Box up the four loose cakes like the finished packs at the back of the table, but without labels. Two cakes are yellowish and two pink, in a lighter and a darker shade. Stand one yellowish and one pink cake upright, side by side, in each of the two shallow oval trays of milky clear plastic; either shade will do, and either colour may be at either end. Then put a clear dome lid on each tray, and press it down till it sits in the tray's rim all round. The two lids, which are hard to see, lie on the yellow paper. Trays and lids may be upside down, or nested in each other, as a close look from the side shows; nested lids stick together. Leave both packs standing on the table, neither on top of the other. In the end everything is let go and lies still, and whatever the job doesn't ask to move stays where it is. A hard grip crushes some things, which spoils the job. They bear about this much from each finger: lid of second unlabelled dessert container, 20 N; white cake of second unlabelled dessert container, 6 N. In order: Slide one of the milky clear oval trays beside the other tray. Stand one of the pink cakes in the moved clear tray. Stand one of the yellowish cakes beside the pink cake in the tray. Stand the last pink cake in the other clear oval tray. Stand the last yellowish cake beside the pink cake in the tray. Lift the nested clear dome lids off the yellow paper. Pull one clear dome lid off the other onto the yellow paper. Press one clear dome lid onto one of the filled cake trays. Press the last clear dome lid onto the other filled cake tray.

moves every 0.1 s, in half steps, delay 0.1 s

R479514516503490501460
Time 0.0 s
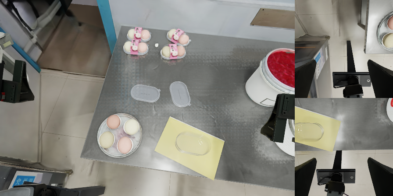C563 R584601278508588547599499485087 L410603307507588547599501483087

R456530530505480502460
R439538540508470503460
R430532535511468504480
R427526534512466503489
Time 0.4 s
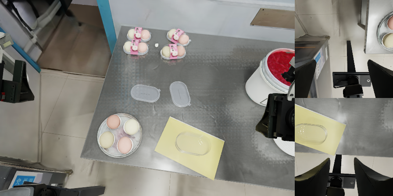C563 R579608284503588547600500495035 L410603307507588547599501483087

R426526534512464503500
R426528536512464503500
R426528536511464504500
R428528535511464506500
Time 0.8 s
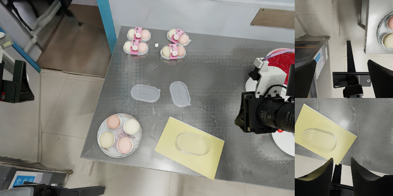C563 R568615291493586550599501512029 L410603307507588547599501483087

R427530538511462506500
R427538538509462505500
R425542539506462504500
R425546539504462505500
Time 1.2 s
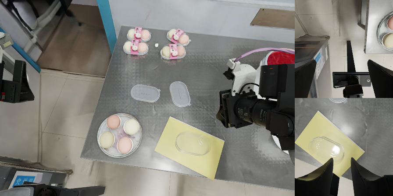C563 R557621298483583554596502529029 L410603307507588547599501483087

R425544539506462504500
R425542539506460504500
R425542539506460504500
R425544539507460506500
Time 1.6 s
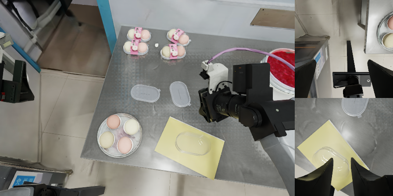C563 R546628306472581552589502545029 L410603307507588547599501483087

R425546539507460506500
R424546537506460504500
R423544538506460504500
R423544538507458506500
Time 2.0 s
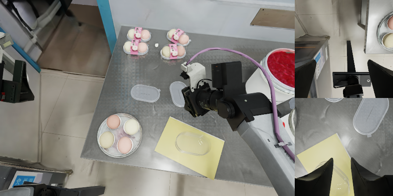C563 R536637313462578549580501560029 L410603307507588547599501483087

R422538540509458507500
R421530545511458506500
R418522548514458507500
R416516554517458508500
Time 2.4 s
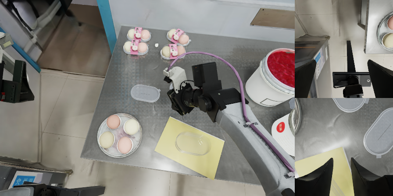C563 R526647318453578541568503574029 L410603307507588547599501483087

R418514553517458508500
R418516553517458508500
R416518554517458510500
R416518554517458510500
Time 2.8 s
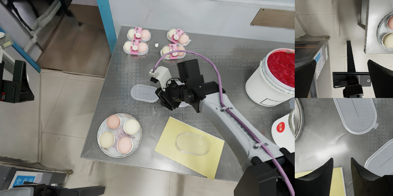C563 R514655326444575533552501586029 L410603307507588547599501483087

R418516548515460509500
R437504536515468509500
R445500530512472508500
R451496528512474508500
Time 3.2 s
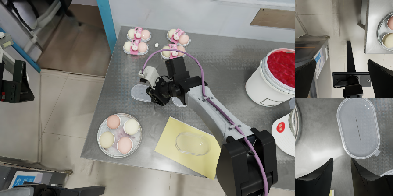C563 R506661332438574528540499592029 L410603307507588547599501483087

R449498529512476508500
R454502520509478507500
R459500516507480506500
R463496516507482506500
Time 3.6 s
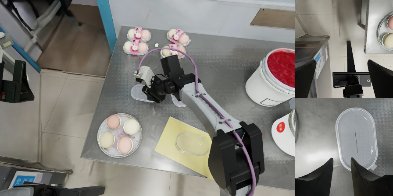C563 R502663335435572525532496595029 L410603307507588547599501483087

R465492515508484508500
R467492514508486508500
R466494512505486507500
R466496512505486507500
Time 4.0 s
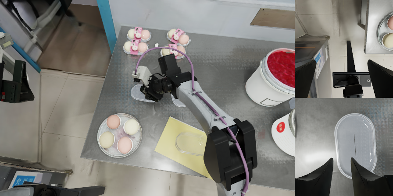C563 R499664337434571522527496596029 L410603307507588547599501483087

R471494508505488507500
R476490504505490507500
R478486505505492507500
R478486505504492505500
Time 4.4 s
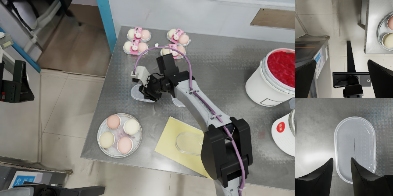C563 R498665338433571521526495597029 L410603307507588547599501483087

R480486504504492505500
R480486504504492505500
R484492503504494505500
R489496500
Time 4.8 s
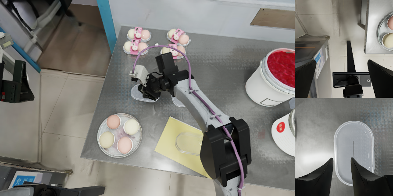C563 R496664338431570521524494597029 L410603307507588547599501483087

R496500500
hold
hold
hold
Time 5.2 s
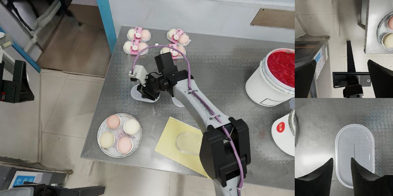C563 R495663338430569520522494597029 L410603307507588547599501483087

hold
hold
R497518497495498498500
R492534492492496497500
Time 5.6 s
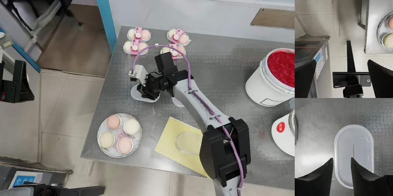C563 R495663339430569520522494597029 L410603307507588547599501483087

R492532492494496496500
R496528491495498498500
R499518494495500498500
R502520495
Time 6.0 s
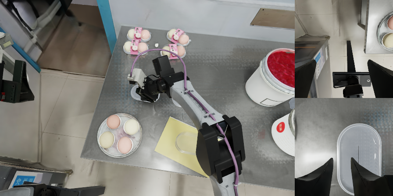C563 R494669337431570517521497598029 L410603307507588547599501483087

R503518497
R502520495495500498500
R502518495
R502520495495500498500
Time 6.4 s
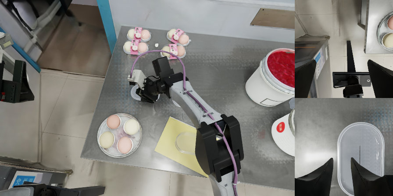C563 R494671337431571516521498598029 L410603307507588547599501483087

R502520495495500498500
R502518495
R503512497
R501506497
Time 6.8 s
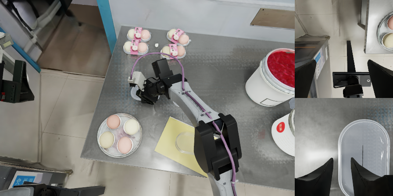C563 R494674337432572514521500598029 L410603307507588547599501483087

R501504497
R501504497
R501504497
R501504497
R501504497
R501504497
R501504497
R501504497
R501504497
R501504497
R501504497
R501504497497500499494
R501504497497500499494
R502502499497500499488
R502498499498500501488
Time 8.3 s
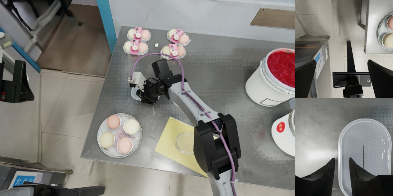C563 R494675337432572514520500598022 L410603307507588547599501483087

R500498500498500501489
R501498502500500500492
R502498504500502500494
R502498504502502499495
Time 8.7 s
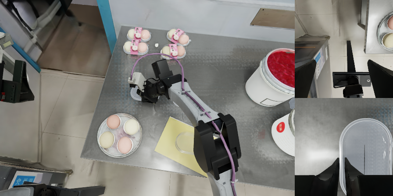C563 R494675336432572513520501598008 L410603307507588547599501483087

R502498506502502499495
R502498504501502497495
R504482498502512499504
R504466494502522499500
R507462482499534498500
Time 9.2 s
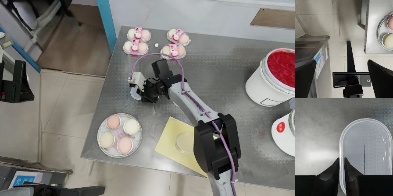C563 R494675337432571515521500598008 L410603307507588547599501483087

R509458470497542497500
R510458467495552498500
R512462467496558500500
R514466468496560500500
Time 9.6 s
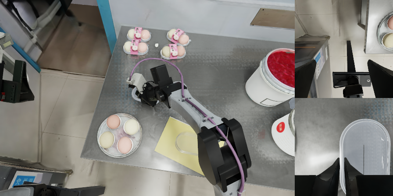C563 R494673333437572529541499591007 L410603307507588547599501483087

R518470466496562500500
R519472468496564500500
R519474468498564501500
R520478472498564501500
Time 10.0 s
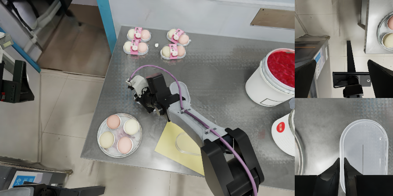C563 R494672329446573543561499579006 L410603307507588547599501483087

R521480473500562500500
R521488478501554502500
R523496482501546502500
R522498486501536502500
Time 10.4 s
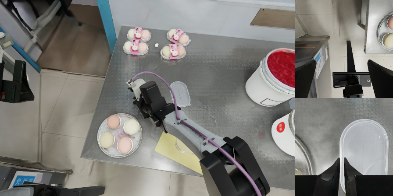C563 R495673325460573556580498560006 L410603307507588547599501483087

R520500485499528503500
R516504482499522503500
R515510480496520502500
R516514478496518502500
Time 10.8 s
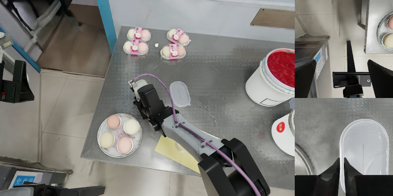C563 R495673325465572560585498553006 L410603307507588547599501483087

R516516476496516502500
R514516477494512502500
R514512477494510501500
R513510479494508501500
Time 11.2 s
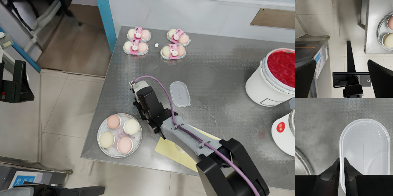C563 R496674325467571562587497549007 L410603307507588547599501483087

R512510477494508501500
R512508477494506501500
R512508477494506501500
R510506483494504502500
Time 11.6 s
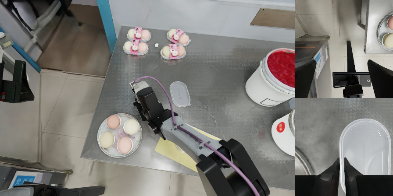C563 R496675324468572562588498547007 L410603307507588547599501483087

R506502489
R503502492
R503502497
hold
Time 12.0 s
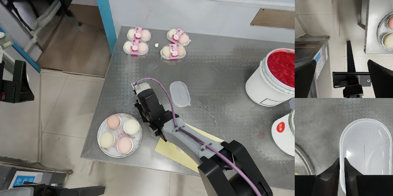C563 R497675323469572562589499546007 L410603307507588547599501483087

hold
hold
R502500499499500498516
R502502499499500498516
R501498502502500499511
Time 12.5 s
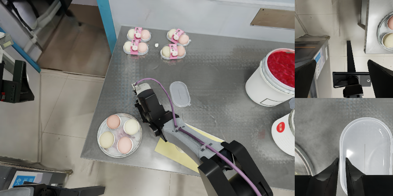C563 R497675322468573561589501546022 L410603307507588547599501483087

R504498505
R504498505
R504498505
R501482506506500499500
R500464509510500502500
R497440512513500505500
R493416518518500507500
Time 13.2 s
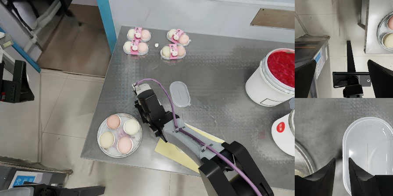C563 R498675321469573561589500545022 L410603307507588547599501483087

R468386512517498508540
R448364505517498508540
R416368503514498507535
R397374503513498510514
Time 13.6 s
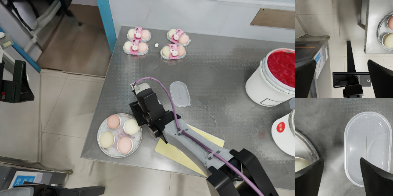C563 R495667317471576558589498546067 L410603307507588547599501483087

R408394505511500510508
R411422501508504509500
R412448499505504507500
R411468495502504504500
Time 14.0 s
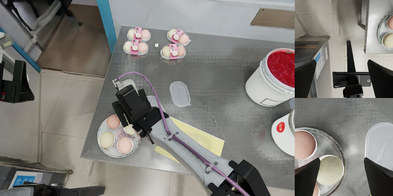C563 R484657314470576558588498548075 L410603307507588547599501483087

R431478502502504506500
R441482506503504507500
R448480510503504507500
R445482509505504507500
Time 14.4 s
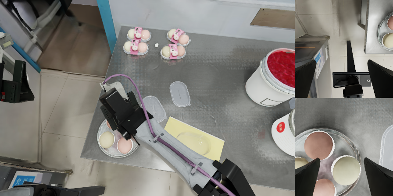C563 R476658311472579555588497547075 L410603307507588547599501483087

R446484506505502507500
R452484505505502507500
R456480508505502507500
R457478512505502507500
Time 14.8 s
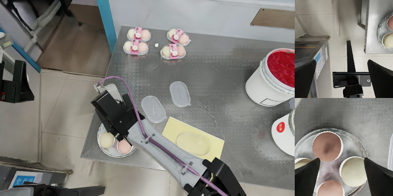C563 R472660309474580554588497547075 L410603307507588547599501483087

R456480510506502508500
R456482510506500508500
R460482509505500507500
R465478511505500507500
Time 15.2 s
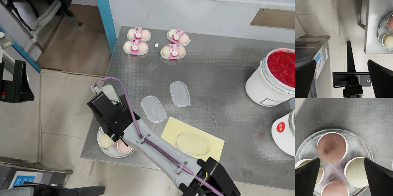C563 R469660308475581553588497547075 L410603307507588547599501483087

R469476513506500508500
R472476516508500509500
R472476516508500509500
R472476516508500508500
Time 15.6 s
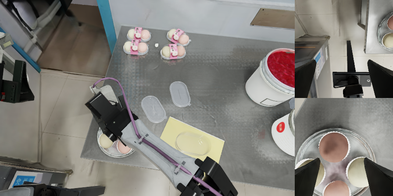C563 R469660308475581553588497547075 L410603307507588547599501483087

R475480513506500508500
R483486507504500505500
R493496503
R496498502
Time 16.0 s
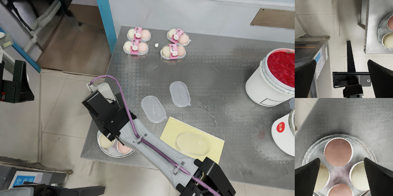C563 R466658309472579555588498547075 L410603307507588547599501483087

hold
hold
R493522499
R486544497
R491566493497500499495
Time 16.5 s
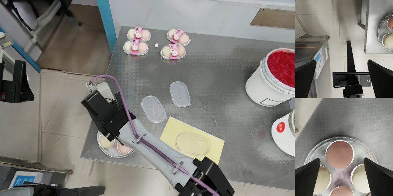C563 R464658310471577557588499547075 L410603307507588547599501483087

R503582488496500495495
R515576485492502492495
R520564485492502491495
R516542487495500493495
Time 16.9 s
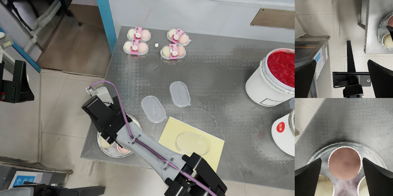C563 R462666311470576557588500547069 L410603307507588547599501483087

R515530489496500495495
R516526487495500493495
R516524487495500493495
R516522487495500493495
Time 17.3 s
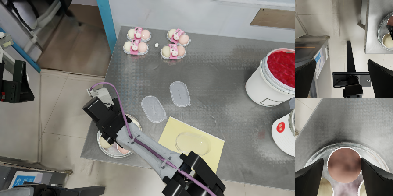C563 R462668311470576557589500546061 L410603307507588547599501483087

R516522487495500493495
R513518490496500495495
R508510494497500497495
R505504496499500498495
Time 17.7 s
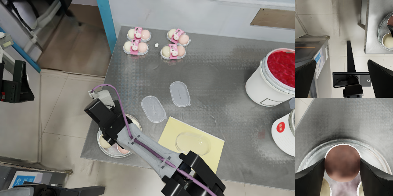C563 R463670310472578556589499546055 L410603307507588547599501483087

R504500498500500500495
R504500498500500500495
R499496498500498500495
R498494501501498502495
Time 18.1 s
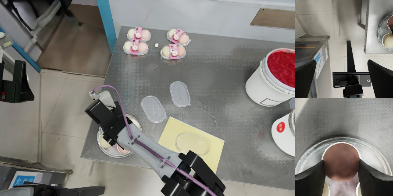C563 R464671309473579556589498546048 L410603307507588547599501483087

R498494501501498502495
R498494501501500502495
R497494499
R497494499
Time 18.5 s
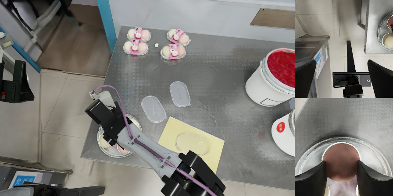C563 R464671309473579556589498546043 L410603307507588547599501483087

R498494501
R498494501
R496476502502500504500
R494460502505500507500
R493444505507500510500
R492428506509500511500
R490398507513500516500
R491374508518500521500
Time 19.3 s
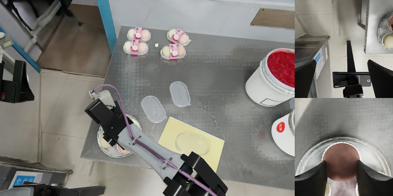C563 R464668309471577557589499546042 L410603307507588547599501483087

R519384509513500516500
R549404507508500509500
R546440506
R566468511498500496500
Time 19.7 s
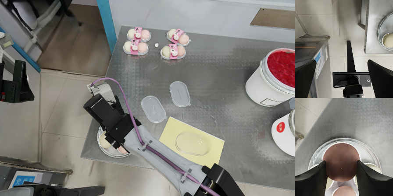C563 R465654309466572561589503546042 L410603307507588547599501483087

R577482512494498492500
R583484510494498492500
R562474512
R547476508502496499500
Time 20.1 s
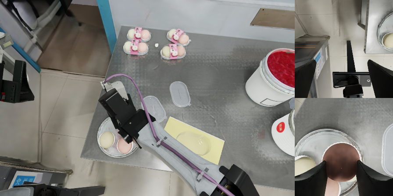C563 R479654310471576557589501545042 L410603307507588547599501483087

R539486505499494498500
R535494506
R534494507501498497500
R529488507
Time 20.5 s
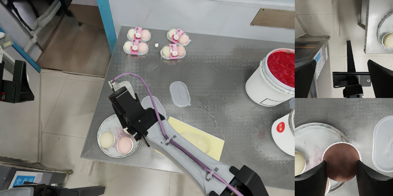C563 R483656310471578555589500546042 L410603307507588547599501483087

R522480510
R520478511505498502500
R521478513
R520480511
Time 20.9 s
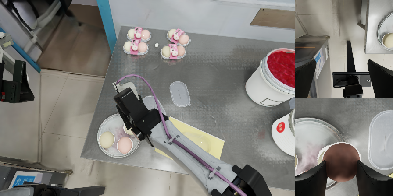C563 R487658310473580554589499546042 L410603307507588547599501483087

R518480512503498503500
R512478512
R507474512
R504474509
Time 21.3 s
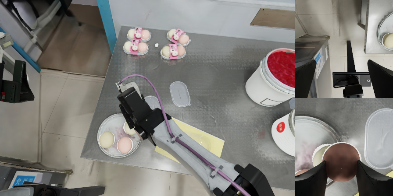C563 R489659310473580554589499546042 L410603307507588547599501483087

R504474509
R504474509
R504474509
R504476509
R503482507
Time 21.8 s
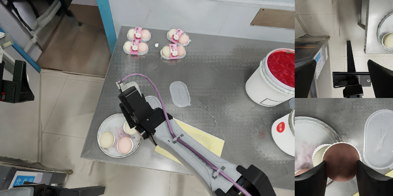C563 R489658310472579554589499546042 L410603307507588547599501483087

R500490504
R499496503
R498496501
R498496501
R496496502
R499496503
R499496503
R498496501
R498496501
R499498503
R499498503
R514500527
R531502552
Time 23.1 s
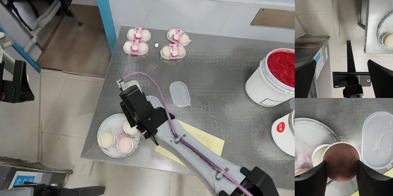C563 R490656311471578555588500547042 L410603307507588547599501483087

R541506565
R547522569
R543542564493496494500
R540556557490494491500
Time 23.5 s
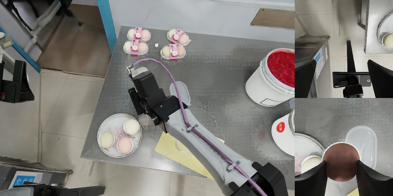C563 R497650323471575560590500544042 L410603307507588547599501483087

R537564551490494491500
R532566549491494493500
R517578530491494495500
R506590513491494495500
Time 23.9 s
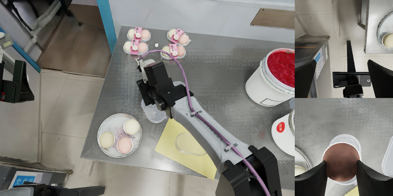C563 R504653332472576559590499544042 L410603307507588547599501483087

R497594499489494496500
R501600487487496495500
R504606479484496494500
R505598476483498492500
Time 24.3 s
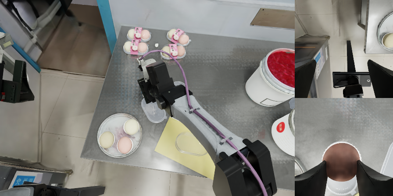C563 R503658336470574561589499546042 L410603307507588547599501483087

R504592479484498494500
R505588481486498493500
R505590481486498493500
R506594478483498492500
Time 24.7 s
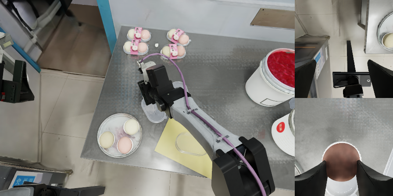C563 R503660336470573561589499546042 L410603307507588547599501483087

R506594478483498492500
R506590478484498494500
R506582478486498493500
R505578476486498493500
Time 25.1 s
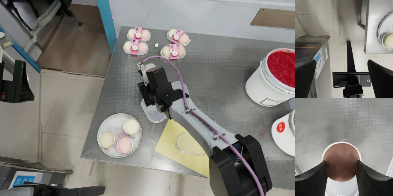C563 R503663336470574560589499546042 L410603307507588547599501483087

R506574478486498493500
R506574478484498494500
R506572478484498494500
R506572478486498493500
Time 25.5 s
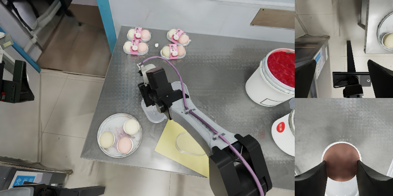C563 R503664336470574560589499546042 L410603307507588547599501483087

R507562480487500495500
R503536488492500497500
R499508498
hold
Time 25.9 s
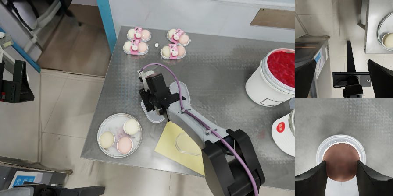C563 R504673333472579555589499546042 L410603307507588547599501483087

R498496501
R498496501
R501496502
R501496502
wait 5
R500496500500500500522
R500496500500500500522
R498496501500500500513
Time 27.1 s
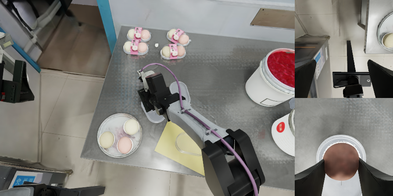C563 R504673333472579555589499546057 L410603307507588547599501483087

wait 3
R499478503505500502500
R499458507508500503500
R497428508514500507500
R494394511522500510500
R478382494522500510512
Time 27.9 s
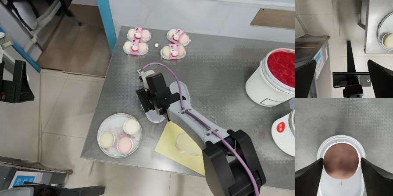C563 R504670333471577556589499546064 L410603307507588547599501483087

R464390476519500509512
R450432454508500503507
R439468435
R441490430496504495500
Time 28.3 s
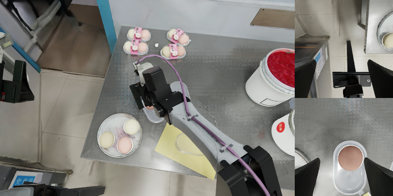C563 R497655331466570562587500548075 L410603307507588547599501483087

R468494451498508496500
R471488454499508498500
R468484451499510498500
R457482440498508496500
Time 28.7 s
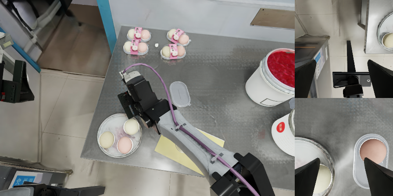C563 R489656322467573559587500549075 L410603307507588547599501483087

R464482452501506497500
R464478457504508498500
R461476456504508498500
R451474447502508499500
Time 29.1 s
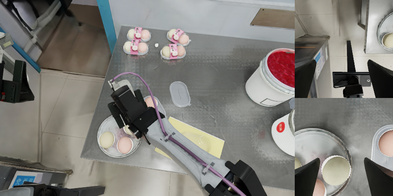C563 R481658312469576556587499549075 L410603307507588547599501483087

R458470464505506502500
R456468469506508504500
R454474465505510502500
R448478459505510502500
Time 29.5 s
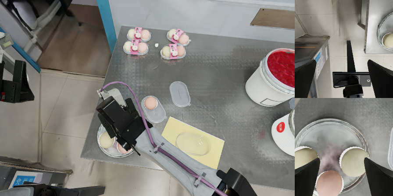C563 R474658303470578555587499550075 L410603307507588547599501483087

R453484468505508502500
R463494475502508499500
R472504481501508497500
R471510484501508497500
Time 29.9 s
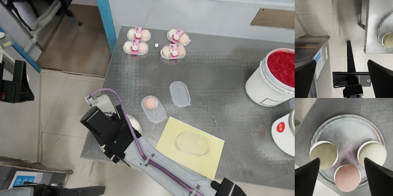C563 R467655296469578555587500549075 L410603307507588547599501483087

R475516482501506497500
R478514485501506497500
R483512492503506497500
R484510494503506497500
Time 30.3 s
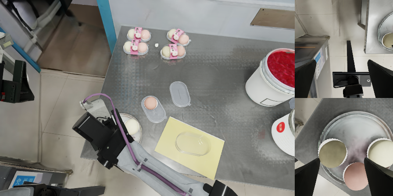C563 R463656293469578554587501548075 L410603307507588547599501483087

R484510494503504497500
R484510494502504495500
R484510494502504495500
R488508497503504497500
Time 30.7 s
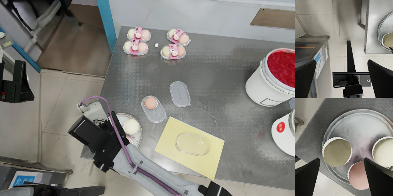C563 R461657291470579554588500548075 L410603307507588547599501483087

R494506501503504497500
R497506503503504497500
R498506505503504497500
R496506506503504497500
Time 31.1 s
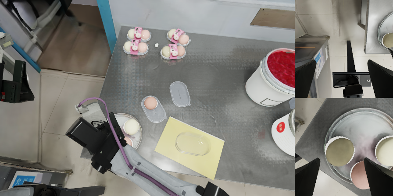C563 R460657290470579554588500548075 L410603307507588547599501483087

R496506506503504497500
R497506503
hold
hold
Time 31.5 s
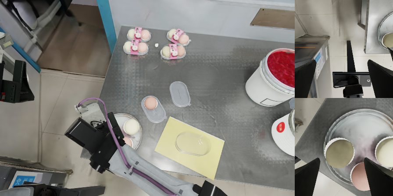C563 R460658290472579555588499547075 L410603307507588547599501483087

hold
hold
hold
R497522497
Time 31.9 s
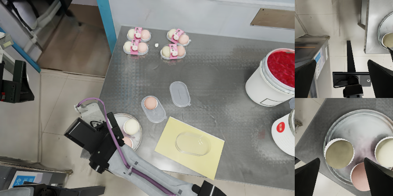C563 R460657291472578556589498546075 L410603307507588547599501483087

R491546493
R492564492500500500495
R506582489498500496495
R515576489497500493495
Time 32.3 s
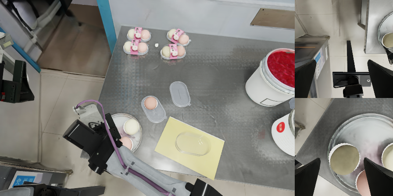C563 R456663291470576557588500547071 L410603307507588547599501483087

R518562490495500493495
R516538491496500495495
R514524492498500496495
R513520494498500496495
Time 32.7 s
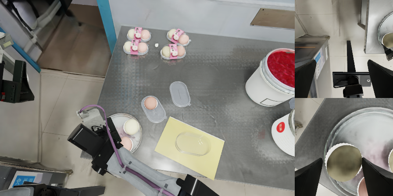C563 R457668291471577557589499547065 L410603307507588547599501483087

R515520494498500496495
R514520492496500495495
R514520492496500495495
R510514493497500497495
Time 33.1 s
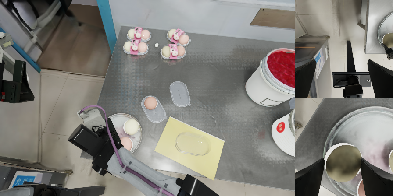C563 R457669290471577557589499546059 L410603307507588547599501483087

R509512496497500497495
R506506498499500498495
R502502499500500500495
R500500500500500500495
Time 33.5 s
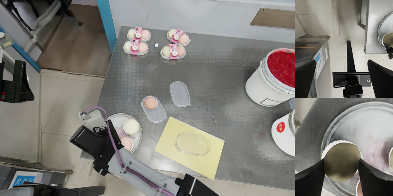C563 R459670290472578556589498546052 L410603307507588547599501483087

R498498501500500500495
R498498501500500500495
R498498501501500502495
R498498501501500502495
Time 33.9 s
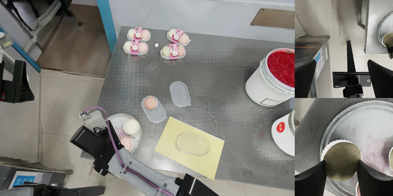C563 R459670290473578556589498546045 L410603307507588547599501483087

hold
hold
hold
hold
R498480501502500504500
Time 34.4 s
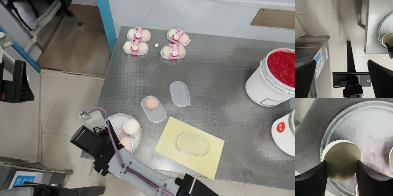C563 R459671290472578556589498546043 L410603307507588547599501483087

R497464503503500507500
R493446505507500510500
R492430506508500514500
R492396506511500519500
R490364507516500526500
R516370521514500522500
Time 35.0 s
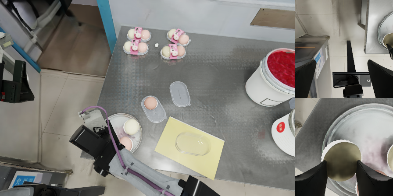C563 R458666290470576557589500546043 L410603307507588547599501483087

R544394536509500516500
R544432531503498507500
R558458538500498500500
R563470536498494496500
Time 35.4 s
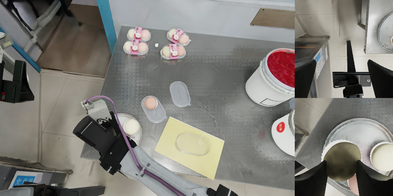C563 R464654295467572560590504544043 L410603307507588547599501483087

R571468539498492496500
R550460531502494499500
R550458531502492499500
R557462532501492497500
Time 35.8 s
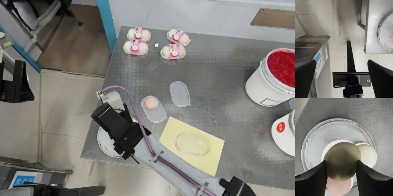C563 R473655301470575559590502543043 L410603307507588547599501483087

R562466532498492496500
R552466530502494499500
R541470524503492501500
R531474517503492501500
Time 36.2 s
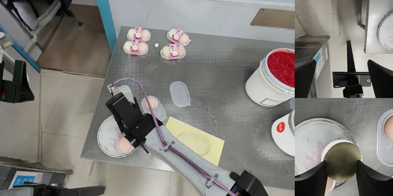C563 R484656307473578556590500543043 L410603307507588547599501483087

R527476517503492501500
R524474516505492502500
R522476516505494502500
R518476512503494503500
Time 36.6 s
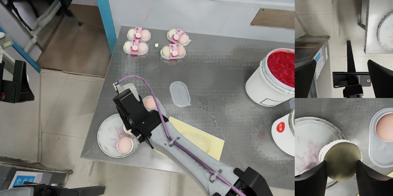C563 R487658309474580555590499545043 L410603307507588547599501483087

R514472513503494503500
R514474513505494502500
R514476512505494502500
R514478512503496503500
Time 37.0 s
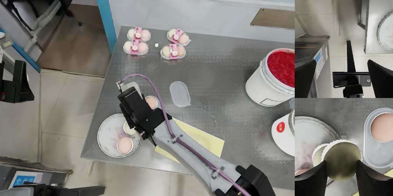C563 R490658310474580554589499545043 L410603307507588547599501483087

R508476509503496503500
R505474507504496505500
R500474504504496505500
R500474504504496505500
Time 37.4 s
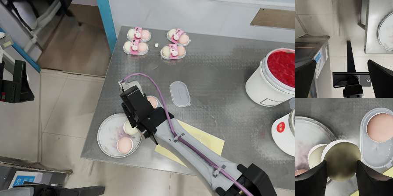C563 R491659311474580554589498545043 L410603307507588547599501483087

R500474504504496505500
R502474504506496504500
R502474504505496502500
R501476502
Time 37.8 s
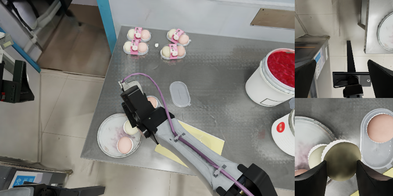C563 R491658311473580554589498546043 L410603307507588547599501483087

R499482503
R499490503
R501494502
R499496503
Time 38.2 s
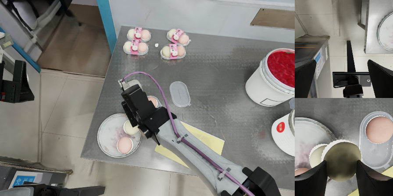C563 R491656311472579555588498547043 L410603307507588547599501483087

R499496503
R498496501
R498494501
R497494503
R497494503
R497494503
R497494503
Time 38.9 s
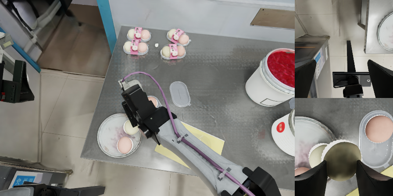C563 R491656311472579555588498547043 L410603307507588547599501483087

R496496502
R496496502
hold
R527504512
R555508522
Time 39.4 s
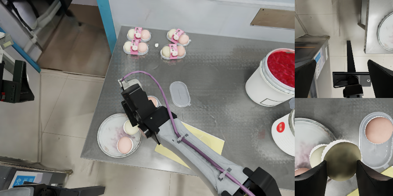C563 R491655312472579555588499547043 L410603307507588547599501483087

R579512531
R563518514
R560534507495496498500
R564542507494494496500
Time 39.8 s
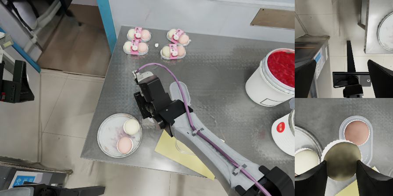C563 R502653319473577558590499544043 L410603307507588547599501483087

R558542503492492497500
R546552500494494496500
R523564492495494498500
R510576483494494496500
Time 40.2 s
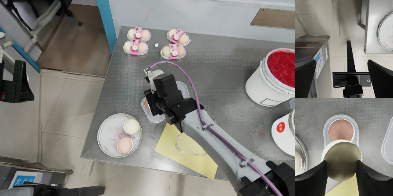C563 R510657323472576559590499544043 L410603307507588547599501483087

R506580478492494497500
R506580478489496496500
R507574475487498495500
R505574476486498493500
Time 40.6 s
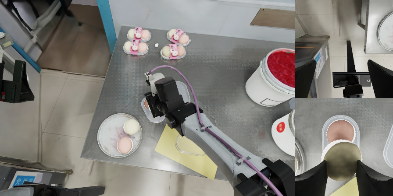C563 R510660323470574560589499545043 L410603307507588547599501483087

R506578478486498493500
R508582477486498493500
R509588476484498494500
R509588475484498494500
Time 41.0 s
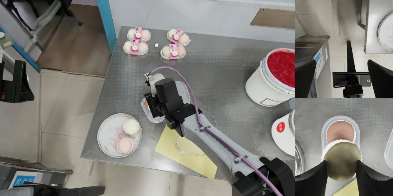C563 R510662323470574561589499545043 L410603307507588547599501483087

R509586475484498494500
R508580473483498492500
R508572473486498493500
R509566475486498493500
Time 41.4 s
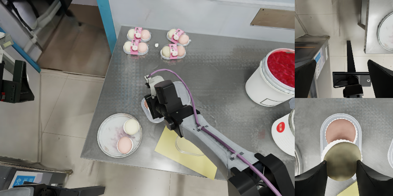C563 R510664323470574560589499546043 L410603307507588547599501483087

R509566476486498493500
R509564476486498493500
R509564475486498493500
R508554477487498495500
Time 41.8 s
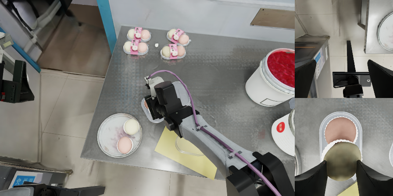C563 R510669321471576558589499546043 L410603307507588547599501483087

R503532488492500497500
R498508496
R500500500
hold
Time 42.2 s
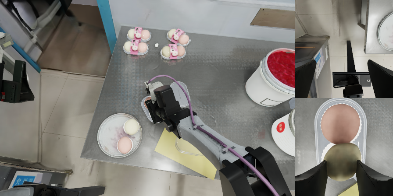C563 R511673320472578555589499546043 L410603307507588547599501483087

R500500500500500500522
R500500500500500500522
R500500500500500500513
hold
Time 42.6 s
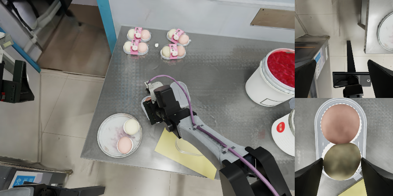C563 R511673320472578555589499546064 L410603307507588547599501483087

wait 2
R499482503505500502500
R498462505508500503500
R497434508514500507500
R496404511522500510500
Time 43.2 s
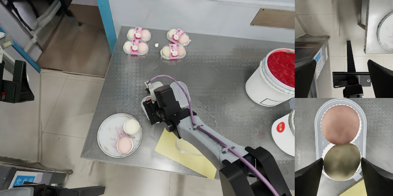C563 R511672320472578556589499546064 L410603307507588547599501483087

R481384497522500510512
R471382482522500510512
R457414460511500506506
R446444441503502503500
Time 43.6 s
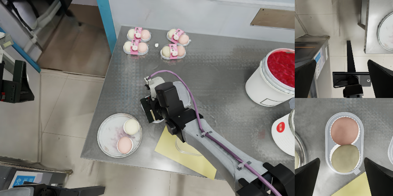C563 R508659319467571562588499548075 L410603307507588547599501483087

R447468433497504499500
R449476433497508499500
R453474436499510498500
R453472437499512498500
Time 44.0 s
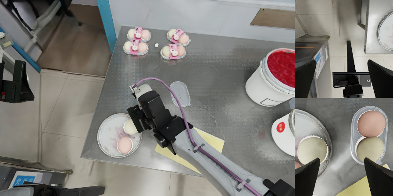C563 R497657308466574558586499551075 L410603307507588547599501483087

R453472437500512500500
R453470442501512502500
R454466450503512503500
R468462470504512505500
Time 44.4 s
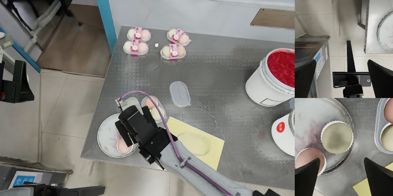C563 R488660294470579554586498551075 L410603307507588547599501483087

R470464480507512506500
R470464487507512506500
R468468486507510506500
R469470489507508506500
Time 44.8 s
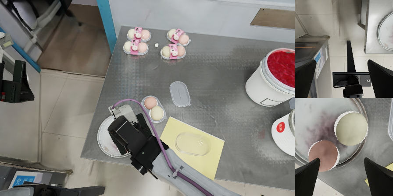C563 R485660289471580553587498550075 L410603307507588547599501483087

R475474493506508504500
R479476496505508502500
R480478498505506502500
R480482498505506502500
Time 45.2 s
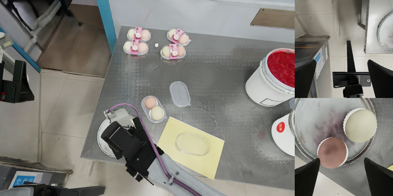C563 R482659286471579554587499549075 L410603307507588547599501483087

R481486497503506503500
R481488497503506501500
R486486502503506501500
R488482507505506502500
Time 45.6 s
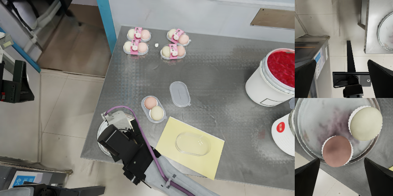C563 R480660284471580553587499549075 L410603307507588547599501483087

R491480508505506502500
R491480508505506502500
R489480509505506502500
R489480509505504502500
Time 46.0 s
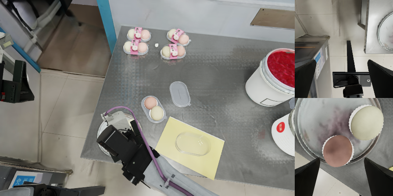C563 R480660284472580553588499548075 L410603307507588547599501483087

R492484508505504502500
R498492505
hold
hold
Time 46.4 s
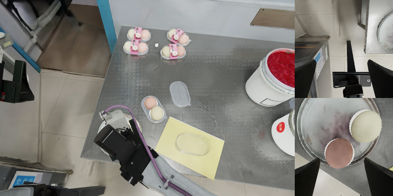C563 R479658285472578556589499546075 L410603307507588547599501483087

hold
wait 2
R494524496
R489544494
R491564493500500500495
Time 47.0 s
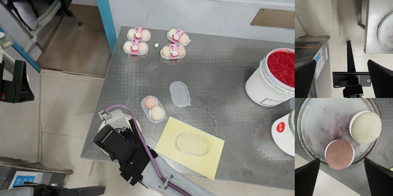C563 R478658286471577556589499546075 L410603307507588547599501483087

R504580489496500495495
R517574488495500493495
R519560489495500493495
R518538490496500495495
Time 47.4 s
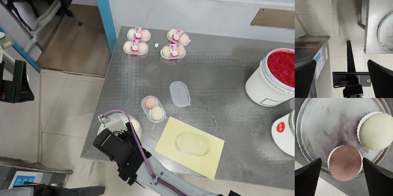C563 R475667286471577557588499547068 L410603307507588547599501483087

R516526491497500497495
R516524491497500497495
R516524491496500495495
R516522491496500495495
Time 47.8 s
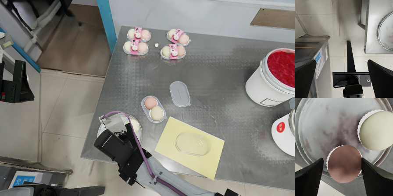C563 R475668286471577557588499547062 L410603307507588547599501483087

R516522491497500497495
R515520494497500497495
R509512496499500498495
R503502501500500500495
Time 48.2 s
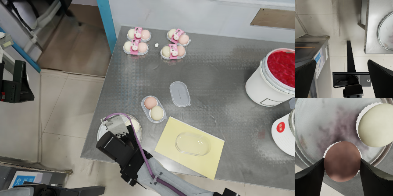C563 R477670284472578556588498547054 L410603307507588547599501483087

R500500500500500500495
R500500500500500500495
R500500500500500500495
R501500502500500500495
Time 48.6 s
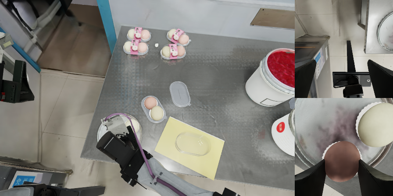C563 R477670284472578556588498547048 L410603307507588547599501483087

R500500500500500500495
R500500500500500500495
hold
hold
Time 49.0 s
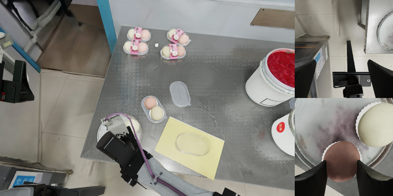C563 R477670284472578556588498547043 L410603307507588547599501483087

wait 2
R498482501502500504500
R494464502505500507500
R493446503507500512500
R492428506511500515500
R491394510516500521500
R492368512519500529500
R515382529517500523500
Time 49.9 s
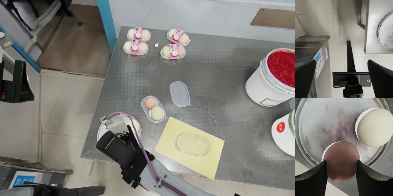C563 R476664285468575558588501547042 L410603307507588547599501483087

R538410542511500515500
R545444544505498507500
R550464546503496501500
R552468545500492500500
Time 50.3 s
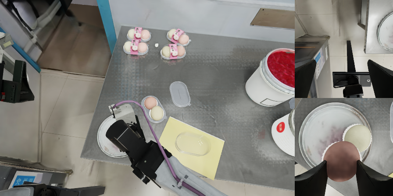C563 R482654292465570562590506544042 L410603307507588547599501483087

R557466552500492500500
R539464540503492501500
R533458542505490502500
R537456550505490502500
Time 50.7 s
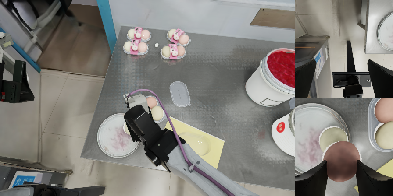C563 R493656300469574560590504543042 L410603307507588547599501483087

R543454560504490500500
R530452555507492501500
R528458555507490501500
R535470557502490499500
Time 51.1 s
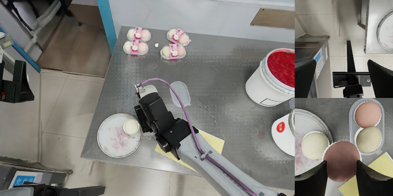C563 R501653307470574560591503542042 L410603307507588547599501483087

R543476564501490497500
R532474554504492500500
R529474553504490500500
R535478557502490499500
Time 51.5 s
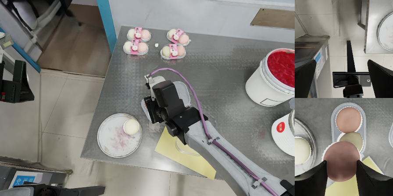C563 R510654315472577557591502542042 L410603307507588547599501483087

R539480564504490498500
R534482553504492500500
R525482544504490500500
R517482540504490500500
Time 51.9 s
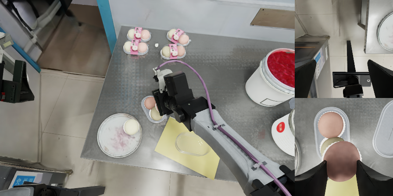C563 R517655322473578556590501543042 L410603307507588547599501483087

R516482541504490500500
R517482539504492500500
R512482534504492500500
R508478529505494502500
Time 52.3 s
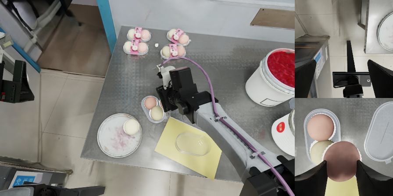C563 R522657326473580554590500544042 L410603307507588547599501483087

R505478526505494502500
R505478526505494502500
R505478526507494501500
R507480525505494502500
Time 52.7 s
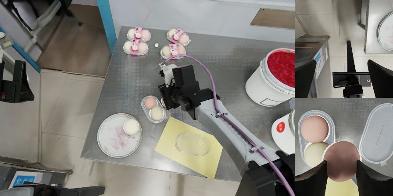C563 R524658328473580554590500544042 L410603307507588547599501483087

R503478523505494502500
R498474520505494502500
R495474518506494504500
R492472517508496503500
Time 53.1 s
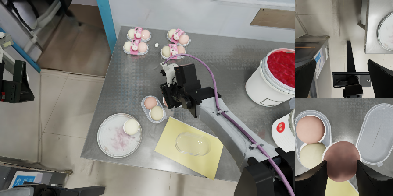C563 R525658329474580553589500545042 L410603307507588547599501483087

R494474516508496503500
R494474516508496503500
R495476513506496504500
R496482511
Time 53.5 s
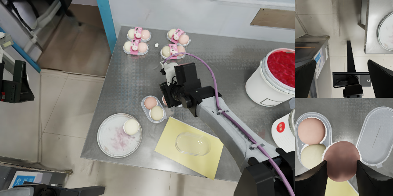C563 R524657330472579554589500546042 L410603307507588547599501483087

R500490504
hold
hold
hold
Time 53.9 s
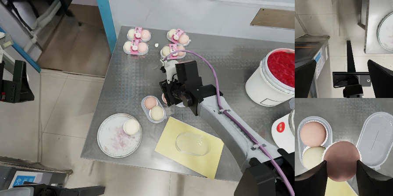C563 R524655331471578555588500547042 L410603307507588547599501483087

R527504512
R556508524
R575510533
R577522532
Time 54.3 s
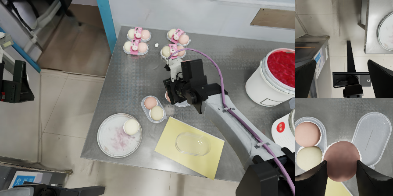C563 R530655334471578556589500546042 L410603307507588547599501483087

R567530530
R538526518497494499500
R515536509499494498500
R499542503
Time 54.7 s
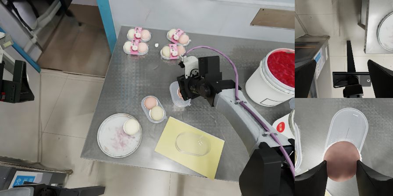C563 R542658339473578556590500544042 L410603307507588547599501483087

R493552499
R495568485491496500500
R497574477489498500500
R497560477489498500500
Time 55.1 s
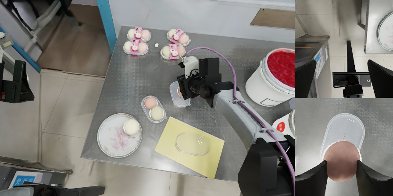C563 R542661342472576559589498545042 L410603307507588547599501483087

R495550478491498500500
R495544483491498500500
R496550480491498500500
R496552480491500500500
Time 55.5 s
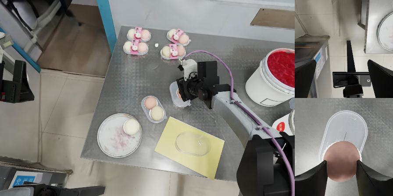C563 R542665341471576558589498546042 L410603307507588547599501483087

R496552480491500500500
R498550479491500500500
R498544479491500500500
R497540477491500500500
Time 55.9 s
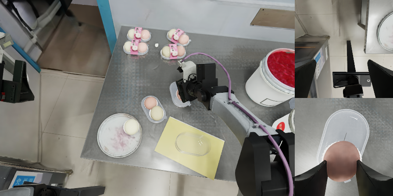C563 R542668341471576558589498546042 L410603307507588547599501483087

R496534480491500500500
R496532480491500500500
R498532481493500499500
R498532481493500499500
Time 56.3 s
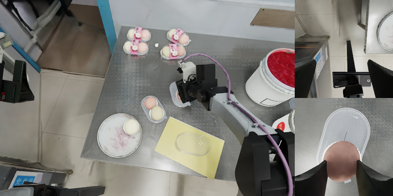C563 R542669341471577558589499546042 L410603307507588547599501483087

R499528483494500501500
R498516490
R498506496
hold
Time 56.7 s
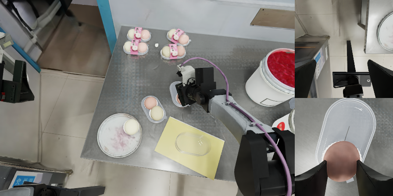C563 R542673339472578555589500546042 L410603307507588547599501483087

hold
hold
hold
R497498499500500500523
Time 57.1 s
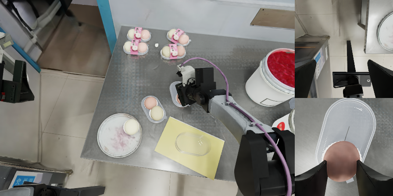C563 R542673339472578555589500546042 L410603307507588547599501483087

R497498499500500500523
R497498499500500500513
hold
hold
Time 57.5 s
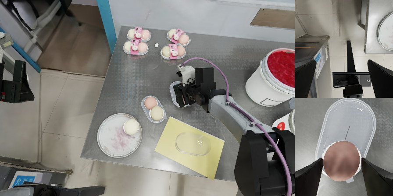C563 R542673339472578555589500546064 L410603307507588547599501483087

hold
R497480503504500500500
R498462505509500500500
R500432509514500503500
R498404512520500502500
R485384505525502502511
R472380495525502502511
R450412476516504502507
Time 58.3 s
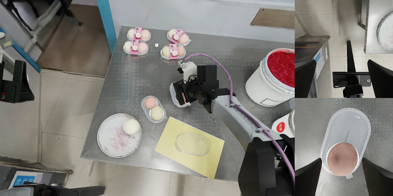C563 R540663339470574560589498546072 L410603307507588547599501483087

R439444465506508499500
R441468460502510499500
R444476457499512498500
R449474457499516498500
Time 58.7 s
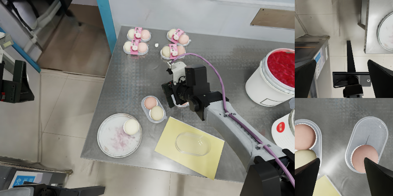C563 R528658333468572561588498548075 L410603307507588547599501483087

R448468459501516497500
R447468458501516497500
R447470458501516497500
R449472459501518497500
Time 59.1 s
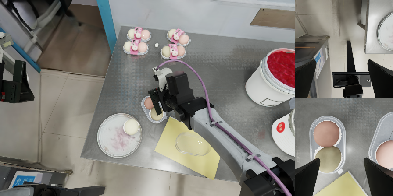C563 R516657325470575560589498546075 L410603307507588547599501483087

R448472459502518499500
R448472459502518499500
R448470461502518499500
R447470464504518500500
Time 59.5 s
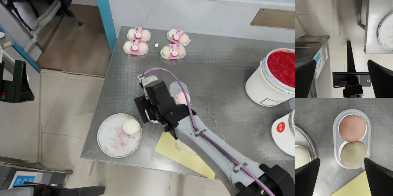C563 R504659316473578557590499544075 L410603307507588547599501483087

R444468472505518502500
R447468477507518501500
R463466494507516501500
R468472503507514501500
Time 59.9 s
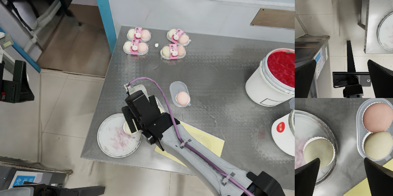C563 R494659307476579556591499541075 L410603307507588547599501483087

R474482505507514501500
R474490500504512500500
R476494500504510498500
R480490504504510498500
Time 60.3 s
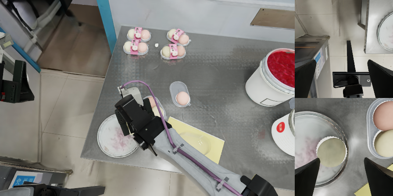C563 R488658304477579556592500538075 L410603307507588547599501483087

R484486509506510498500
R484486509506510499500
R484486509506508499500
R486488508506508499500
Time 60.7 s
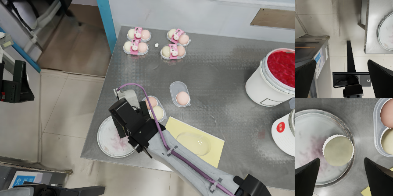C563 R485659302478579556593500537075 L410603307507588547599501483087

R487488510506508498500
R492486512506506498500
R495484518506506499500
R499484518506506499500
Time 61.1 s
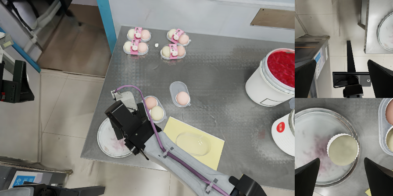C563 R484659301478580556593500536075 L410603307507588547599501483087

R499484518506506499500
R499484518506506499500
R499484518506506498500
R500486515506504498500
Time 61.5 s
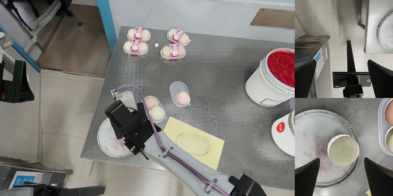C563 R484659302478579557594500535075 L410603307507588547599501483087

R502492510
R502498504
R501500502
hold
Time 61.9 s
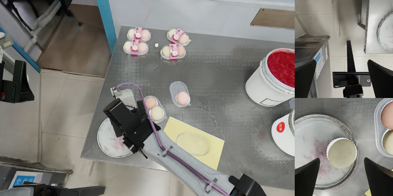C563 R484657304480578559594499534075 L410603307507588547599501483087

hold
hold
R500522500
R497546499
R501566497499500498495
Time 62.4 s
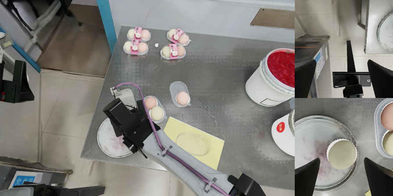C563 R482658305478576561594500533075 L410603307507588547599501483087

R512586486493500494495
R516578482493500494495
R514560483494500496495
R513536484496500495495
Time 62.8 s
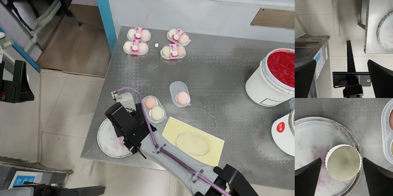C563 R482667305479577560594499533068 L410603307507588547599501483087

R512526486497500497495
R512522486497500497495
R512522486497500497495
R512522486496500495495
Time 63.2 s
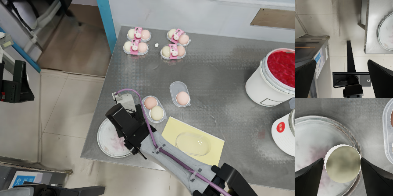C563 R482667305479577561594499533062 L410603307507588547599501483087

R512522486496500495495
R508516488497498497495
R505510491497500499495
R501504497498500501495
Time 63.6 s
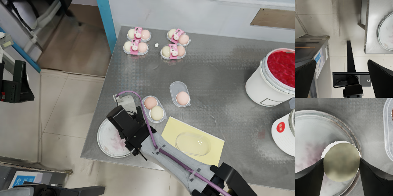C563 R484670303481578559594498533054 L410603307507588547599501483087

R497500499500500500495
R497498499500498500495
R498498501500498500495
R501498502500500500495
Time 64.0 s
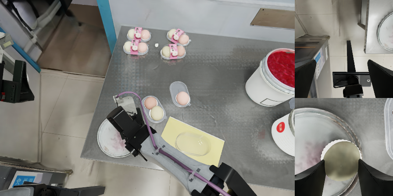C563 R484670303481578559594498533048 L410603307507588547599501483087

R501498502501500502495
R499498503501500502495
R500500500
hold
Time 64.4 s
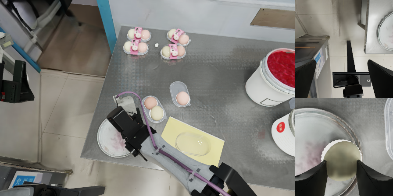C563 R484670303480578559594498534043 L410603307507588547599501483087

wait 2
R499482503502500504500
R497464503505500507500
R495448504508500509500
R494432507509500511500
R493400509516500517500
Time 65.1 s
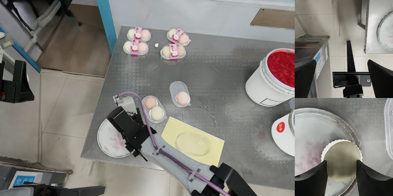C563 R484670303480578560594499534042 L410603307507588547599501483087

R491374510520500522500
R515380524517500519500
R538398538513500514500
R535434531508498508500
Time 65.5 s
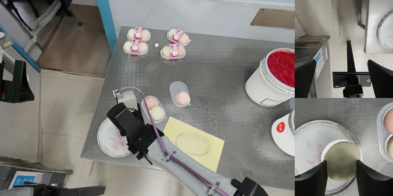C563 R484656306474571565594505533042 L410603307507588547599501483087

R547456538503498503500
R551462541502494499500
R557460547499494498500
R564456557502494499500
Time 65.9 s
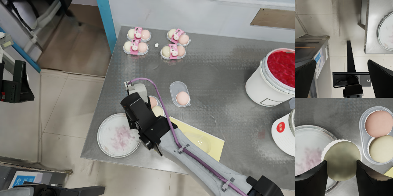C563 R495656311477575562595503531042 L410603307507588547599501483087

R558450564504494500500
R554454564504492500500
R555464561503490497500
R557478560500490496500
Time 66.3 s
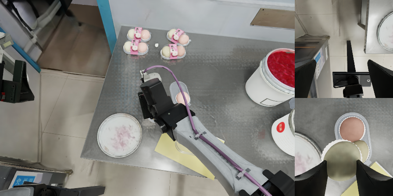C563 R505653319478575562595502530042 L410603307507588547599501483087

R553490558498490496500
R533490542499492498500
R525490537502492499500
R520488535502492499500
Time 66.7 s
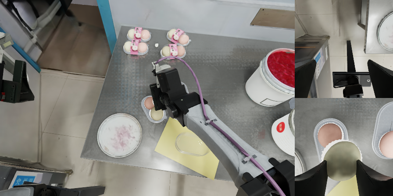C563 R516654326481578560595501530042 L410603307507588547599501483087

R517490534502492499500
R521492533502494499500
R517490530502494499500
R512488528504494498500
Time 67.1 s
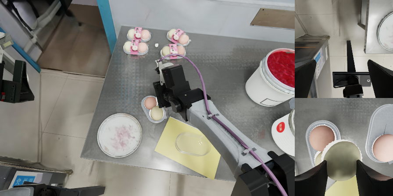C563 R519656329481579558595500532042 L410603307507588547599501483087

R509484526504494500500
R508484525504496500500
R509484526
R509486526
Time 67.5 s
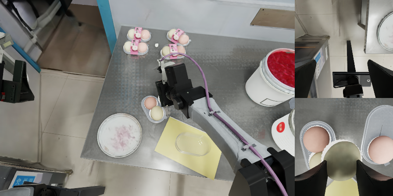C563 R521657331481579558595499532042 L410603307507588547599501483087

R505484522
R502482519
R497480519505496502500
R497480519505496502500
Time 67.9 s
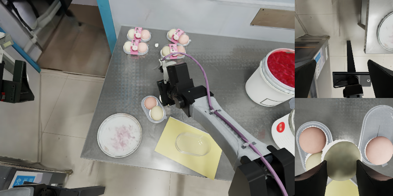C563 R522658332481580558595499532042 L410603307507588547599501483087

R497480519
R499480518
R499484513
R499490507
R499496503
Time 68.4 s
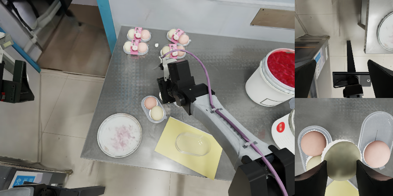C563 R522655334480578559594499533042 L410603307507588547599501483087

hold
hold
hold
hold
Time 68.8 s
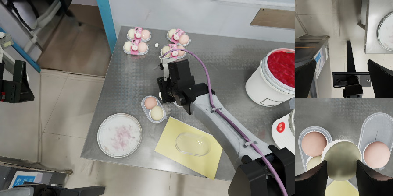C563 R522655334479578559594499534042 L410603307507588547599501483087

hold
R520502522
R541506543
R552508556
R555512557
R549510557
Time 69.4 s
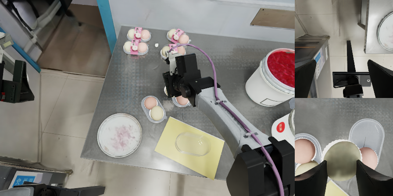C563 R530656342481578559595499532042 L410603307507588547599501483087

R543506553
R538514549
R534522544
R517536525
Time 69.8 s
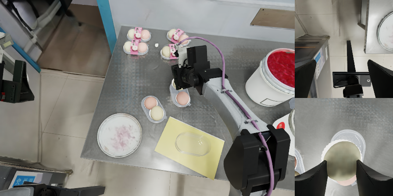C563 R538658351481578560595499532042 L410603307507588547599501483087

R506548508
R496548500
R493552490
R495560483491498500500
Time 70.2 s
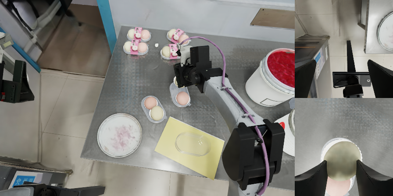C563 R540662355480576562594499533042 L410603307507588547599501483087

R495552483491498500500
R495548483493498499500
R495542485494498501500
R495542485494498501500
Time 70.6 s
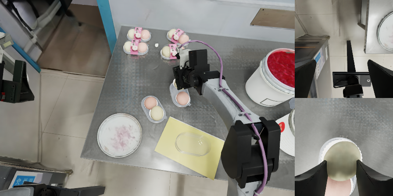C563 R540666355480577561594499533042 L410603307507588547599501483087

R495546485494498501500
R497548482493498499500
R497546482493498499500
R497538482493498499500
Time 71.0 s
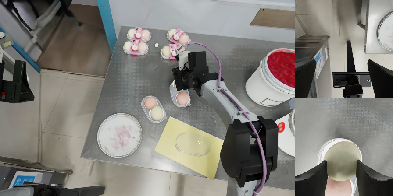C563 R539668355479577561594499533042 L410603307507588547599501483087

R497532482493500499500
R497528484
R497528484
R497528484
R497526484
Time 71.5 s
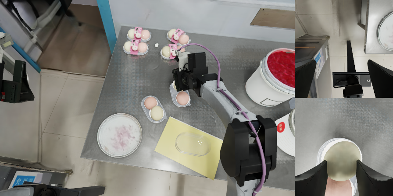C563 R539670355479577560594499533042 L410603307507588547599501483087

R498522486
R499514492
R501506497
hold
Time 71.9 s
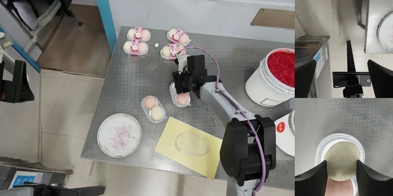C563 R540673353480579558594500533042 L410603307507588547599501483087

hold
hold
R500500500500500500523
R500500500500500500523
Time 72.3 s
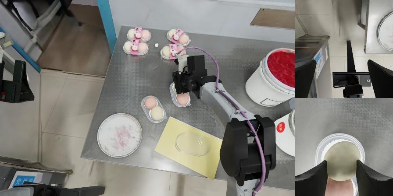C563 R540673353480579558594500533051 L410603307507588547599501483087

R500500500500500500513
hold
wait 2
R500488500503500501500 L529510496501510497500
R499476503505500502500 L557522491503520497500
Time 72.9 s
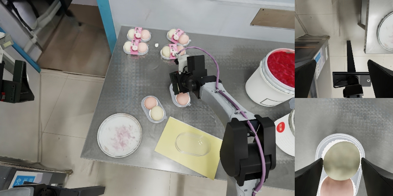C563 R540673353480579558594499533064 L410603307507588547598502482087

R500464504507500501500 L578530484502526495500
R498460505509500500500 L562520482502520495500
R499440507512500502500 L562518482504518494500
R500420509516500502500 L569524483503520492500
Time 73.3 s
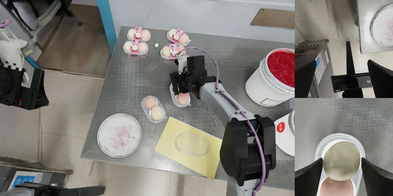C563 R540673353480579558594499533064 L420607306514587547595501470087

R498400512520500502500 L583530480501524493500
R498400512520500502500 L562522482501518493500
R500396509518500507523 L562522482501518493500
R502400506516502513523 L568524481501520493500
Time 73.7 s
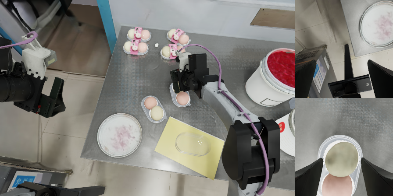C563 R540668354479576562594499533069 L431611304522586546591500458087

R502400504515504515513 L582530478501526493500
R498408501513502516500 L562524482499518494500
R501414497509504520500 L561524480499518494500
R503420492503504527500 L568524481503520492500
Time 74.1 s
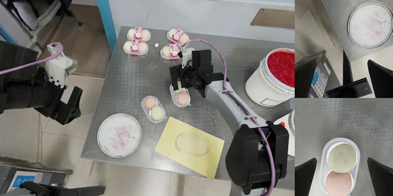C563 R540661354477573565595502532087 L443616302529585544584499446087

R502422490501506532500 L579530477501526493500
R500420496506504528500 L559524479499518494500
R497410497508504529500 L559524479499518494500
R494406496507504532500 L568530481499520494500
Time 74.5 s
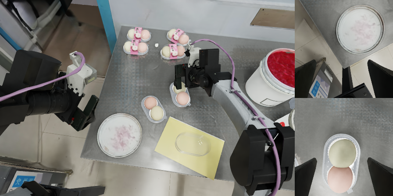C563 R542659353472573563595514527087 L454619301537583542577498436087

R497406493504504535500 L579536477499526494500
R498414494506504530500 L559532481496520495500
R496412495506504530500 L559538481495520498500
R493408494507504532500 L569538483497524497500
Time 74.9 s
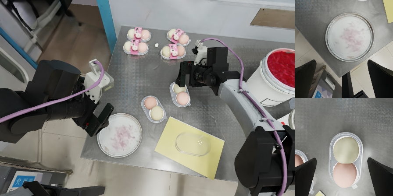C563 R543655352465570562593528522087 L465623299546580539568497426087

R496406491506504534500 L582544478497530497500
R497412493506504528500 L559540481496522500500
R498414490506504528500 L559540479497524499500
R497416488505504531500 L568538481499526498500
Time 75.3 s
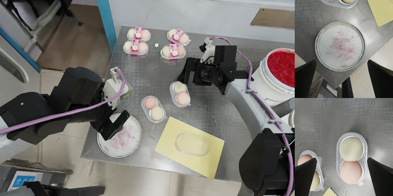C563 R544651351459567562590539517087 L476627297551579534559496419087

R498412486504504535500 L579542477499532498500
R498420486504502529500 L559540479498526501500
R496422486504502529500 L559538479500526500500
R495422485503502532500 L567538480502528499500
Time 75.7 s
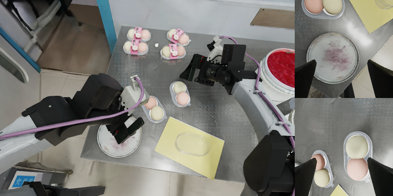C563 R545647350452562562584553512087 L488632295558577528548496412087

R497418484502504534500 L579544477502534499500
R500422485505504526500 L560540478498528501500
R497422484506504528500 L562530482501528497500
R497422482505502531500 L573522484504530494500
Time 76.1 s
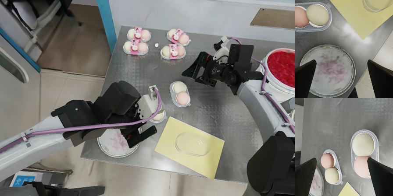C563 R546643349447557563577563507087 L498639293561577520536496407087

R498420481502504534500 L587524480504534494500
R499426483503502527500 L569516483502528495500
R498424481501502528500 L572512486503528492500
R498422479502502530500 L581508487507530491500
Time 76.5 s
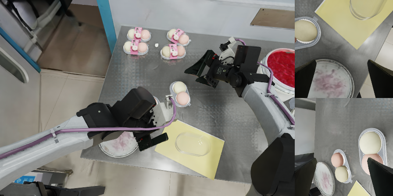C563 R547640348443552563568573502087 L508644291564576512523496403087

R499418478503504532500 L595514483507534491500
R499424478503502527500 L573514482504528494500
R499424478503502527500 L572516484503528492500
R499424478502502530500 L579514486504530489500
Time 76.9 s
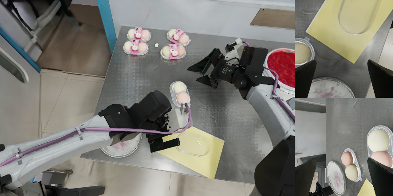C563 R548636348439546565559581498087 L519648289566575505511497401087

R501422478501504532500 L593516484506536489500
R499428478500502526500 L572516480503530492500
R499428477500502526500 L568516481503528492500
R497430477502500525500 L567510484505526491500
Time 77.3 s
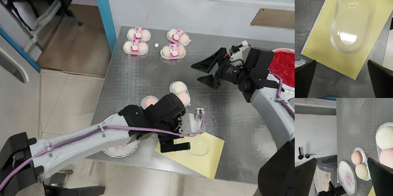C563 R549633347436540566548588493087 L530652287568573497498498400087

R499432478503500523500 L570508485505526491500
R499434478502500521500 L560510483503526492500
R499436478503500518500 L550510485502522495500
R498438479505500515500 L539508485502518495500
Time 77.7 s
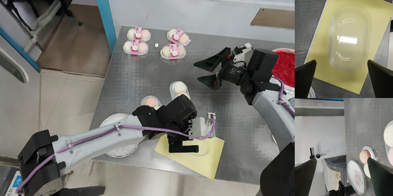C563 R550630346434535567538592490087 L538655287570571492488500401087

R498442481507498510500 L531504487502516495500
R498440481506500513500 L522502486500512496500
R500436480505500515500 L518498490500510496500
R502434480503502518500 L514498492499508498500
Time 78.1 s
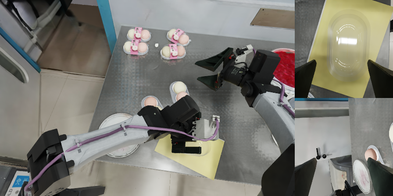C563 R550628345433532567532594488087 L541656286570570489484501401087

R504434479504502520500 L514498492499506498500
R503434477502502521500 L514500492499506498500
R499442478503500516500 L509502492
R498446479502498510500 L506502493
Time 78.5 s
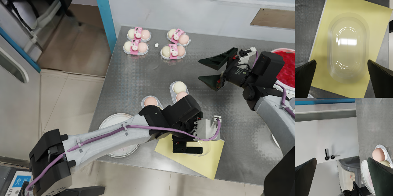C563 R551625345433526569523596486087 L543655285571570488482501402087

R497450482505496507500
R497452482508496503500
R497452484509496500500
R497452484511498500500
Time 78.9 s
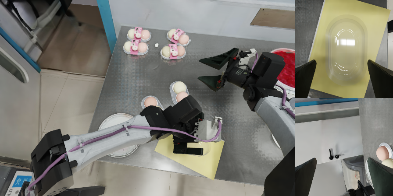C563 R551624344432525569520597484087 L543655285571569487481501402087

R499458487508498499500
R499476492
R499494498
hold
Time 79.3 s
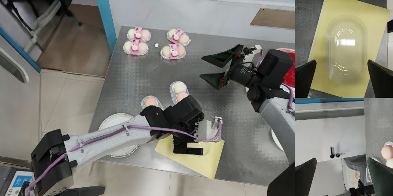C563 R551618342431523569520597488087 L543655285571570487481501402087

R502504504
R502502504
hold
hold
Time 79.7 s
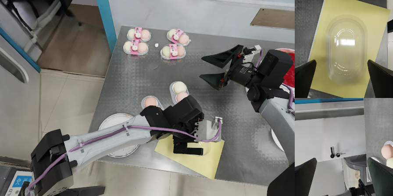C563 R550619342431523569520597487087 L543655285571570487481501402087

hold
hold
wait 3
R501504502
R501506502
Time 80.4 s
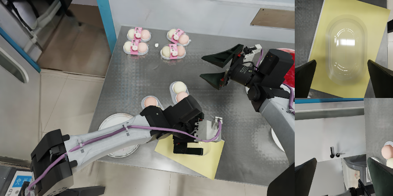C563 R551618342431523569520597488087 L543655285571570487481501402087

R501506502
R501506502 L500504496
R501506502 L502508490499502503500
R501506502 L503510488
R501504502 L502510490
R501506502 L500504496
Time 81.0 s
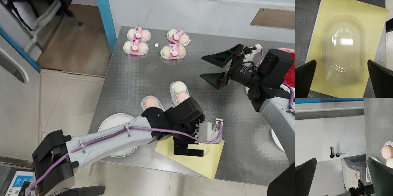C563 R551618342431523569520597488087 L543656283570570486480500402087

R501504502
R501504502
hold
hold
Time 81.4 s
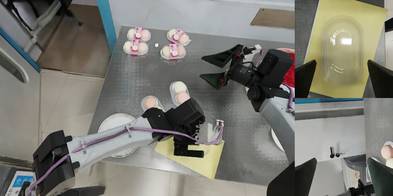C563 R551619342431523569520597488087 L544657283570570485479500402087

hold
L498502501
L499502503
L498506501499500503500
L498510501
L499514503
L499520503498500505500
L498522501
L498522501
L499518503500500504500
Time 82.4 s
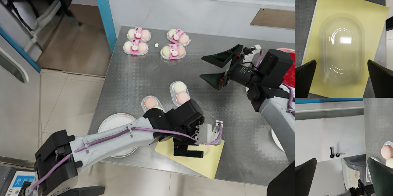C563 R551619342431523569520597488087 L543659283568571485479499402087

L499516503
L499514503
L501510502
L501506502
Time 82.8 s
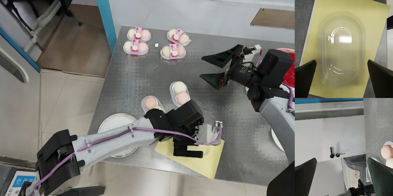C563 R551619342431523569520597488087 L543660283568572484479498402087

L501506502
L501506502
L501504502
hold
L503496501
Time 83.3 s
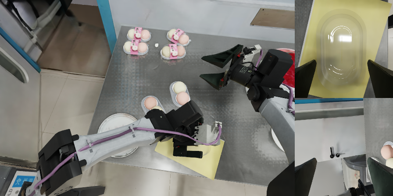C563 R551619342431523569520597488087 L543662283567573484480498402087

L503494501
L503496501
hold
hold
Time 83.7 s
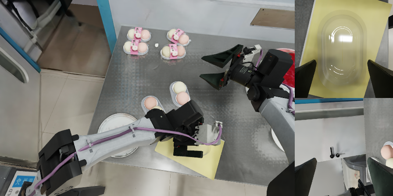C563 R551619342431523569520597488087 L543661283567572485479499402087

hold
hold
L499502498498500501495
L499502498498500501495
L500500500498500501494
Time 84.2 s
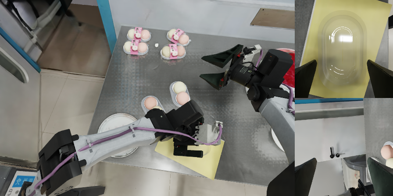C563 R551619342431523569520597488087 L543661283567573485479499402084

L500500500500500500494
L500498500499500498494
L500498500499500498494
L500500500500500500495
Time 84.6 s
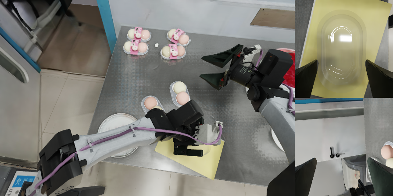C563 R551619342431523569520597488087 L543661283567573485479498402080

L500500500500500500495
L500482500500500496507
L500466500501500493500
L502452499504500489500
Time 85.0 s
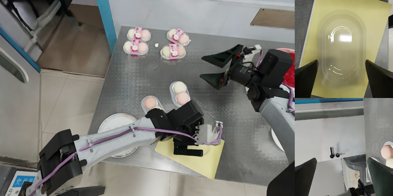C563 R551619342431523569520597488087 L543661283567573485479498402080

L500438500504500489500
L500440500504500489500
L499442498504500489500
L499444498504500489500
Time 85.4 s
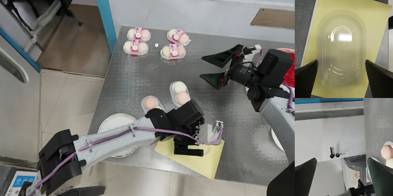C563 R551619342431523569520597488087 L544660283568572485479499402080

L499448498502500490500
L497450499503500492500
L497452499503500492500
L497458499503500492500
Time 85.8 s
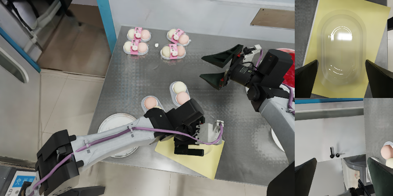C563 R551619342431523569520597488087 L544657283569571486479501402080

L497476499
L497498497
L497516497
L497518497
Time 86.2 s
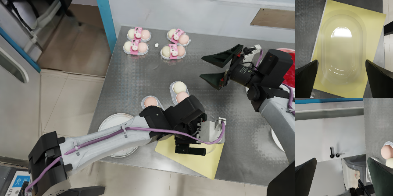C563 R551619342431523569520597488087 L544651283572568487479503402080

L497516499
L499512498
L500512500
L500510500
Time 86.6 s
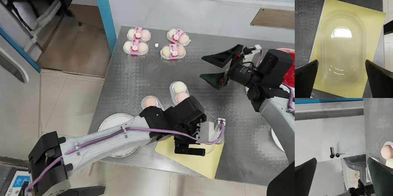C563 R551619342431523569520597488087 L544652283571569487479503402080

L500510500
L500510500
L500508500
L500508500
L500508500
R492500497500498500500 L496486502498498496500
R485500496500496500500 L495466504499496492500
R478500494 L479460511488486483500
R475500493500494500500 L469450518478478475500
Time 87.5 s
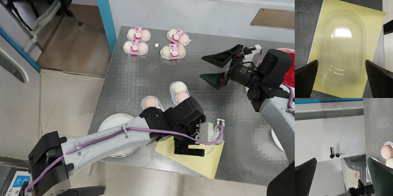C563 R551619342431523569520597488087 L544653283572568486479502402080

R473500492500494500500 L454442524470472471500
R466500491501492502500 L448438531465470469500
R463500490501492502500 L448444527461470471500
R464502487498492501500 L450450520459470472500
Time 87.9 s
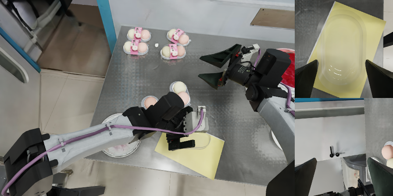C563 R548618343430522568521597490087 L537649288585552490494491401080

R463506485496492502500 L451454517458470473500
R463504485496492502500 L449456518457470471500
R462504484496492502500 L450454521457470471500
R464506483496492502500 L449456522455470472500
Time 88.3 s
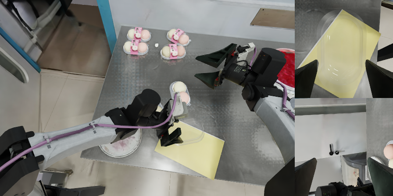C563 R545618342428522566521597490087 L530646292593536497506474404080

R464506483496492502500 L450456521456472473500
R464506483496492502500 L449458522456472473500
R463506481496492502500 L449458524455472472500
R463506481496490502500 L450458526455470472500
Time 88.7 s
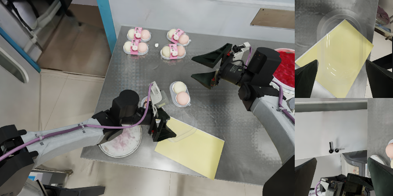C563 R541618341426522564521597491087 L523643296598521505514455412080

R463506481496490502500 L451462528455470472500
R463506481496490502500 L452460530455468472500
R463506479496490502500 L452462534457468471500
R463504479496490502500 L450460537457466471500
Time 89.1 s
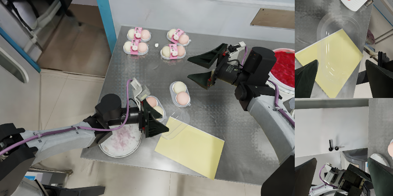C563 R538618341425522562522597492087 L517641299599510514517439423080

R463504479496490502500 L450462541456464469500
R463504479496490502500 L449462544456464469500
R463506479496490502500 L449462544458462468500
R463506479496490502500 L448462546458462468500
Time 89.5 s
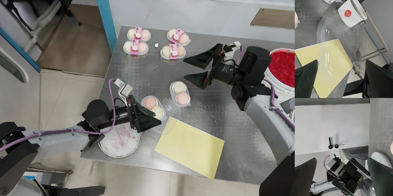C563 R534618340423522560522597492087 L509639303596500527517423439080

R463504479496490502500 L448460546460462467500
R465504480496492502500 L445458550459462465500
R465506480496492502500 L445458550461462465500
R465506480496492502500 L443458551461460465500
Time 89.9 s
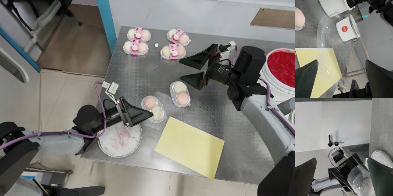C563 R531618339422522558522597493087 L502637307590494543514410458080

R463506481496490502500 L443458549463460464500
R463506481496490502500 L441456550464460463500
R463504481496492502500 L439456550464460463500
R465506480496492502500 L437458551464460461500
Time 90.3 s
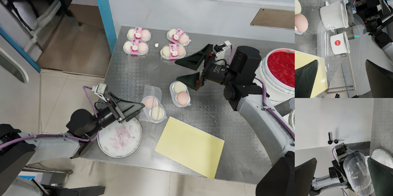C563 R527618338420522555522597493087 L495635312580493560505402481080

R466506482496492502500 L437456551465460460500
R466506482496492502500 L436460549464460461500
R466506482496492502500 L434462548464458463500
R464506483496492502500 L433462546466458462500
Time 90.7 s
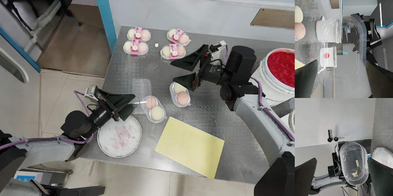C563 R523618337418522553522597494087 L488632317568495574493400500080

R460506483496492502500 L447464538478468470500
R453508483496492502500 L461472530489476479500
R441514480496494500500 L474480520494484487500
R437518479496496500500 L479484516497488493500
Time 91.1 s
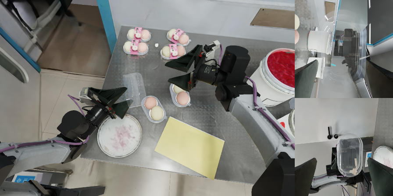C563 R518618336417522551523597496087 L484630320559495580483402507080

R438524479494498501500 L481484512499490494500
R449528478492500501500 L483482512500490496500
R461528480489502500500 L486484508500492496500
R468524481489502500500 L490488507501494497500
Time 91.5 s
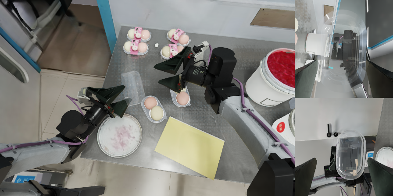C563 R510619334415521549523597498087 L482629321557495582481402508080

R471520484492502501500 L495496504
R473518483494500501500
R474518481492500501500
R474520481491500500500
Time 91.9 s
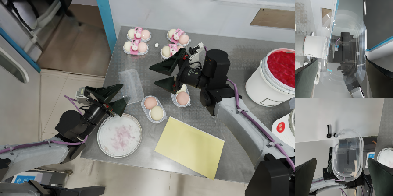C563 R506619334416521550523597497087 L481628322555495584479402507080

R473520479491500500500
R479518481494500501500
R486518482494500501500
R490514482492500501500
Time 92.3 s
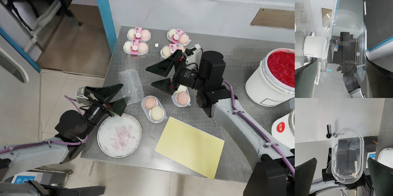C563 R504620333416521550523597497087 L481628322555495584479402507080

R490514482492498501500
R490514482494498501500
R490514482494498501500
R492508486
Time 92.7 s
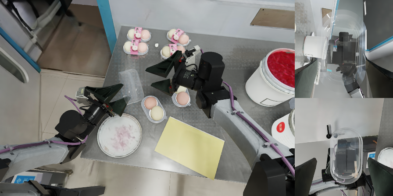C563 R503622333416522550522597495087 L481628322555495584479402507080

R495498489
R498492494
R500490496
R501488497
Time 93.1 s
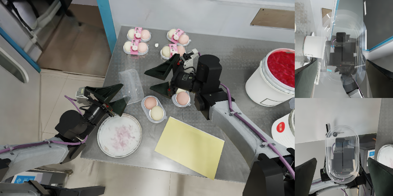C563 R503624332416523549522597492087 L481628322555495584479402507080

R501488497
R499490498
R499494498
hold
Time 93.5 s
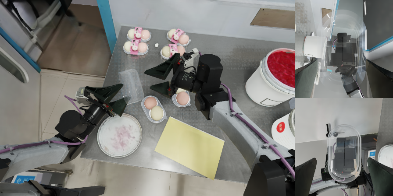C563 R503622331416523549522597493087 L481628322555495584479402507080

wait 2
R491506500500498500500
R485510500498496501500
R478514501499494503500
R475520502497494503500
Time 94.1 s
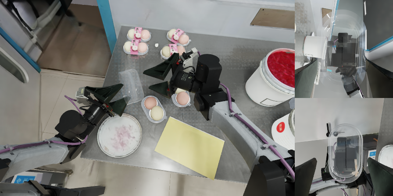C563 R501622331415522548522597495087 L481628322555495584479402507080

R483524505494496502500
R483532505492496501500
R483536507491498500500
R483538507491498500500
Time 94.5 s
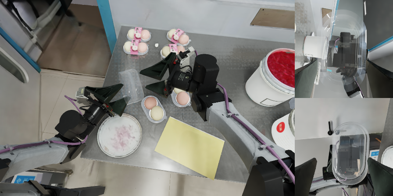C563 R498620330414519547520598497087 L481628322555495584479402507080

R481540506491498500500
R482542508491500500500
R482544508490500498500
R486544508490500498500
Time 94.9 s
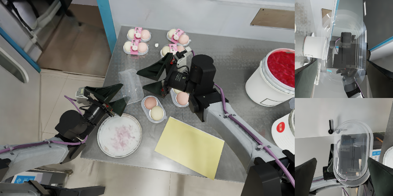C563 R496620330414519547520598498087 L481628322554495584479402507080

R488544507490500498500
R490544507488500498500
R490544507488498498500
R492544506488498498500
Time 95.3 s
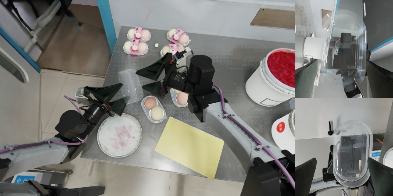C563 R496620330414519548520598498087 L481628322554495584479402507080

R492544506490498498500
R491538504491498500500
R497520503
R503502503
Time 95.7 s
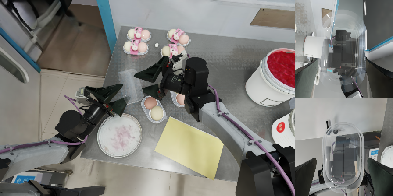C563 R494625330414522546521598493087 L481628322554495584480402507080

R505496502
R505498502
R505498502
R504498500
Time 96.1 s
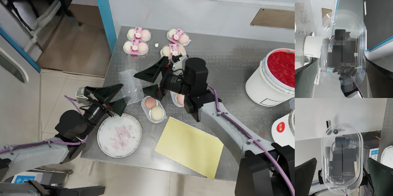C563 R494626330414522546521598493087 L481628322555495584480402507080

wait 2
R495500498
R489502496
R488504497
R486506497499502503500
R481508495
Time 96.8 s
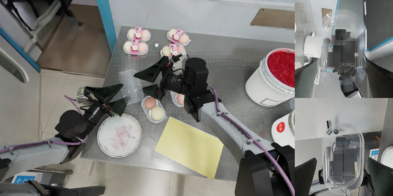C563 R493625330414520546520598494087 L481628322555495584480402507080

R478512494
R484512498
R490510502
R495510504
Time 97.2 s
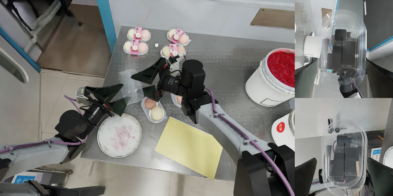C563 R491625329413519545519598495087 L481628322555495584480402507080

R495510504
R495510504
R496508502
R498506501
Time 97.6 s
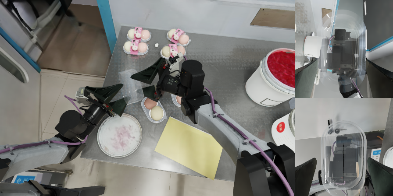C563 R491626329413520546519598494087 L481628322555495584480402507080

hold
hold
hold
hold
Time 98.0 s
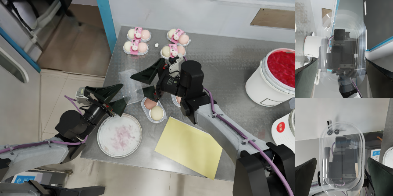C563 R490626329414520546519598493087 L481628322555495584480402507080

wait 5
R495500498
R490502498
R491502500500500500495
R496502500500502500495
R501500502500502500491
R502498504500502500491
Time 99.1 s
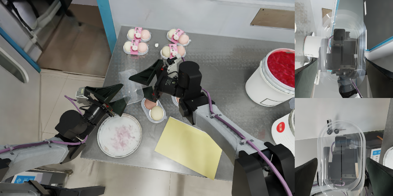C563 R489627329413520546519598493081 L481628322555495584480402507080

R502496504500502500491
R502496504500502500491
R502496504500502500495
R501496502500500500495
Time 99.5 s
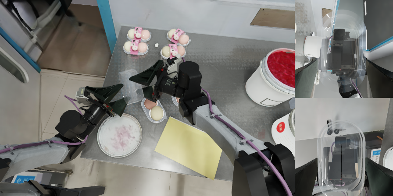C563 R489627329414520546519598493077 L481628322555495584480402507080

R509496505500500500495
R516494506500502500506
R520494507
R524492505
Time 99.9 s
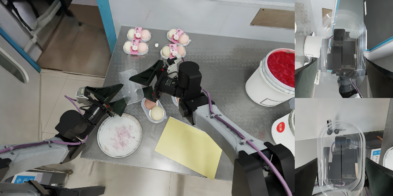C563 R489627329414520546519598493077 L481628322555495584480402507080

R527492506
R532490508
R533488510
R532488508
R526482504505498502500
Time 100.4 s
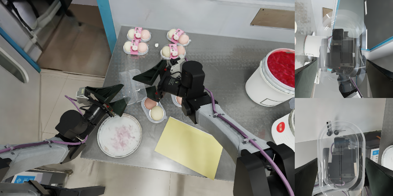C563 R492628330414522547520598490077 L481628322555495583480402507080

R520480500507496501500
R514482498507494501500
R509482496507494501500
R507482495507494501500
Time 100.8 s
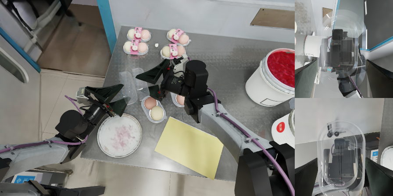C563 R495628331415522548519598490077 L481628322555495583480402507080

R507482497506496499500
R507482497506496499500
R506482498507496501500
R502480499507496501500
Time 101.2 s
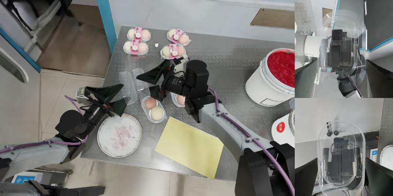C563 R495628331414522546520598490077 L481628322555495584480402507080

R500480500
R500482500
R501484502
R501488502
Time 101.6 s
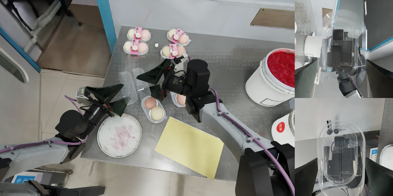C563 R495627330413521545520598492077 L481628322555495584480402507080

R501488502
R500490500
R500492500
R500494500
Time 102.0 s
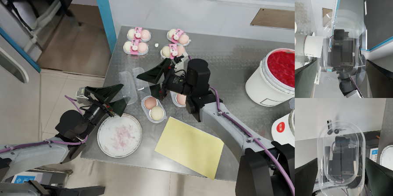C563 R495627330413521546519598493077 L481628322555495584480402507080

R500494500
R500494500
R500494500
R500496500
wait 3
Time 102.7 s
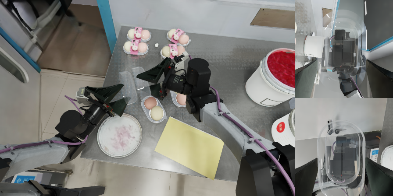C563 R495626330413520546519598493077 L481628322555495584480402507080

R517510508502500484500
R534518514506500469500
R546520521515500459500
R551518528524498455500
R551522528527496451500
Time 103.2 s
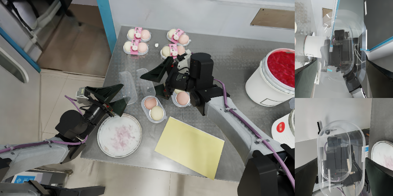C563 R500628331417534544533594489077 L481628322555495584480402507080

R552530530528496449500
R555542531525496446500
R556552533520496446500
R557562536517496445500
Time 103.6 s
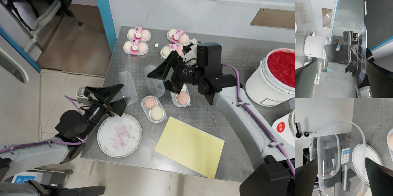C563 R509626334427549548557582501077 L481628322555495584480402507080

R559576540513496444500
R560586537510498443500
R562586537508498442500
R563582534508498442500
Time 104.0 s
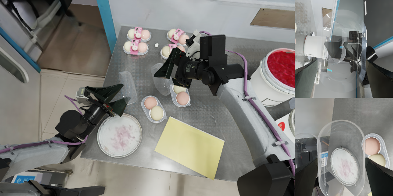C563 R516629337439561551574567509077 L481628322555495584480402507080

R563578536508500442500
R565580535505500441500
R566582532503500442500
R565584531501500443500
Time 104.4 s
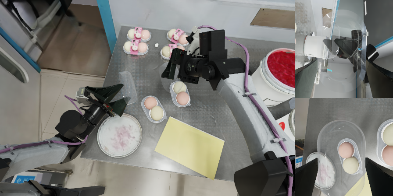C563 R525633342456570556588545514077 L481628322555495584480402507080

R564582527501500441500
R563582525501500441500
R563580525499500442500
R552586519496500450500
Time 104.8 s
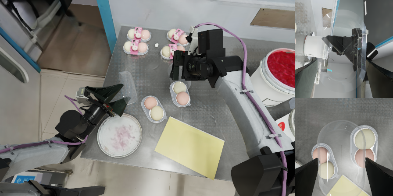C563 R534637346475575561597520515077 L481628322555495584480402507080

R537590515491500460500
R523586508489498470500
R512588502485498480500
R504588498483498486500
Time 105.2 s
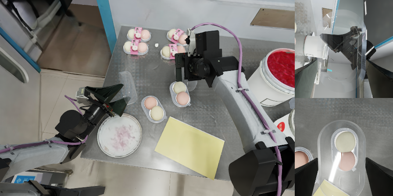C563 R541642349488577562599502516077 L481628322555495584480402507080

R498588496483500490500
R496584495483500492500
R495580493484500494500
R494582492482500495500
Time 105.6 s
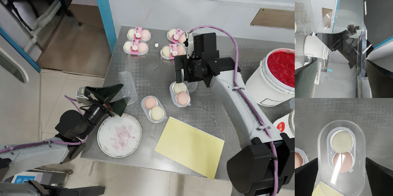C563 R542645349490579561599501515077 L481628322555495584480402507080

R494584492482500493500
R493582490482500493500
R493574490484500494500
R493566490485498496500
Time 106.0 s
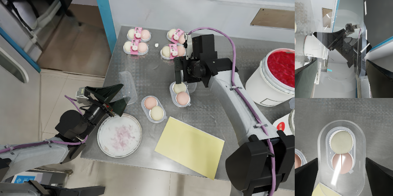C563 R542647349491580560599500515077 L481628322555495584480402507080

R493564490485498496500
R493564490485498496500
R493558490487500495500
R496538491490500498500
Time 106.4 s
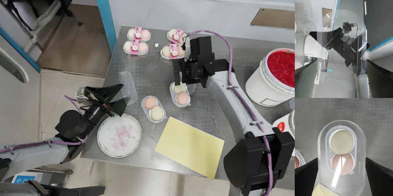C563 R541652349491582557599500516077 L481628322555495584480402507080

R500520491
R504510494
R505508496
R503504497
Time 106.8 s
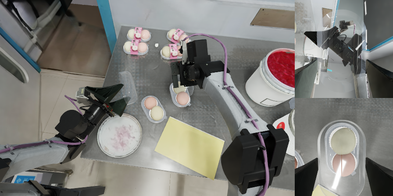C563 R540655348492583555599499516077 L481628322555495584480402507080

R504502498
R504502498
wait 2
R499512498497500499500
R498522496497498499500
R500532496495498498500
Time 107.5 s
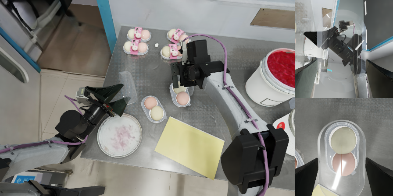C563 R540656348492584554599499516077 L481628322555495584480402507080

R501536497495498498500
R501532502496498500500
R500526504
R498520505497498499500
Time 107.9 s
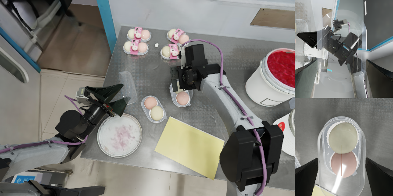C563 R541662346492586550599499516077 L481628322555495584480402507080

R498512505
R499510507
R499506507
R499506507500498500500
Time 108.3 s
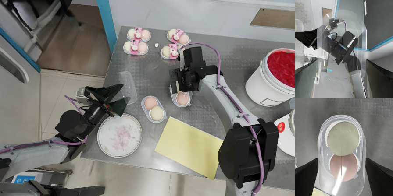C563 R541665346493587548599499516077 L481628322555495584480402507080

R500512504
R500508504
R499500507
R499496507
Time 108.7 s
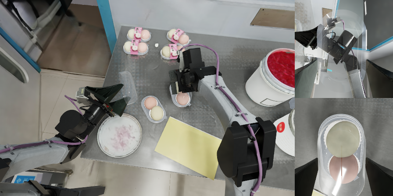C563 R541667346493588547599499516077 L481628322555495584480402507080

R499496507
R499496507
R499496507
R498496505
R496496506
R498496505
R497496503
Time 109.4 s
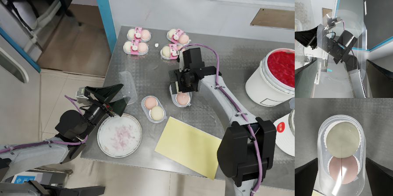C563 R541667346493588548599499517077 L481628322555495584480402507080

R500496504
R500496504
R499496503
R499496503
R499496503
R499496503
R499496503
R499496503
R501496502
R499498503500500500509
R497502503
R497504503
R497508499498500501500
R497510499
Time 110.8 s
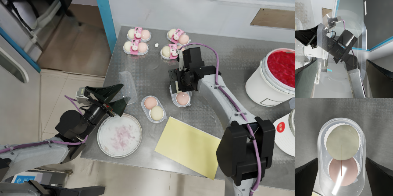C563 R541667347493587548599499517078 L481628322555495584480402507080

R497508499
R498510501
R498510501
R498512501
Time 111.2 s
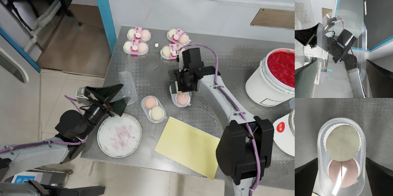C563 R541668347493588548598499517078 L481628322555495584480402507080

R497512499
R499516498496500502500
R498518496
R498520496
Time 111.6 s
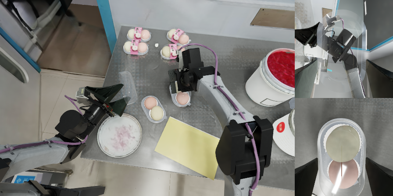C563 R540669348493587548599499517078 L481628322555495584480402507080

R498520494
R498520496
R497522497
R496520495
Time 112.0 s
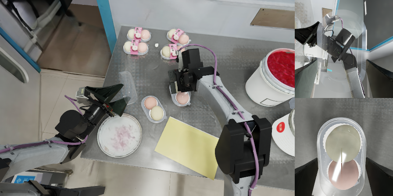C563 R540670348493587548598499517078 L481628322555495584480402507080

R498518494
R498512494
R498510494
R498510494
R498510494
R498510494
R499510494
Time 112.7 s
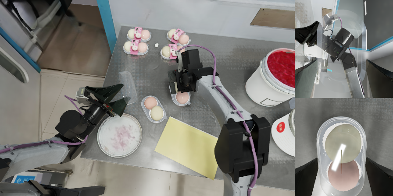C563 R540671348493588548598499517078 L481628322555495584480402507080

R499510494
R499510494
R499510494
R499508494
R501506493
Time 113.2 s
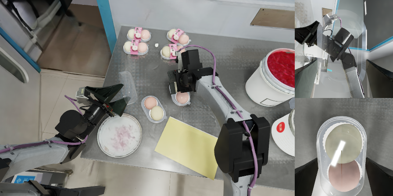C563 R540671348492588547598500518078 L481628322555495584480402507080

R500504496
R501502497
R501502497
R501502497
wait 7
R502496499500500500507
R502490499
R500486500503500501500
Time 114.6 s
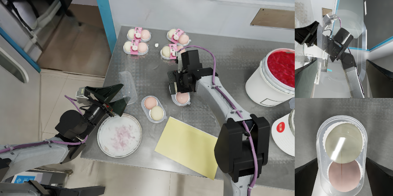C563 R540672348492588547598500518078 L481628322555495584480402507080

R498480501
R499474503504500500500
R499470503
R499470503
R500470504
R500470504507500501500
R500470504507500501500
R501470502
R501470502
R500470504
R498472505
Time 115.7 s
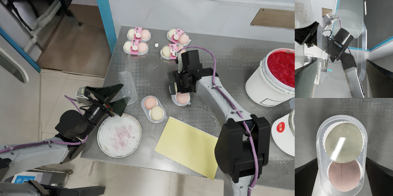C563 R540672348492588547598500518078 L481628322555495584480402507080

R499472507
R499472507
R499476507
R499484507
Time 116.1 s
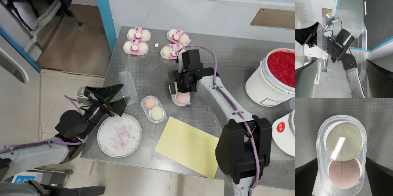C563 R540670348492587548598500518078 L481628322555495584480402507080

R500494504
R500498504
hold
R500498504
R500498504
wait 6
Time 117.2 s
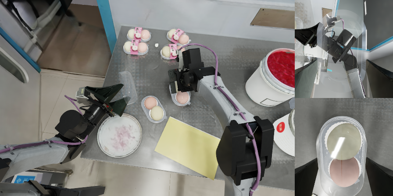C563 R540668348491587549598500518078 L481628322555495584480402507080

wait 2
R499504498
R499504498
R500494500495500498500
R500486500490500498500
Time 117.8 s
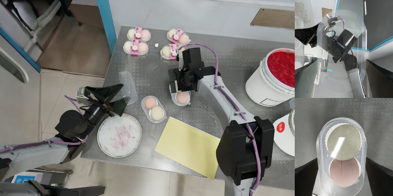C563 R540667348492587548598500518078 L481628322555495584480402507080

R499480507490500498500
R501496506488500497500
R500528500483500496500
R502544499485500496500
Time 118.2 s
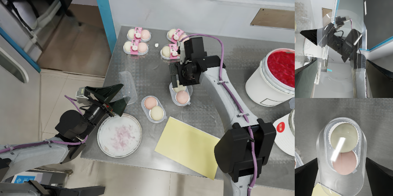C563 R540658349492588546598500518078 L481628322555495584480402507080

R501556497486500497500
R502556495488500497500
R502554495488500497500
R501554493488500497500
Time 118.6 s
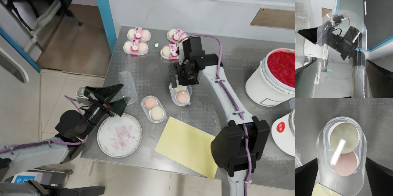C563 R540661349493590543598500518078 L481628322555495584480402507080

R503554492488500497500
R503556492488500497500
R503550492490500498500
R502546495490500498500
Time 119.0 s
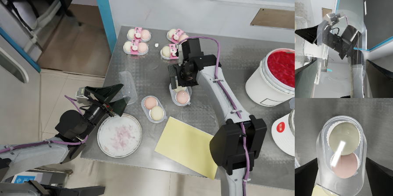C563 R540663349493591541598500518078 L481628322555495584480402507080

R501542493490500498500
R502542495492500497500
R502540495492500497500
R503538492492500497500
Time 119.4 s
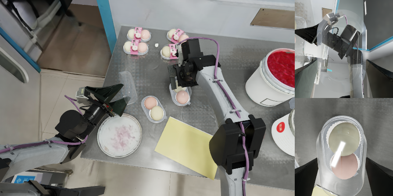C563 R540664349493591541598500518078 L481628322555495584480402507080

R502536495492500497500
R502524495
R501512497
hold
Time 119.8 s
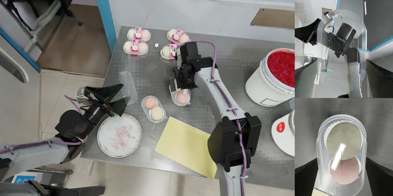C563 R540669348494592538598500518078 L481628322555495584480402507080

hold
hold
hold
hold
hold
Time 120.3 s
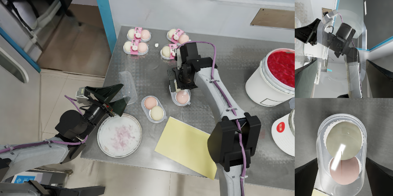C563 R540669348494593537598500518078 L481628322555495584480402507080

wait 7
R500502500
R500504500
R500508500
R499510498498500501509
R502512499
R500514500
R500514500
R501516502
R501518502
R499518503
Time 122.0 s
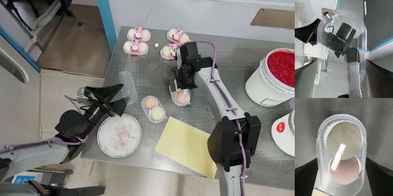C563 R540669348494593537598500518078 L481628322555495584480402507080

R500518504
R500516504
R501516506
R499516507502500499500
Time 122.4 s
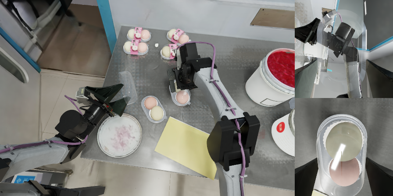C563 R540670348494593537598500518078 L481628322555495584480402507080

R499516507
R500518504
R500522500
R499524498
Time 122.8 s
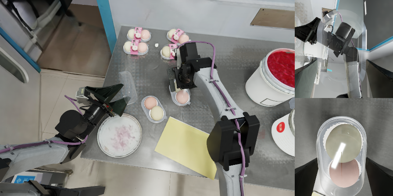C563 R540670349494592538598499518078 L481628322555495584480402507080

R501528497496500500500
R501532493494500501500
R500530491494500501500
R500526491494500501500
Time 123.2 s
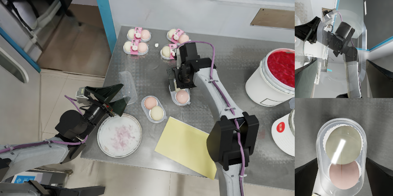C563 R540670350494592539598499518078 L481628322555495584480402507080

R501526493
R501526493
R501526493
R501522493
R501518493
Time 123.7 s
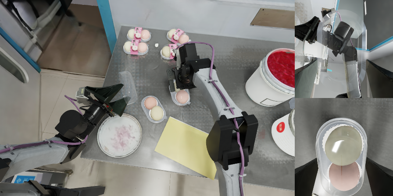C563 R540672349494592538598499518078 L481628322555495584480402507080

R502514495
R502514495
R502514495
R502514495
R502512495
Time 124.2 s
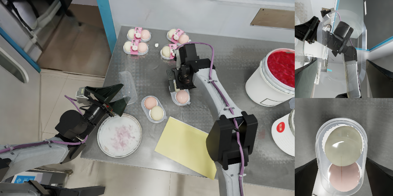C563 R540672350494592538598499518078 L481628322555495584480402507080

R502512495
R502510495
R502510495
R499510494
R499510494
R499510494
R502510495
R502508495
R499508494
R499508494
R500508496
R501508493
R501508493
R500510491
R502508488495500498500
R502508488495500498500
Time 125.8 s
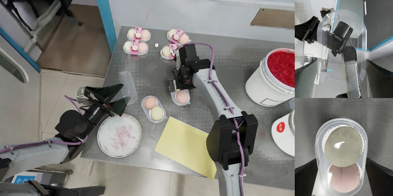C563 R540672350494592538598499518078 L481628322555495584480402507080

R503508488495502498500
R503508488493502499500
R504508485493502499500
R503508488493500499500
R502508488
R502508490
R502506490
R502506490
R502506490
R502506490
R502508490
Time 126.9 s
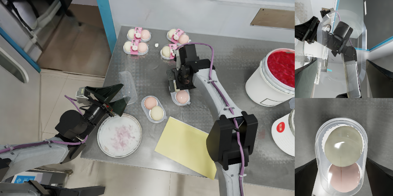C563 R540672349494593537598499518078 L481628322555495584480402507080

R501504497
R501504497
hold
R499504498500500500506
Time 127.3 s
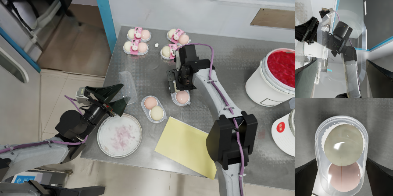C563 R540673348494593536598499518078 L481628322555495584480402507080

R499506498
R501508497
R501510493497500499500
R501512493
R501514493
R502510495
R502504495
R502500495
R500496500502502499500
R501490502
R501486502
R501486502
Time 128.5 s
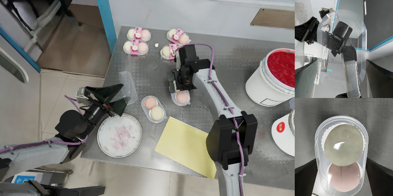C563 R540673348494593536598499518078 L481628322555495584480402507080

R500488504
R499486507
R499486507
R499486507
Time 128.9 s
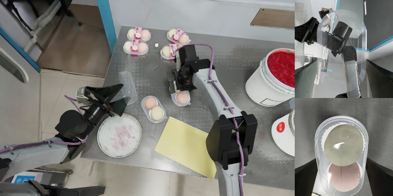C563 R540673348494593535598499518078 L481628322555495584480402507080

R499486507
R498488505
R498488505
R498488505
R499488503
R500488504
R500490504
R499490503
R499490503
R499490503
R499490503
R499490503
R499490503
R499490503
R499490503
R499490503
R499492503
R499492503
R499492503
R499488503504498500500
R500484504
R499482503
R500478504507498501500
R500478504507500501500
R499478503
R499480503
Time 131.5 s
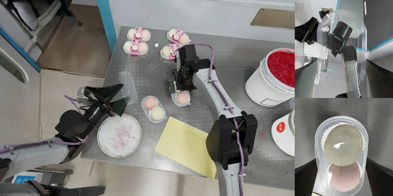C563 R540673348494593535599499517078 L481628322555495584480402507080

R499482503
R499482503
R499482503
R499484503
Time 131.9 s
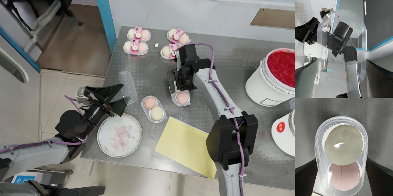C563 R540671348494593536599499517078 L481628322555495584480402507080

R500490500
hold
hold
R500504500
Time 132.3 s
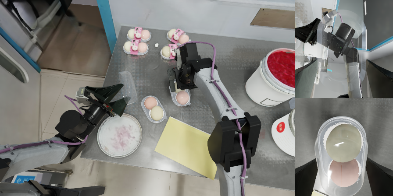C563 R540670348494592538599499517078 L481628322555495584480402507080

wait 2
R499480503503500501500
R498458505508500503500
R499438507512500503500
R499420507517502504500
R500432491514512503500
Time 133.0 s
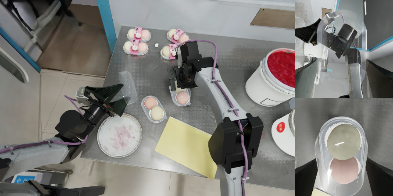C563 R540665349494591541599499517078 L481628322555495584480402507080

R504456474508522503500
R506488454499536503500
R509506444494546502500
R511512439494552502500
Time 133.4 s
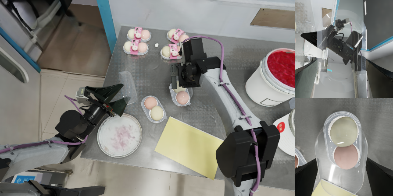C563 R540658344497589546600500507078 L481628322555495584480402507080

R511508441497556503500
R515502443499558503500
R516500445499558503500
R516502445501558502500
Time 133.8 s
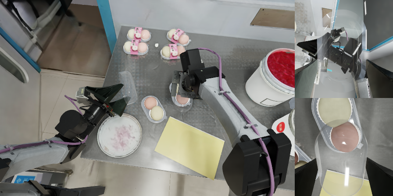C563 R541659333507591542598500482078 L481628322555495584480402507080

R515506443499560503500
R514508442498560501500
R514508442498560501500
R515508439498560501500
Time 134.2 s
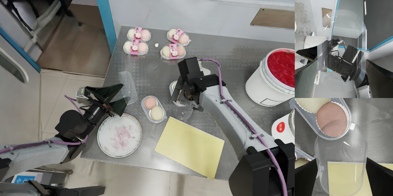C563 R542660322519591536588500453078 L481628322555495584480402507080

R516508441498560501500
R516508441500558500500
R517508443500558500500
R516508441500558500500
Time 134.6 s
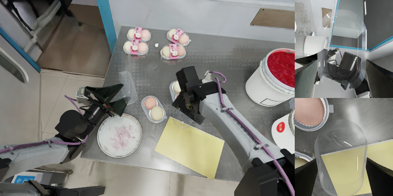C563 R544661311527592527573499431078 L481628322555495584480402507080

R514508442500560500500
R514510442500560500500
R514510442500560500500
R514516442500558500500
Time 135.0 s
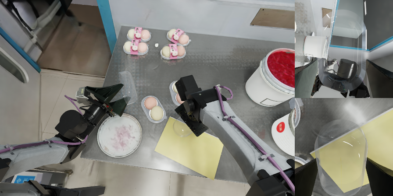C563 R545662301532593518551499414078 L481628322555495584480402507080

R514524442499558498500
R512534447499552498500
R511540456501546497500
R510538463501540497500
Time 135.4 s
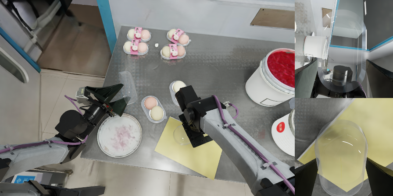C563 R546665293535593509531498405078 L481628322555495584480402507080

R509526475501528497500
R505524487501522497500
R504524489501516497500
R505526487499514498500
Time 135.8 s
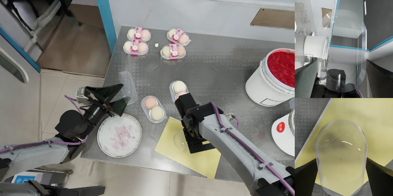C563 R547669289536593505517498401078 L481628322555495584480402507080

R504526485497512499500
R504520489497508499500
R503520492497506499500
R504522494
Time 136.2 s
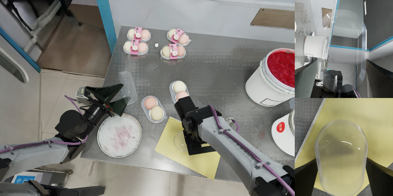C563 R547672288536593504512499401078 L481628322555495584480402507080

R504526494
R503524492495502498500
R505520491494502496500
R504518489492502497500
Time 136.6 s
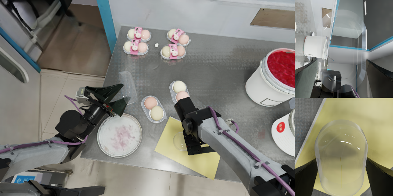C563 R547673288536593505512501401078 L481628322555495584480402507080

R503518492494502496500
R503518492494502496500
R505518491492502497500
R505518491492500497500
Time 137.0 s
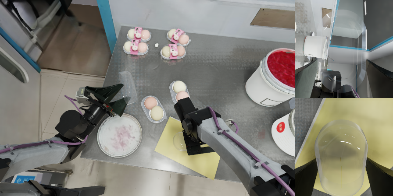C563 R547673288536593504511500401078 L481628322555495584480402507080

R506516493495500498500
R505510496
R503504497
R503504497
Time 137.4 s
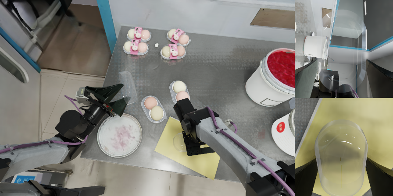C563 R547674287537593503511499401078 L481628322555495584480402507080

R503504497
R503504497
R503504497
R504504498
R503504497
R501504497
R501502497
R501502497
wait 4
R502502499499500498514
R502502499499500498510
R501500502500500500507
R498492510
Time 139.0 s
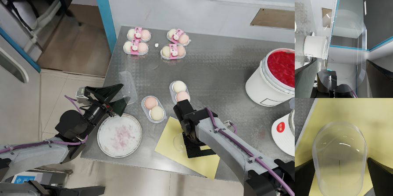C563 R548676286538593501511497401086 L481628322555495584480402507080

R497492508
R497492508
R497476508508500503500
R497458508512500503500
R497442508516500506500
R498428510518500507500
R493434509512494519500
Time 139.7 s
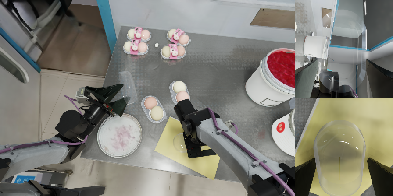C563 R547673286537593503511499401087 L481628322555495584480402507080

R489448509503488532500
R483458507494482542500
R477458508491478550500
R469454509493474553500
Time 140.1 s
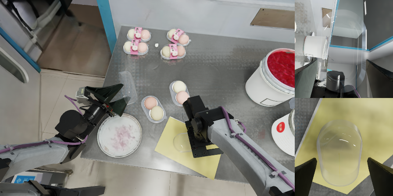C563 R549669286526597502513498401087 L481628322555495584480402507080

R465454511491472556500
R467460510492432543500
R471468513496392530500
R477478508497360519500
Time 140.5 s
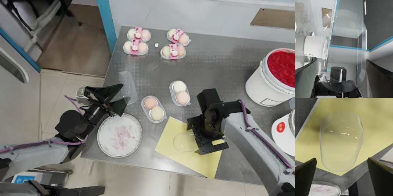C563 R547665287505600497537496407087 L481628322555495584480402507080

R484482503499346513500
R488482503500340511500
R488482503502336510500
R490482507502334510500
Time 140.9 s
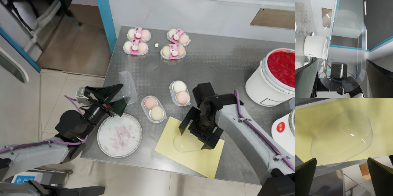C563 R546665287503600497585495448087 L481628322555495584480402507080

R492482506501334508500
R491484510501334508500
R491484510500334509500
R493484514500334509500
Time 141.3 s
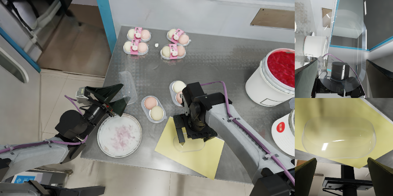C563 R546665286504600497597497525087 L481628322555495584480402507080

R493486514500334509500
R492486512501334508500
R492486506501334508500
R489480505507376521500
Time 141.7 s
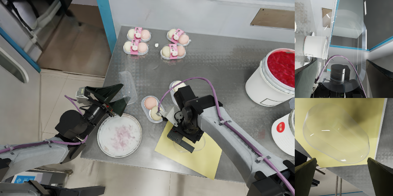C563 R547666285505600495541502591087 L481628322555495584480402507080

R486474513514416538500
R481476511514450548500
R480478504512464554500
R473478499511470556500
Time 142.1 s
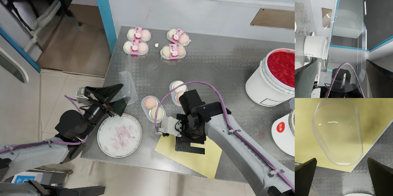C563 R547665287494600499510502599087 L481628322555495584480402507080

R469478498512472558500
R465476500513474560500
R463474501513476560500
R463472501514476562500
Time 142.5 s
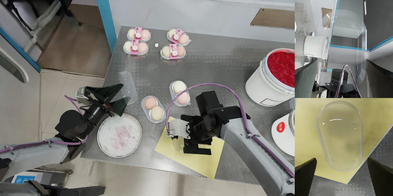C563 R547666286471596499501501600087 L481628322555495584480402507080

R464470502515476561500
R465468504518476562500
R462468503518476562500
R464470502514480548500
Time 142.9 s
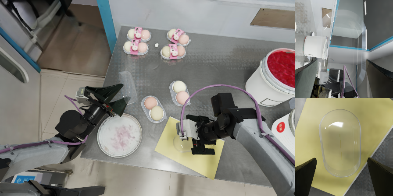C563 R547665287449586500494497600087 L481628322555495584480402507080

R465476500511486535500
R470482500508490523500
R478484499505496517500
R481486497504498514500
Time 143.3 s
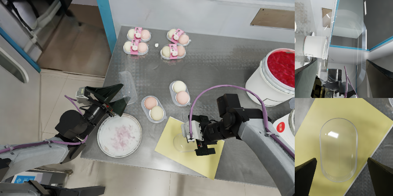C563 R544663287439579500488491599087 L481628322555495584480402507080

R483486496502498514500
R487486499503498512500
R492488501503500507500
R494492501
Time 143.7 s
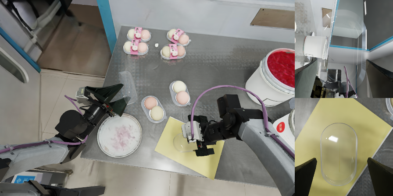C563 R543662287435576499488490599087 L481628322555495584480402507080

R498494501
R500496500
R500496500
R500496500
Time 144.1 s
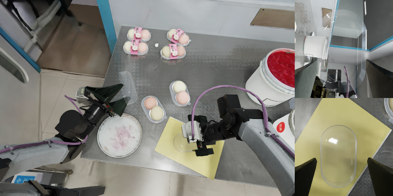C563 R542662287434575499488490599087 L481628322555495584480402507080

R501496502
hold
hold
hold
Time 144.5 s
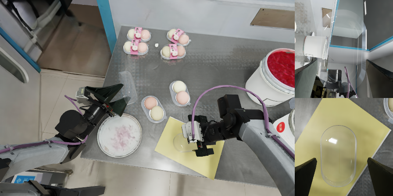C563 R542662287434575500488490599087 L481628322555495584480402507080

R504504498497502499500
R505506496
R505514496496504500500
R505524496494504501500
R504530498491502500500
R504536498489502500500
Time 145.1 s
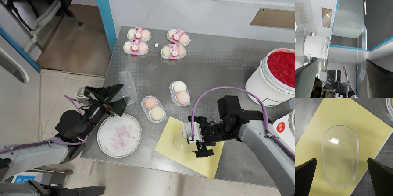C563 R542663286434575500489491599087 L481628322555495584480402507080

R504534498489502500500
R503536497487502501500
R503536497487502501500
R504538498487500501500
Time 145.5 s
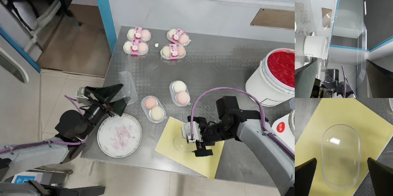C563 R542665286434575498489493599087 L481628322555495584480402507080

R502538499489500500500
R502534499489500500500
R502534499489500500500
R502530499491500500500
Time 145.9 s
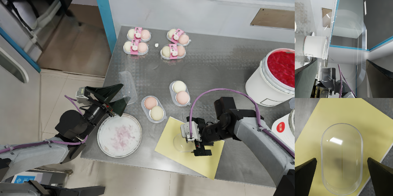C563 R542669286434575495489497599087 L481628322555495584480402507080

R503524501494500501500
R503518501
R503518501
R503518501
R503518501
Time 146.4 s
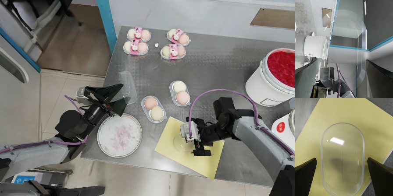C563 R542671286434575494489499599087 L481628322555495584480402507080

R501514502
R502506504
hold
hold
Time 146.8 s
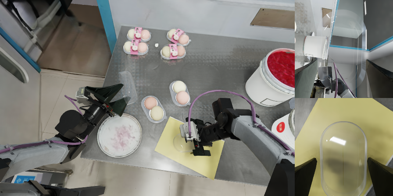C563 R543672285434575492490501599087 L481628322555495584480402507080

hold
R499498503
R499498503
R499498503
R499498503
R499498503
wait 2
R499498503502500499495
R499498503500500500495
R499498503500500500494
R501498502500500500494
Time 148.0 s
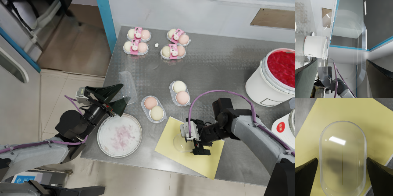C563 R543672286434575493490500599081 L481628322555495584480402507080

R500500500500500500494
R499500498500500500494
R499500498500500500494
R499500498500500500495
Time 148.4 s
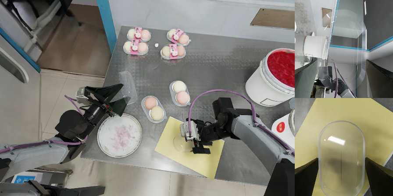C563 R543672286434575493490500599077 L481628322555495584480402507080

R499500498500500500495
R501484502506500499507
R501466508513500499500
R499448522514508498500
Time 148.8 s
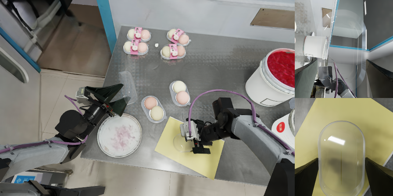C563 R543672286434575493490500599077 L481628322555495584480402507080

R499434538514518498500
R497428554508534499500
R497428563499546498500
R495428563491552500500
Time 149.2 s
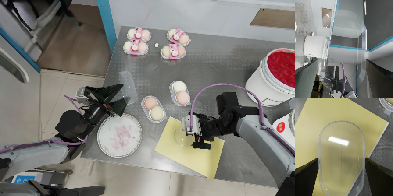C563 R543665293435575504499494600077 L481628322555495584480402507080

R492430562489556500500
R495436563488558498500
R496444561486560497500
R497452563486560497500
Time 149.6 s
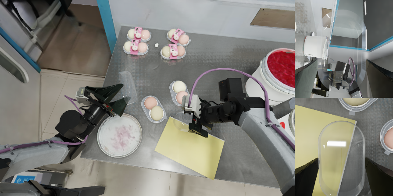C563 R542655304437575519524496597077 L481628322555495584480402507080

R497464563487562499500
R499480564484562498500
R499492564482564499500
R501500567486564497500
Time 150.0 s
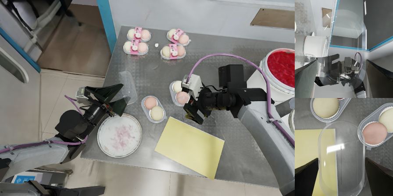C563 R541648317445576534552499585077 L481628322555495584480402507080

R502502569488564497500
R502502569489564496500
R503504573491564495500
R503504573492566497500
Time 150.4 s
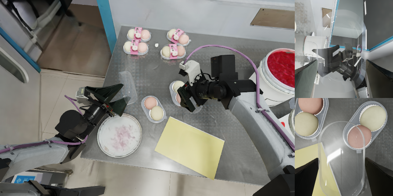C563 R540648327456578544571501570077 L481628322555495584480402507080

R506502574494566496500
R507502576496566495500
R507500576498564494500
R507502551498550494500
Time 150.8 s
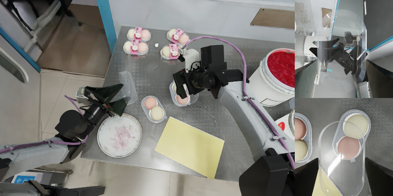C563 R539648341472580554590502544077 L481628322555495584480402507080

R509506542496544495500
R510508537496540495500
R507506543498538494500
R505516526496530495500
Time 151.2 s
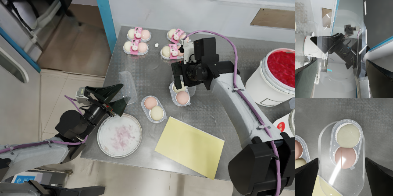C563 R539649347482581556596502528077 L481628322555495584480402507080

R505520515496522495500
R505522507496514495500
R505520507498512494500
R502518506498510494500
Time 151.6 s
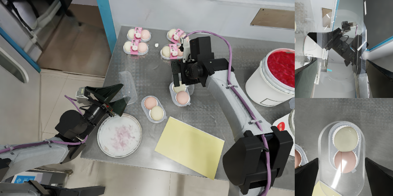C563 R540652348486583555598502522077 L481628322555495584480402507080

R502518506498508494500
R501518506498506494500
R501512506498506494500
R501506506499506494500
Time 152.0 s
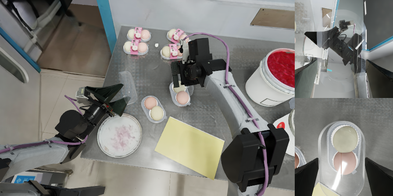C563 R540655349487584553598502520077 L481628322555495584480402507080

R502502504500506496500
R502500504500506496500
R502500504500506496500
R502500504502506495500
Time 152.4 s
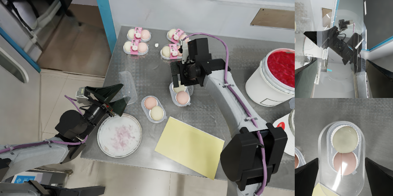C563 R540655349488584553598502519077 L481628322555495584480402507080

R501502502
R501504502
R503504501
R503504501
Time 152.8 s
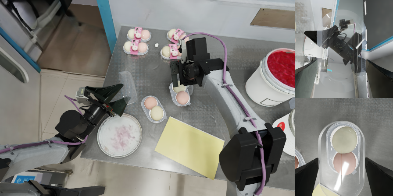C563 R540655349491584554598500517077 L481628322555495584480402507080

R501504502
R500504500
R499504498
R499504498
hold
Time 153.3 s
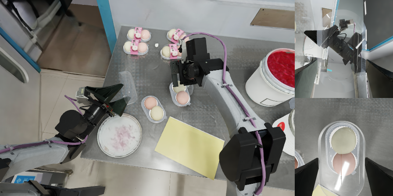C563 R540655349491584554599499517077 L481628322555495584480402507080

R501504497
R501504497
R501514497496500502500
R501524497
R501534497494500502500
R503542492492500501500
R503542492490500502500
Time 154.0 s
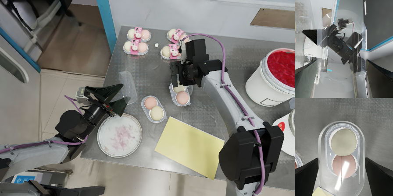C563 R540657350491584554599499517077 L481628322555495584480402507080

R503536492492500501500
R504530494492500501500
R504518494
R503518497
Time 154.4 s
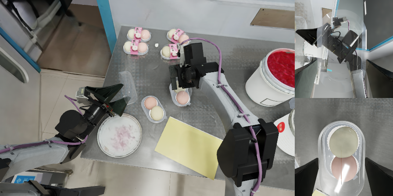C563 R540662349492586551599499517077 L481628322555495584480402507080

R503516497496500502500
R505520496494500502500
R504522494494500501500
R502520495494500501500
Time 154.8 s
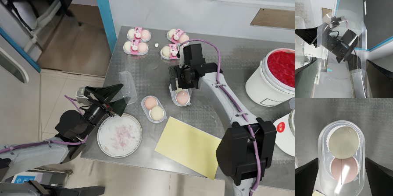C563 R540664349492586550599499517077 L481628322555495584480402507080

R503512497
R503506497
R503500497
R503500497
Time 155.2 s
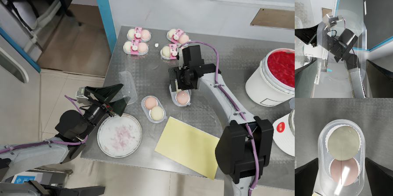C563 R540666349492587549599499517077 L481628322555495584480402507080

R503500497
R504500498
hold
hold
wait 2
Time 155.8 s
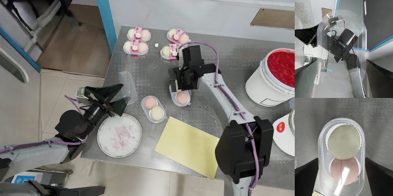C563 R540666348492588548598500517077 L481628322555495584480402507080

hold
hold
R501500502500500500509
R501502502
R502502504
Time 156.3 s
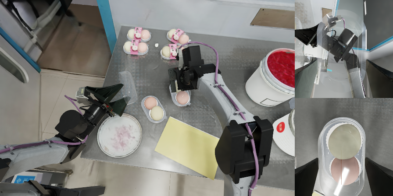C563 R540667348491588547598500518077 L481628322555495584480402507080

R502504504
R502506504
R502508504499502498500
R502510504
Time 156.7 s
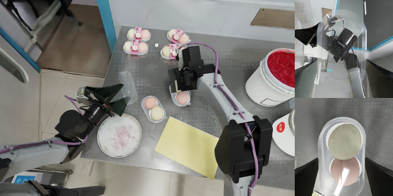C563 R540667348491588547598500518077 L481628322555495584480402507080

R502510504
R502506506
R504508505
R504512505
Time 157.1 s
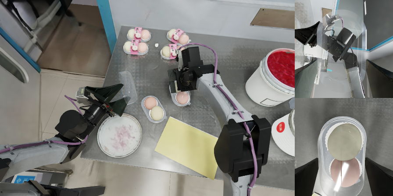C563 R540668348492588546598500517077 L481628322555495584480402507080

R502514506
R502516504
R503516501
R504518500497502499500
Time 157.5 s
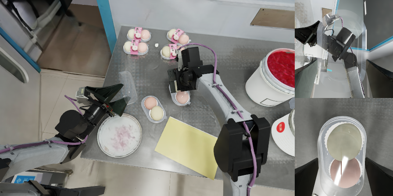C563 R539669349491588547598500517077 L481628322555495584480402507080

R504522498
R504520498
R502514499
R503510501
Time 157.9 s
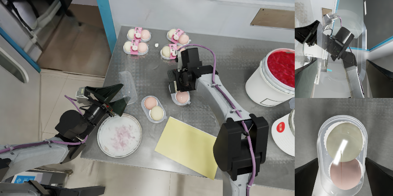C563 R539671348492588546599501517077 L481628322555495584480402507080

R503510501
R503508501
R503508501
R503506501
R503506501
R502506499
R502506499
R501506497
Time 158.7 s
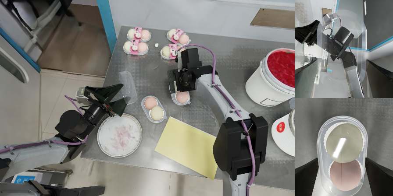C563 R539671349491588546599501517077 L481628322555495584480402507080

R501506497
R501506497
R501506497
R501506497
R502506499499498498500
R504506498
R504506498
R504506500500498496500
R506506499
R506506499499496494500
R506506498499496494500
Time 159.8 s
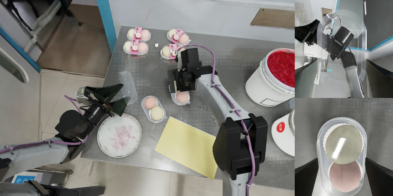C563 R539671349492588547599500517077 L481628322555495584480402507080

R506506499499496494500
R506506499499496494500
R506504498
R506504498
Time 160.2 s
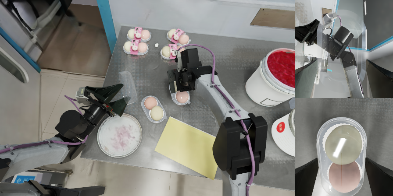C563 R540671349492588547598499518077 L481628322555495584480402507080

R506504498
R506504498
R506504498
R506504498
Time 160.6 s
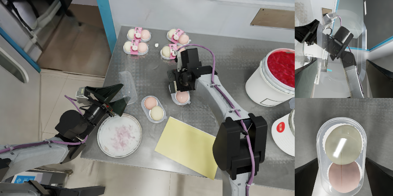C563 R540671350492588547598499519077 L481628322555495584480402507080

R506504498
R504504498
R504504498
R504504498
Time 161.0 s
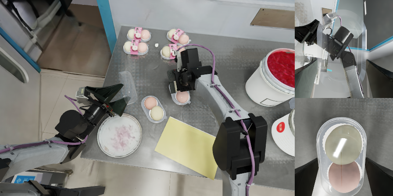C563 R540671350492588547598498519077 L481628322555495584480402507080

R504502498
R504502498
R504502498
R503502497
R501502497
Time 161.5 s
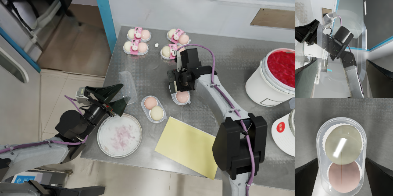C563 R540671350493588547598498519077 L481628322555495584480402507080

R501504497498500501507
R502506499
R502508499
R502508499
R500502500
R500496500500500500500
R501490502503500501500
R501484502
R501480502504500500500
R501472502
R501474502
R501474502
R501474502
R501474502
R501474502
R501474502
R501474502
R501474502
R499476503
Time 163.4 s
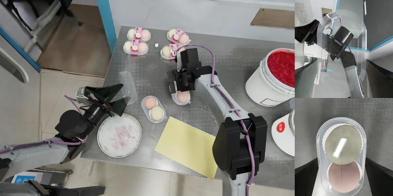C563 R540671350494588547598497519077 L481628322555495584480402507080

R497476503506500504500
R493478505504500505500
R492478506505500507500
R491478508505500507500
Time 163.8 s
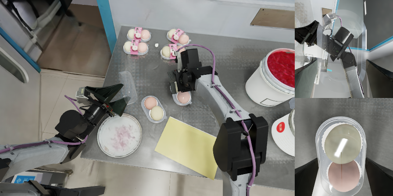C563 R541671349495588547598495519077 L481628322555495584480402507080

R491480508505500507500
R491480508505500507500
R492480508505500507500
R493482509504500505500
R494488507
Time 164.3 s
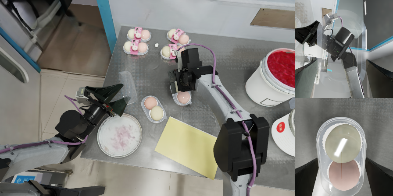C563 R541670349494588548598496519077 L481628322555495584480402507080

R496492506
R496494506
R498494505
R500496504
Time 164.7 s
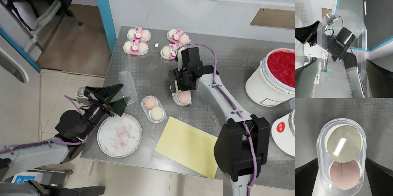C563 R541669349493587548598497519077 L481628322555495584480402507080

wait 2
R501488502503500501500
R503476501506500499500
R503462503509500500500
R503456501509500500500
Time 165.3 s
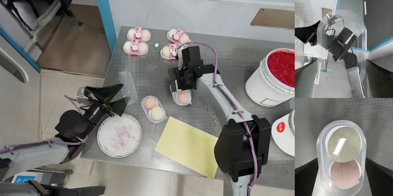C563 R540667350493586550598497519077 L481628322555495584480402507080

R504478498
R503506497
R503530492495500498500
R503542488490500498500
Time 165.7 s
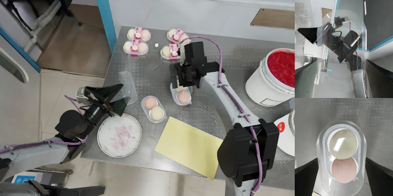C563 R541660351492584554598497519077 L481628322555495584480402507080

R505548487488500497500
R503548488488500497500
R503552486488500497500
R503556488488500497500
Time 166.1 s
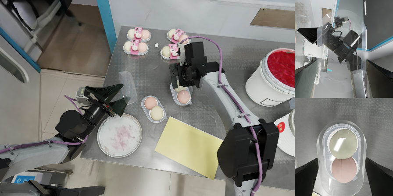C563 R541660351492584554598497519077 L481628322555495584480402507080

R503562488486500497500
R503568488486500497500
R503566488486500497500
R503566488486500497500
R503566486486498497500
R503566486486498497500
R503566486486498497500
R503560488488500497500
R502544488490500498500
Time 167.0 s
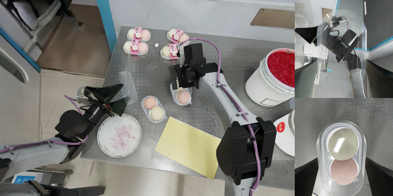C563 R541666350493586550598497519077 L481628322555495584480402507080

R501522493
R501504497
hold
hold
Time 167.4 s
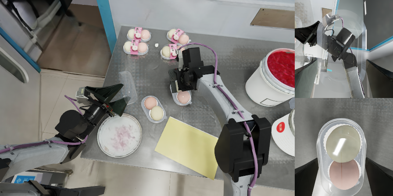C563 R541669349493587548598497519077 L481628322555495584480402507080

R501496502
R501496502
R500496500
hold
R499500498
R499502498499500498500
R501504497
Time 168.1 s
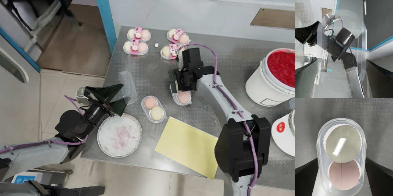C563 R541670349493587548598497519077 L481628322555495584480402507080

R499504498
R497508499497498499500
R499512498
R499516498
R499520498496500500500
R499520498
R499518498
R500510500
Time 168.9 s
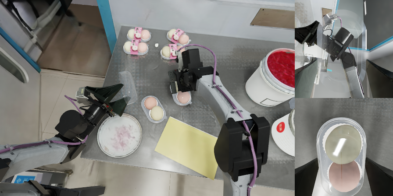C563 R541671349493588548598497519077 L481628322555495584480402507080

R500506500
R500506500
R500506500
R500506500
R500506500
R498506501
R498506501
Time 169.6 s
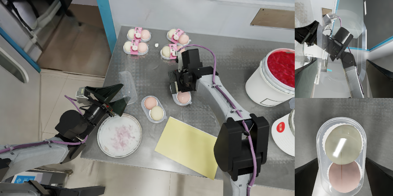C563 R541671349493588547598497519077 L481628322555495584480402507080

R500506500
R500506500
R499506498
R500508500499500498506
R498510501
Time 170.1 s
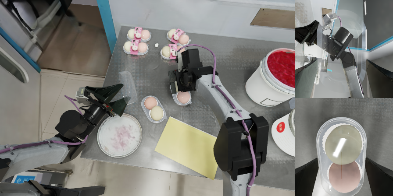C563 R541671349493588547598497519077 L481628322555495584480402507080

R499514503
R499516503
R501520502
R500522500
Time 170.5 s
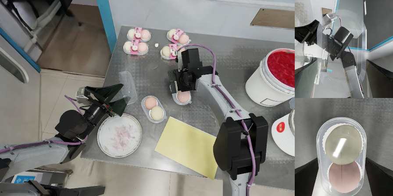C563 R541671350493588548598498519077 L481628322555495584480402507080

R502522499
R501522497
R501522497
R501522497
R501522497
R501522497
R501522497
R500522496
R500522496
R500522496
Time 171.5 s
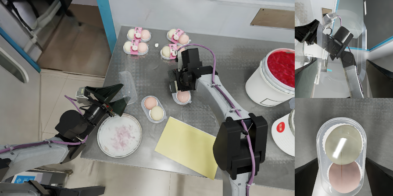C563 R541671350493587548598498519077 L481628322555495584480402507080

R502522495
R504522494
R504522494
R502516495497500499500
R502510495
R501504497500500500500
R501498497
R501496497
R499492498502500499500
R499488498
R499486498
R500484500504500500500
R500480500
R500478500
R500474500
R500474500
R500474500
R500474500
R500476500
R500474500
R500474500
R500476500
R501476502
R501476502
R501476502
R501478502
R501478502
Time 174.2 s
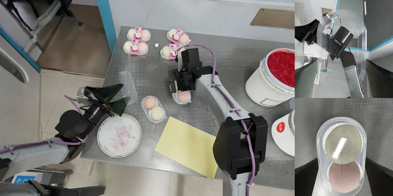C563 R541671350493587548598498519077 L481628322555495584480402507080

R501480502
R499484503
R500494500
hold
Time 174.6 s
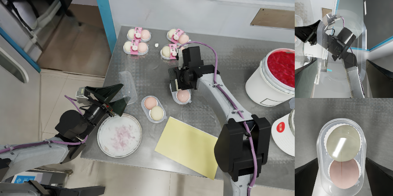C563 R541668351493586550598497519077 L481628322555495584480402507080

R502506499
R502506499
R500504500
R500504500
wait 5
R499480503505500502500 L476500504
R500454504512500502500 L451500508
R498432505516500502500 L430500509
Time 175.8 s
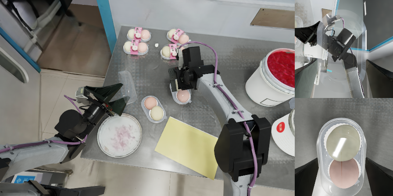C563 R541668350493586550598497519077 L479628323554495584480402507080

R498410510521500504500 L428498500
R474414496519494505500 L433498496499508498500
R451434478514488503500 L437498495499510498500
R433464461507484501500 L447500493499510498500
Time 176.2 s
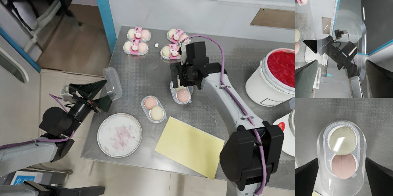C563 R540657350492582557598497519077 L466628326551495586480402506080

R415482454503480501500 L458500490499512498500
R412492453503480501500 L465500489499512498500
R437490466503486501500 L476498489499510498500
R442486466503488503500 L490498487499508498500
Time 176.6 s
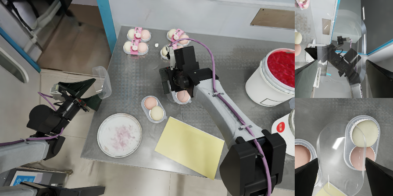C563 R528655343486581557596497528077 L457628328552495586479402507080

R437484464505486502500 L500498485499508498500
R425484456505484502500 L502500488499506498500
R435484465503486503500 L500500489
R440488467503488503500 L499500492
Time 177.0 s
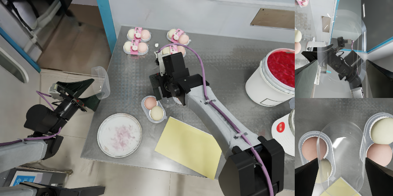C563 R517654336480581555593497538077 L457627327554494584479402507080

R450492469502492504500 L497502493
R452494469501492502500 L498500494
R451492473501492502500 L498498496
R463492481502494504500
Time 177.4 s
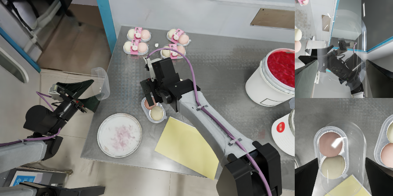C563 R511655332478581554591496542077 L456627326555495584479403507080

R479500487501498502500
R489508494499500503500
R489510496498502501500
R489512496
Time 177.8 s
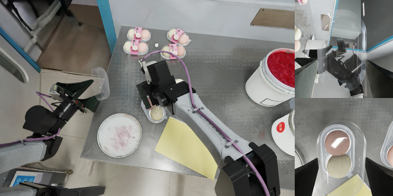C563 R508656330477582553590496544077 L456627326555494583479403507080

R489518496496502502500
R489524496496500500500
R489528496
R489528496
R489528496
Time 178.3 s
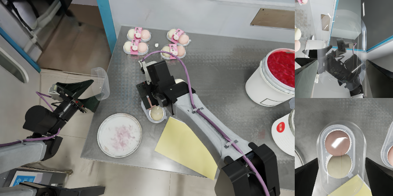C563 R508656330477582553590496544077 L456627326555494583479403507080

R489526496494500501500
R490524498
R490524498
R490524498
R490524498
R492520497
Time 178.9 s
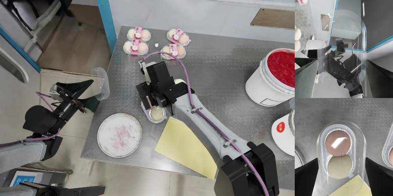C563 R508657329477582552590497544077 L456627326555494583479403507080

R494508501
R496498502
R496496502
R499496503
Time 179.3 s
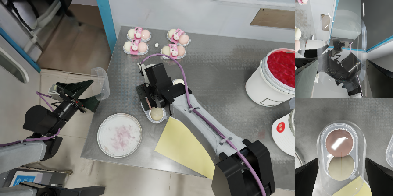C563 R507659329478583551590497544077 L456627326555494583479403507080

R499496503
R499496503
R499496503
R499496503
R499496503
R499496503
R499496503
R496506500499498498500
R494516496
R495526493497498497500
R499534492494498496500
R504540489491498495500
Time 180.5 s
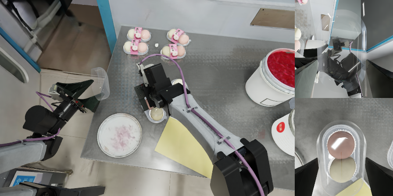C563 R506661329478583551590497544077 L456627326555494583479403507080

R504538489491498495500
R504534489491498495500
R505528491494498496500
R505526491494500496500
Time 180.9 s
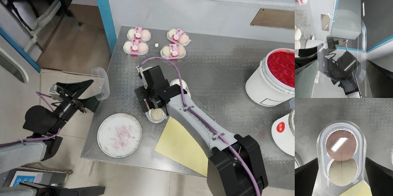C563 R506665329479585548590497544077 L456627326555494583479403507080

R505526491494498496500
R505524491494498496500
R503520492494498496500
R503514492
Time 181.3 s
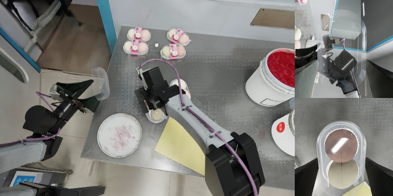C563 R506668328480586547589497545077 L456627326555494583479403507080

R504508494
R502504495
R502504495
R502504495
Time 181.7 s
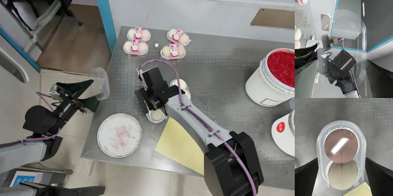C563 R507669328480587546589497545077 L456627326555494583479403507080

R501504497
R501502497
hold
hold
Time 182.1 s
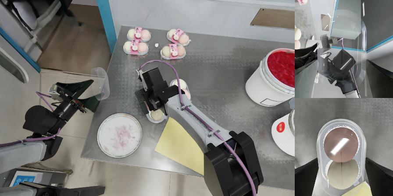C563 R507669328480587545589497545077 L456627326555494583479403507080

hold
R501500497
R500502496
R501504493497500499500
R501506493
R502510495
R501512497
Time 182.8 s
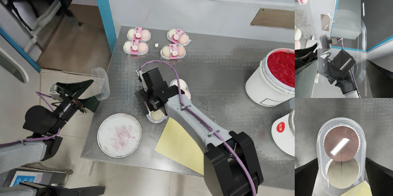C563 R507669327481588544589497545077 L456627326555494583479403507080

R500516496497500499500
R500520496
R501520497
R501522497497500499500
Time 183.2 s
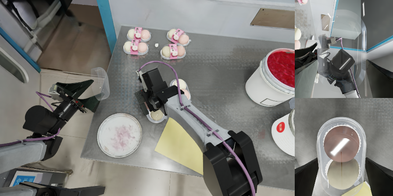C563 R507670327481588544589497546077 L456627326555494583479403507080

R503520497
R503520497
R503516497
R503514497
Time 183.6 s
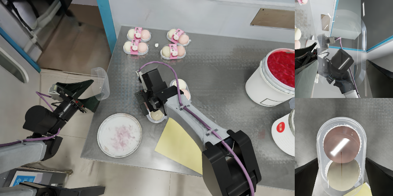C563 R507671327481588543589497546077 L456627326555494583479403507080

R503514497
R503514497
R503512497
R504512494
R504512494
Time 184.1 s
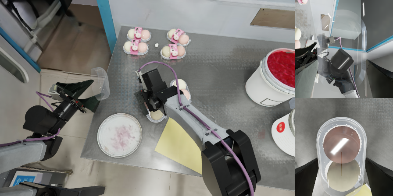C563 R507671327480588544589497546077 L456627326555494583479403507080

R504512494
R506510493
R506510493
R504510494
R504508494
R504504494
R504500494
R503496497500502500500
R503494497
R503492497
R503488497
R501486497
R501482497503502501500
R502480499
R502476499
R502474499
R500474500
R500474500
R500474500
R500474500
R500474500
R500474500
R499474503506500504500
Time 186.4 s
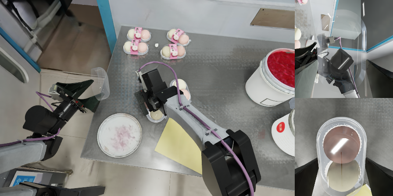C563 R507671327481588543589497546077 L456627326555494583479403507080

R498476505506500504500
R496476506506500504500
R497476508506500504500
R497476508506500504500
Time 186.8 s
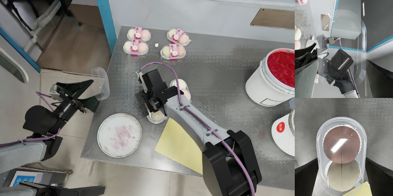C563 R507671326481588543589497546077 L456627326555494583479403507080

R497480508506500504500
R499488507
R500496504
hold
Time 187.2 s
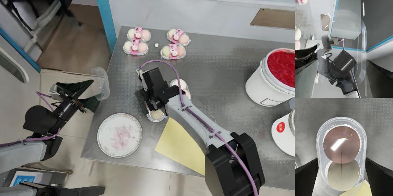C563 R507668327480587545589497545077 L456627326555494583479403507080

hold
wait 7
R499510498497500499500
R499518498
R501520497497500497500
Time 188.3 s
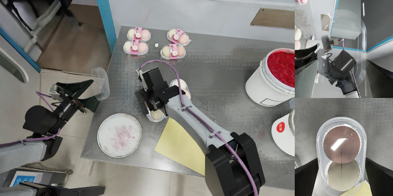C563 R506668327479587545589497545077 L456627326555494583479403507080

R501520497
R503520497494500496500
R503522497494500496500
R503524497494500496500
R503524497494500496500
R503524497494500496514
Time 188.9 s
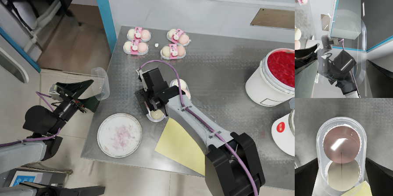C563 R506668327479587545589497545077 L456627326555494583479403507080

R503524497494500496511
R503524497494500496507
R503524497494500496500
R502522499
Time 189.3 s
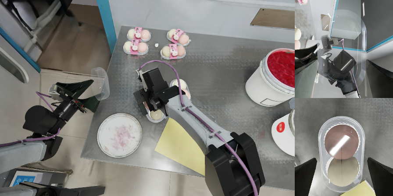C563 R507669327480587545589497545087 L456627326555494583479403507080

R500518500
R498488505503500501500
R496460511511500504500
R495426513517500508500
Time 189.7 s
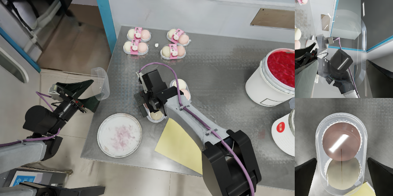C563 R507672326481589542589497546087 L456627326555494583479403507080

R493398514522500510500
R493396514523500512500
R495380513526500515500
R494378511529498516500
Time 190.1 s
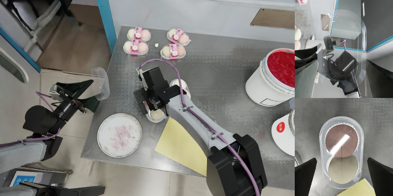C563 R506663327478585548589497545087 L456627326555494583479403507080

R495396509523498514500
R496408502526490519500
R497420499527484523500
R500430491529478527500 L522512499490512502500
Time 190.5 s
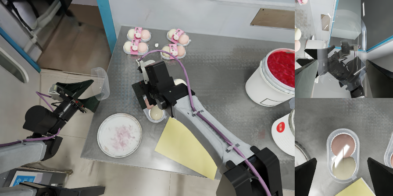C563 R504651330469575558588499548087 L456627326555494583479403507080

R504436489530474529500 L541524500483524505500
R502442484528470529500 L558522499478536505500
R499446478527466527500 L568510501482542503500
R498446470528464525500 L575510492479546502500
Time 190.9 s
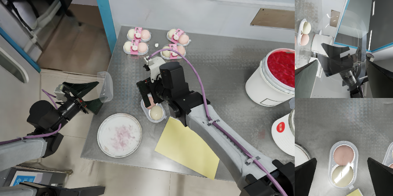C563 R505644332454560565583504556087 L460633326562507579483404522080

R500442465532464523500 L576510485478548501500
R502440455534464522500 L574506479478548501500
R505440450535464520500 L570502476478548499500
R507444445536462517500 L567498473479548496500
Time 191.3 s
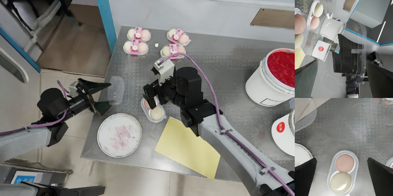C563 R505636330435539566572503569087 L470638325577521560492410543080

R509446440539462514500 L563496470479548496500
R510448432540462511500 L559494466476548495500
R510450428539464509500 L558488462475548493500
R512454423540464507500 L553482462476548491500
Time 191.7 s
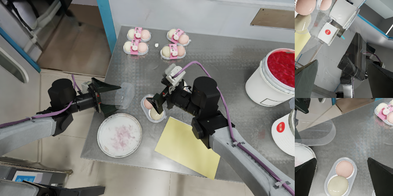C563 R507630324424522562562494578087 L477640322587528541500417556080

R513458418541464504500 L551478461476548489500
R515466413540464502500 L545474459475546487500
R513470409542466501500 L543470458475546487500
R514476402543466499500 L538466457472546486500
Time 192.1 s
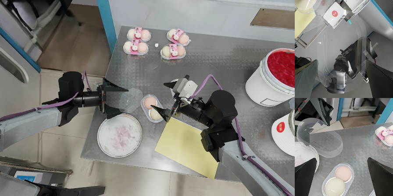C563 R510624315415505552550478584087 L483639317594530518509428569080

R515480398541468495500 L536462458471544484500
R517484397541468495500 L534460457471544484500
R517482399545468494500 L532458458469544483500
R507494414537472495500 L523464468480534485500
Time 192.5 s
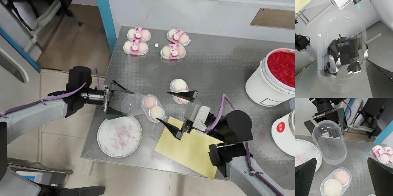C563 R513619303408494539538457582087 L487636312596527495520442579080

R496506430530474494500 L515472480494522487500
R478520464517482495500 L508480488498514490500
R469530489507490497500 L509486492499510494500
R468534507 L508488494498508494500
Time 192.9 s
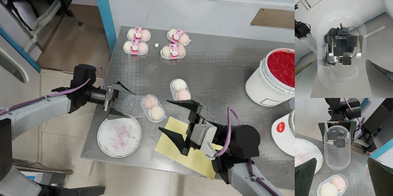C563 R512618295404491526527443578087 L489633309597522486524445580080

R468524512 L509490496498508496500
R475510517 L507492497498506496500
R480500519509504500500 L506496498
R484496518509506500500
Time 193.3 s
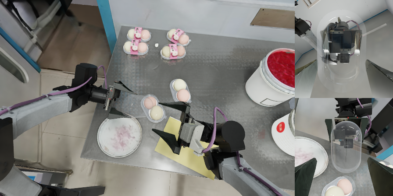C563 R507624296403492524524445580087 L490632309596521483526445580080

R485494515507504501500
R487494514507504501500
R487498514505504502500
R486496513505504502500
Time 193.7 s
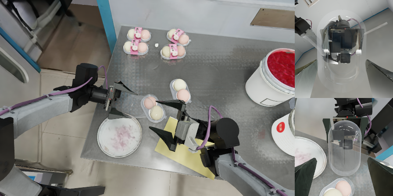C563 R505626298403492524524444580087 L490632309596520483526445579080

R490494511505504502500
R495490509505504502500
R498490505507504501500
R497490503504504500500
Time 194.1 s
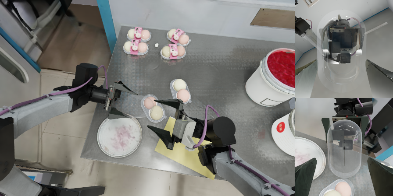C563 R504626299403492524524444580087 L490632309596520483526444579080

R497490503504504500500
R497490503505504502500
R498488501
R500490500
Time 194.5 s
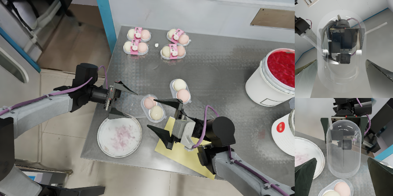C563 R503626300404492525525443578087 L490632309596520483526445579080

R500494500
R501496497
R501496497
R501496497
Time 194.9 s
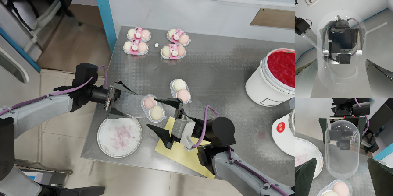C563 R503626300404491526526443578087 L490632309596520483526445579080

R501496497
R500498496
R501498497
R501498497
hold
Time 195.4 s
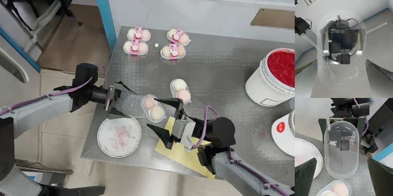C563 R503625300404491526526443578087 L490632309596520483526445579080

hold
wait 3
R492508506
R481514512499498503500
R476518519
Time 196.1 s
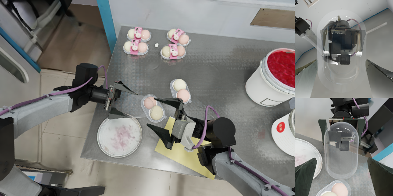C563 R503624300404489525526441576087 L490632309596520483526445579080

R473530529494500501500
R474528531492502501500
R474522531494502502500
R482518525
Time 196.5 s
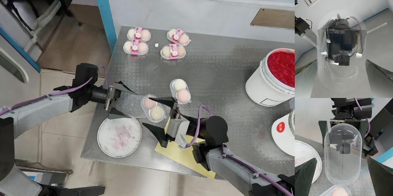C563 R499627302403489524525441577087 L490632309596520483526445579080

R484520524494504501500
R484518524496504500500
R482518525
R484522524
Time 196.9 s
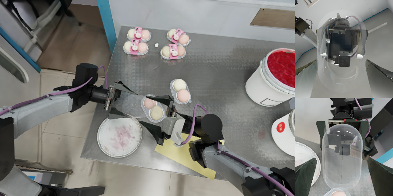C563 R497628304404489524526441577087 L490632309596520483526445579080

R484522524
R484522524
R485520522
R490520517
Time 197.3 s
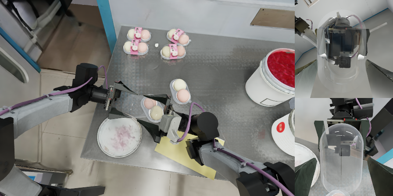C563 R495629305404489524526442577087 L490632309596520483526445579080

R494518516
R496516515
R496516515
R495516513
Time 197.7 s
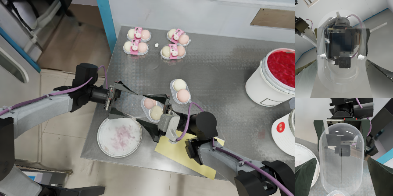C563 R494629306404489525526442577087 L490632309596520483526445579080

R496514511
R496508506
R499502503
hold
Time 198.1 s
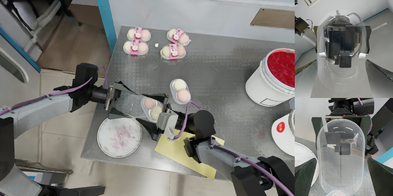C563 R494631307404489525527443577087 L490632309596520483526445579080

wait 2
R500502500498498501495
R500500500498498501495
R500500500498500501494
R499498498500500500494
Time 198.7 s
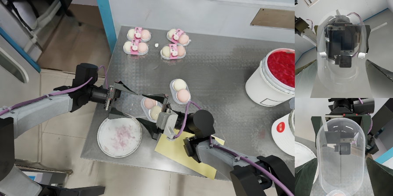C563 R494631307404490526527443578082 L490632309596520483526445579080

R499498498500500500494
R500498500500500500494
R502498499500500500494
R502498499500500500495
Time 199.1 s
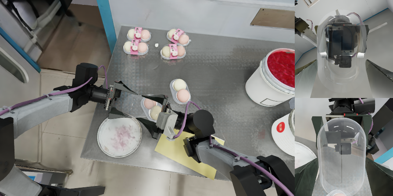C563 R494631307404490525527443578077 L490632309596520483525445579080

R502498499500500500495
R500498500500500500507 L499500498500500500514
L499500498500500500508
L499500498500500500506
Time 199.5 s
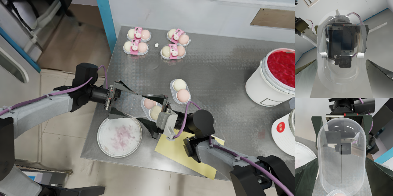C563 R494631307404490525527443578077 L490632309596520483525445579083

hold
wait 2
R513492490501500502500 L485504505
R524486481502498504500 L472506512
R536486478500500504500 L462504518
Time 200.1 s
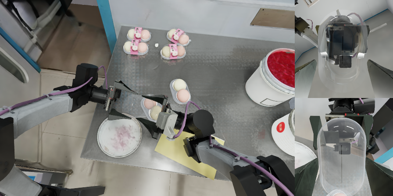C563 R494631307404490525526443578077 L490632308596521482526447581086

R545486478497504503500 L454502529509500496500
R549498496485514500500 L451502528513502494500
R547510512477522497500 L453498527516504491500
R548516530471530497500 L469494518519504489500
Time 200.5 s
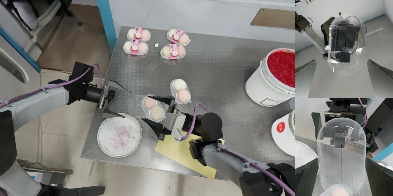C563 R499630306405490529530447579077 L483634311596523482527453584086

R551516543471538497500 L481492512521504489500
R555516551470542496500 L491490504516502491500
R555510557472544497500 L493490505510502493500
R556498563477544497500 L493492505505500496500
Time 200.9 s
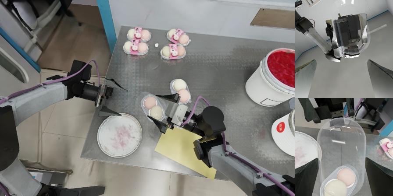C563 R506636311411503545541463583077 L481634313596522482527447580086

R556490565479546496500 L493492503
R556490565477546497500 L493492505
R558490564479546496500 L495494504
R559490566479544496500 L499496503
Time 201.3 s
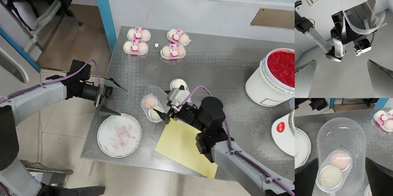C563 R513640321424519562559478578077 L480634313596520482526445579086

R559492566476544495500
R559494566476544495500
R558504564474546496500
R558516564472546495500
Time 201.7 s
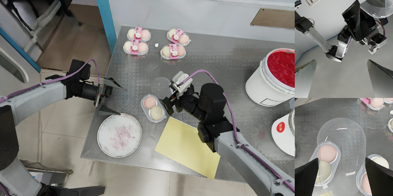C563 R521639329440533573573486567077 L480633313596520482526445579086

R558528564467546495500
R558528564467544495500
R561524565470544496500
R560522563472546495500
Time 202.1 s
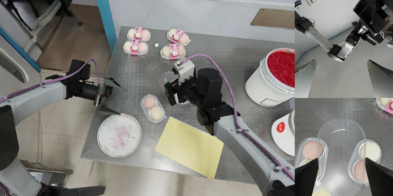C563 R527643337455549575584494554077 L480633313596520482526445579086

R558524564472546495500
R557526562472544495500
R557526560472544495500
R545522544481532497500
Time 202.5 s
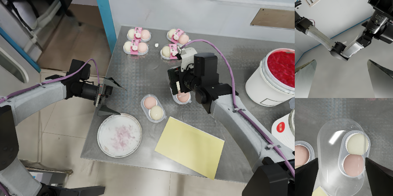C563 R534646345473565571593498537077 L480633313596520482526444579086

R535528535486526497500
R528536525486520497500
R523540523487516499500
R520544515488512498500
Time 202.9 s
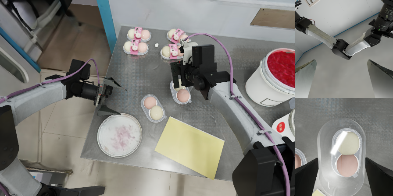C563 R538649350483571568597499525077 L480633313596520482526445579086

R516540511491508500500
R512536508493506499500
R510532509496504500500
R509534507496504500500
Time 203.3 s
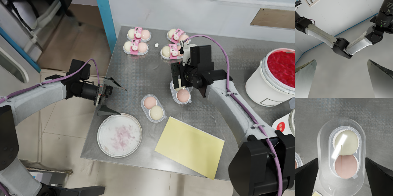C563 R539653350486574565597499523077 L480633313596520482526445579086

R509534507494504501500
R509536507493504499500
R509532507496504500500
R511526506
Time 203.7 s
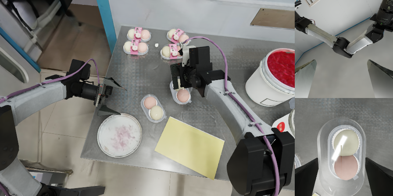C563 R539656350486576564598499522077 L480633313596520482526445579086

R509520505
R509520505
R509518505
R509520505
R509518505
R507514501
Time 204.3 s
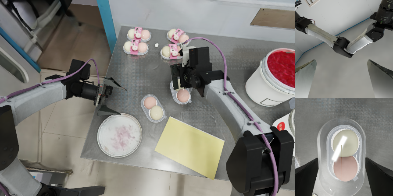C563 R540657351487576564598499521077 L480633313596520482526445579086

R503508501
hold
hold
hold
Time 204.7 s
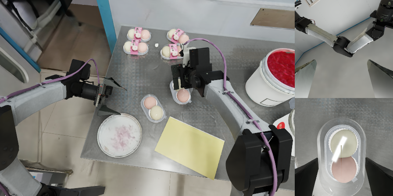C563 R541658351487576563598499520077 L480633313596520482526445579086

R499512498496500502500
R501520497494502502500
R501528497492502501500
R501532497492500501500
R501526497494500501500
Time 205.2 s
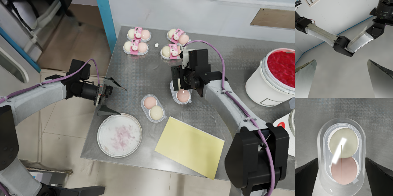C563 R541662351488578561598500520077 L480633313596520482526445579086

R501520497
R499514498496500502500
R498516496
R500520496494500501500
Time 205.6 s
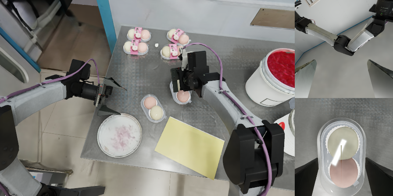C563 R541665351488579560598500519077 L480633313596520482526445579086

R500522496494498501500
R500518496
R498508496
hold
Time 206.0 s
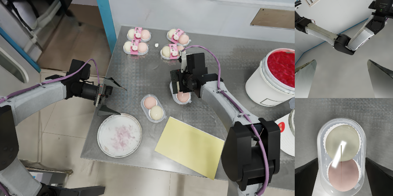C563 R541669350488581558598501519077 L480633313596520482526445579086

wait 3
R498500494
R497500493496498502500
R497504493
R495504493496496502500
R496506495
R496510495
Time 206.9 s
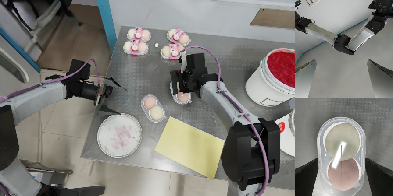C563 R541669350488581557598501519077 L480633313596520482526445579086

R496514495496496500500
R496518495496496500500
R496520495496496500500
R497520497
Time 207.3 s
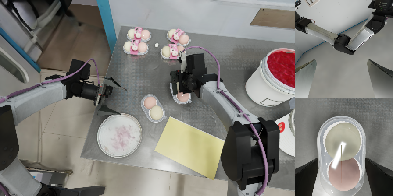C563 R541670350488582556598501519077 L480633313596520482526445579086

R497520497
R497518497
R497514497
R497512497
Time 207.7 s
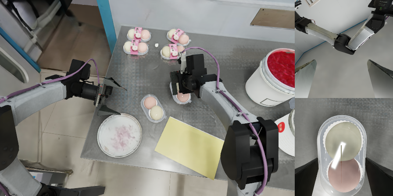C563 R541671349488582556598501520077 L480633313596520482526445579086

R497512497
R498512496
R497512497
R497510497
R498510496
R497510497
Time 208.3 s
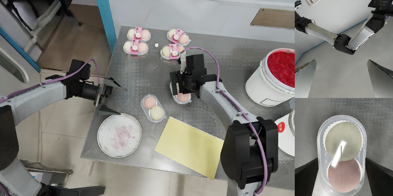C563 R541671350488582556598501521077 L480633313596520482526445579086

R497510497
R498510496
R498508496
R498508496
R498508496
R498508496
R498508496
R498508496
R498508496
R497506497
R498502496
R499500498
R499498498
R497494497499500503500
R498492496
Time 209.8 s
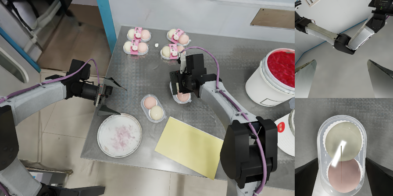C563 R541671350488582556598501521077 L480633313596520482526445579086

R498488496501500502500
R498486496
R498484496
R497480499503500501500
R497476499
R497474499
R500474500
R500474500
R500474500
R499474498
R499474498
R498474501
R498476501
R501476502505502502500
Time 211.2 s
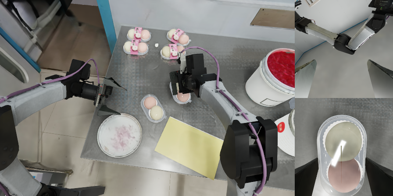C563 R541671350487583555598501521077 L480633313596520482526445579086

R502476504507502501500
R500478504505502502500
R499478503
R499478503
R502478504
R502482504
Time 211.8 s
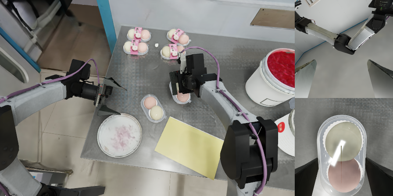C563 R541671349487582555598502521077 L480633313596520482526445579086

R502486504
R502492504
R503498503
R503500503
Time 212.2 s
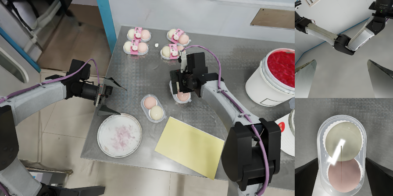C563 R541668349486582556598502521077 L480633313596520482526445579086

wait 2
R503508501
R502518499497500497500
R501518497
R501516497
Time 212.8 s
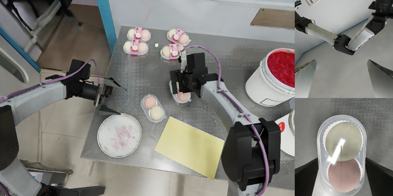C563 R540669350486581557598502521077 L480633313596520482526445579086

R503518497
R503520497
R503522497
R503522497
R503522497495500498514
R503522497495500498511
R503522497495500498507
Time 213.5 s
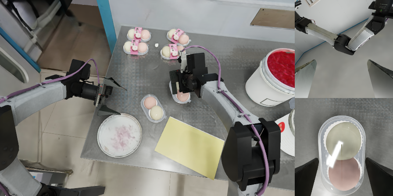C563 R540669350486581557598502521087 L480633313596520482526445579086

R501522497
R501520497
R503520497
R503500501500500500500
R502480504504500500500
R500448504512500502500
R499416507516500502500
R500378509525500502500
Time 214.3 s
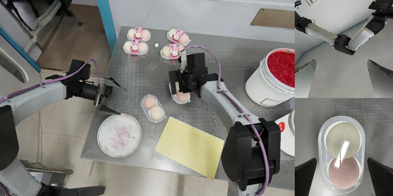C563 R541668350486581557598502521087 L480633313596520482526445579086

R498346510532500504500
R498370510528500503500
R500412504519500503500
R501454502510500502500
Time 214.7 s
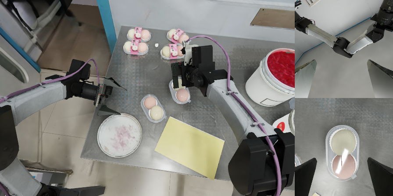C563 R541653351485574565598501521087 L480633313596520482526445579086

R501470502507500501500
R499470503507498501500
R498472501507498501500
R498472501507498501500
R498474501
R498482501
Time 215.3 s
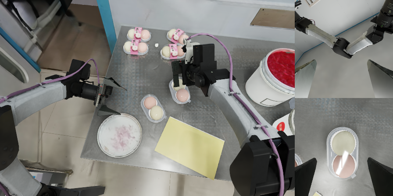C563 R541650351485573567598501521087 L480633313596520482526445579086

R499494498
R499504498
R499506498
R499506498
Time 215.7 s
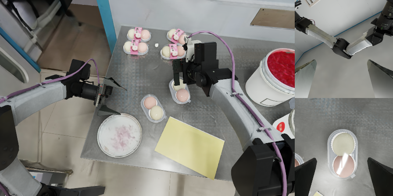C563 R540648351485571569598501521087 L480633313596520482526445579086

R499506498
R502506499
R500506500
R500504500
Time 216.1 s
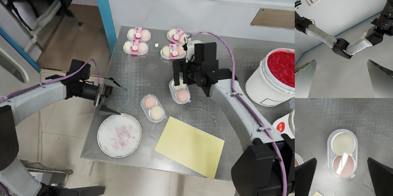C563 R541648351485571568598500521087 L480633313596520482526445579086

R500504500
R500504500
R500504500
R500504500
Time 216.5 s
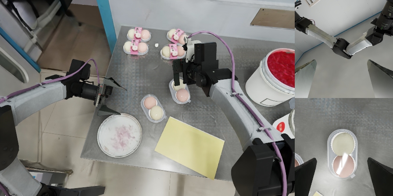C563 R541648351485571568598500521087 L480633313596520482526445579086

hold
hold
hold
hold
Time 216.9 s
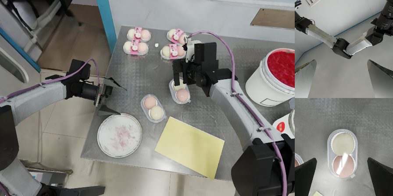C563 R541648351485571568598500521087 L480633313596520482526445579086

done
